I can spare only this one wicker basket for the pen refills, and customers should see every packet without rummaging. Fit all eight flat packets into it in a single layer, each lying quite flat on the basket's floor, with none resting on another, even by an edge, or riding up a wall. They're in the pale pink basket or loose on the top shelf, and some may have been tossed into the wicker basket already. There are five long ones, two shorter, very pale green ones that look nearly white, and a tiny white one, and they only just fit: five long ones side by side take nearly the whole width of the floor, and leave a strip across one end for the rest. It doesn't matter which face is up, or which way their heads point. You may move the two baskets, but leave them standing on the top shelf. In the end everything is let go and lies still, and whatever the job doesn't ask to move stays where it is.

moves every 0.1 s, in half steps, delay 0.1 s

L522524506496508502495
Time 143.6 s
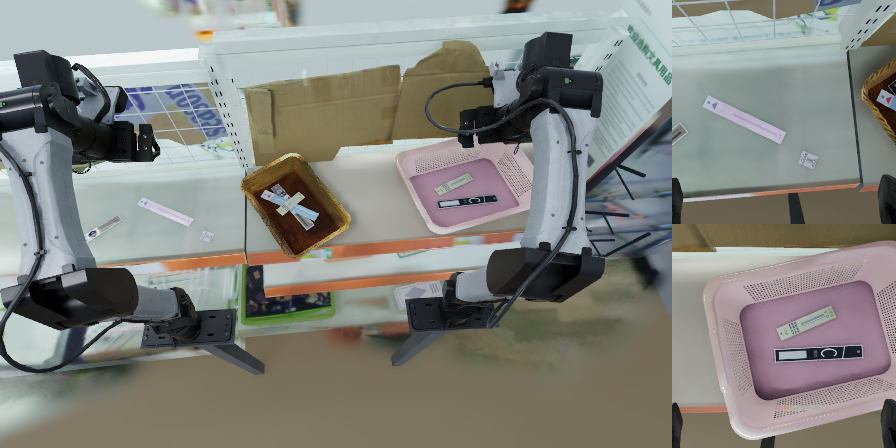C562 R574640379495587548599500511098 L400641368498587549600499505098

L545546509492514505495
L573574516487522509490
L585584514487526513492
L589594513487526513488
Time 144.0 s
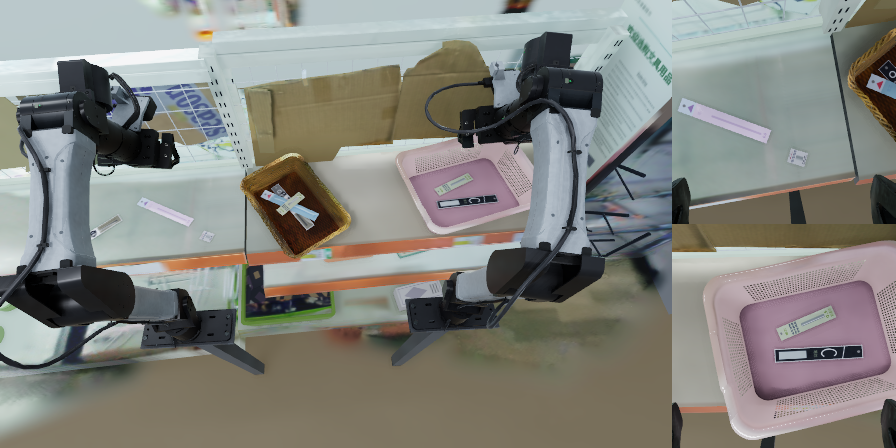C562 R574640379495587548599500511098 L407649370502590544600500496091

L589596515485526513492
L589600517485526513488
L593606521483528513492
L593612519481530513488
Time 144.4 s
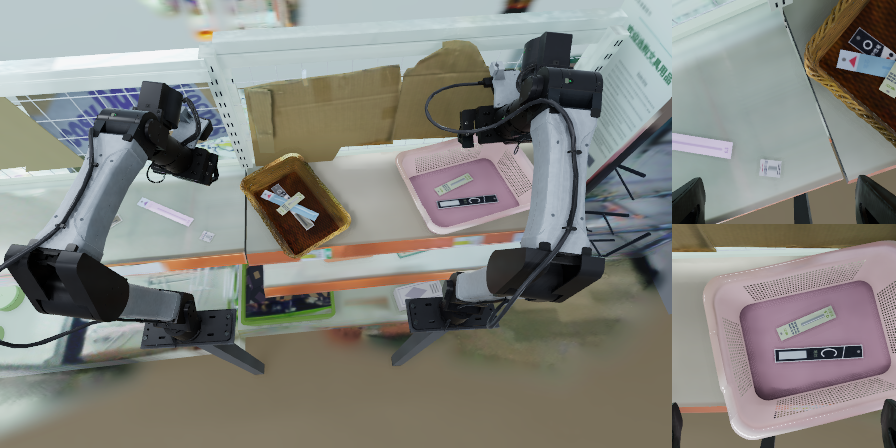C562 R574640379495587548599500511098 L424665373505593536597504476076

L595610519483530511492
L595608519483532509488
L597608517483532509492
L595606517483534507489
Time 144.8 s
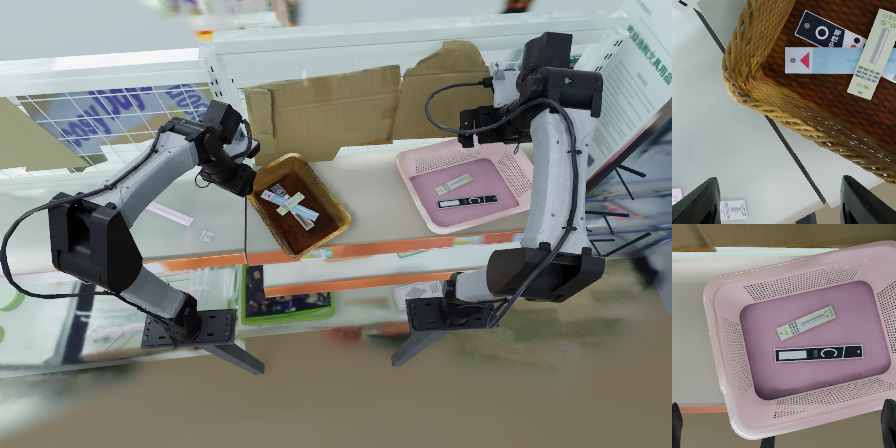C562 R574640379495587548599500511098 L441684377506597525590505457061

L595604515484536505492
L587590517488534503490
L585572520490532499494
L576550526496528496494
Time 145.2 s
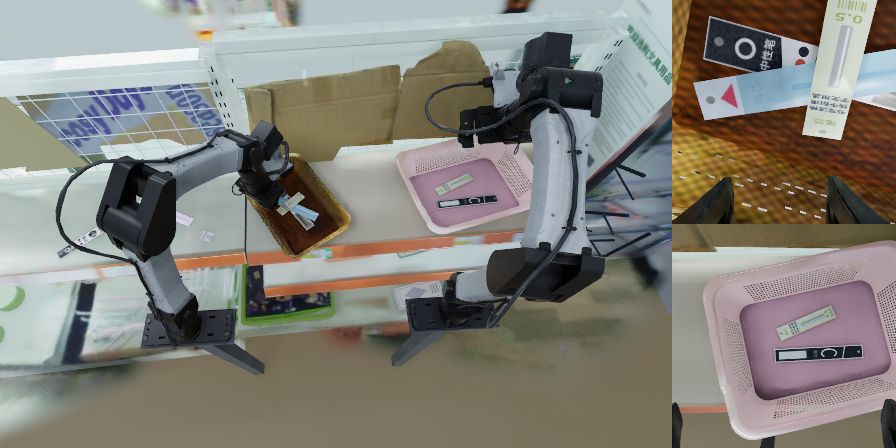C562 R574640379495587548599500511098 L456706378504599511580504441046

L568540525499524492500
L551530520500518494500
L539524517500514494500
L531508514502508494500
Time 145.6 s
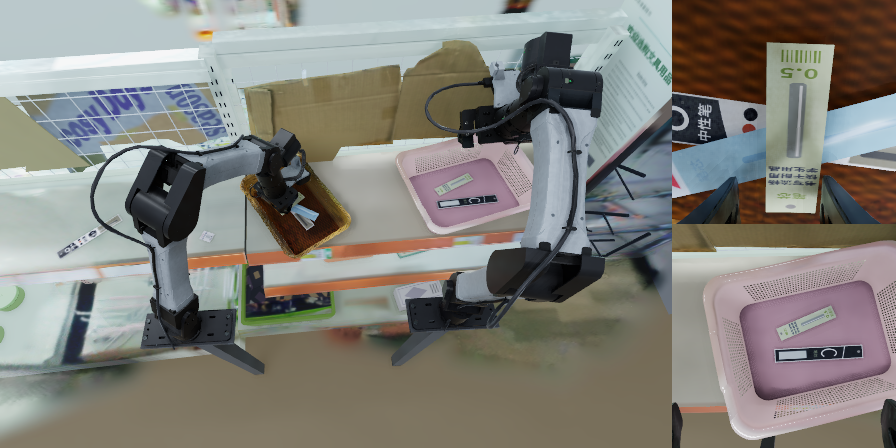C562 R574640379495587548599500511098 L463715380505600507574501433042

L525498514504506494500
L523496512502506494500
L521498510502506494500
L521498510502506494500
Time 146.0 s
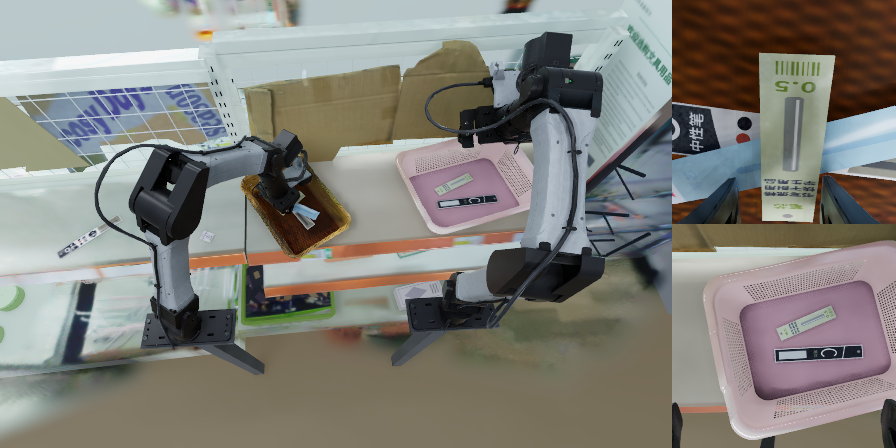C562 R574640379495587548599500511098 L464715381506600508574501432042

L519498509502506496500
L518498507
L512498505
L506498502
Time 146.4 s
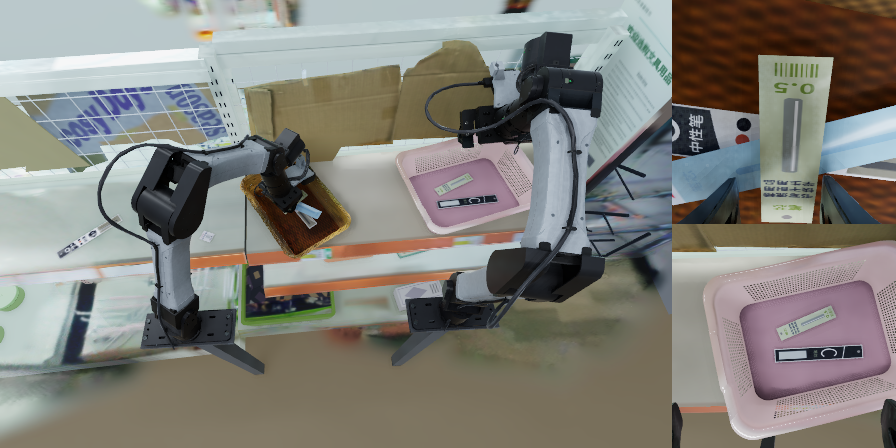C562 R574640379495587548599500511098 L466715382507599508572501431042

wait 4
L500490502502498498500
L502480504504498496500
L502472506506498496500
L503466508508498495500
L515466515504504496500
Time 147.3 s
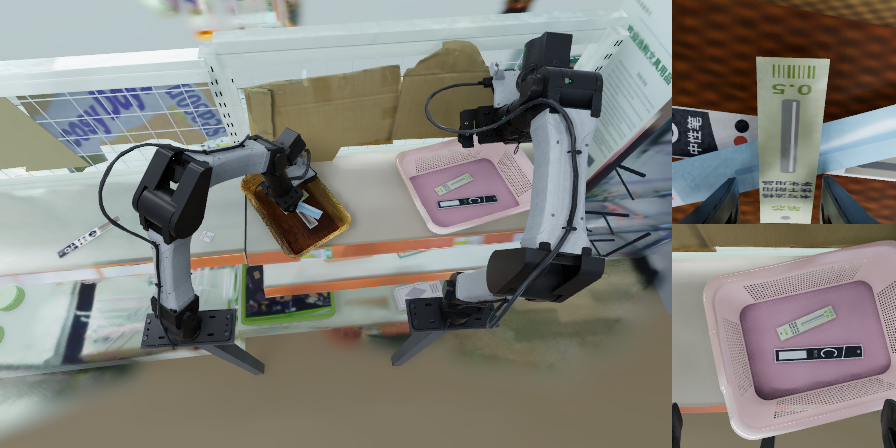C562 R574640379495587548599500511098 L467715382508599508572500430042

L529468518500510500500
L525484518500508500500
L512516505498506502500
L496530494496502504500
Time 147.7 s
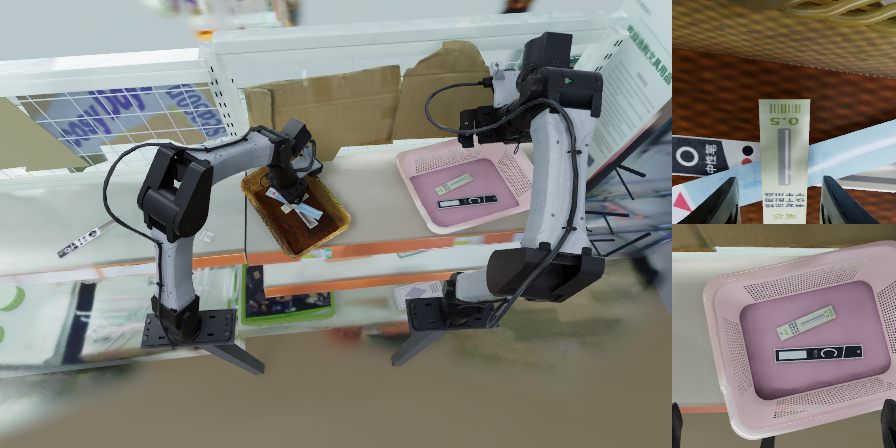C562 R574640379495587548599500511098 L471711385510599510569500428042

L494526496
L493518491
L491516487
L489514485496500504500
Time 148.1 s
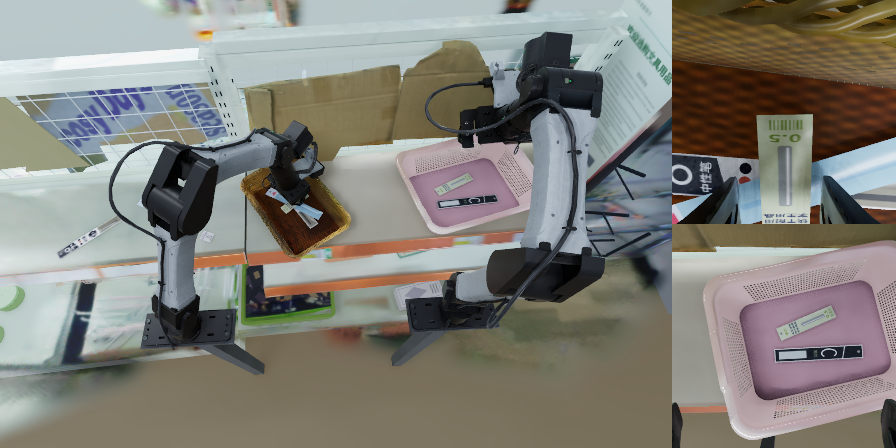C562 R574640379495587548599500511098 L472713386510599510569500427042

L489514485496500504500
L489514485494500504500
L487514485494500504500
L489512487
L491510489
L494506494
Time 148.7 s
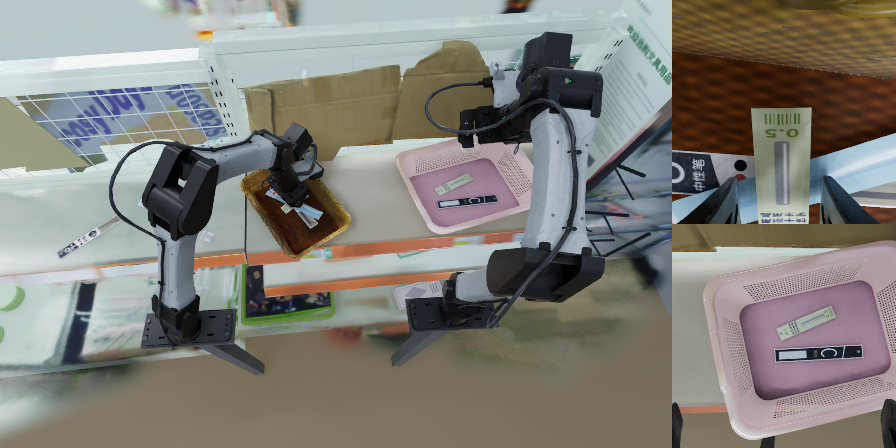C562 R574640379495587548599500511098 L471714385509599509568500427042

L496502498
hold
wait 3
L500502502500498500492
L500504502500498500492
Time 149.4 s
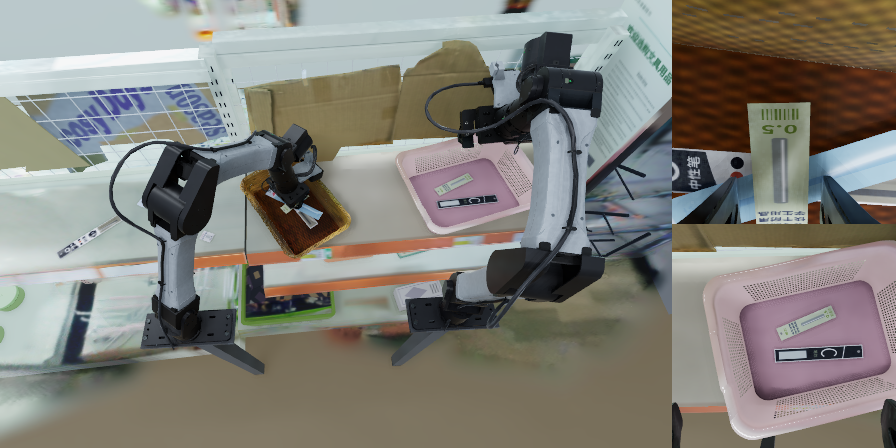C562 R574640379495587548599500511098 L471715384509599508568500427040

L500504502500498500484
L500506502500498500487
L500504502500500500493
L502502502
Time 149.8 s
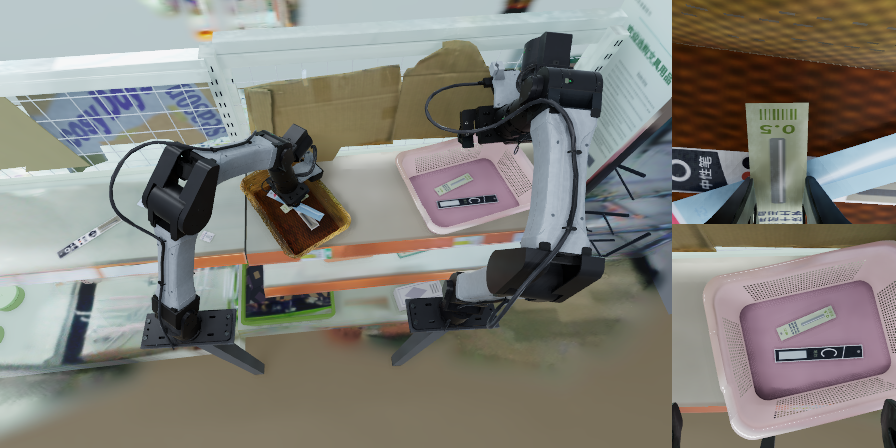C562 R574640379495587548599500511098 L471715384509599508568500427025

L502494502502500498500
L504486506504500496500
L521486482504502498507
L539486457504506498500
L562484424502512498500
L575484403502514498500
L573482405502512498500
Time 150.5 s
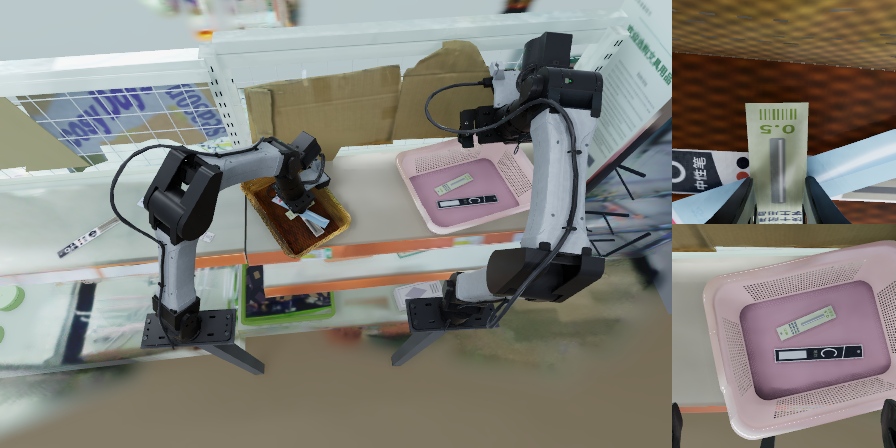C562 R574640379495587548599500511098 L475715379509599507565500424025

L566482417502508498500
L553486434504504496500
L544490443504502496500
L529498462
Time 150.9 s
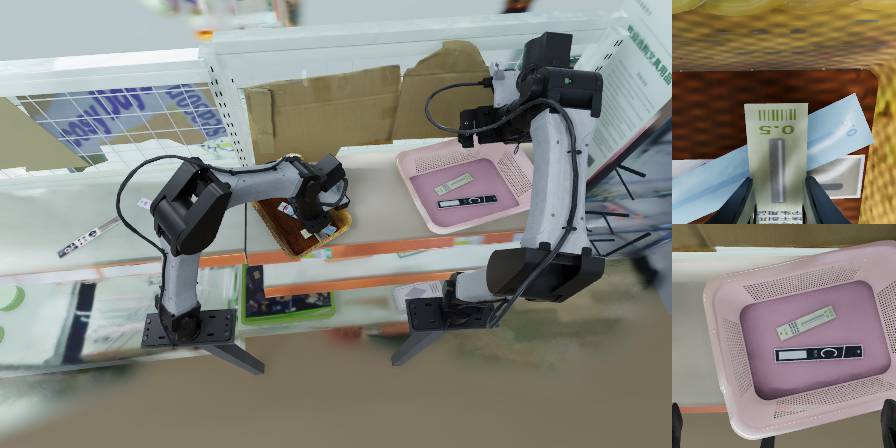C562 R574640379495587548599500511098 L487715363508600505557500418025

L520506475
L509506485
L505504486
L503504486
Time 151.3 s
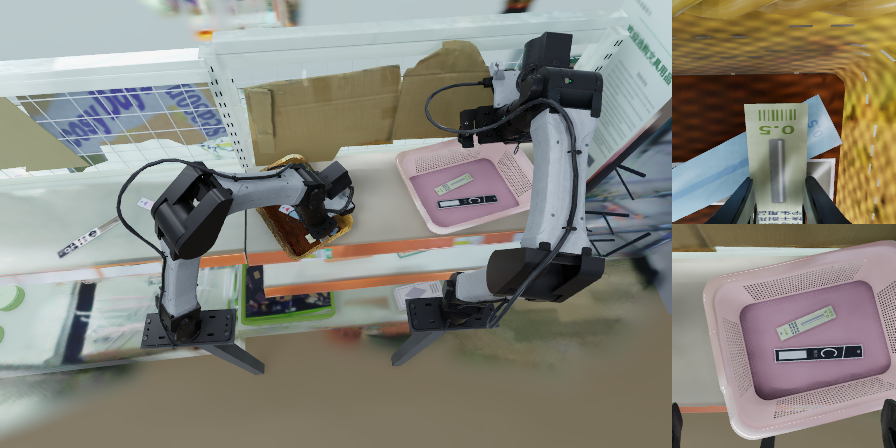C562 R574640379495587548599500511098 L490715361509599507557501418025

L503504486
L503504486
L503504486
L503504486
L503504486
L502494494
L502486504502498496500
L506474504505498492500
L508462507507498490500
L510450507509498487500
L513436509511498485500
L483442535513498489500
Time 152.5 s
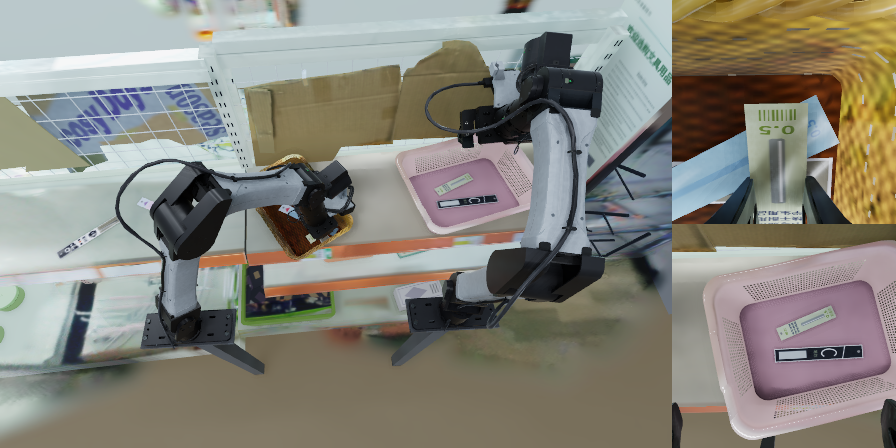C562 R574640379495587548599500511098 L490714361511599508558500418025

L451454559510498495500
L413468588510500501500
L392472606510500505500
L387472610512504505500
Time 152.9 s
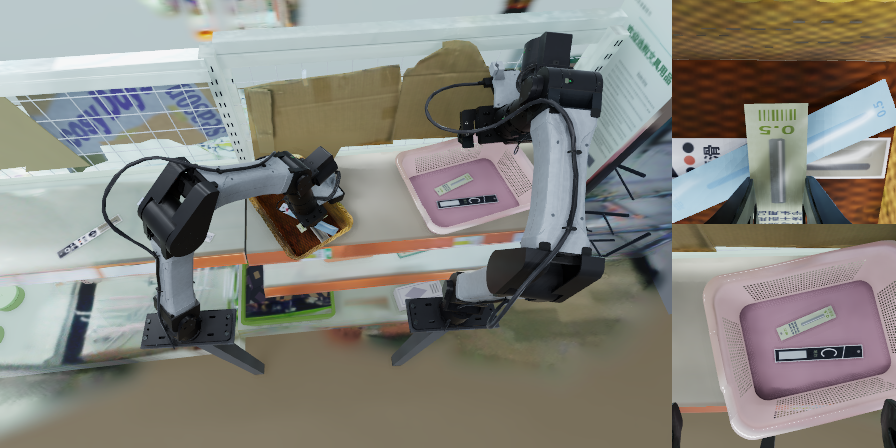C562 R574640379495587548599500511098 L481711369510599509560501420025

L393472612514508505500
L408474609514510505500
L416484602511510509500
L432502583509508509500
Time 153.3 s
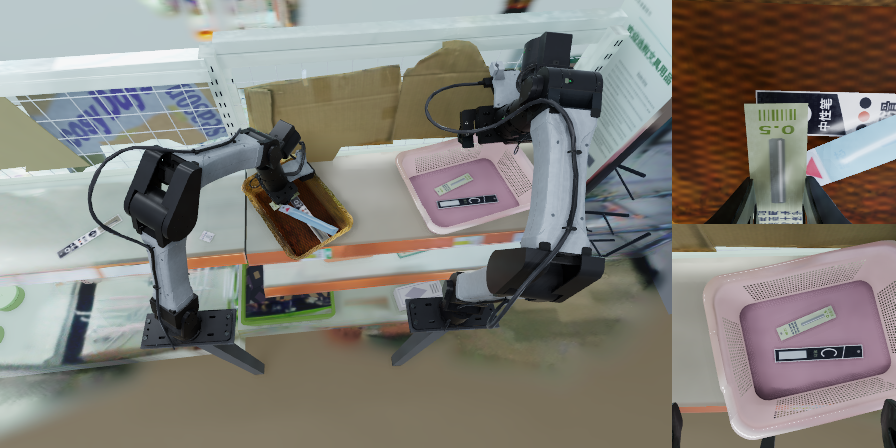C562 R574640379495587548599500511098 L465710383508599511561504421025

L443512570512508507500
L466516550512506505500
L483516537512504505500
L492506523508502503500
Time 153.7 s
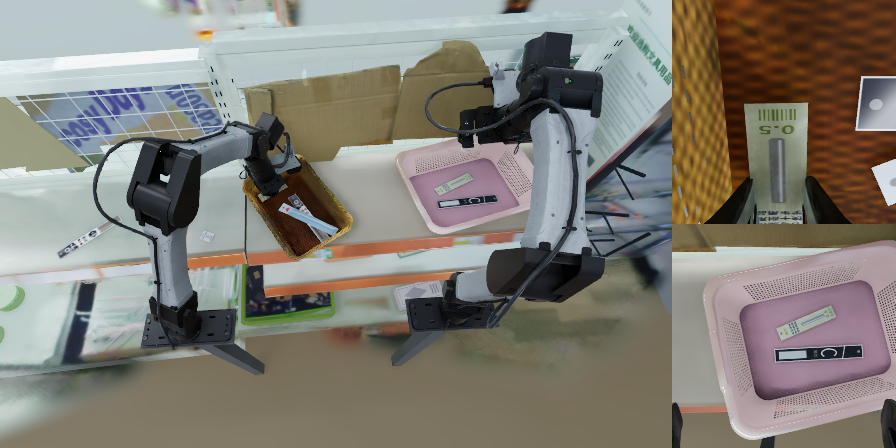C562 R574640379495587548599500511098 L455714393506599511558506419025

L491500517506500502500
L493494516506500502500
L491492515508498503500
L491492515508498503500
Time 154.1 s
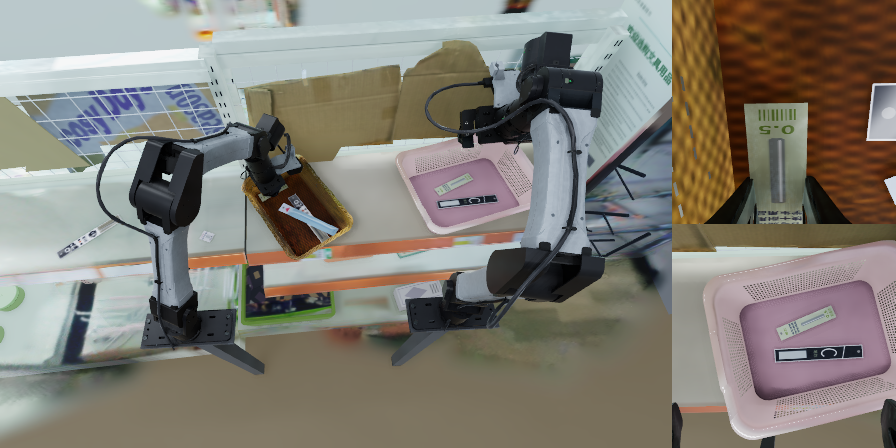C562 R574640379495587548599500511098 L455715394506599512557506418025

L491492515506498502500
L491494511
L493494510
L497494508
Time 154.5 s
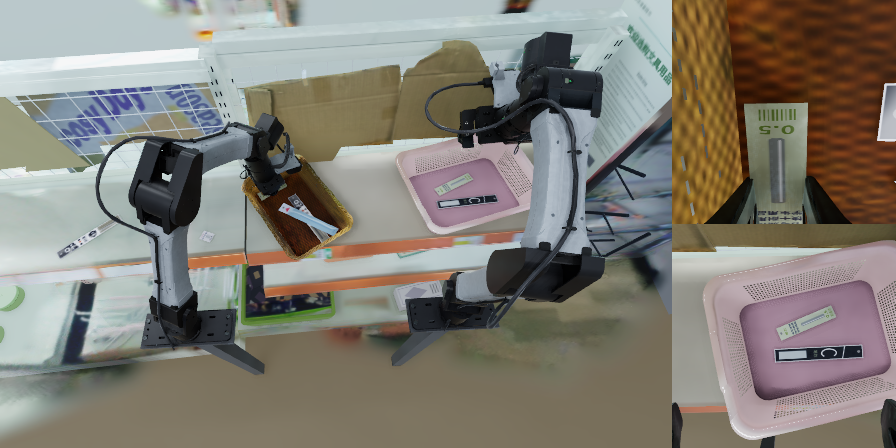C562 R574640379495587548599500511098 L454715394505599513557508419025

L502494506
L502494506
L504494506
L504494504
L504494504
L502494504
L502496504
L502496502
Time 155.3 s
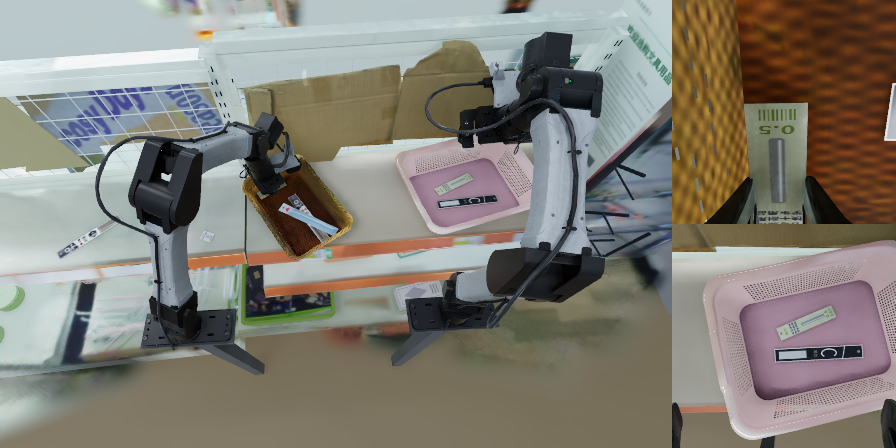C562 R574640379495587548599500511098 L454715395504599514558509419025

hold
hold
L500496500502500500514
L500496500502500500507
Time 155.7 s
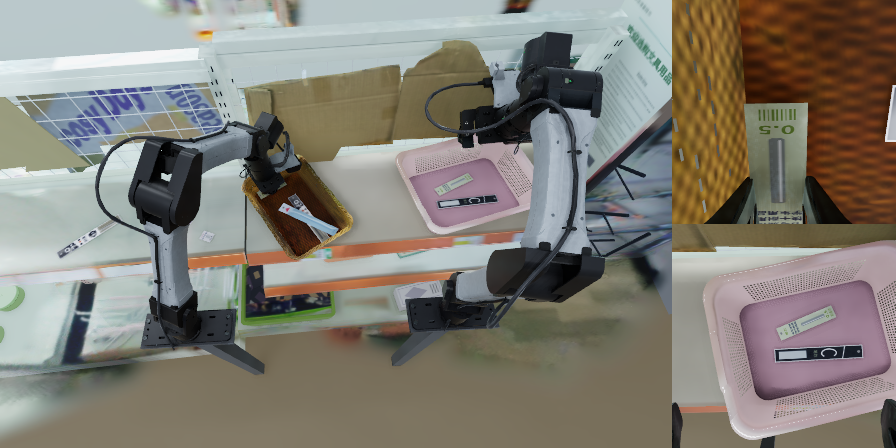C562 R574640379495587548599500511098 L454715395504599514558509419027

L506484500504500498500
L510472499506502498500
L512450497508502497500
L514428495510500497500
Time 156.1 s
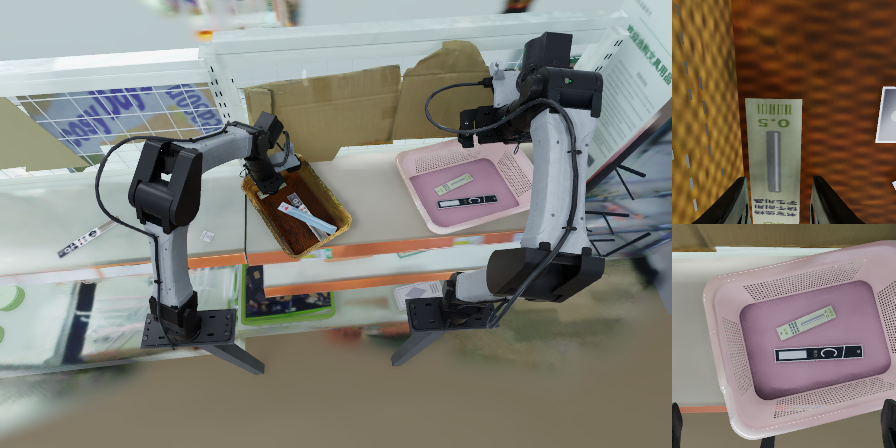C562 R574640379495587548599500511098 L454714396505599515558509419033

L527438482506516498500
L544458471502534500500
L562484452496554504500
L569494441492566505500
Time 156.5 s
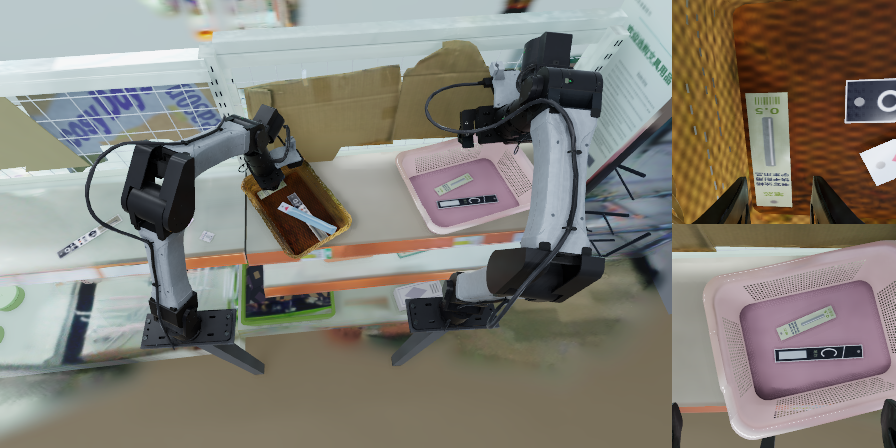C562 R574640379495587548599500511098 L457707393506599516551511415033

L573494439492572503500
L577496438492576501500
L577500436490578499505
L577502434488578499505
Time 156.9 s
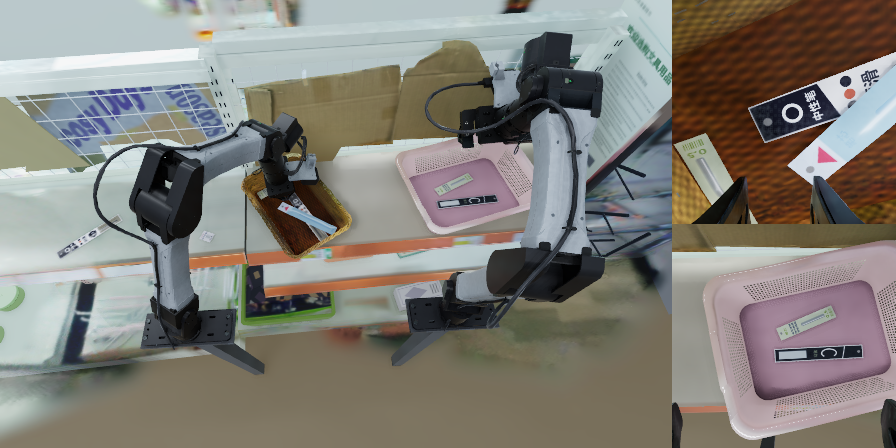C562 R574640379495587548599500511098 L466707385506599510519509402033

L575508433488576497500
L573514435486574497500
L563526437484568497500
L557532440486562497500
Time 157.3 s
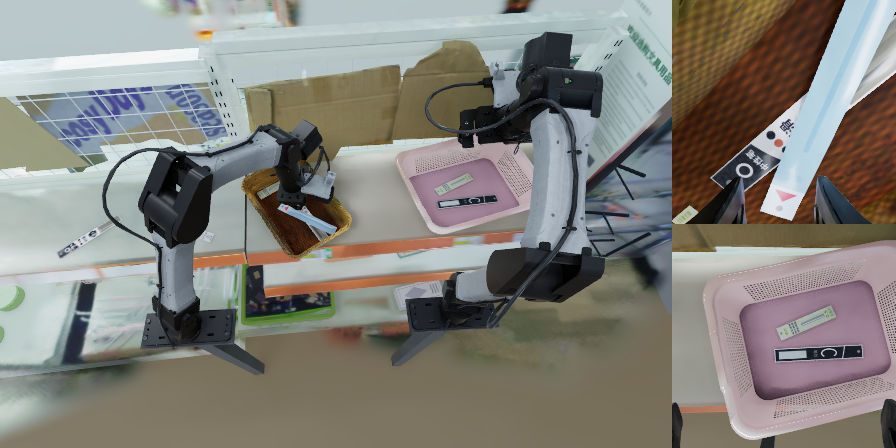C562 R574640379495587548599500511098 L477706378509599504482506402036

L546542449486550497500
L540550453488542497500
L527554464488528499500
L514552469490518499500
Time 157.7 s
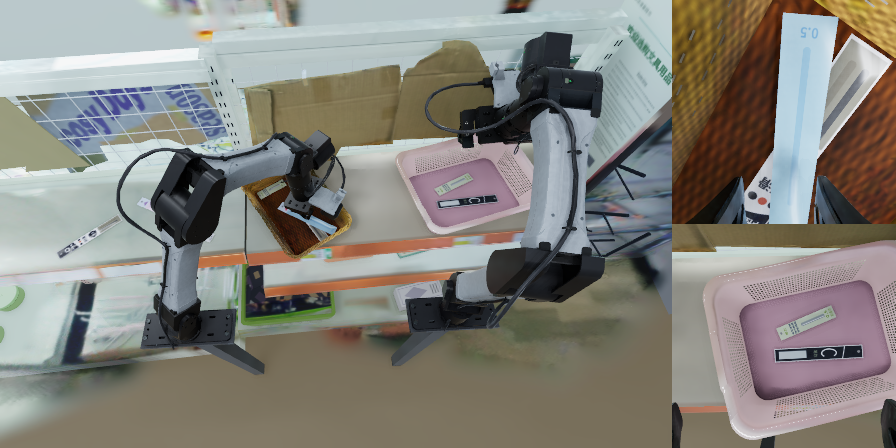C562 R574640379495587548599500511098 L482709373511599500462504408036

L504544468488510501500
L501536466488506503500
L499532466488506503500
L499532466488506503500
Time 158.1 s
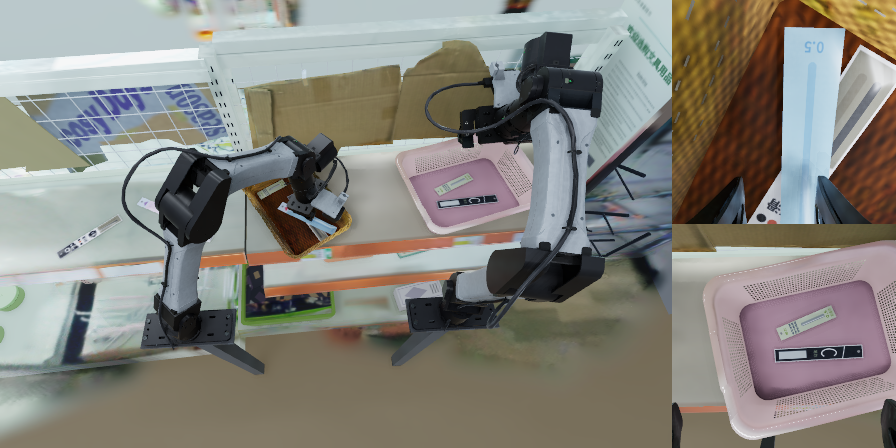C562 R574640379495587548599500511098 L485712374512599500457505410036

L499532466488504503500
L499530466488504503500
L500524472490504503500
L501514482492502501500
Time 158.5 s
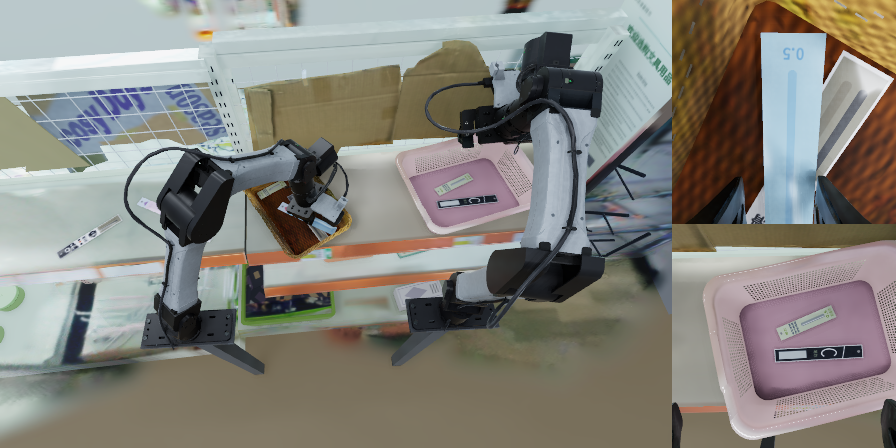C562 R574640379495587548599500511098 L484715371511599497455502411036

L501506492
L498502496
hold
hold
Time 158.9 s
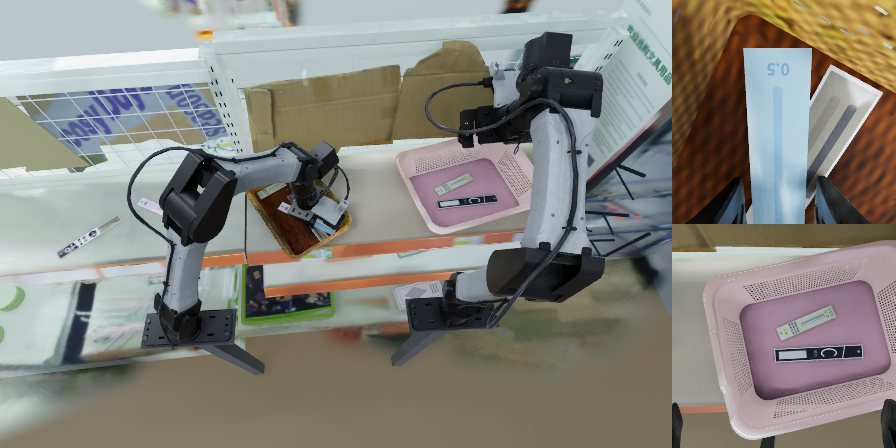C562 R574640379495587548599500511098 L485716370511599494455500411036

hold
R504520502496488494500 L500502502500502500500
R508540505493478485500 L502502504
R514568507488462477492 L502504504500502500485
R517582509486450471492 L502504504500502500485
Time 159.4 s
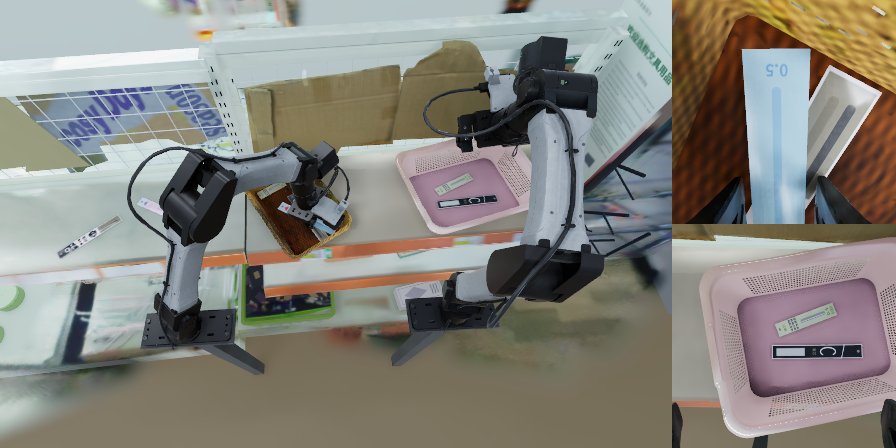C562 R575644379495589545599497517096 L485716370511599494454500411033

R519592507482440469491 L502502504502502500492
R521596510482434469495 L502502504
R521600512480432468493 L504494506504500498500
R521602510480430470495 L505486508
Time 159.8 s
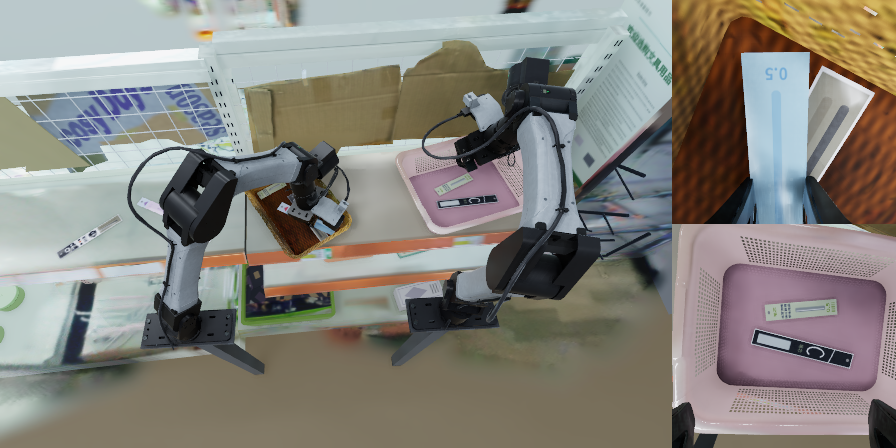C562 R577659380496593536589487544085 L485716369511599494453500412025

R519602509480428472492 L507470511508500495506
R521602508480426474494 L511454515513500491500
R521600508480424476492 L495434508511508493500
R522602506480424478495 L480414500510518495500
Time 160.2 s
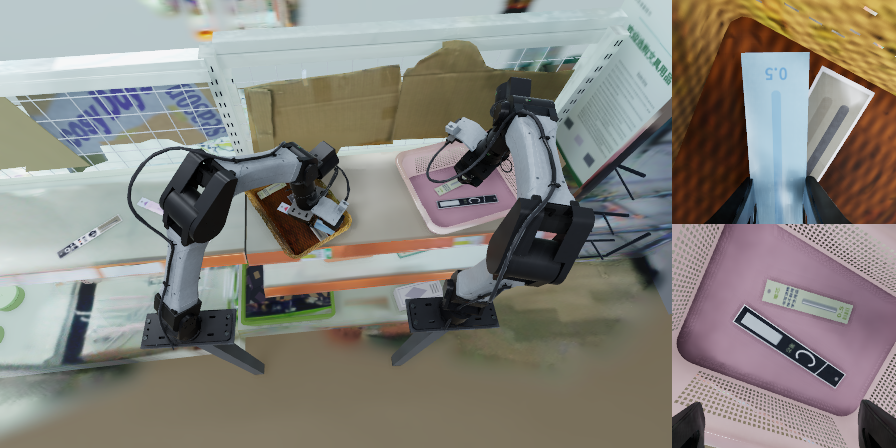C562 R580673382497597526569483570076 L485716369511599494453500412025

R520602505479424480493 L457418487510538495500
R520602505477424482495 L442432478510556495500
R520598503477426484493 L428466469506562498500
R520596503479428488495 L426490470504562500500
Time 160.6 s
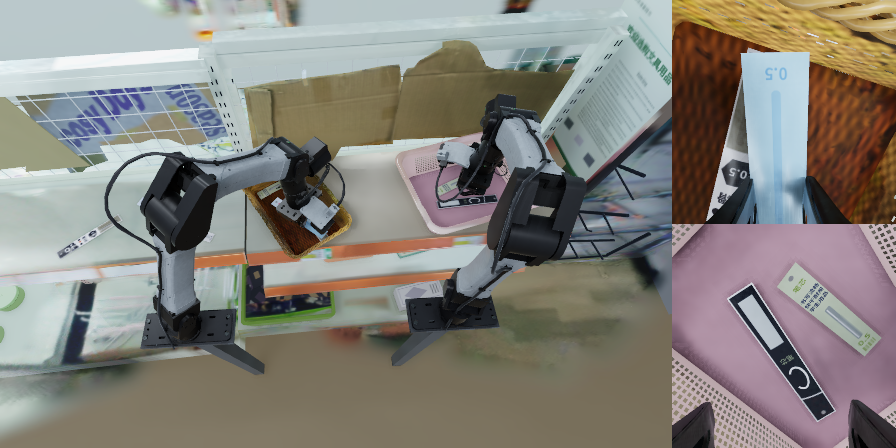C562 R583690384499599514538487592066 L480708365510599492440500420025

R518590501481434491494 L445516480504550498500
R516584499482440493500 L461532491506538496500
R514576497484450495500 L480530504506522496500
R512570497486458497500 L487520509506510496500
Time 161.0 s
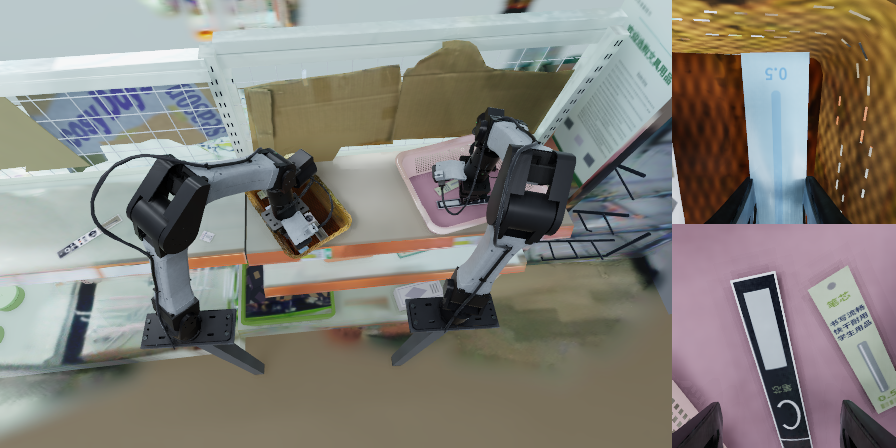C562 R586705385501600503502497600058 L470714359506599487420497440025

R508558497490472499500 L493508514506504496500
R506550494492482499500 L491502509
R505532492496490500500 L491498509
R503520492496496500500 L491498509
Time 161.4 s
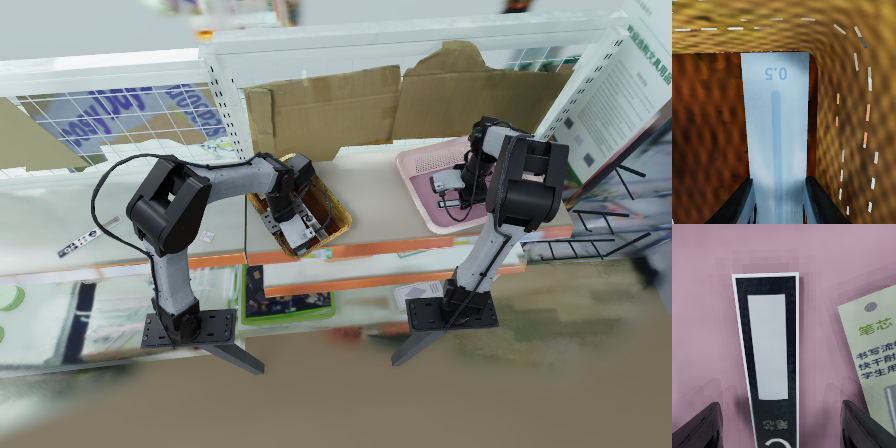C562 R587713386501600500487500599058 L470716359507599488417499444025

R503512492 L491498509
R502510494 L491498509
R502510494 L493496508
R502510494 L498496506
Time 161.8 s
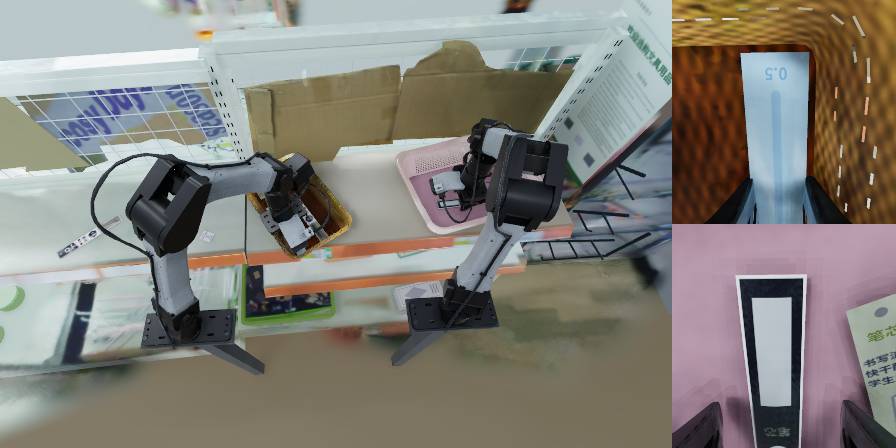C562 R587714386501600500486501599058 L469716359507599488418499443025

R502510494 L498496504
R502508496 L500494504
R500504498 L500494504
L500494504
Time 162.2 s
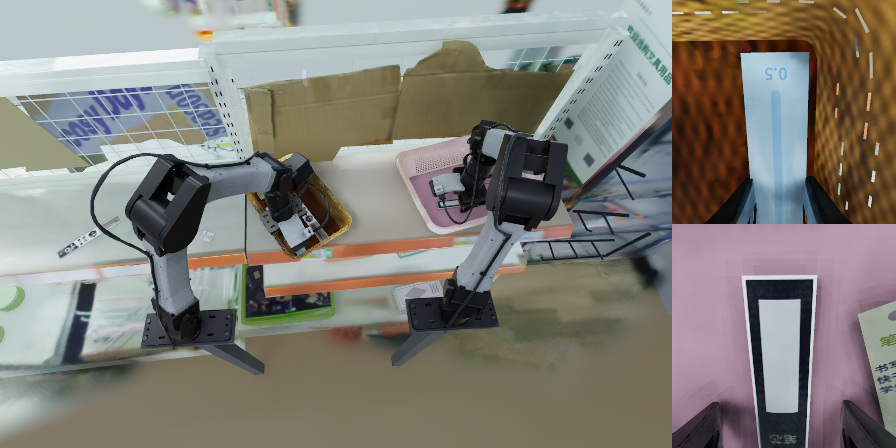C562 R587715385501600498486502599058 L469716360507599488418499443025

L500494504
L500494504
L500494502
L502494502
L502494502
L502496502
hold
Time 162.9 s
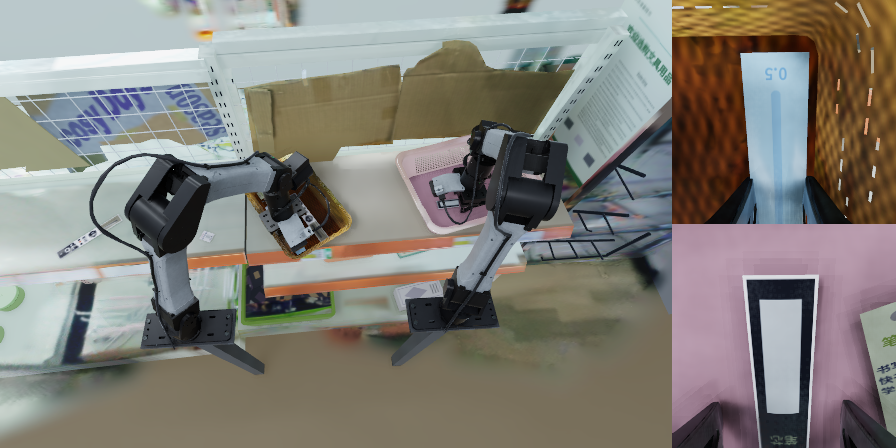C562 R587715385501600498486502599058 L468716360507599489418499443025

hold
hold
L502498500500500500514
L502496500500500500507
L506484506504500496500
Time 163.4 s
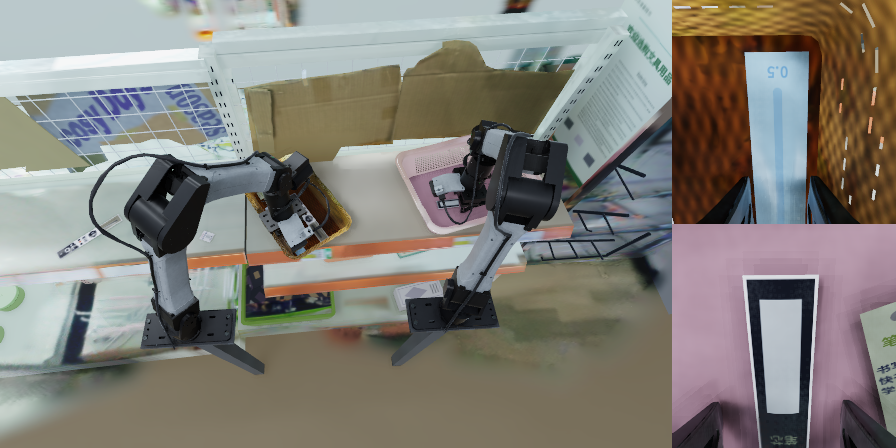C562 R587715385501600498486502599058 L469716360507599489418500443032

L511472511508500495500
L517452513511500493500
L521438514509500493500
L540462525504500496510
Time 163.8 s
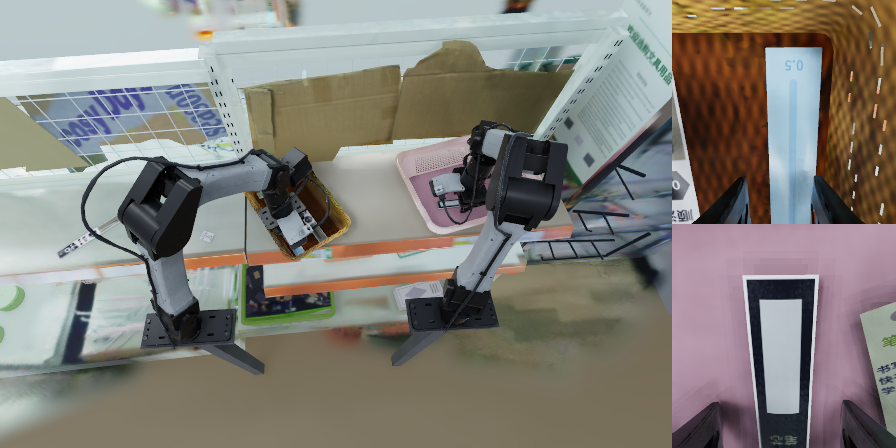C562 R587716385501600498486502599058 L469711361509599493418503443033

L559492539500500500510
L563526539494498506515
L560552527487498509510
L547558514487498509509
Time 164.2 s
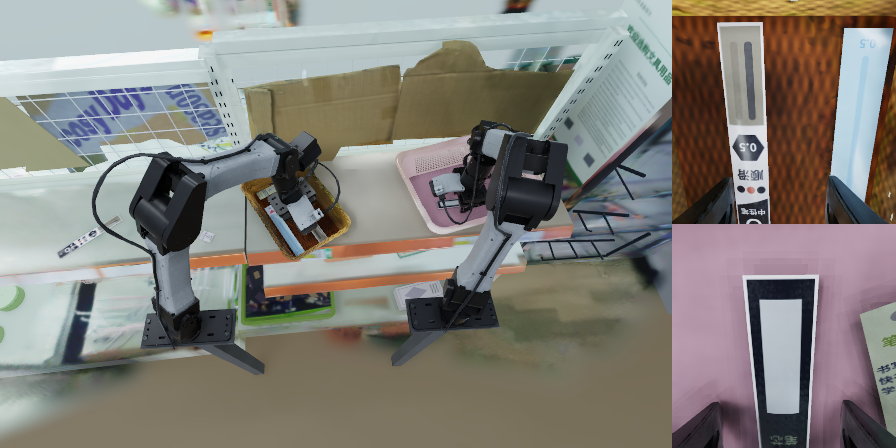C562 R587716385501600498486502599058 L477707369511599495418506443049

L539552511491498507505
L526548502494500506500
L518546495494500504500
L513536491494502504500
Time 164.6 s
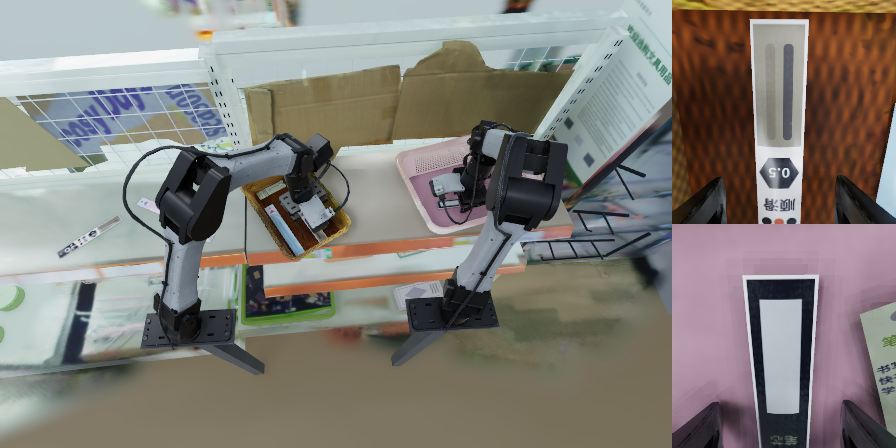C562 R587716385501600498486502599058 L481713372509599492419503441055

L511530491494502504500
L509526489494502504500
L511526489496502504500
L509524489496502504500
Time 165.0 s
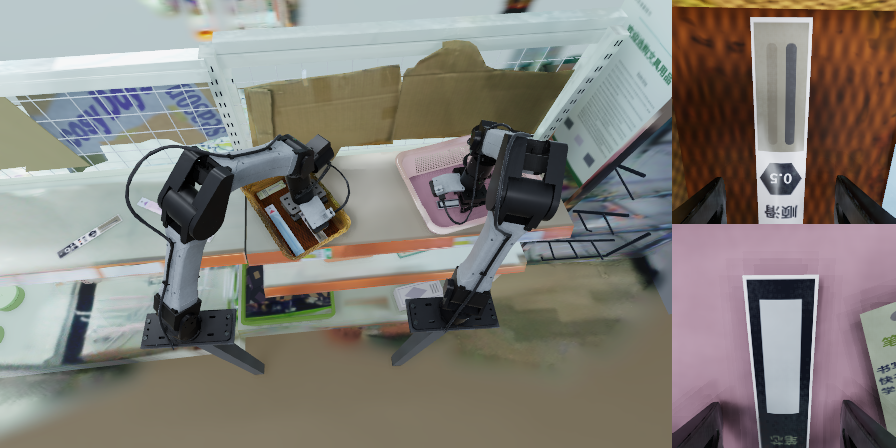C562 R587716385501600498486502599058 L481714372509599492419502441055

L509524489496502504500
L507522490
L506514494
L504504498
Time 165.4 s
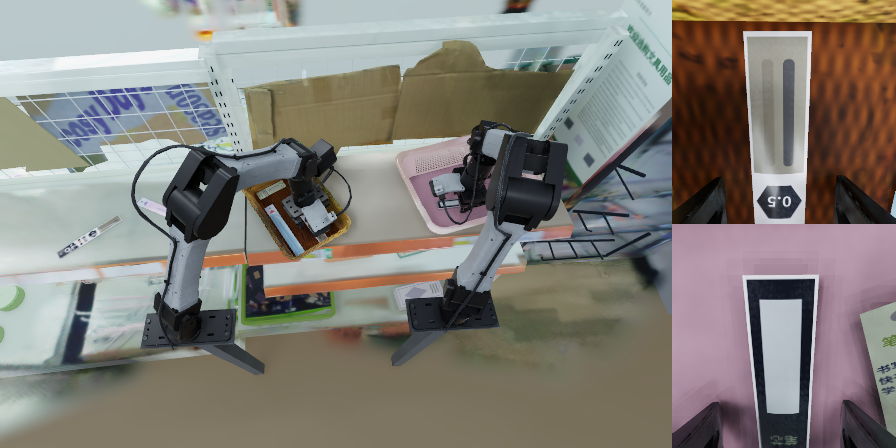C562 R587716385501600498486502599058 L482716370507599490418500442055

hold
hold
hold
L502504502500502500483
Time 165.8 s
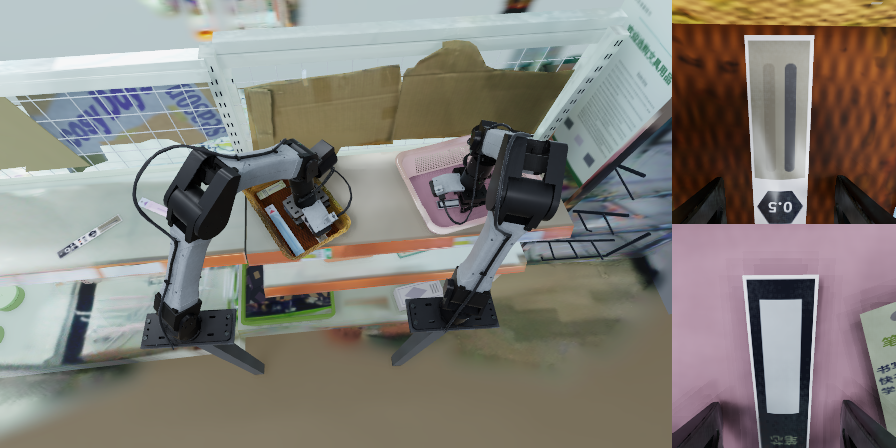C562 R587716385501600498486502599058 L482717370507599490419500442055

L502508502500502500483
L502508500498502500474
L500510500498502500482
L500508500498502500491
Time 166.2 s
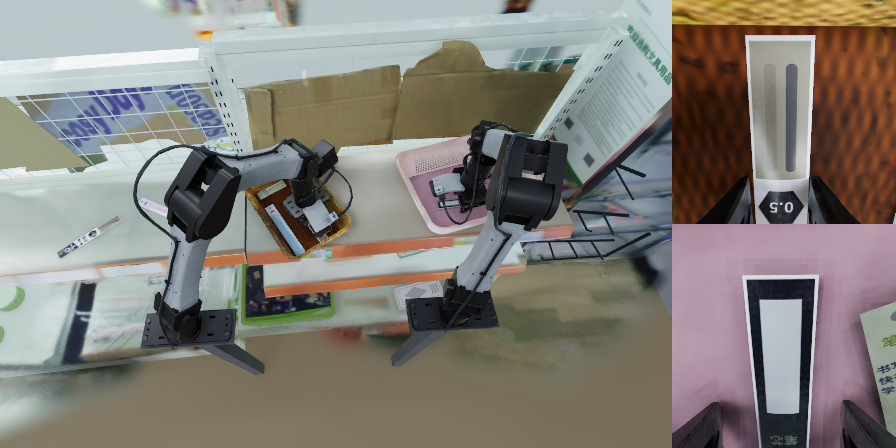C562 R587716385501600498486502599058 L483717371507599490419500442028

L500506500
L502496502502502498500
L502486502504502496500
L506462504502502496506
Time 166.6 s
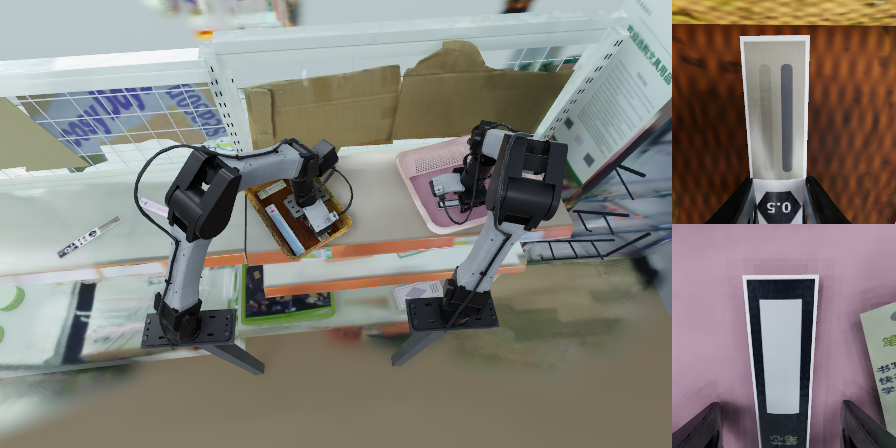C562 R587716385501600498486502599058 L483717371507599490419500442025

L508440507
L528442522502502498500
L546460532500504498500
L540500527
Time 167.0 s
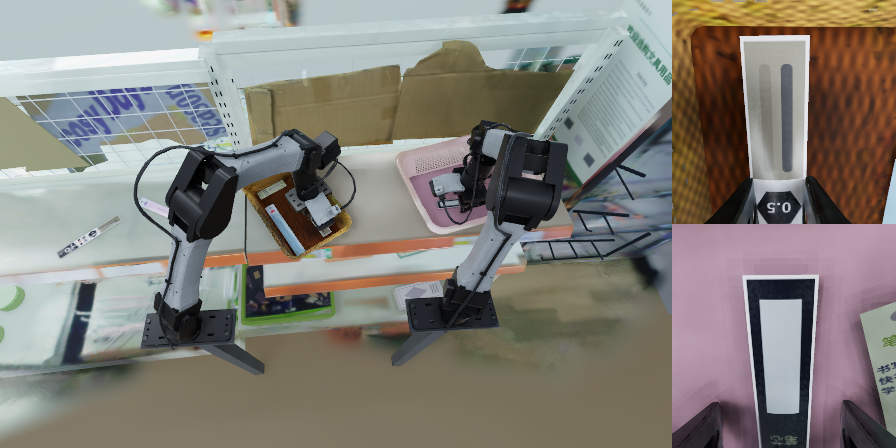C562 R587716385501600498486502599058 L486710373508599491418501442025

L519538511
L502540500
L502528500
L498514496
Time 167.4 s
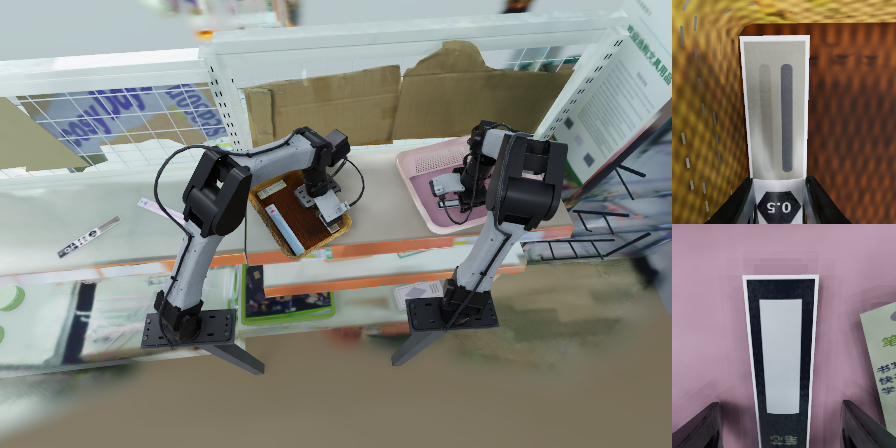C562 R587716385501600498486502599058 L490714376507599491418501443025

L495512492
L493510491
L493510491
L493510489
L493510489
L493510489
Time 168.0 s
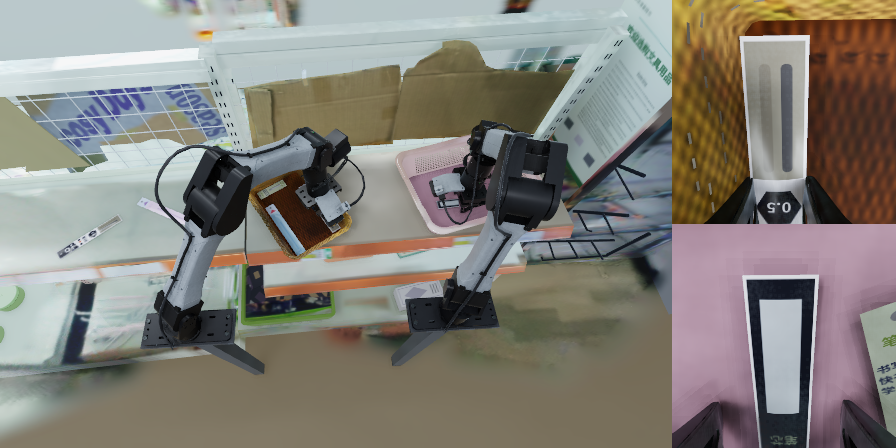C562 R587716385501600498486502599058 L490714377508599491418502443025

L494506494
L496504496
hold
hold
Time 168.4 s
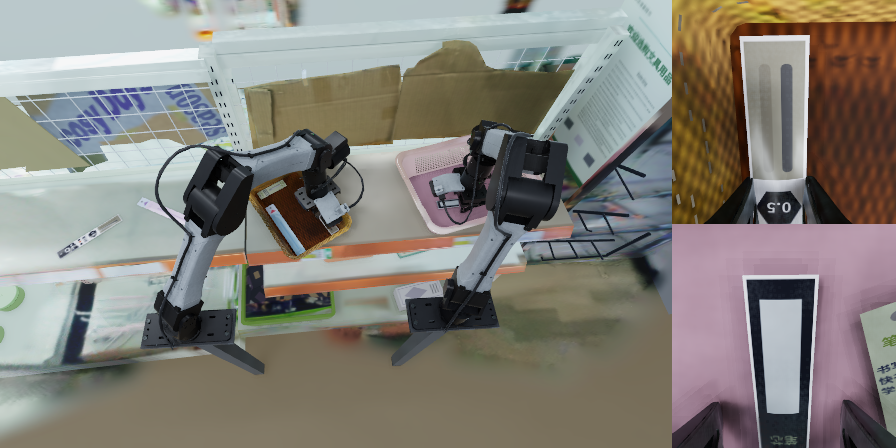C562 R587716385501600498486502599058 L490715376507599490418500443025

hold
hold
R500504500500500500480 L500496502500500500514
R500508500500500500480 L500494502500500500507
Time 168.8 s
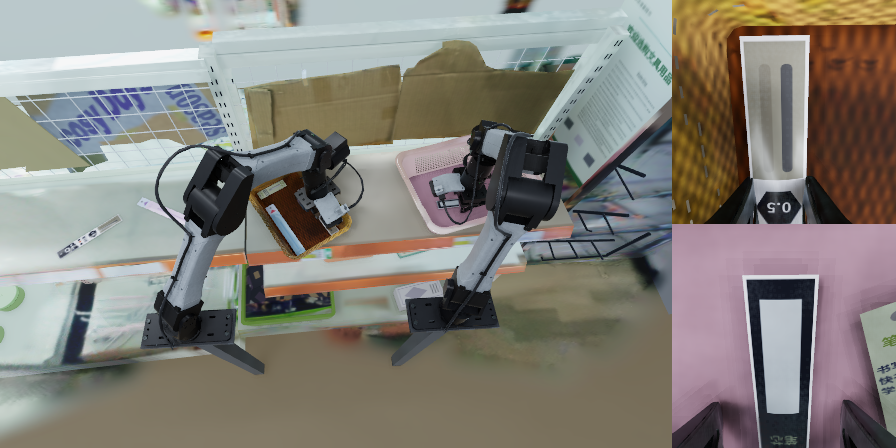C562 R587716385501600498486502599058 L489715375507599489418500443025

R500510500500500500473 L502482502502500498500
R500510498498500500482 L502470504506500496500
R500506498498500500492 L499448508508500495500
R500504498 L493426508509498493500
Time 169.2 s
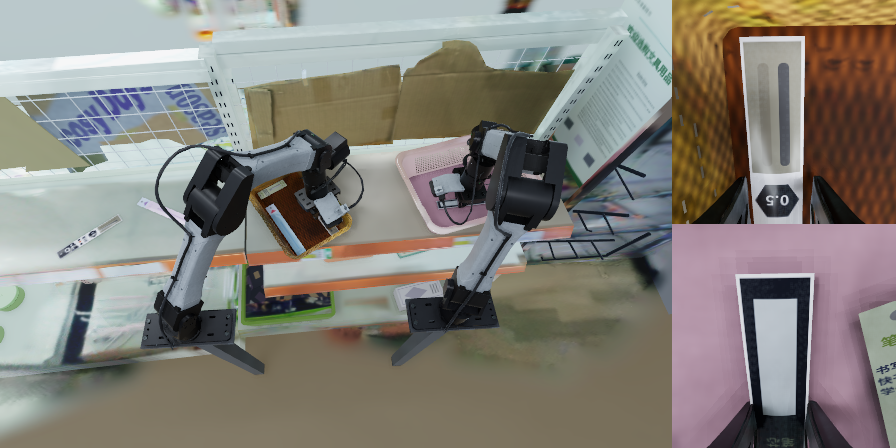C562 R587716385501600499486501599025 L489715375507599489418500443033

R500494502504500500500 L477396506511494493500
R502484506508500499500 L463372507511488493500
R500452506506500498506 L419390506511472493500
R500418504506500498500 L379418511512456495500
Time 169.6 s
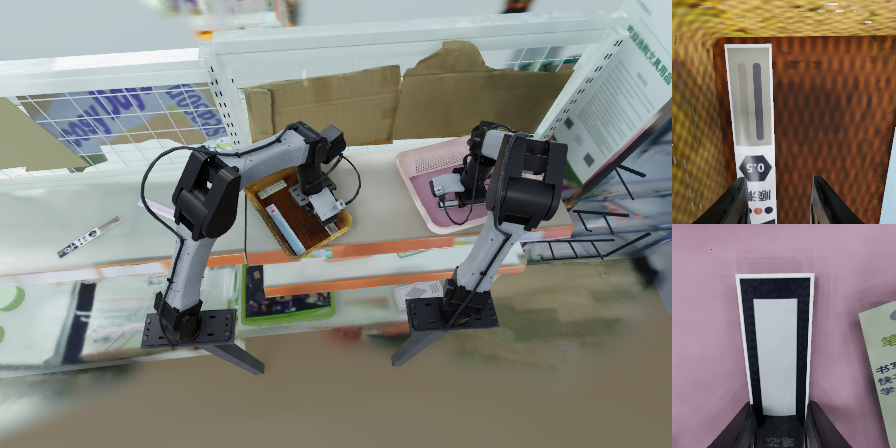C562 R587716385501600499486501599025 L487707373506599488418499443033

R491372511510502499500 L345452502508446499504
R486338527516502497500 L342470498506444500500
R440354524518516497500 L340478494506444502505
R396386518518530499500 L342478494508444503500
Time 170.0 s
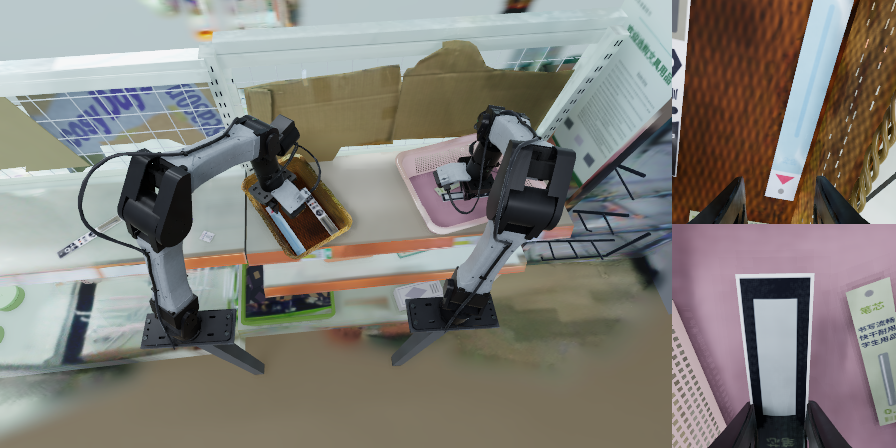C562 R585700384501600497486504599025 L461700371510599492437500423036

R361432504512544503500 L342478496508444503500
R354456497510554505500 L340478494508446503500
R350470495510562507500 L338482494508446505505
R350472491508566507500 L340482492508448505505
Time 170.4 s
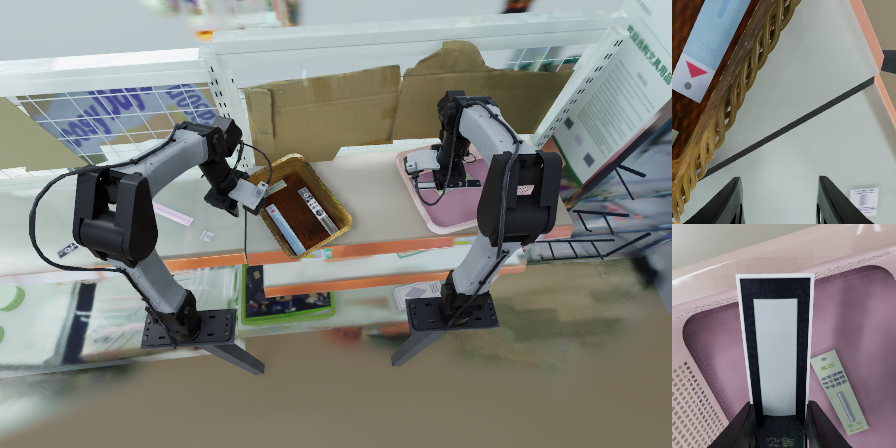C562 R566692384502600499495501600025 L439699369511599494460499408038

R348470491507568509500 L340484492508450505505
R346472492507568509500 L338484490508452507500
R346480492503570510500 L338484488506454506500
R346488488499570508500 L341484486506456506500
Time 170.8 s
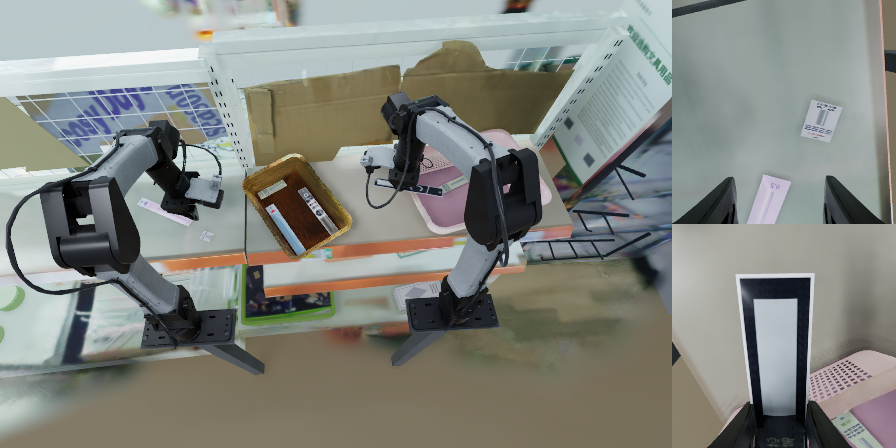C562 R540689382500600503518497598025 L412699368513599498492499400044

R346488488499570510500 L339484486506456506505
R342486490499568510500 L336484490504456506505
R342486490499568510500 L334484494504454506505
R342486488499566510500 L334484492502454504500
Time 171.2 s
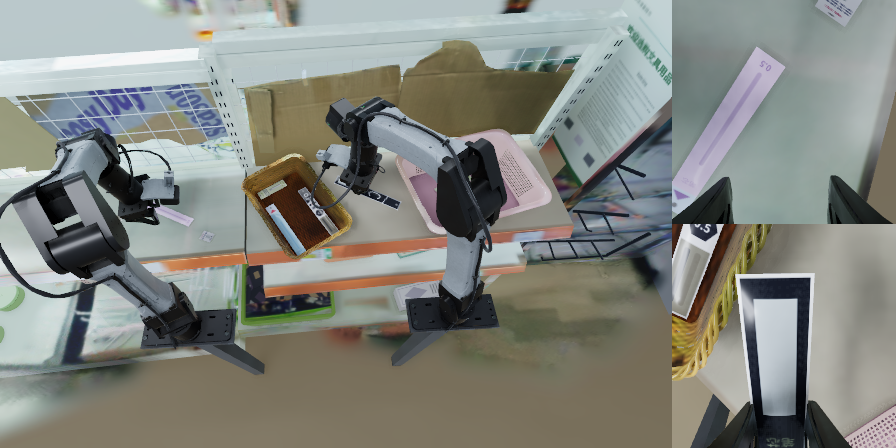C562 R511690379499600503546498589025 L383699365512599503525500403049

R343488486497566510500 L336484490502454504500
R343490486497564510500 L334484490502454504500
R352516489497560508500 L342498488502454504505
R361540488496558506500 L348512491502454502505
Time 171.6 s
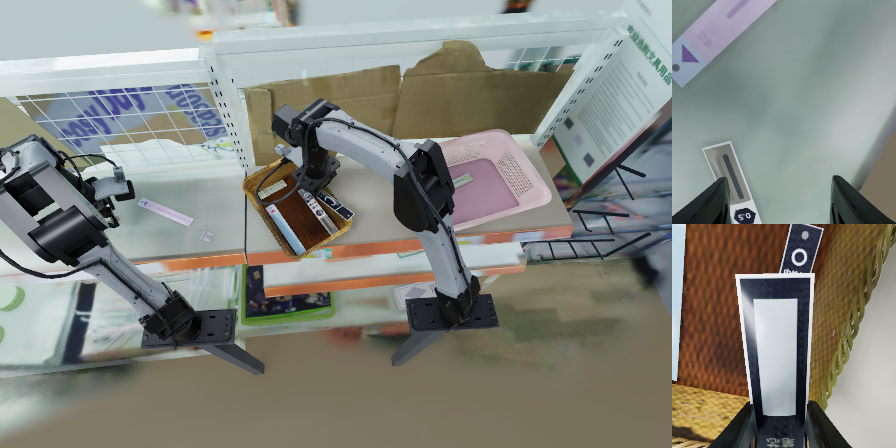C562 R485690377497600503567500574025 L357699363511599506550500413052

R407570489494544502500 L386542491500464502500
R444590494494532498500 L420564494500472502500
R476582498496522498500 L456566499502484502500
R490574497496514498500 L476562496500490502500
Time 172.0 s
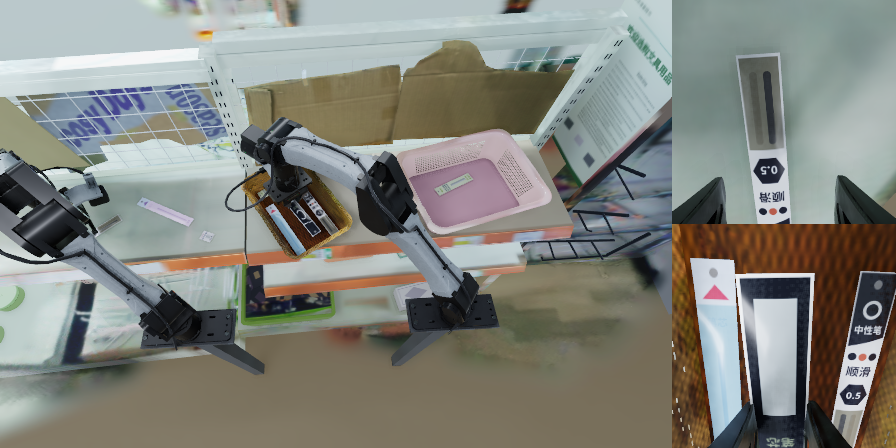C562 R471703376499600501579501561025 L340708362510599508564500423055

R497560492494508496500 L493550491498494498500
R499548492494506496500 L499542488498494498500
R497530492496504498500 L497524490498494498500
R497516492 L497510490498494498500
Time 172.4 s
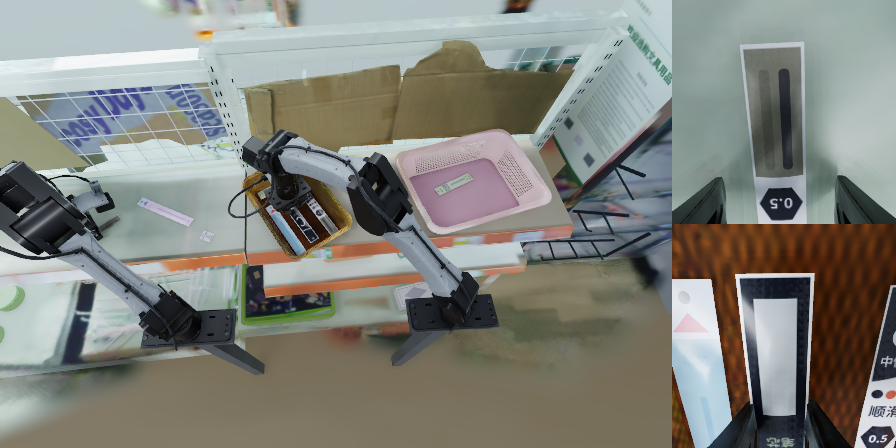C562 R470712376501600499581500558025 L339716362509599508565500424055

R494508494 L493502491
R494506494 L493500491
R494506494 L493500491
R494506494 L492500493
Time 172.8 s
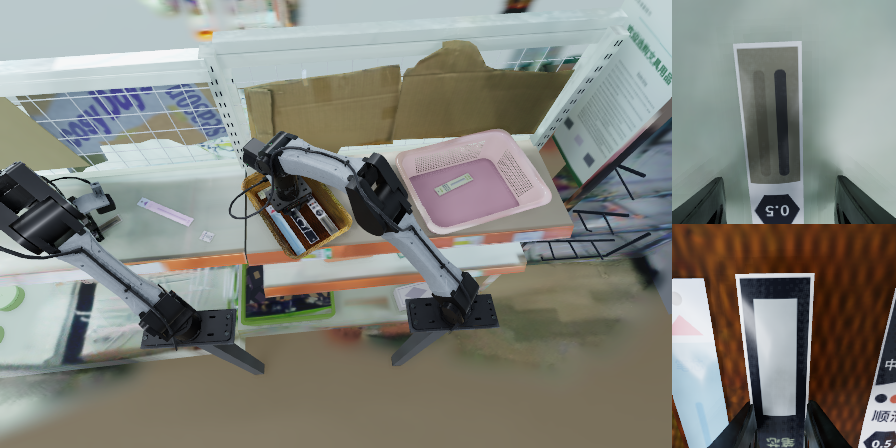C562 R470712376501600499582500558025 L339717362510599508565500424055

R496504496 L494500496
R496504496 L496500498
L496500498
L496500498
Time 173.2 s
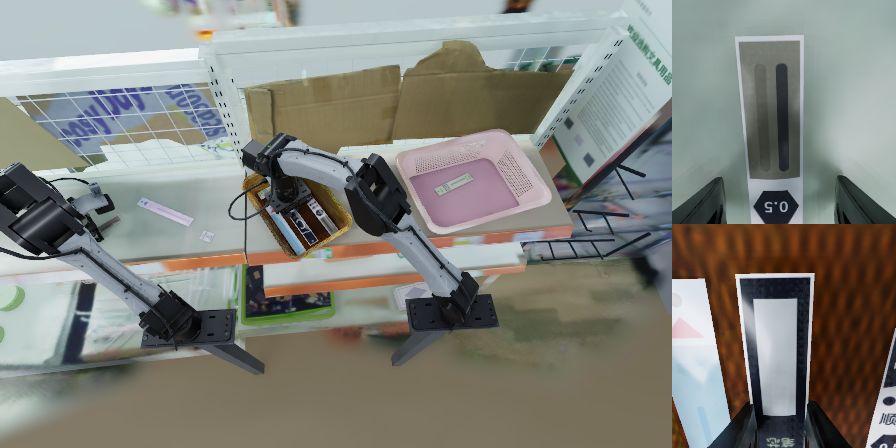C562 R470713375501600499582500557025 L339717361510599509566500425055

L496500498
L496500498
L496500498
L496500500
L496500500
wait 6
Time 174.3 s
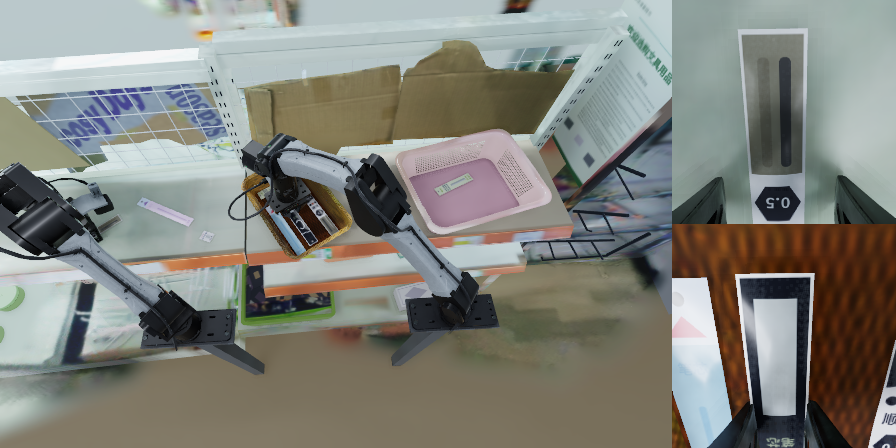C562 R470713375501600499582500557025 L338717361510599508567500426055

hold
R498500496
R495502490498502500500
R495504486
R497506484
R499506490
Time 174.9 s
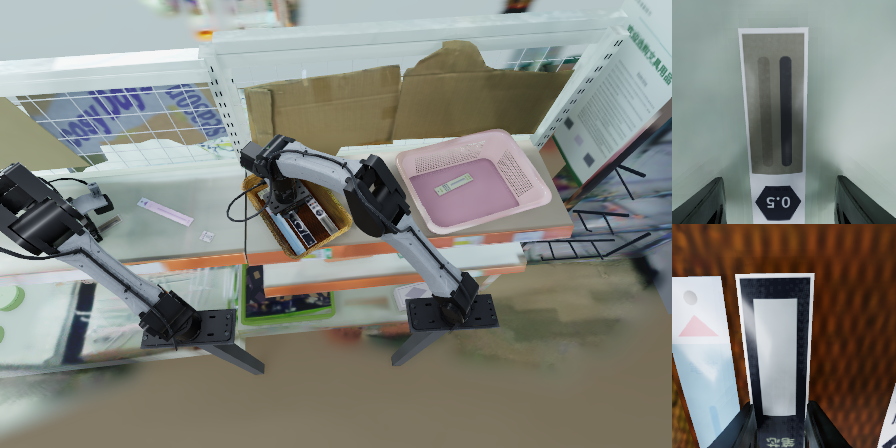C562 R469713374501600499582500557025 L338717361510599508567500426055

R502506494
R506504496
R506504496
R506506496
R506506496
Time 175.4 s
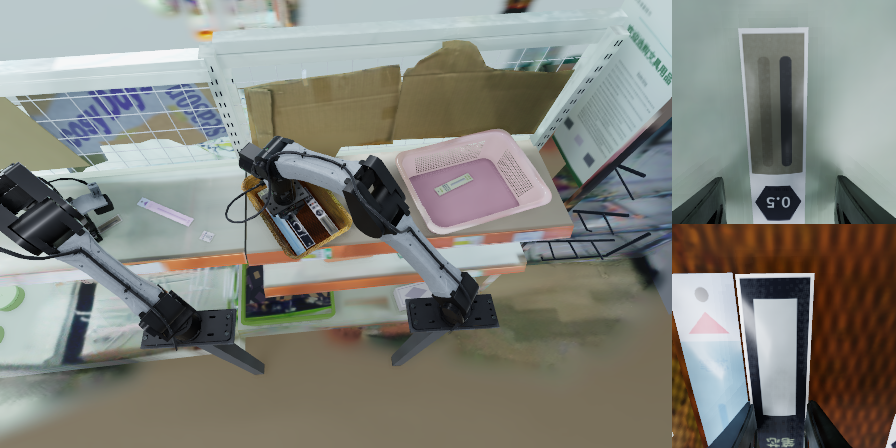C562 R468713373500600499582501557025 L338717361510599508567500426055

R506504496
hold
hold
hold
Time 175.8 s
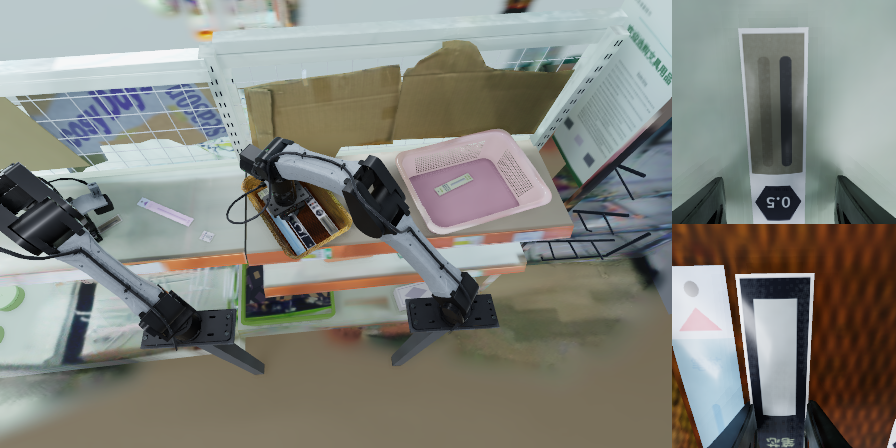C562 R469714373501600498583500556025 L338717361510599508567500426055

hold
hold
R500496500500500500514 L500504500500500502483
R500494502500500500506 L500506502500500502483
R496482504502500502500 L502508500500500500474
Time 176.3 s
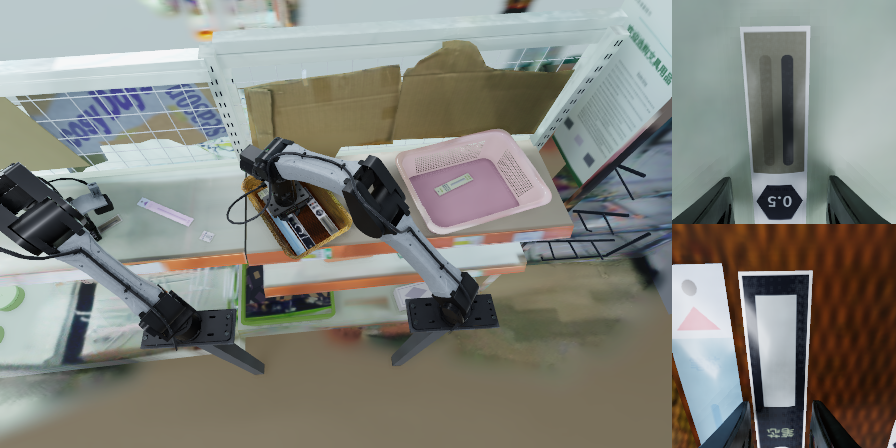C562 R469714373501600498583500556030 L338717361509599508567500426048

R494470504504500504500 L504508498500500498482
R491448507505500508500 L506508498500498498491
R489426507505500508500 L506506498
R493386512511502513500 L504494502502500502500
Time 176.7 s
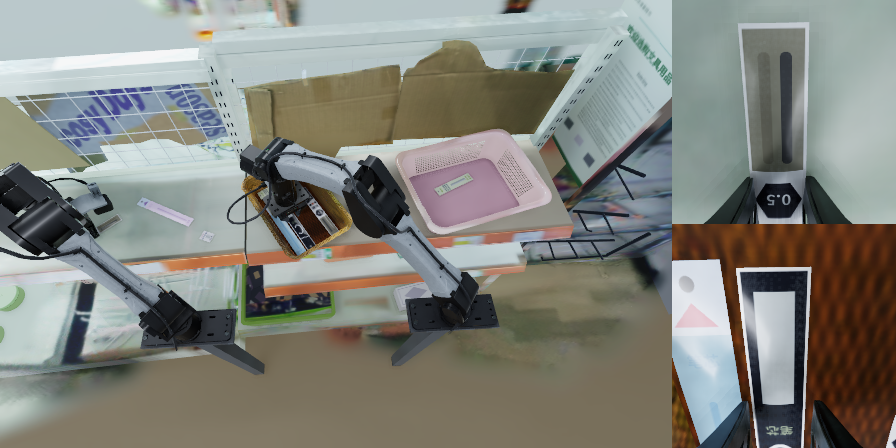C562 R469714373502600497583500556031 L337717361509599508567500426025

R493358519517504517500 L500482504506500504500
R538356527517520517500 L500450502506500504507
R575356538517536519500 L502418502506500504500
R623390543511552513505 L531384510506492506500
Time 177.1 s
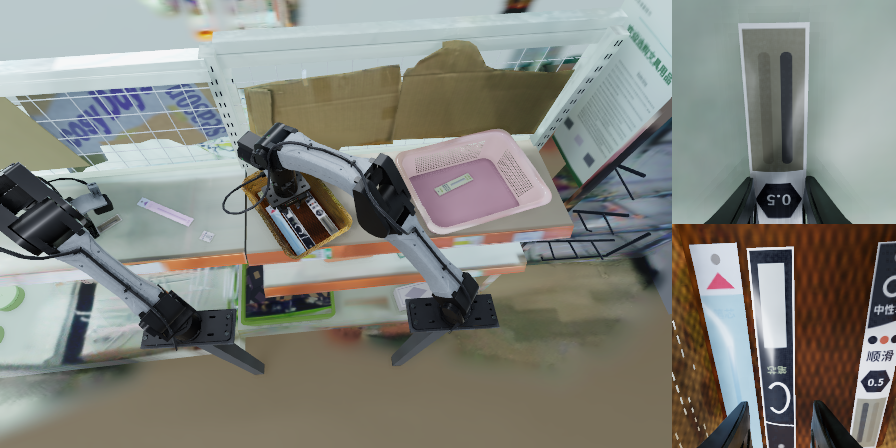C562 R472700372500600499585501553031 L338717361510599507567498426025

R644430555507562511505 L552354526509484513500
R655466550504566504505 L592372533511470513500
R653478542500566504500 L626410536509460511500
R649476539500564504500 L653458522504450502500
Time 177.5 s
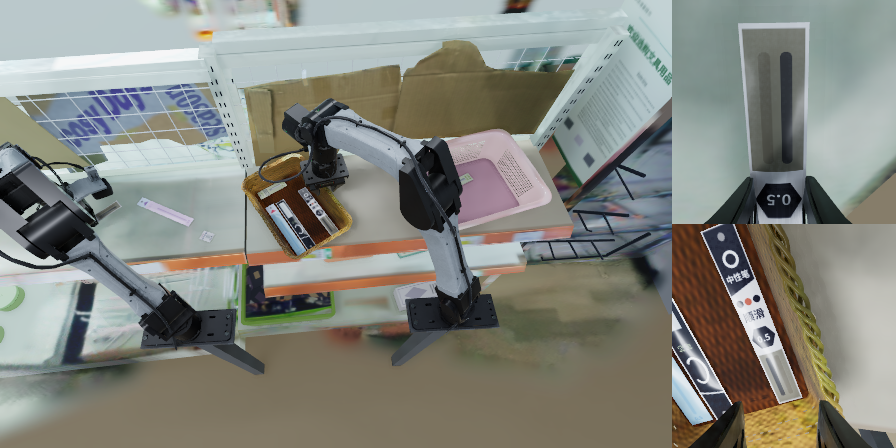C562 R496692379497600501597502524037 L348701363507599508572501431025

R649472541502564506500 L657480516502442498500
R647472541504564506506 L654484512502438498500
R647474539504564504506 L652480511504436500500
R648474537504564502505 L651480513504436500500
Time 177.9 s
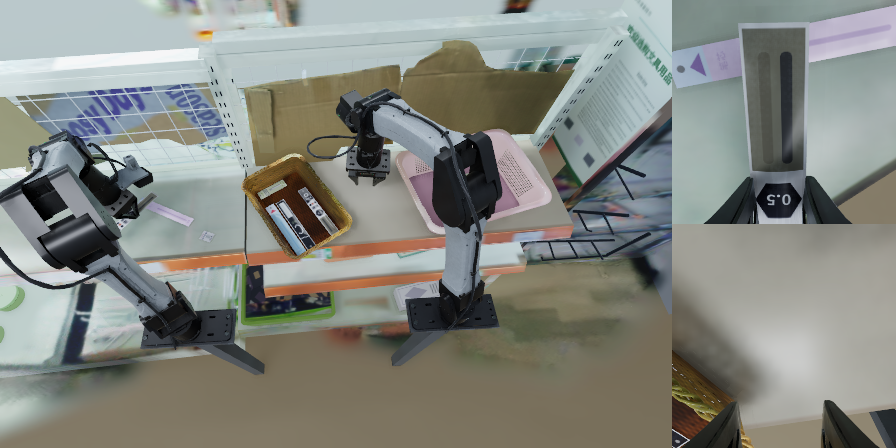C562 R522691386498600499599502488042 L374699366505600507585500447025

R648476537504562502500 L650482511504434500500
R650478537504562502500 L648484511504432500500
R650478535504562500500 L646486509506430500500
R650478533502562500506 L646486509506430498500
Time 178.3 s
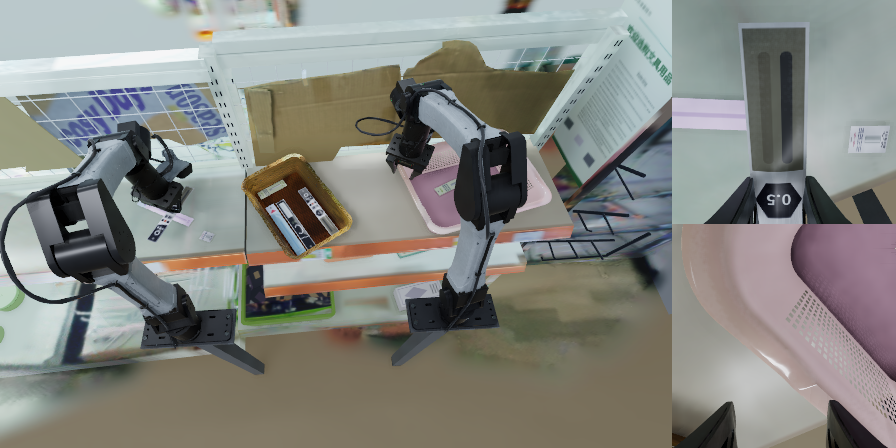C562 R547691393497600499588502453045 L401698370502600507595500468025

R648478533502560498506 L644486507506428498500
R649482539504560498505 L642486509506428498500
R649494545502560498500 L641486515508428499500
R630534536500552498500 L643484521508428499500
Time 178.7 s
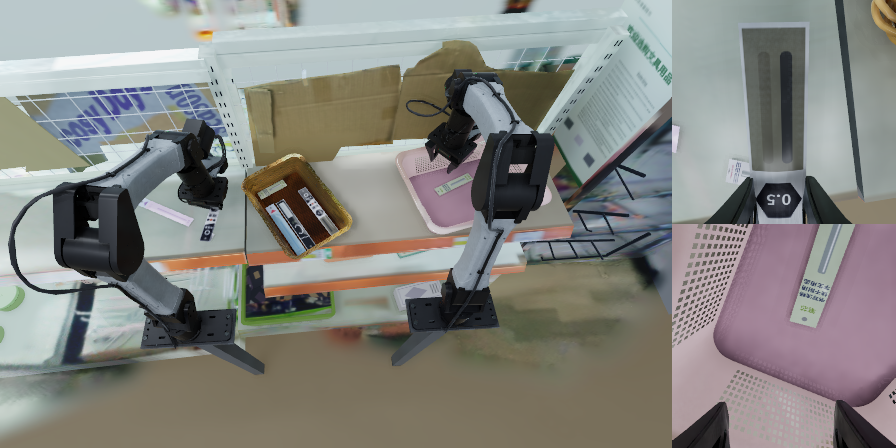C562 R572689398497600501567502426053 L427699371500600507600501494025

R610566532500546496500 L643484523508430499500
R567588519500528496500 L643482523508430499500
R534602501494514498500 L643482523508430499500
R515594491492506497500 L639490520508432499500
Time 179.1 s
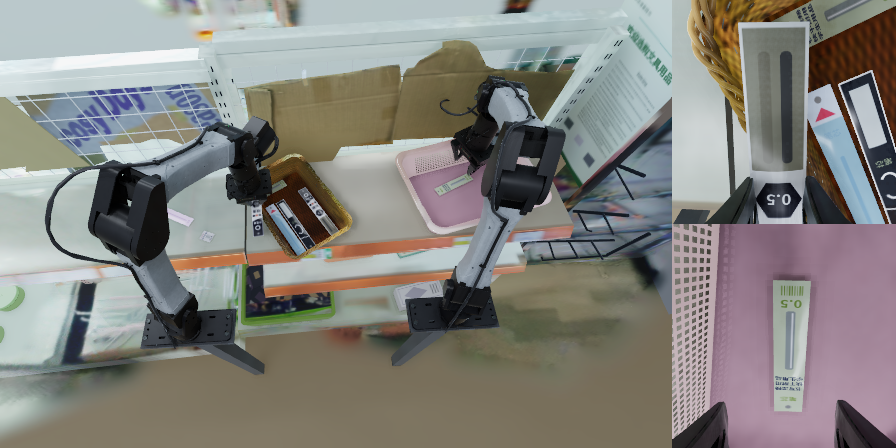C562 R587700404498600503549503413053 L452699374497600507598502521025

R511580491494504498500 L637498522510436497500
R511558493 L609522518510444499500
R511544493 L587542515508454499500
R512526495 L548554508506466498500
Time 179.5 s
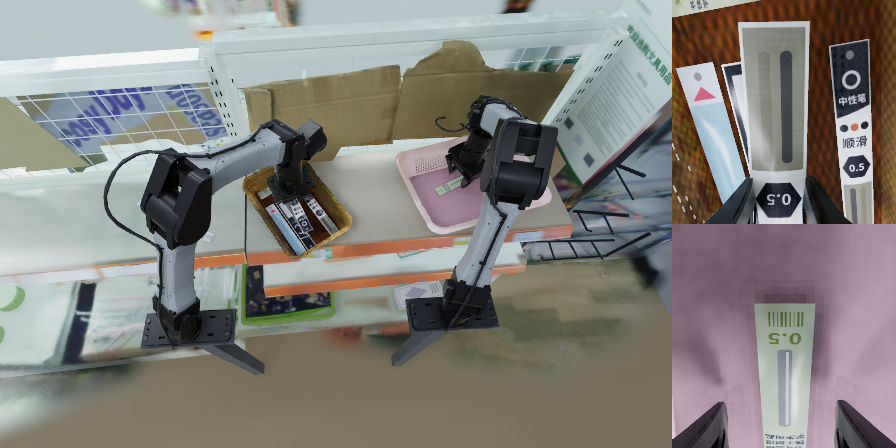C562 R587713403497600501548502412053 L474703377494600507589502546025

R512514495 L525554510508478499500
R512506497 L508538503506488500500
R512506499 L495536492502494504500
R512506497 L493524487
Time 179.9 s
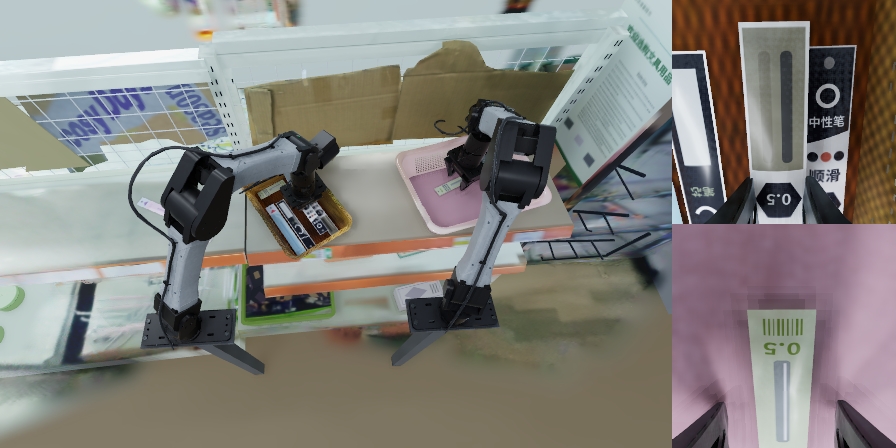C562 R587715403497600500548502412053 L479712380495599509583499556025

R512504497 L495512488
R508502497 L497502490
R506502498 L497500492
L497500492
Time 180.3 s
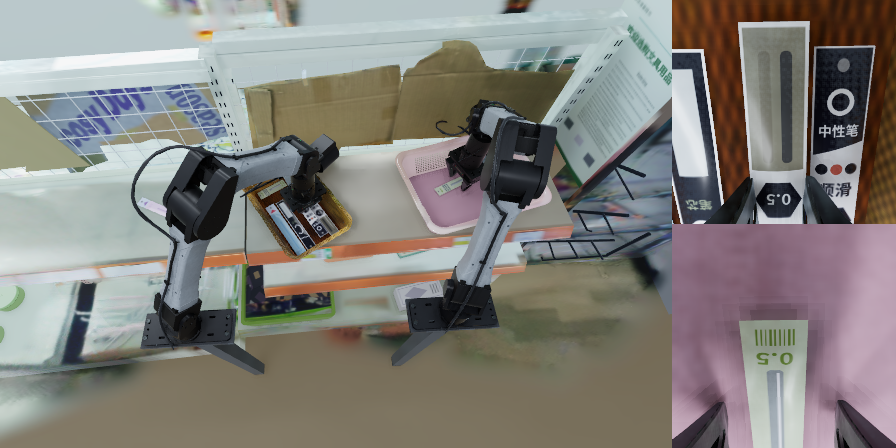C562 R588716403498600500547501412053 L479714379494599508582500557025

L497500492
L498498494
L498496498
L500494500
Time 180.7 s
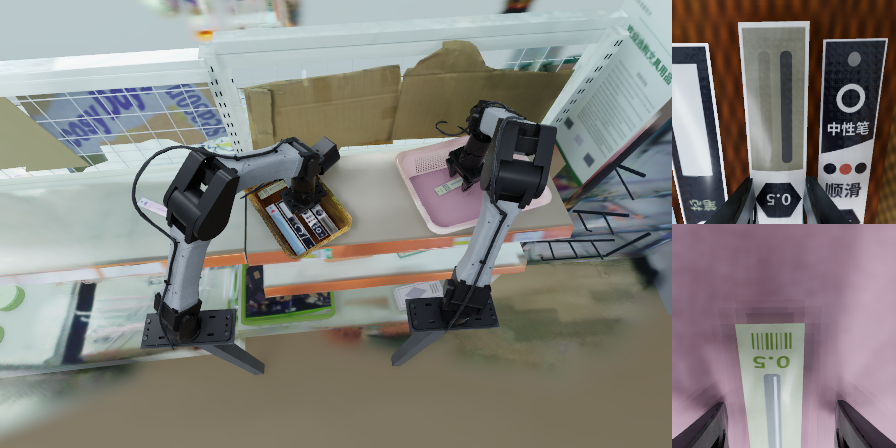C562 R589716403499600500547500412053 L479715378493599508583501556025

L500492500
L502492502
L502492500
L502492502
L502492500
L502492502
L502492502
L502492502
L502492502
L502494502
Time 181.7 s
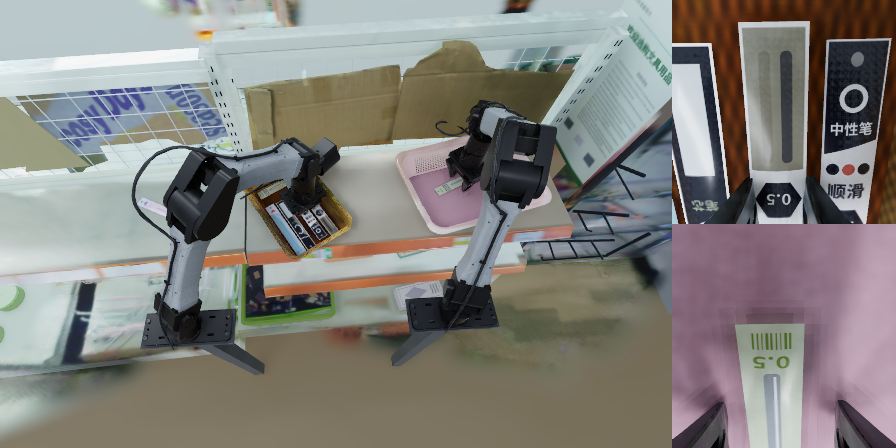C562 R589716403499600500547500412053 L478715378492599509583502556025

hold
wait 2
L506502496
L512504495500498498500
L510504495
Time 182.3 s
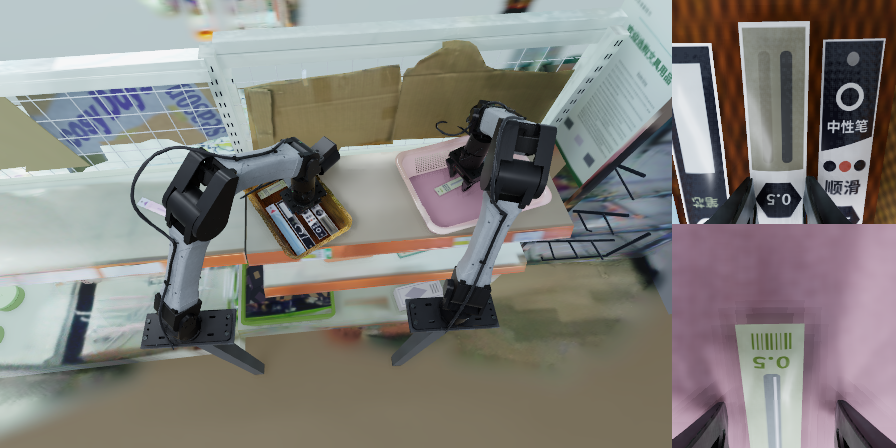C562 R589716403499600500547500412053 L479714378493599509583501556025

L508504497
L504504500
L504504500
L504504500
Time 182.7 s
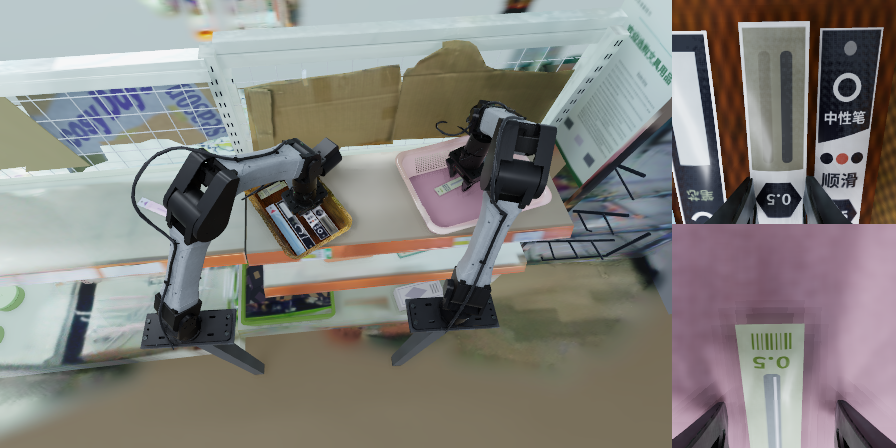C562 R589716403499600500547500412053 L480714378493599509582501557025

L504504500
L502504500
L502504498
L502504498
L500504498
L500504498
L500504498
L500504498
L500504498
L500504498
L500504498
L498504498
L498504498
L498504498
L498504498
L498504498
L498504498
L498504498
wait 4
L500500500500500502514
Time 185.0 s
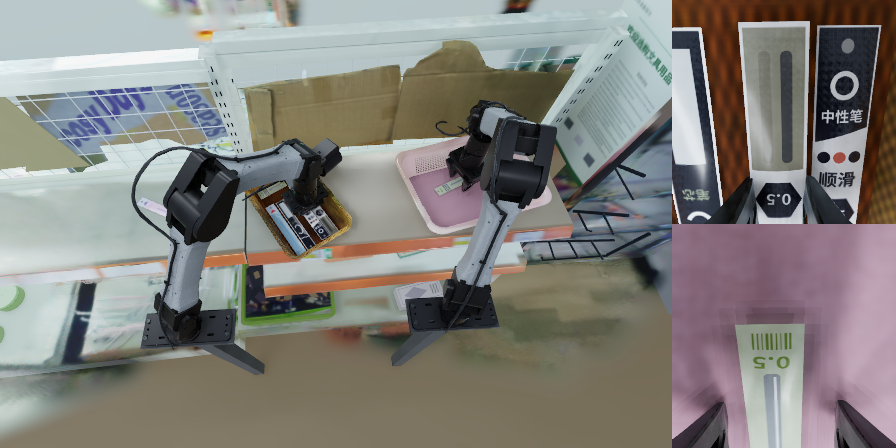C562 R589716403499600500547500412053 L480715377494599509582500557025

L500498500500500502506
L502486504502500498500
L504474506504500496500
L497476492502500498482
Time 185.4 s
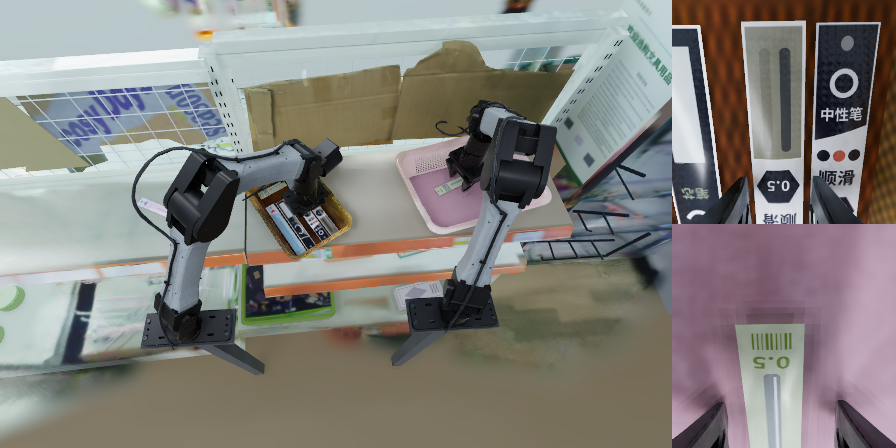C562 R589716403499600500547500412053 L480715377494599509582500557032

L492476475502500500482
L488482467502500500478
L490484467502498498486
L493490483
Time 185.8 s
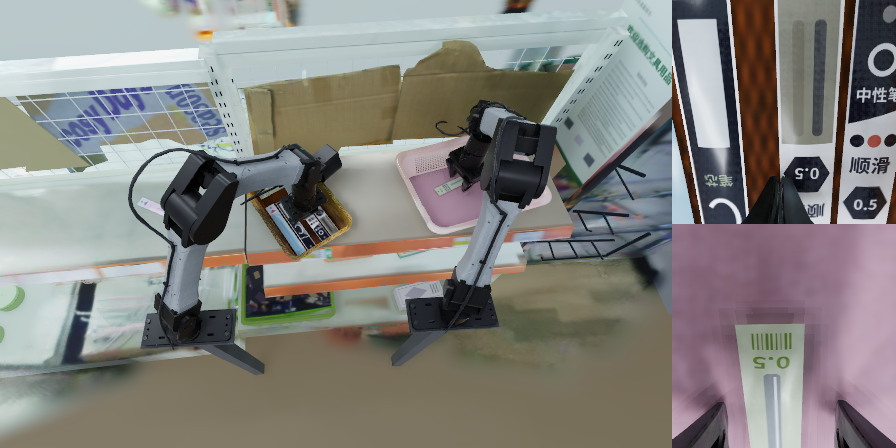C562 R589716403499600500547500412053 L478716372491599507583503556001

L500498498504498496500
L502498504506498496500
L504500504504498496500
hold
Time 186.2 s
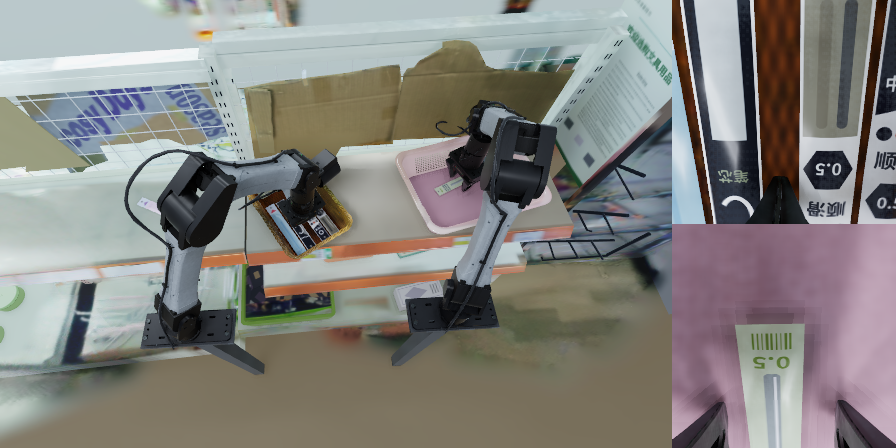C562 R589716403499600500547500412053 L478717371492599507582502557000

hold
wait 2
L502498502500500500514
L504496502500500500512
L504496502500500500508
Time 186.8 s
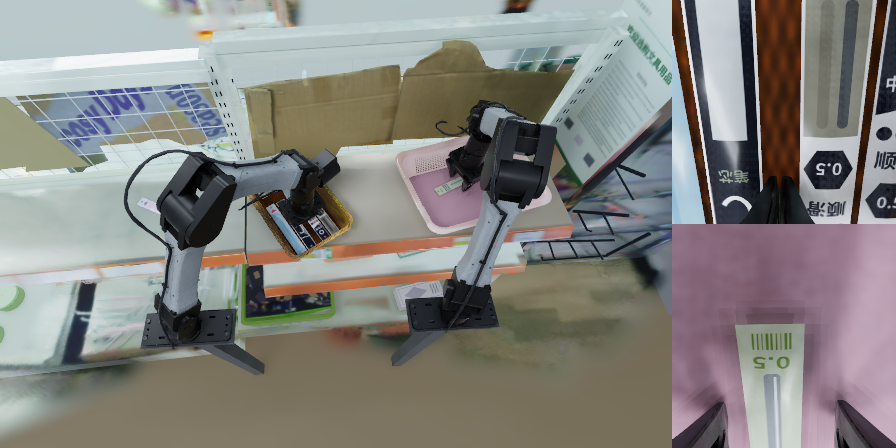C562 R589716403499600500547500412053 L478717371492599508582502557008

L504496504
L504496504
L504496504
L504496504
L504496504
L506496506
L506496504
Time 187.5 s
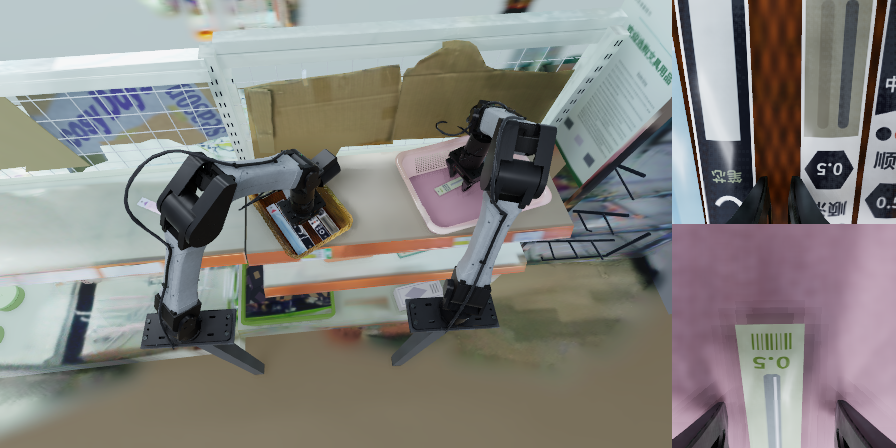C562 R589716403499600500547500412053 L478717371492599508582502557012

L504498502
hold
hold
hold
L500500500500500500512
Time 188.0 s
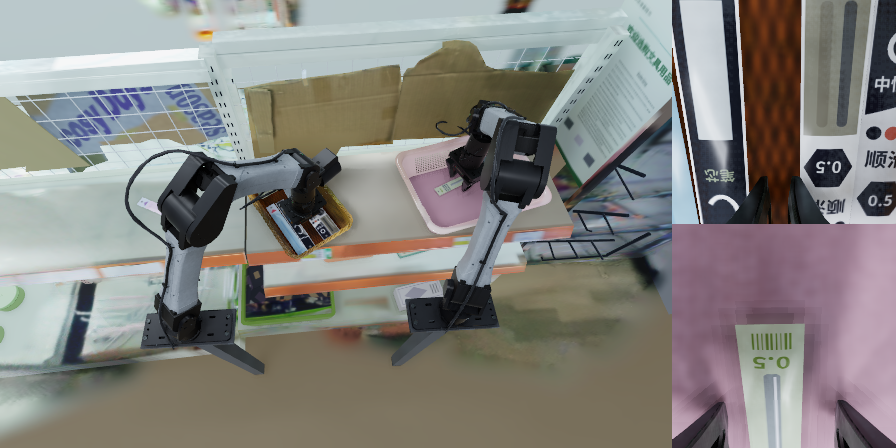C562 R589716403499600500547500412053 L479716372493599508582501557012

L500500500500500500512
L500500500500500500506
hold
hold
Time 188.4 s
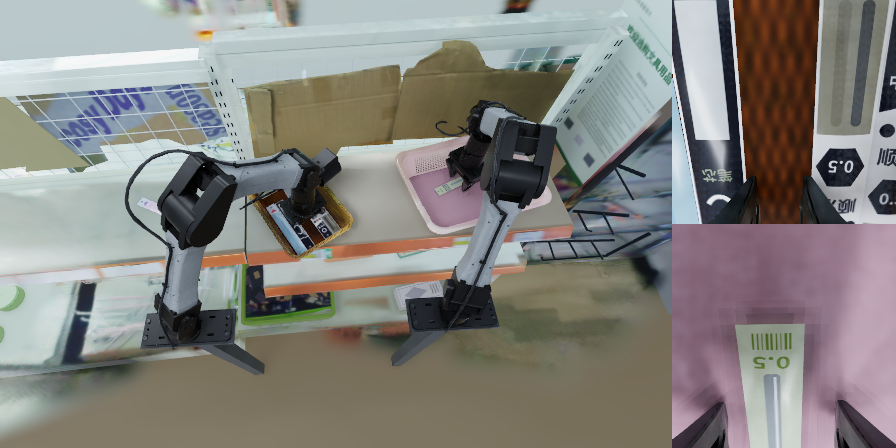C562 R589716403499600500547500412053 L479716372493599508582501557023

hold
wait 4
R496504504500498500484 L502494502502500498488
R492508505500498500484 L502488502502500498488
R494508506500498500475 L504476504504500496494
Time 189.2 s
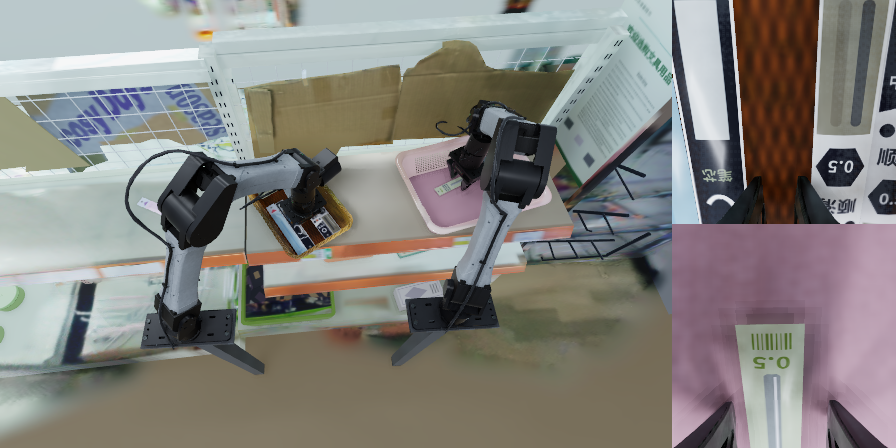C562 R589716403499600500547500412046 L479716372493599508582501557018

R494510504500500500483 L507466509507500492500
R496506502500500500492 L507448509509500491500
R496506500 L507432509509500491500
R498494504502500500500 L491402511511498491500
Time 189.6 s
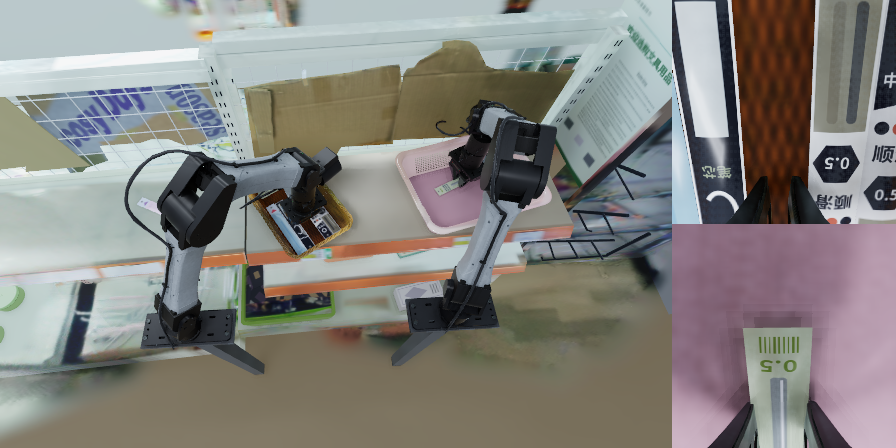C562 R589716403499600501547501412025 L479716372493599508582501557012

R498484506506500498500 L477382514511494491500
R498454506504500498506 L428396519509488491506
R498422506 L388422524509482491506
R493376510508500499500 L350456521504476496509
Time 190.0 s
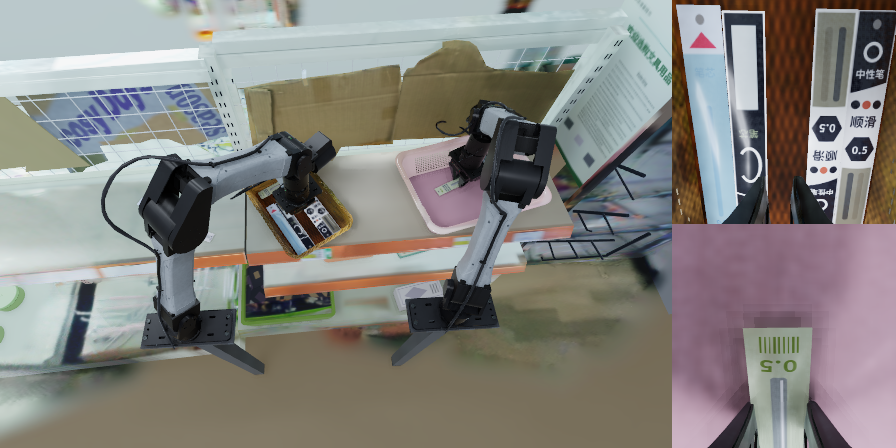C562 R589715402498600498547499412025 L474701373496599511580497560016

R488338523516500497500 L337484506498478502506
R446342524522498498500 L340496500496482502509
R406366521526496500500 L340496498498484502506
R365412506522496504500 L342492500500484500509
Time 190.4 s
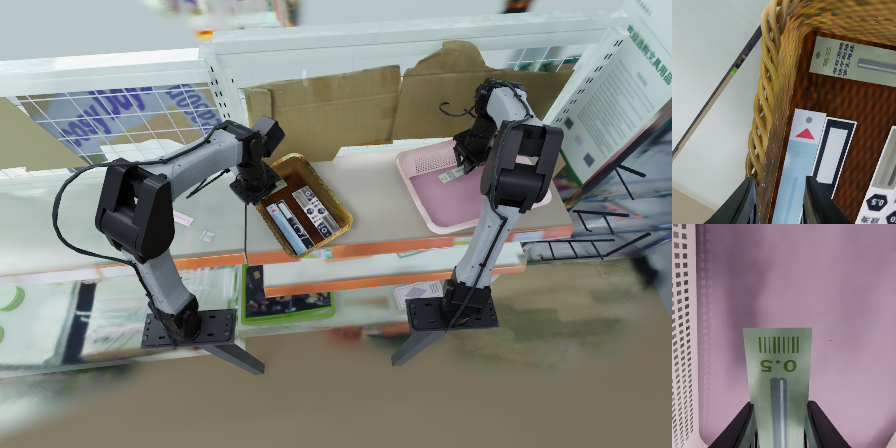C562 R585697402499600500548500412025 L449698376494599509569498573027

R354444499518500507500 L346492500500486500506
R350464489515502509500 L348494501500486500509
R351476485513504509500 L348496499500488502506
R349478485513504509500 L348496497500488502509
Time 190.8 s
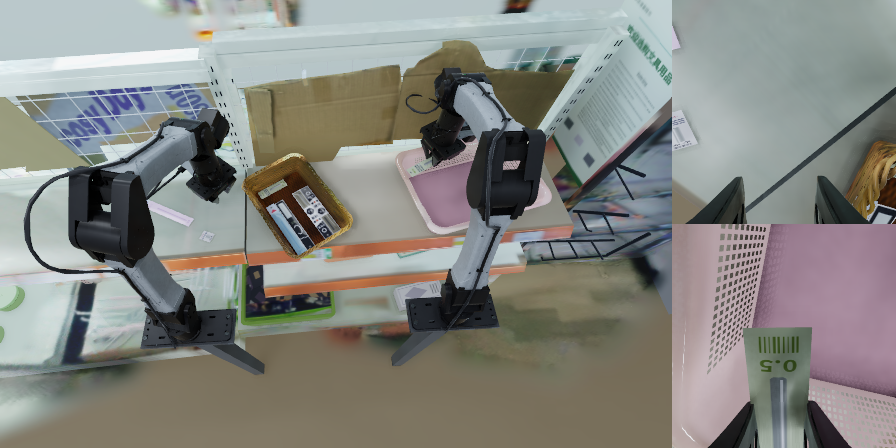C562 R560691402496600506553507416025 L423697378492600506557499582037

R351474485513506509500 L350496497502488502506
R353474483515506509500 L350496499502488502509
R353474483515508509500 L351498503502488502506
R355474485513508509500 L359516509500490502508
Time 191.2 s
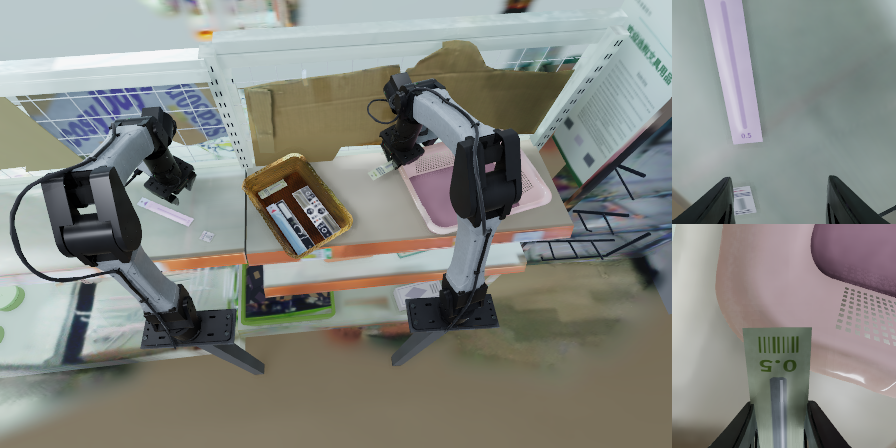C562 R538691401493599511555513418025 L401697378491599505548500588047

R356476489514508507500 L369534508500490502505
R356478501516508507500 L407560505
R356488501514506505500 L438574501500498502500
R354490499514506505500 L470576496
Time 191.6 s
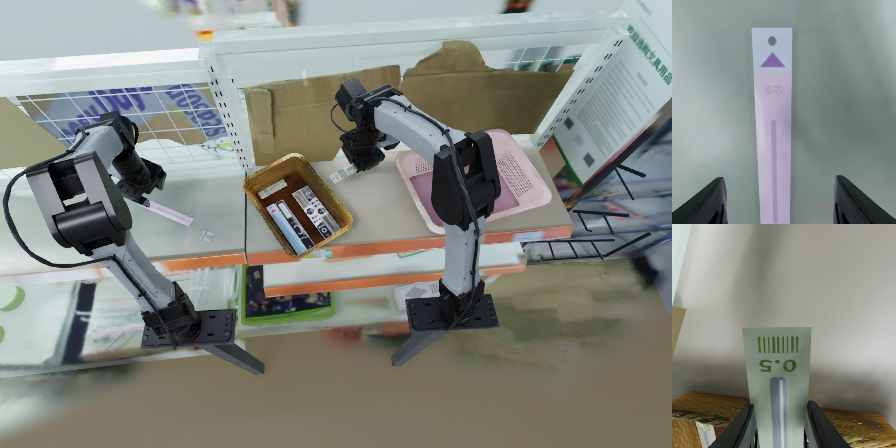C562 R510689397487598516556521420025 L378704382489599506539499592054

R354486499516506505500 L490580479494502498500
R354488499516506505500 L496568474492502497500
R356492499514506505500 L496552474494502498500
R374524497508506501500 L496532476
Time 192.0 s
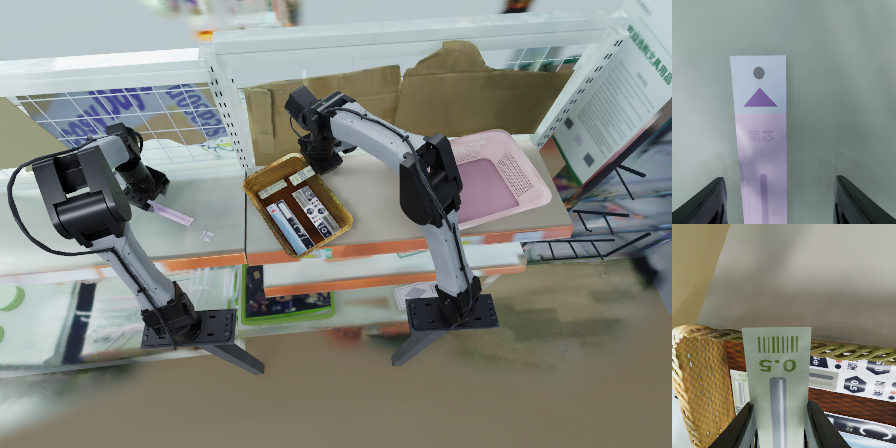C562 R487689396484596521557527422025 L376713383489599507540498592054

R390552498504506498500 L494520475
R434578499496506494500 L494514477
R468590502493506491500 L494514479
R490578503493504491500 L496514480
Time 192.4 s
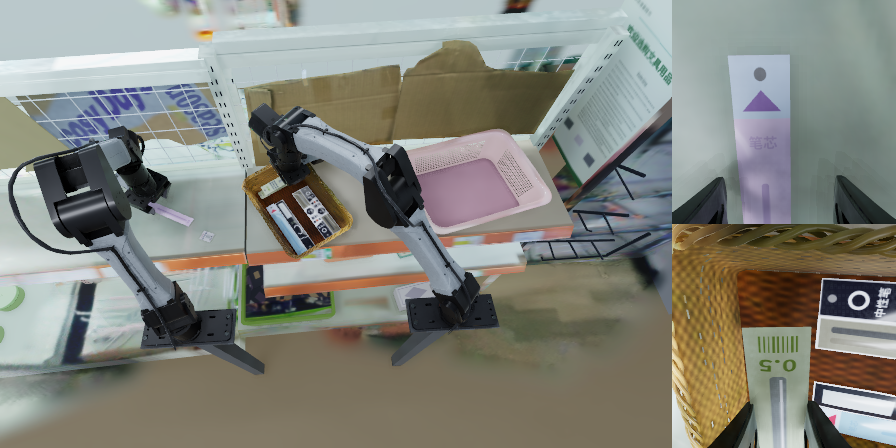C562 R467701394485597521557526422025 L376716383489599506540499592054

R492562505494502496500 L496514480
R489540507 L497510482
R490528505498500502500 L499506490
R492514503
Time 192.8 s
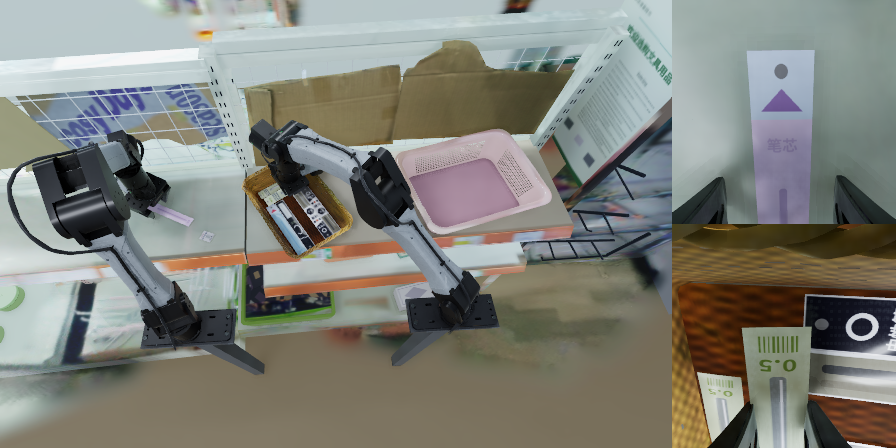C562 R467712394489598517557520420025 L376717380489599505540500592054

R496510500
R496504504
R496498504
R496498504
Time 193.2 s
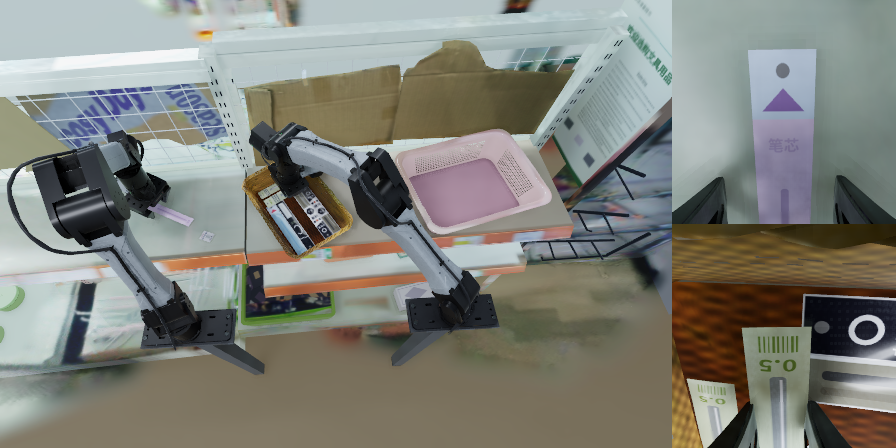C562 R466714394489598515557519420025 L376717380489599505540500592054

R496498504
R496498504
R496498504
R496496504
R498496502
hold
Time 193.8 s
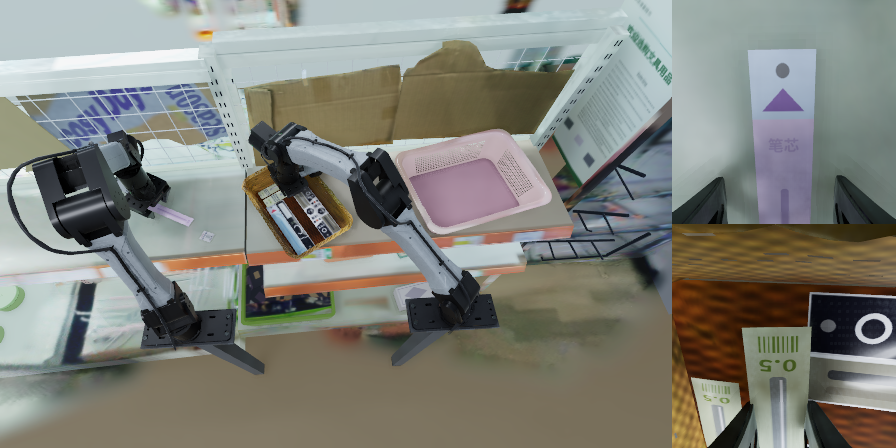C562 R466714394488598516557520420025 L376717380489599505540500592054

hold
hold
R501498510500504498500
R503498518
R505500516
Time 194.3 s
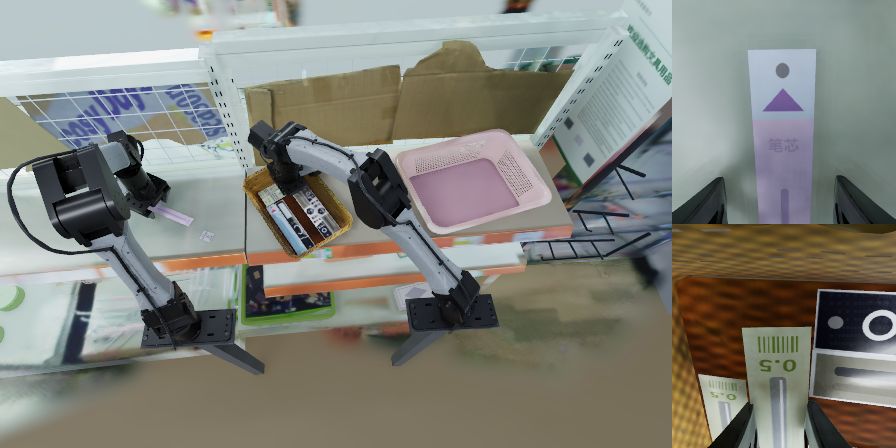C562 R465713395487598516557521420025 L376717380490599505540500592054

R509504511
R510504505
R508502503
R508502503
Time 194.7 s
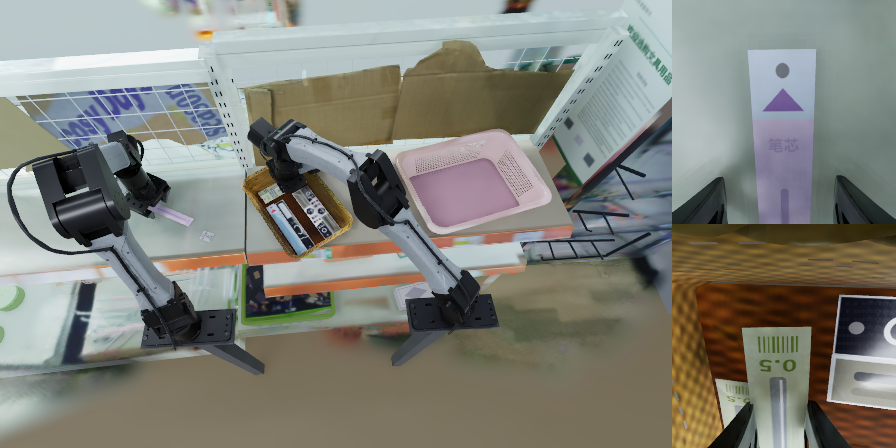C562 R465713397487598517556521420025 L376717380490599505540500592054

R508502501
R506502502
R506502502
R504502502
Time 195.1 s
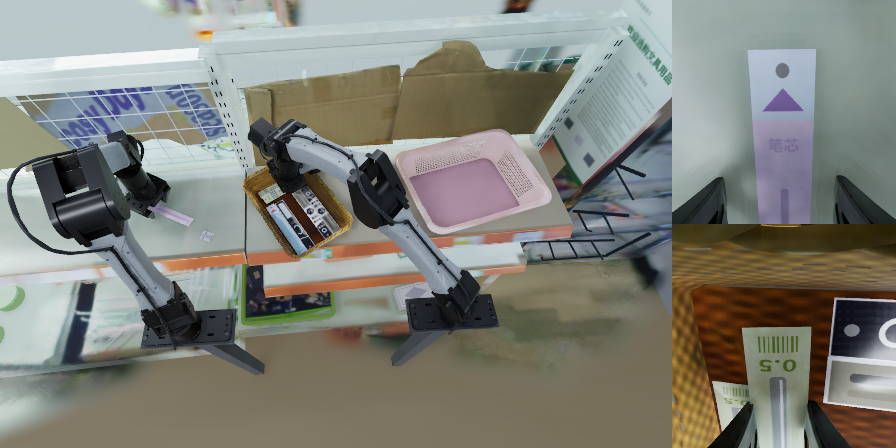C562 R465713397488598516556520420025 L376717380490599505540500592054

hold
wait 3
R498500494
R497500488
R499500486
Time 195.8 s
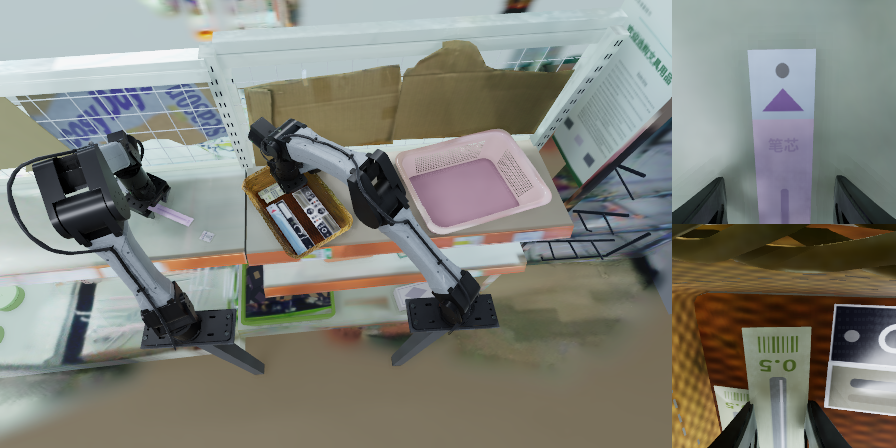C562 R465713397488598517556520420025 L376717380490599505540500592054

R501502486
R501498490
R499494492
R499494492
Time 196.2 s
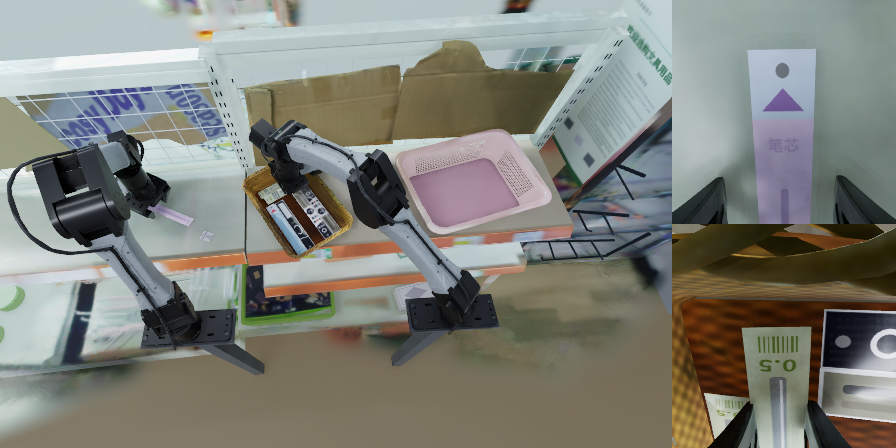C562 R466714397489598516555519419025 L376717380490599505540500592054

R498492494
R496490496
R496490496
R496490496
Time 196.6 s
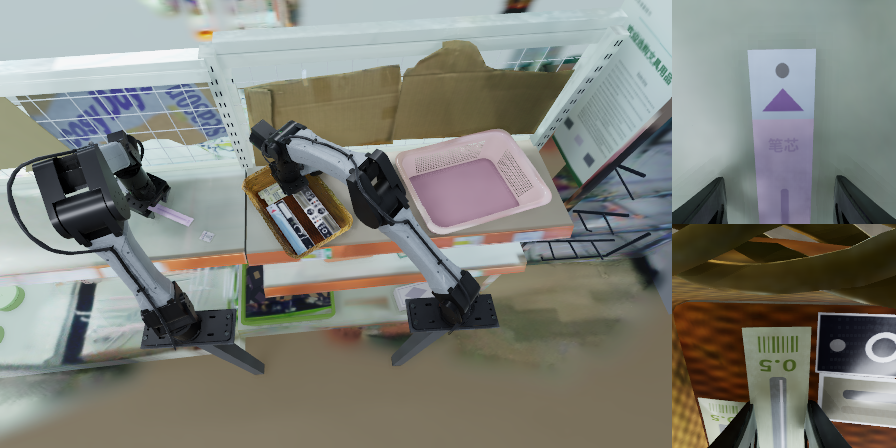C562 R467715396490598516555519419025 L376717380490599505540500592054

R496490496
R496490496
R496490498
R496490500
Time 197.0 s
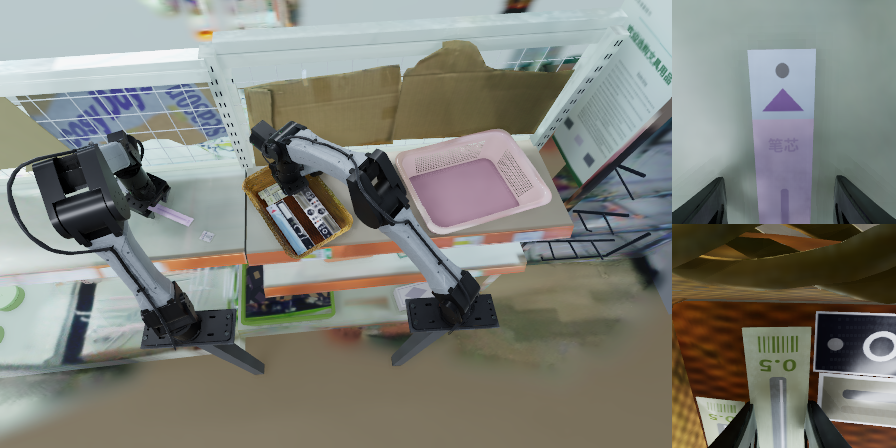C562 R467715396490598515555518419025 L376717380490599505540500592054

R496490502
R498490502
R498490502
R498492502
R498494502
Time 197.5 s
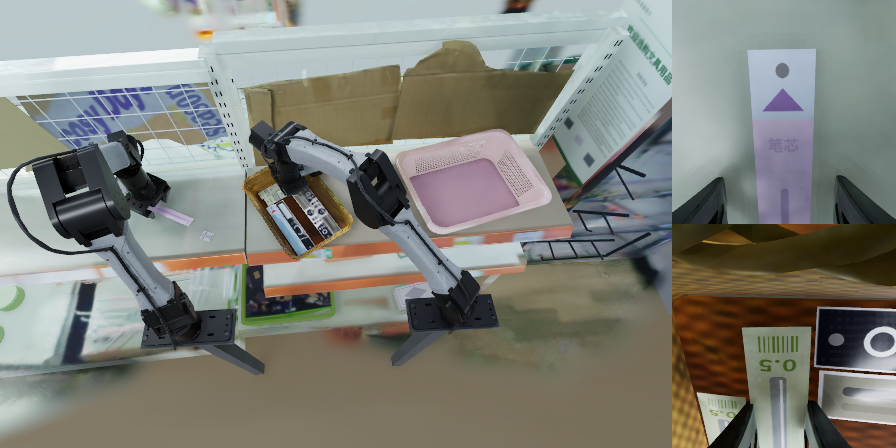C562 R466715396490598516555519419025 L376717380490599505540500592054

R498496502
hold
hold
R498496502502498500514 L502504502500500500484
R498496502 L506508506500502500484
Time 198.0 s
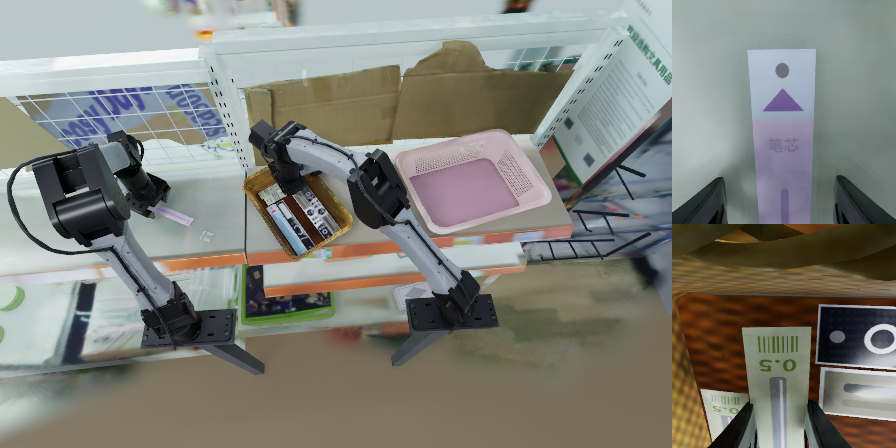C562 R466714396490598516555519419028 L376717380489599504540500592051

R498484502504498502496 L506508506500502500474
R496472504504498504491 L506510506498502500482
R496452504506498506500 L508508505500500498491
R496438504506498506500 L508506507
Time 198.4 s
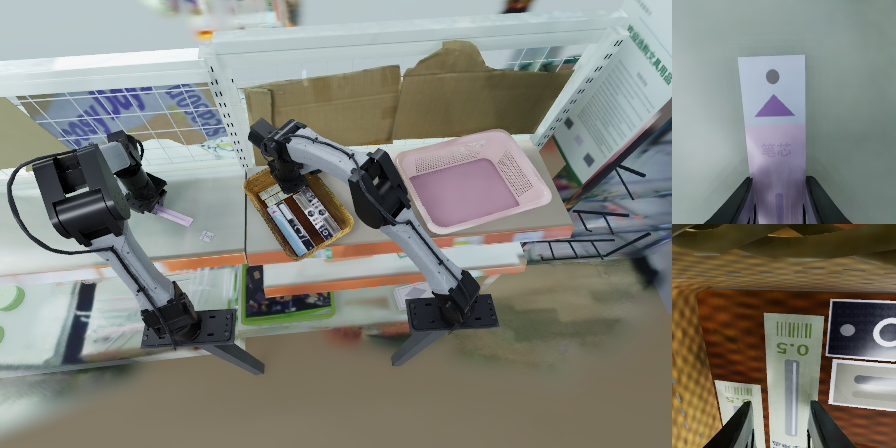C562 R466712396488598517555521419028 L375717380488599505540500592025

R518422503510500505500 L505492510504500500500
R540412505514500507500 L503476514508500503500
R589430497510502499506 L503446514508500503506
R625456493507502490506 L505418514508500503500
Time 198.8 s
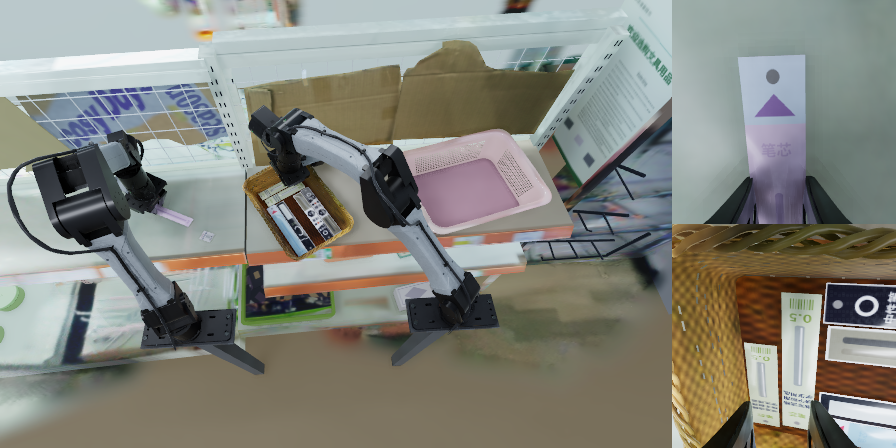C562 R468699395484596522555527421030 L375717380489599504540501592025

R653486493499502484506 L531384518510506503500
R661502496498502480500 L552360530518510505500
R657504492496500480505 L596382531518516505500
R653500489497498482500 L626416528516520505500
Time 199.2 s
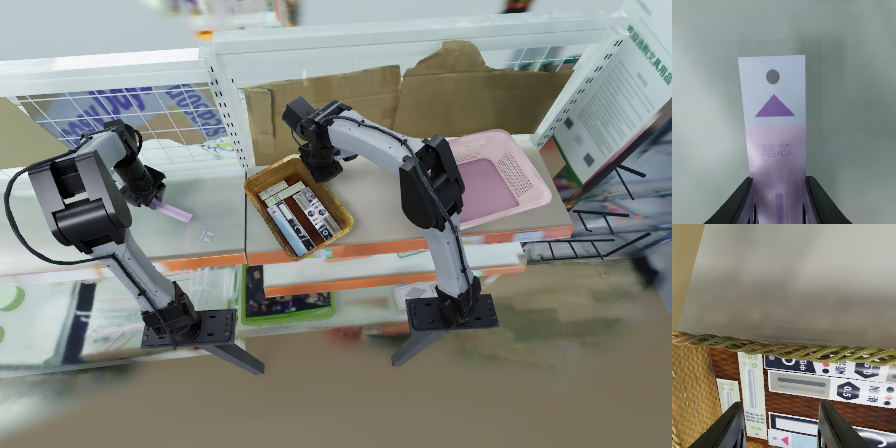C562 R488692392488597523554525420037 L380707378491600501543503590025

R653498487497498482505 L643450519510520503500
R653498487495498482500 L646470505506518502500
R654500485495498482505 L645480495504516502500
R656504482494496479500 L643482491504514502500
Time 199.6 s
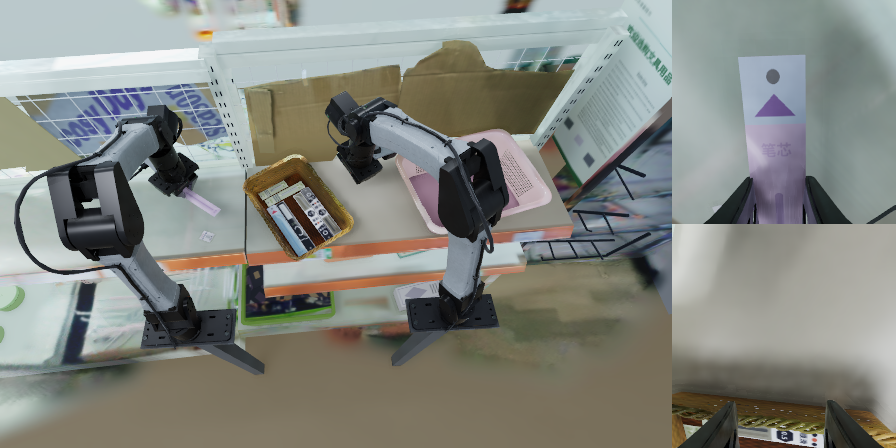C562 R515688390496597522554521419044 L405699382491599507558499581025

R656504480492496479505 L641480491504514502500
R656504478492494479500 L639480490504512502500
R656504478492494479500 L641480497506514502500
R654504475490494477500 L642478505506514502500
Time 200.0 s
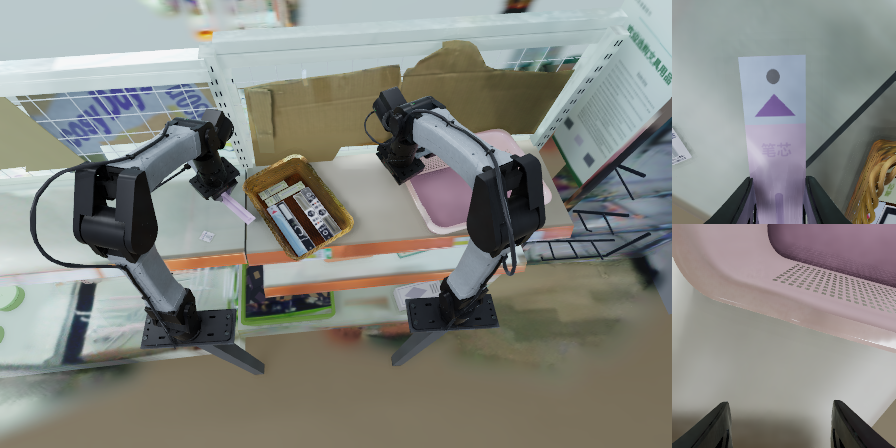C562 R540685387504598521554516417050 L430699379493600506569500572025

R652502473490492477506 L644482509506514502500
R652504473488492479506 L644484509506514502500
R640504472487492481505 L640492506506514502500
R628506476487490481500 L636498506506514500500
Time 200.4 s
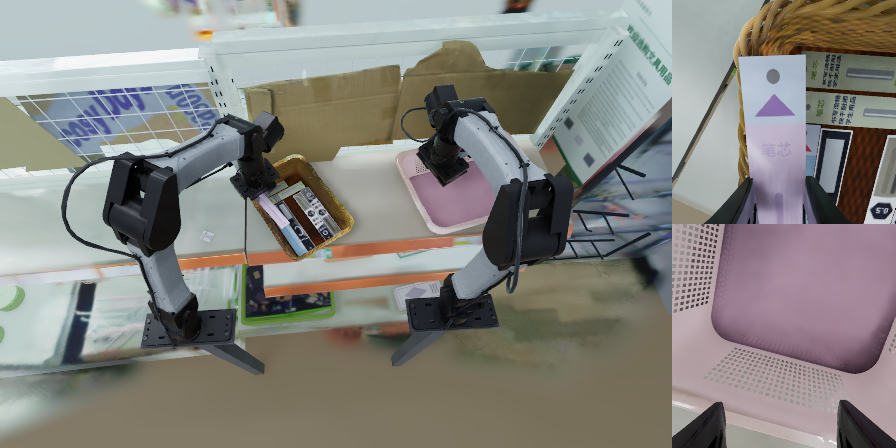C562 R565682385512597520553510416056 L455699378494600507578501562025

R604510476485490485500 L612522506506510500500
R588512477485490487500 L590540507506506500500
R554516482487492491500 L554550506506502502500
R527516488490494495500 L533550509506500500500
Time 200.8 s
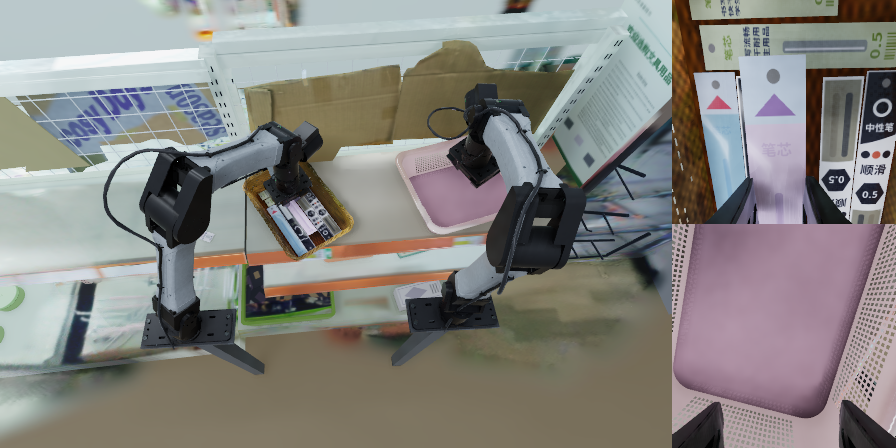C562 R581680382518597518555505417058 L471705378494600506583502555025

R511518489492496497500 L518538505506498500500
R509518491492498497500 L504536496
R509518491492500499500 L501524492502498506500
R509520491492500499500 L503512492
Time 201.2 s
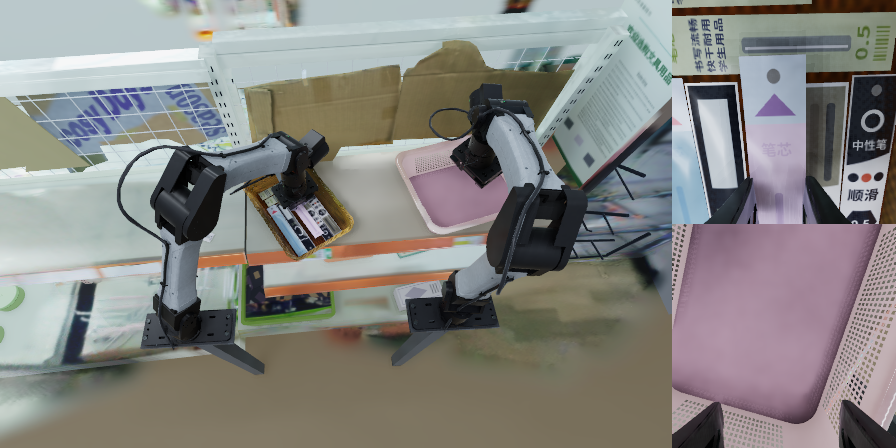C562 R583680382519597517558503418058 L474712379495600508583499555025

R509518493492502499500 L502504494
R504514494494500500500 L504502496
R502510498 L504502496
R502510498 L504500496
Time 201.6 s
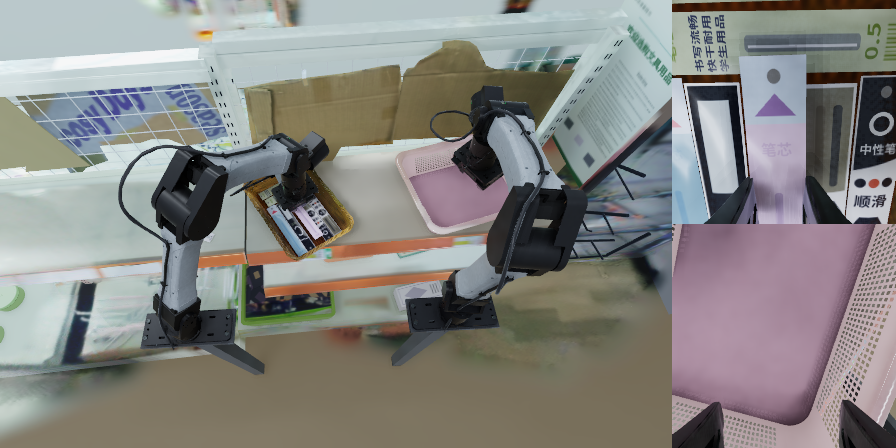C562 R584681381519597516557502418058 L474713379495600508583500556025

R502508500 L502502496
R500506500
hold
hold
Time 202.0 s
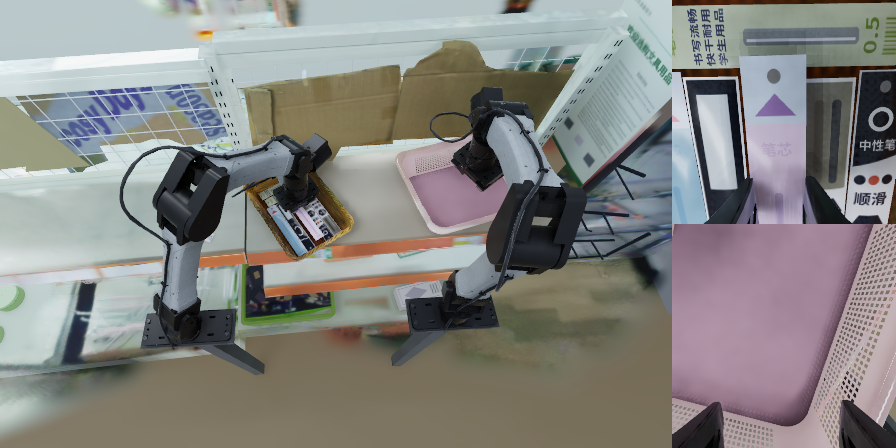C562 R584682381519597514558501418058 L474713379493599509583500556025

hold
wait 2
L504504494
L507508488
L505510484
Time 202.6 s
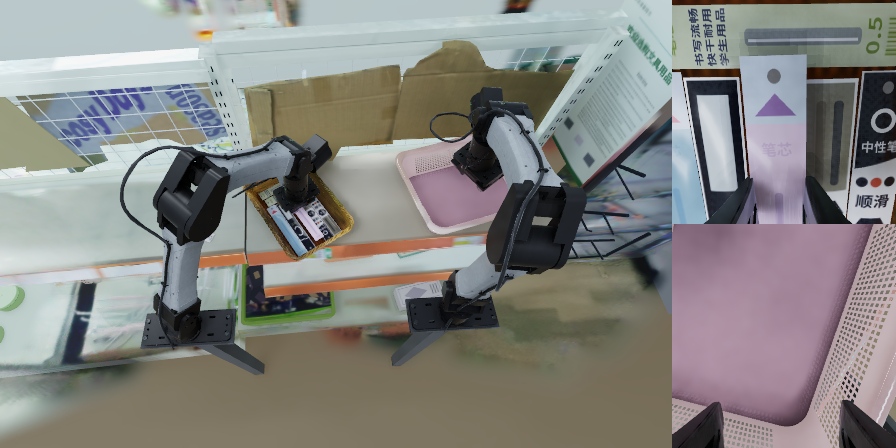C562 R584682381519597514558500418058 L475713378493599510583501556025

L505508486
L503502492
hold
L500496500
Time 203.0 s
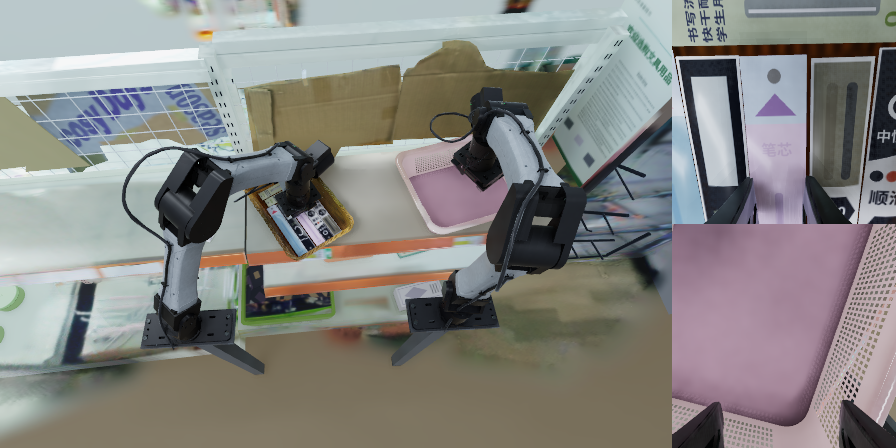C562 R584682381519597514558500418058 L475715376492599509583501556025

L500496502
L500494502
L502494502
L502494502
L502494502
L502494502
L502494502
L502494502
L502494502
L502494502
L502494502
L502494502
L502494502
L502494502
L502494502
L502494502
L502496502
L502496502
L502496502
L502496502
L500496502
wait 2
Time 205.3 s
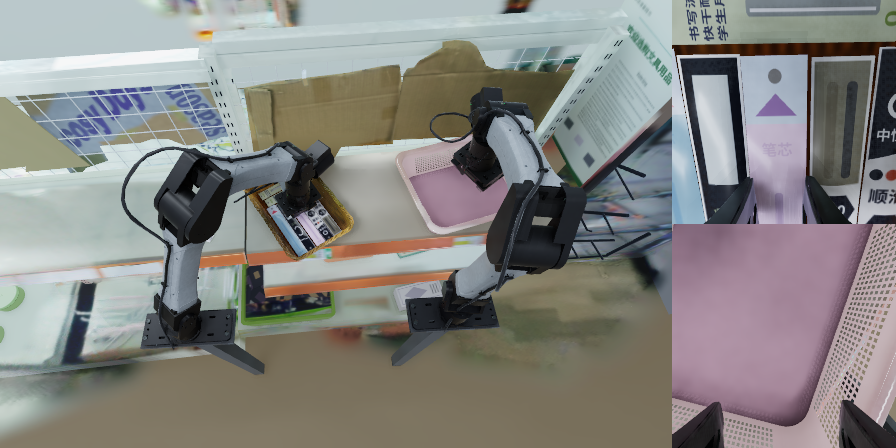C562 R584682381519597514558500418058 L475715376493599509583501556025

hold
hold
L500498500500502500514
L500498500500502500507
L502486502504502498500
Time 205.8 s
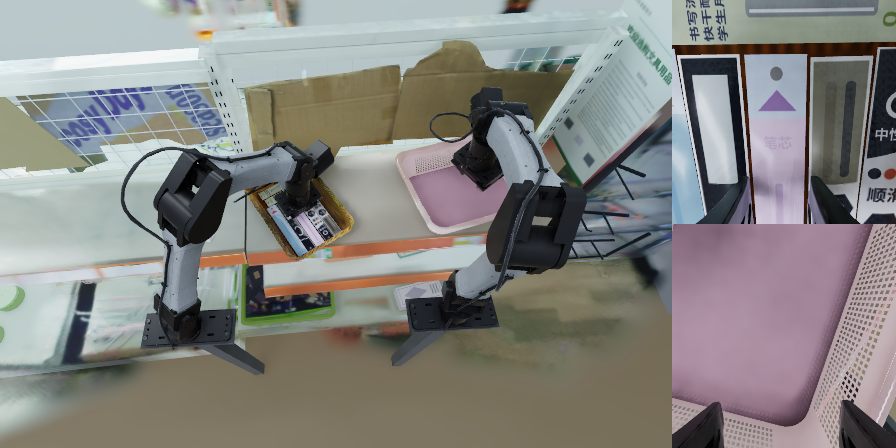C562 R584682381519597514558500418058 L475715376493599509583501556030

L504474504506500496500
L506454506506500494500
L504442504506500494500
L486428501506496498500
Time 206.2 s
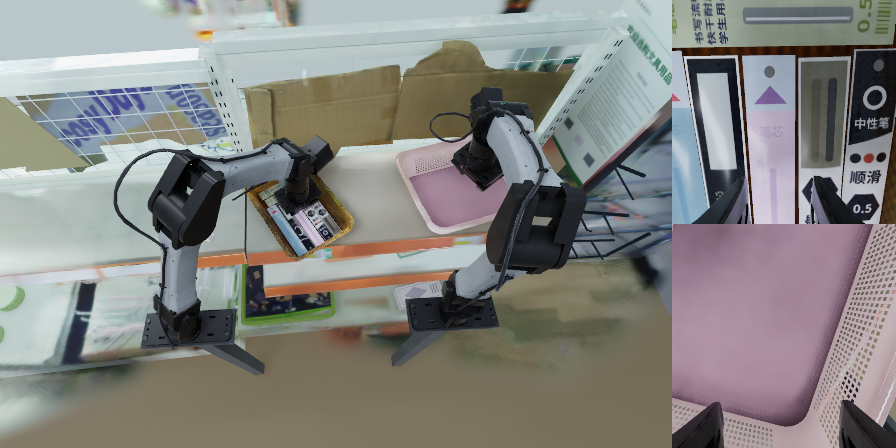C562 R584682381519597514558500418058 L476710377495599512583497556033

L468418498504490500500
L429436487504478506505
L393460480505466508505
L360490467505456514508
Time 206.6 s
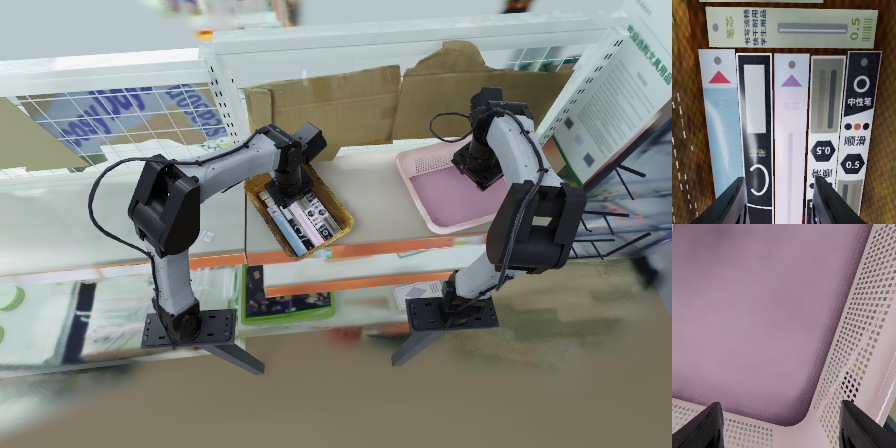C562 R584682381519597514558500418058 L471697375495599514580495559035

L345512454500452520506
L347520452500452522508
L347518452502452522505
L347518452504452522508
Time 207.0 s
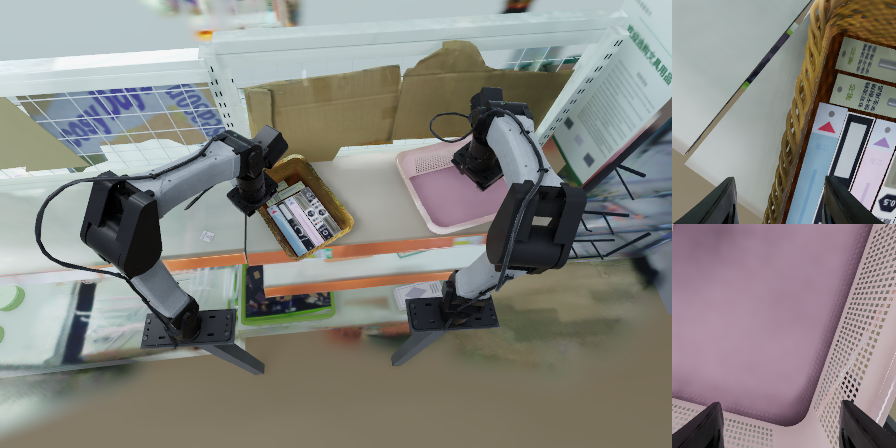C562 R584682381519597514558500418058 L448695368486598514564498577045

L347518450506454523506
L359538455504458520507
L371556460504462520500
L406580467499474518500
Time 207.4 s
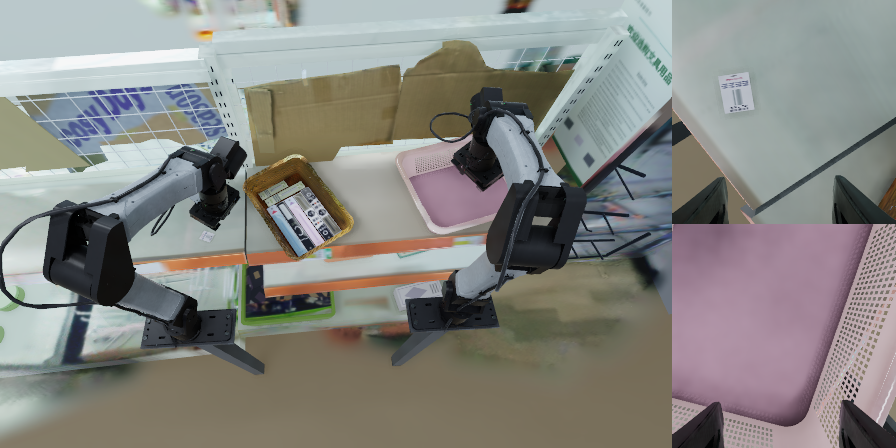C562 R584682381519597514558500418058 L425697362475596515543497590054

L436594469495484516500
L464590475493492512500
L474588474487496509500
L480574474485498507500
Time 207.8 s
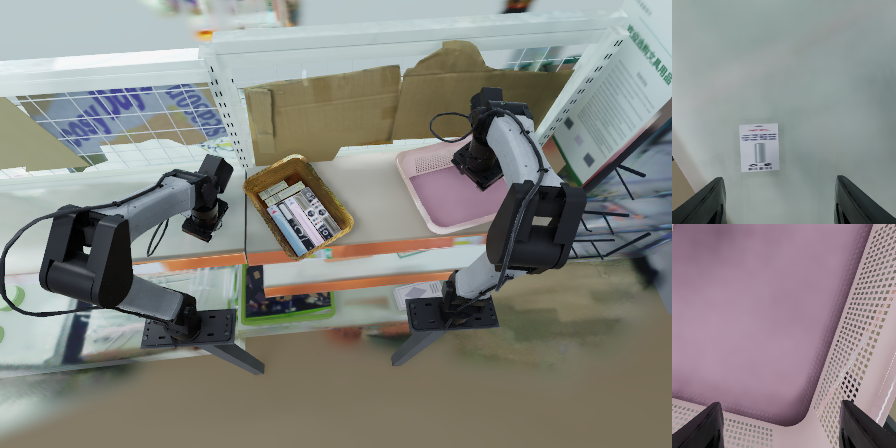C562 R584682381519597514558500418058 L417708361470594517535494593055

L482562475485498507500
L484544477487498507500
L484534477487498507500
L484528477489498507500
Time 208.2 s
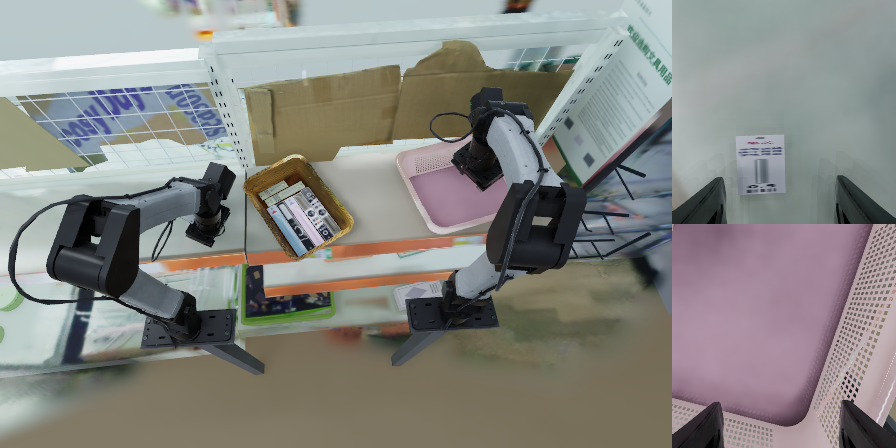C562 R584682381519597514558500418058 L416714361470594516535495594055

L484526477489498507500
L484526477489498507500
L486524479490498505500
L487520483492498505500
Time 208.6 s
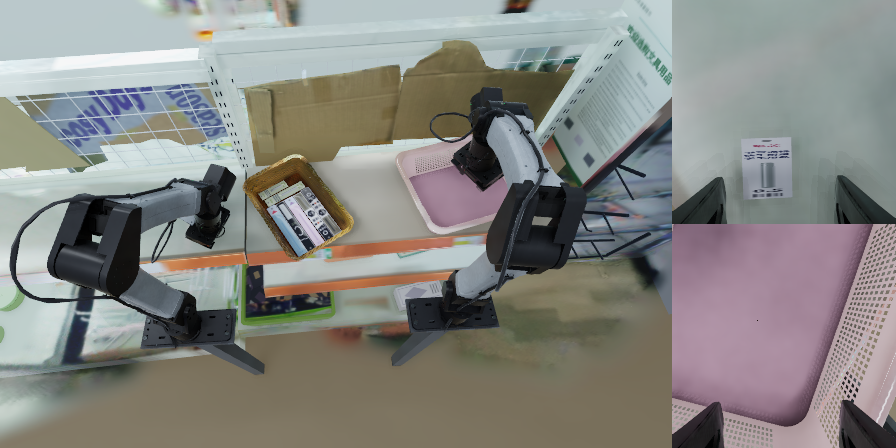C562 R584682381519597514558500418058 L416715360469594515535497594055

L493510491496500504500
L496504496
hold
hold
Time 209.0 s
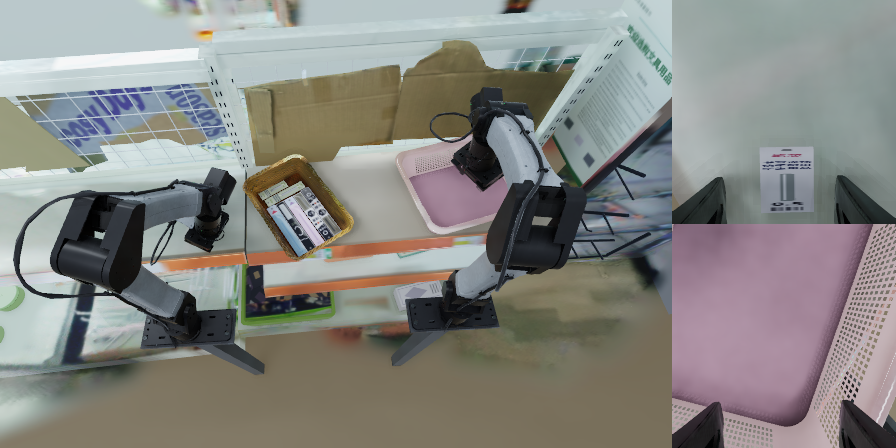C562 R584682381519597514558500418058 L414717358467594512534500594055

hold
L504506504498500500483
L505510508498502500483
L507510509500502498474
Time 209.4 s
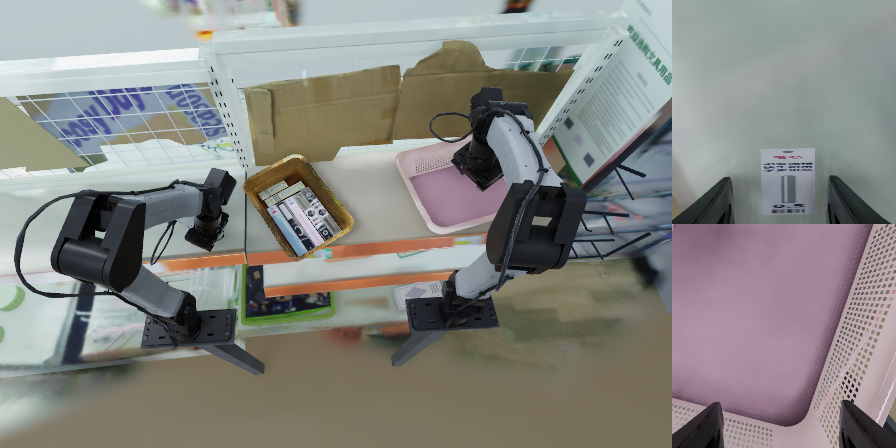C562 R584682381519597514558500418058 L414717358466593512534500594043

L500500500500500500500
L500500500500500500509
L502500498500500498515
L502500498500500498509
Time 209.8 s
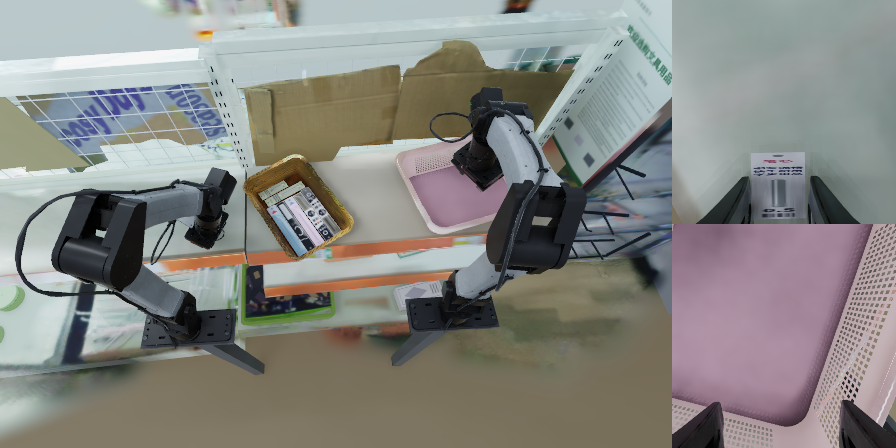C562 R584682381519597514558500418058 L414717359465593513534500594034

hold
hold
L500502498498500496495
L498504496496498494495
L500506498496498494484
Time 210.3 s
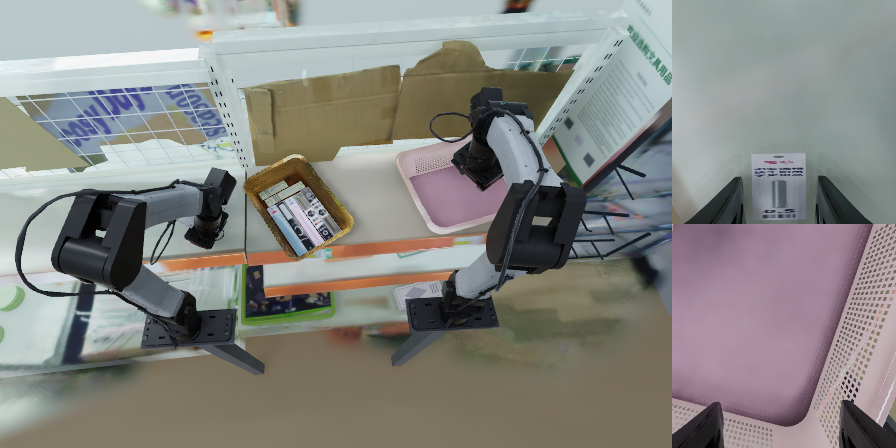C562 R584682381519597514558500418058 L413717359465593512534500594036

L504506498498500494487
L506504500498500494494
L508504501
L512494505505502492500
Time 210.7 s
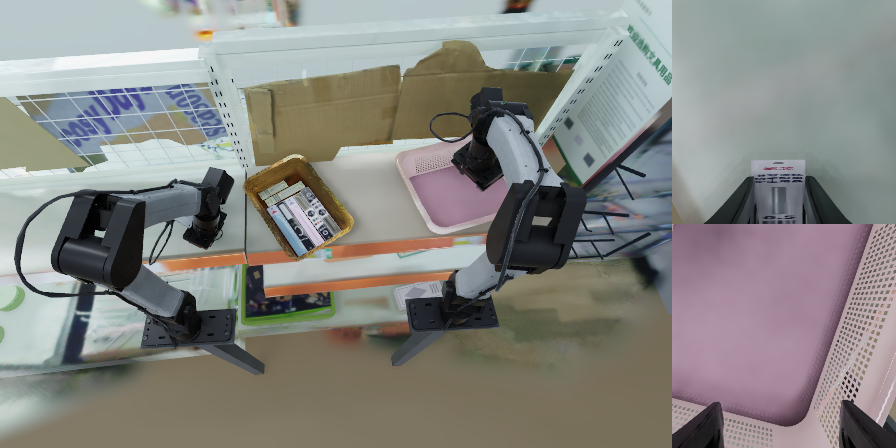C562 R584682381519597514558500418058 L413717359465593512533501594025

L513484511509502493500
L513452511509502493506
L513422509509502493500
L530398530505522490500
L550388556505540488500
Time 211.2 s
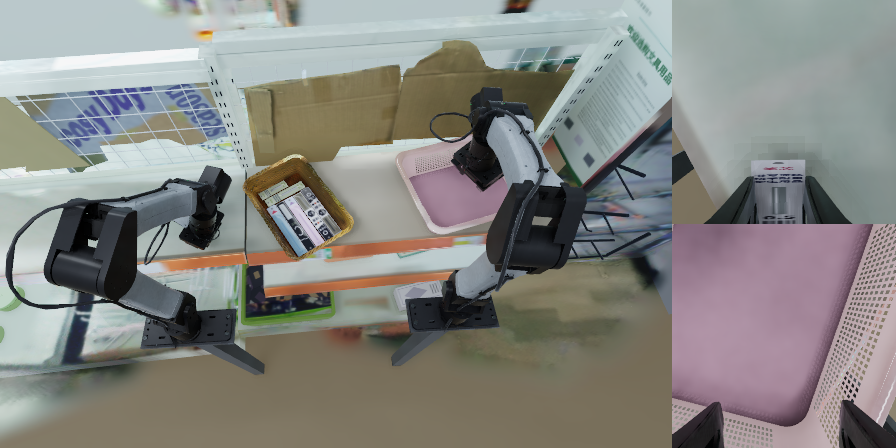C562 R584682381519597514558500418058 L413712357466593511534502594025

L565412565499558488500
L574438562495568488500
L578462556491574489500
L578478552487578491500
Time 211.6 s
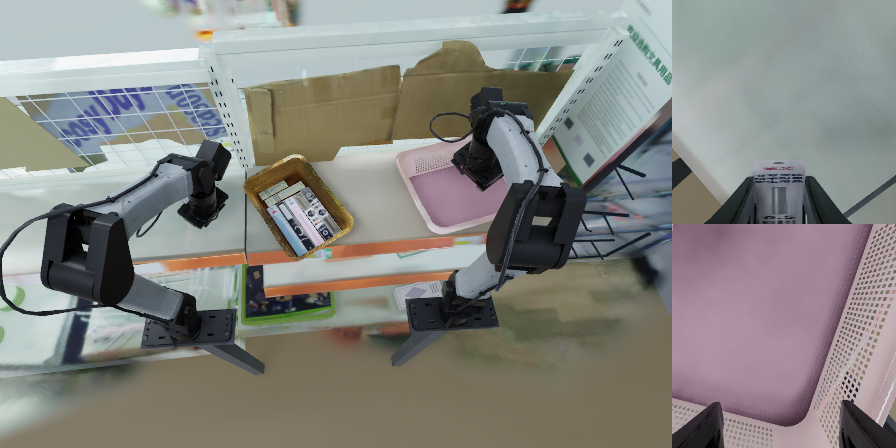C562 R584682381519597514558500418058 L419699365473595517555501583025

L578484550489580491500
L580484550491582491500
L580484550493582491500
L582484554495584492500
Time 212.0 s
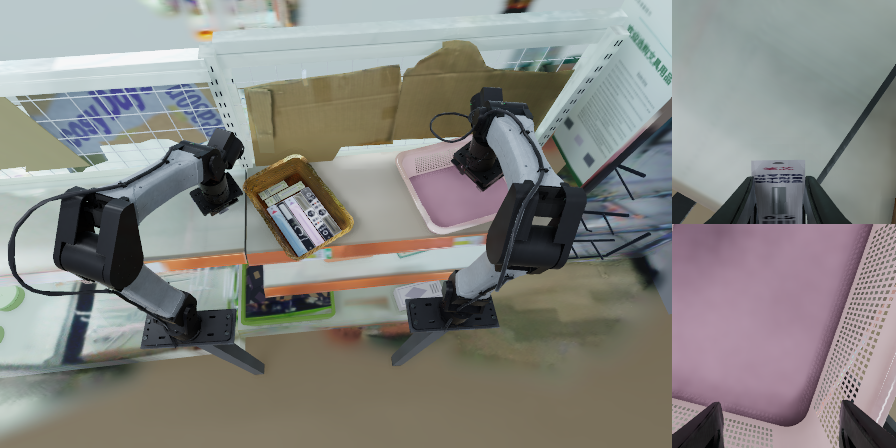C562 R584682381519597514558500418058 L428699371482597518581505558025

L584484554499584492500
L586484555501584492500
L586484553503584492500
L586484555503584492500
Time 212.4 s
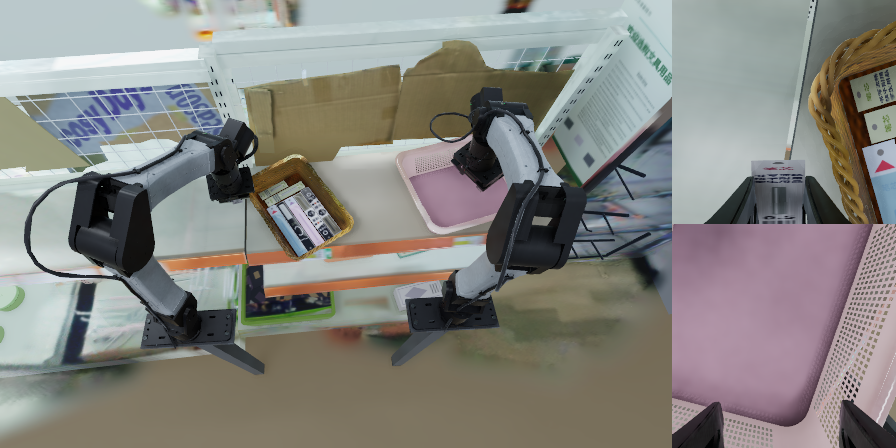C562 R584682381519597514558500418058 L437699379491598520597505523025

L586484553504584494500
L588482553507584492500
L588482551509584493500
L588482553511584493500
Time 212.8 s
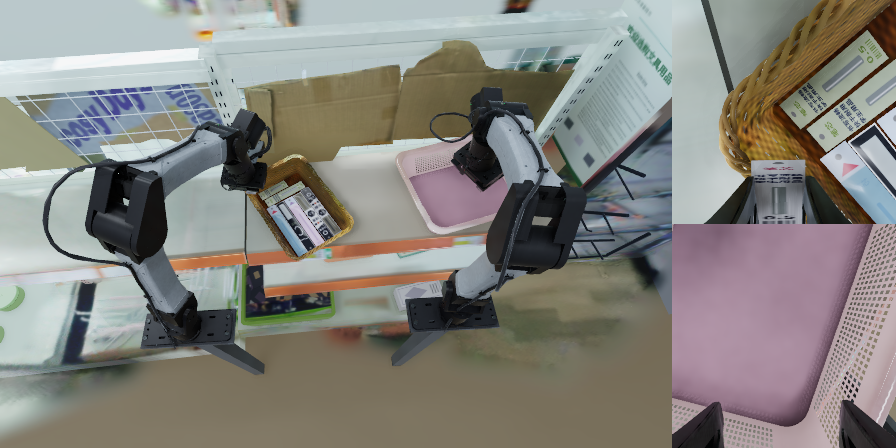C562 R584682381519597514558500418058 L445699385498598522599504490025

L588486551512584495500
L589488549514584495500
L589496547516584495500
L589502547516582495500
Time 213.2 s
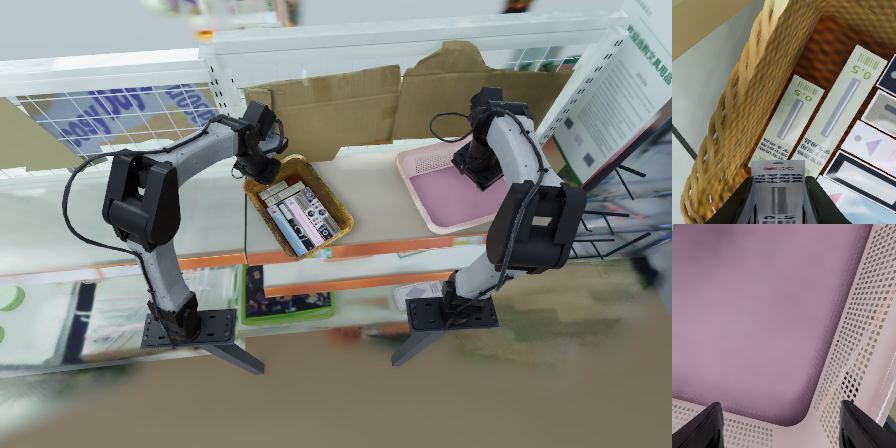C562 R584682381519597514558500418058 L455700394508596525587505450025

L583522540516574495500
L578540534514566495500
L561550519508548495500
L546556505504534494500
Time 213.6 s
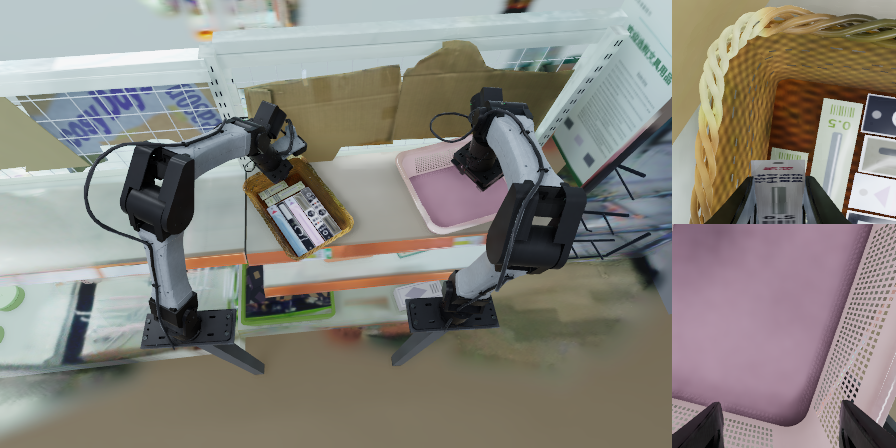C562 R584682381519597514558500418058 L463706402517594529566511426025

L535550495500522494500
L527546484496516496500
L525528484494512496500
L527514488496510496500
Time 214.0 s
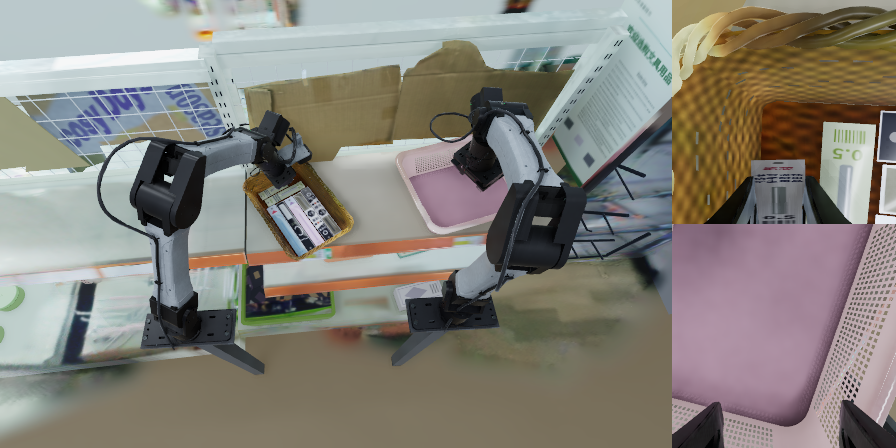C562 R584682381519597514558500418058 L465714403519594530560512421025

L527504490496508494500
L527504490496508494500
L527504490496508494500
L527504490496508494500
L525502494498506494500
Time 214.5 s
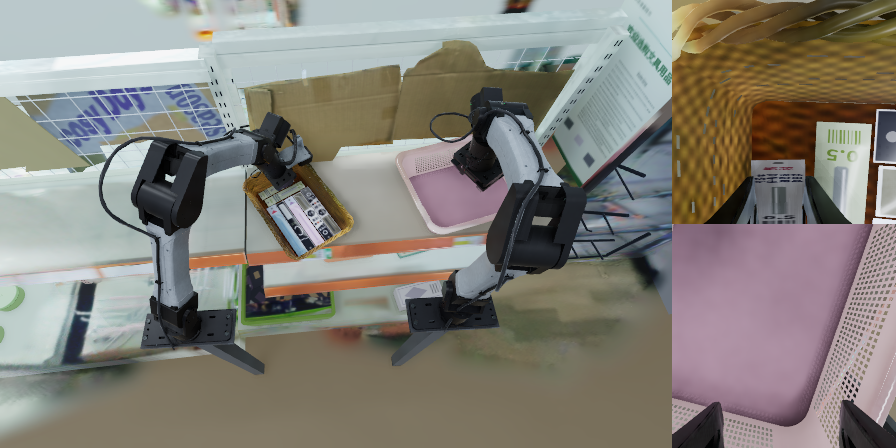C562 R584682381519597514558500418058 L465715403520594529559512420025

L516498497
L510498501
L504498500
hold
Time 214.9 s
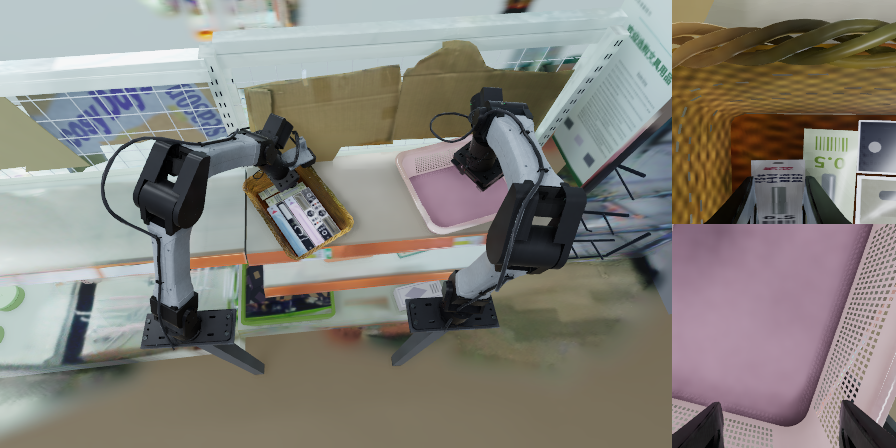C562 R584682381519597514558500418058 L468715401523594527557510419025

hold
L502490504
L502480506504500498500
L503472508506500498500
L503464508508500497500
L507466517504502498500
L510466525500504500500
L510476527
L506500521
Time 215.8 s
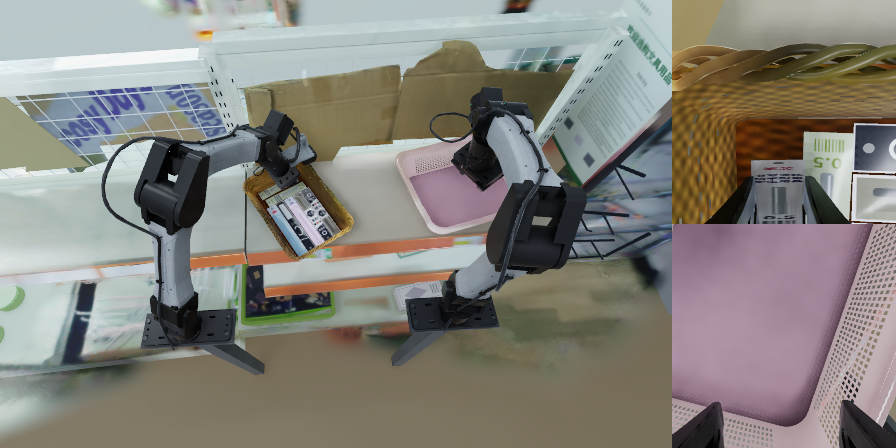C562 R584682381519597514558500418058 L469712403523594526556509418025

L499514508
L497512508
L498504506
L496502504
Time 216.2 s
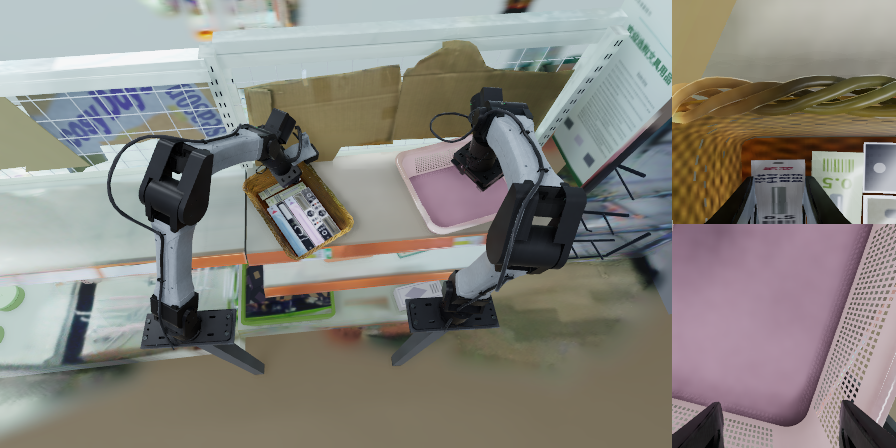C562 R584682381519597514558500418058 L470714404524593526556509417025

L496500502
L496500502
L496500502
L496500502
L496500502
L496500502
L496500502
L496500502
L496500502
L496500500
L496500500
hold
L498498500500498502514
L498498500500500502507
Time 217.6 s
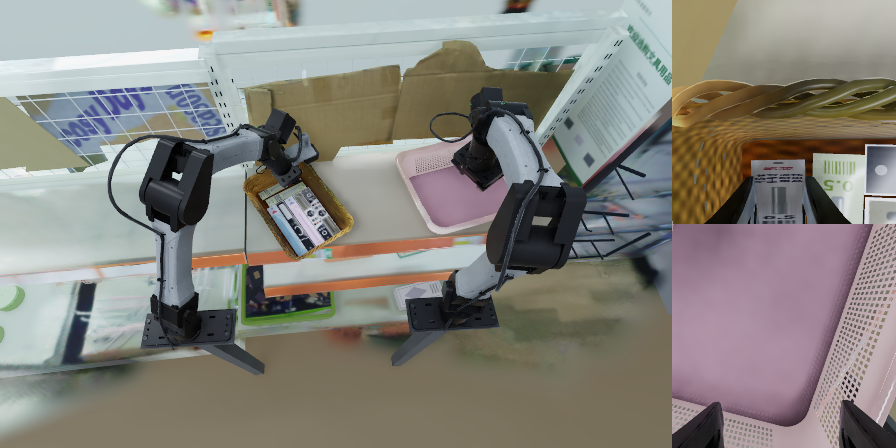C562 R584682381519597514558500418058 L470714404524593526555509417027

L498486500504500500500
L498474500506498498500
L498450494508498499500
L498426494510498497500
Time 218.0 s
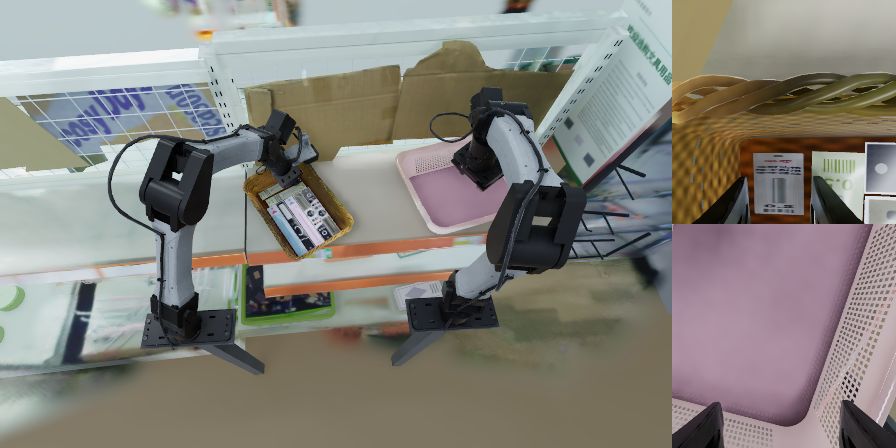C562 R584682381519597514558500418058 L470715404524594526555509417032

L500400468506500496512
L504392442500500496512
L508386414494500496522
L514386397492500495517
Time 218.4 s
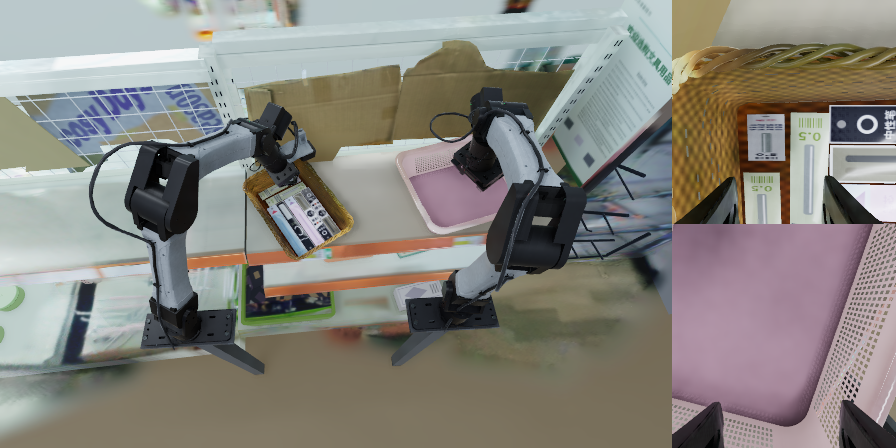C562 R584682381519597514558500418058 L468704397523594524555508417047

L514392399492500495521
L513398409492498493513
L512418425492498493514
L514426441494498494509
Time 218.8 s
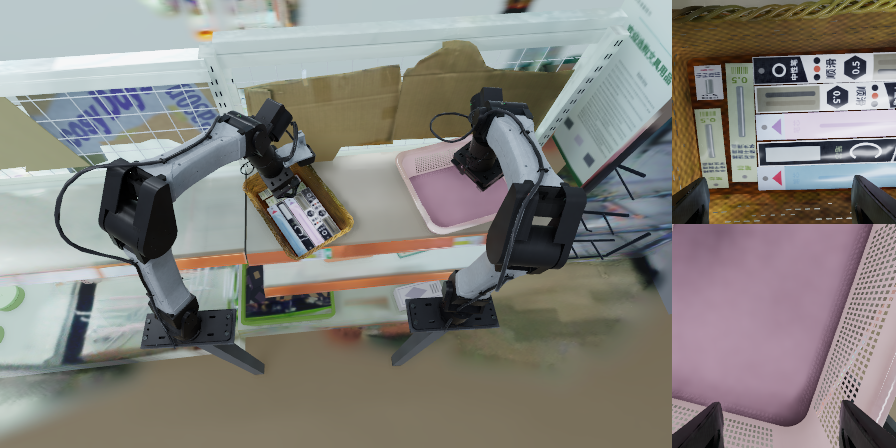C562 R584682381519597514558500418058 L468689381521596516554503416073

L517442467501498492505
L517450489505498488500
L514458499507498488500
L514460501507498490500
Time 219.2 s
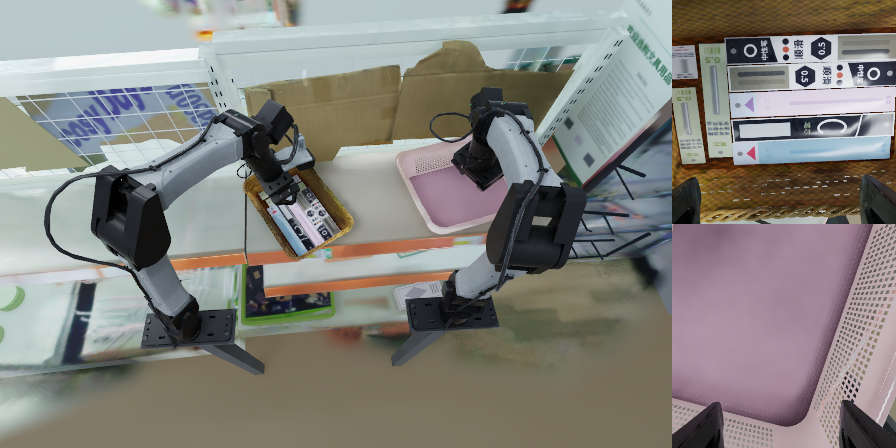C562 R584682381519597514558500418058 L469686375520597513554500416080

L512462501507498490500
L512462501507498490500
L512466499507498492500
L508480499502500494500
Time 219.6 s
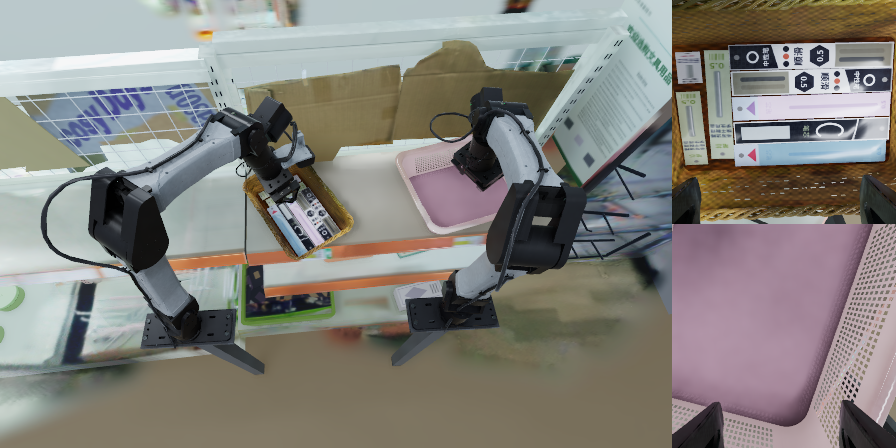C562 R584682381519597514558500418058 L469683375523596515555500416080

L504494498
hold
hold
hold
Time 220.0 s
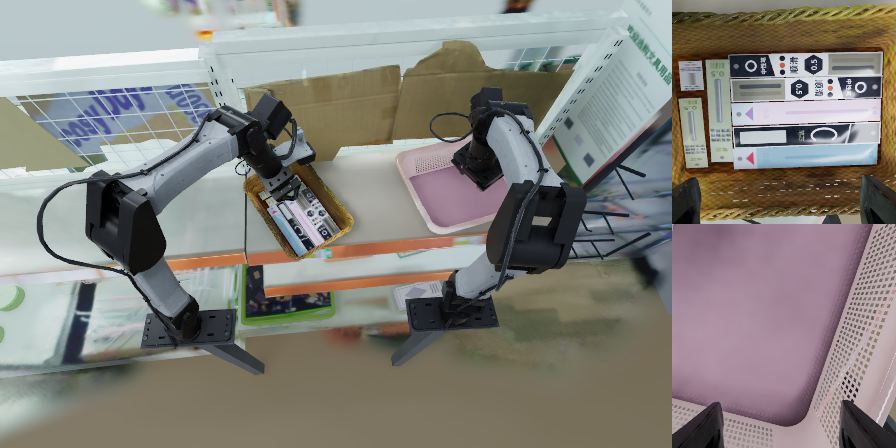C562 R584682381519597514557500418058 L470681375525596516554500416080

hold
hold
hold
hold
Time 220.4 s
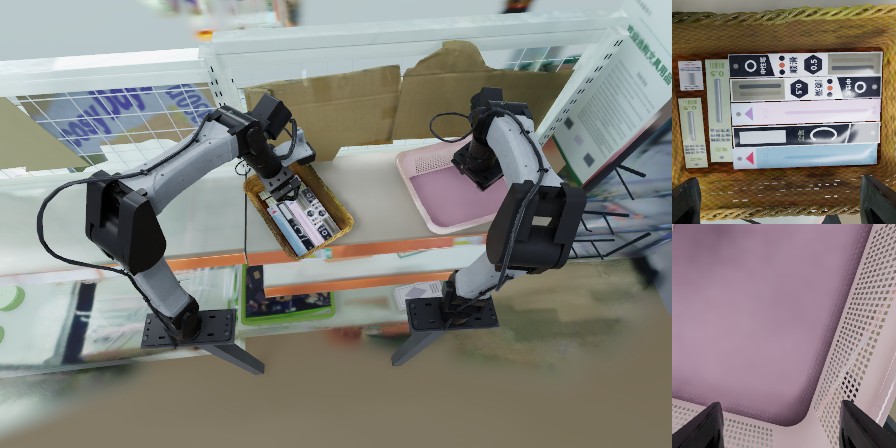C562 R584682381519597514557500418058 L470681375525596516554500416080

hold
hold
hold
hold
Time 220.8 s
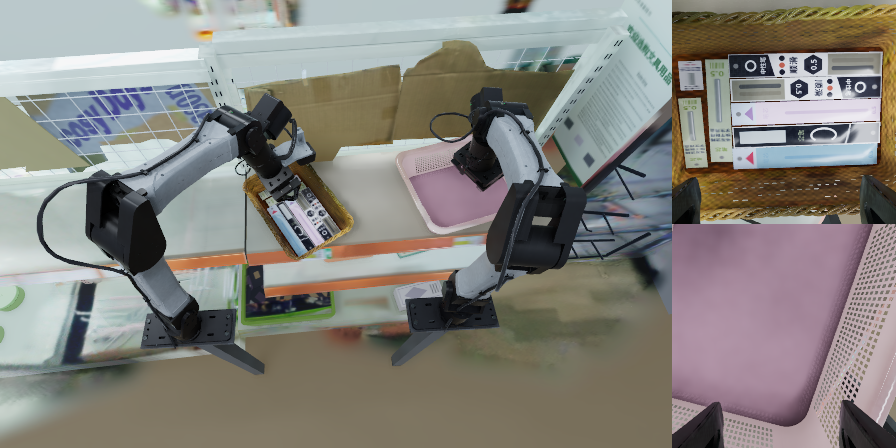C562 R584682381519597514557500418058 L470681375525596516554500416080

hold
hold
hold
hold
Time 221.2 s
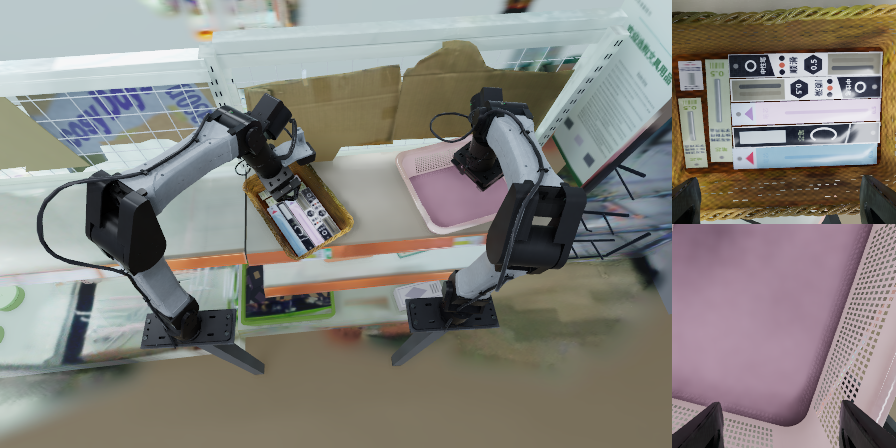C562 R584682381519597514557500418058 L470681375525596516554500416080

done
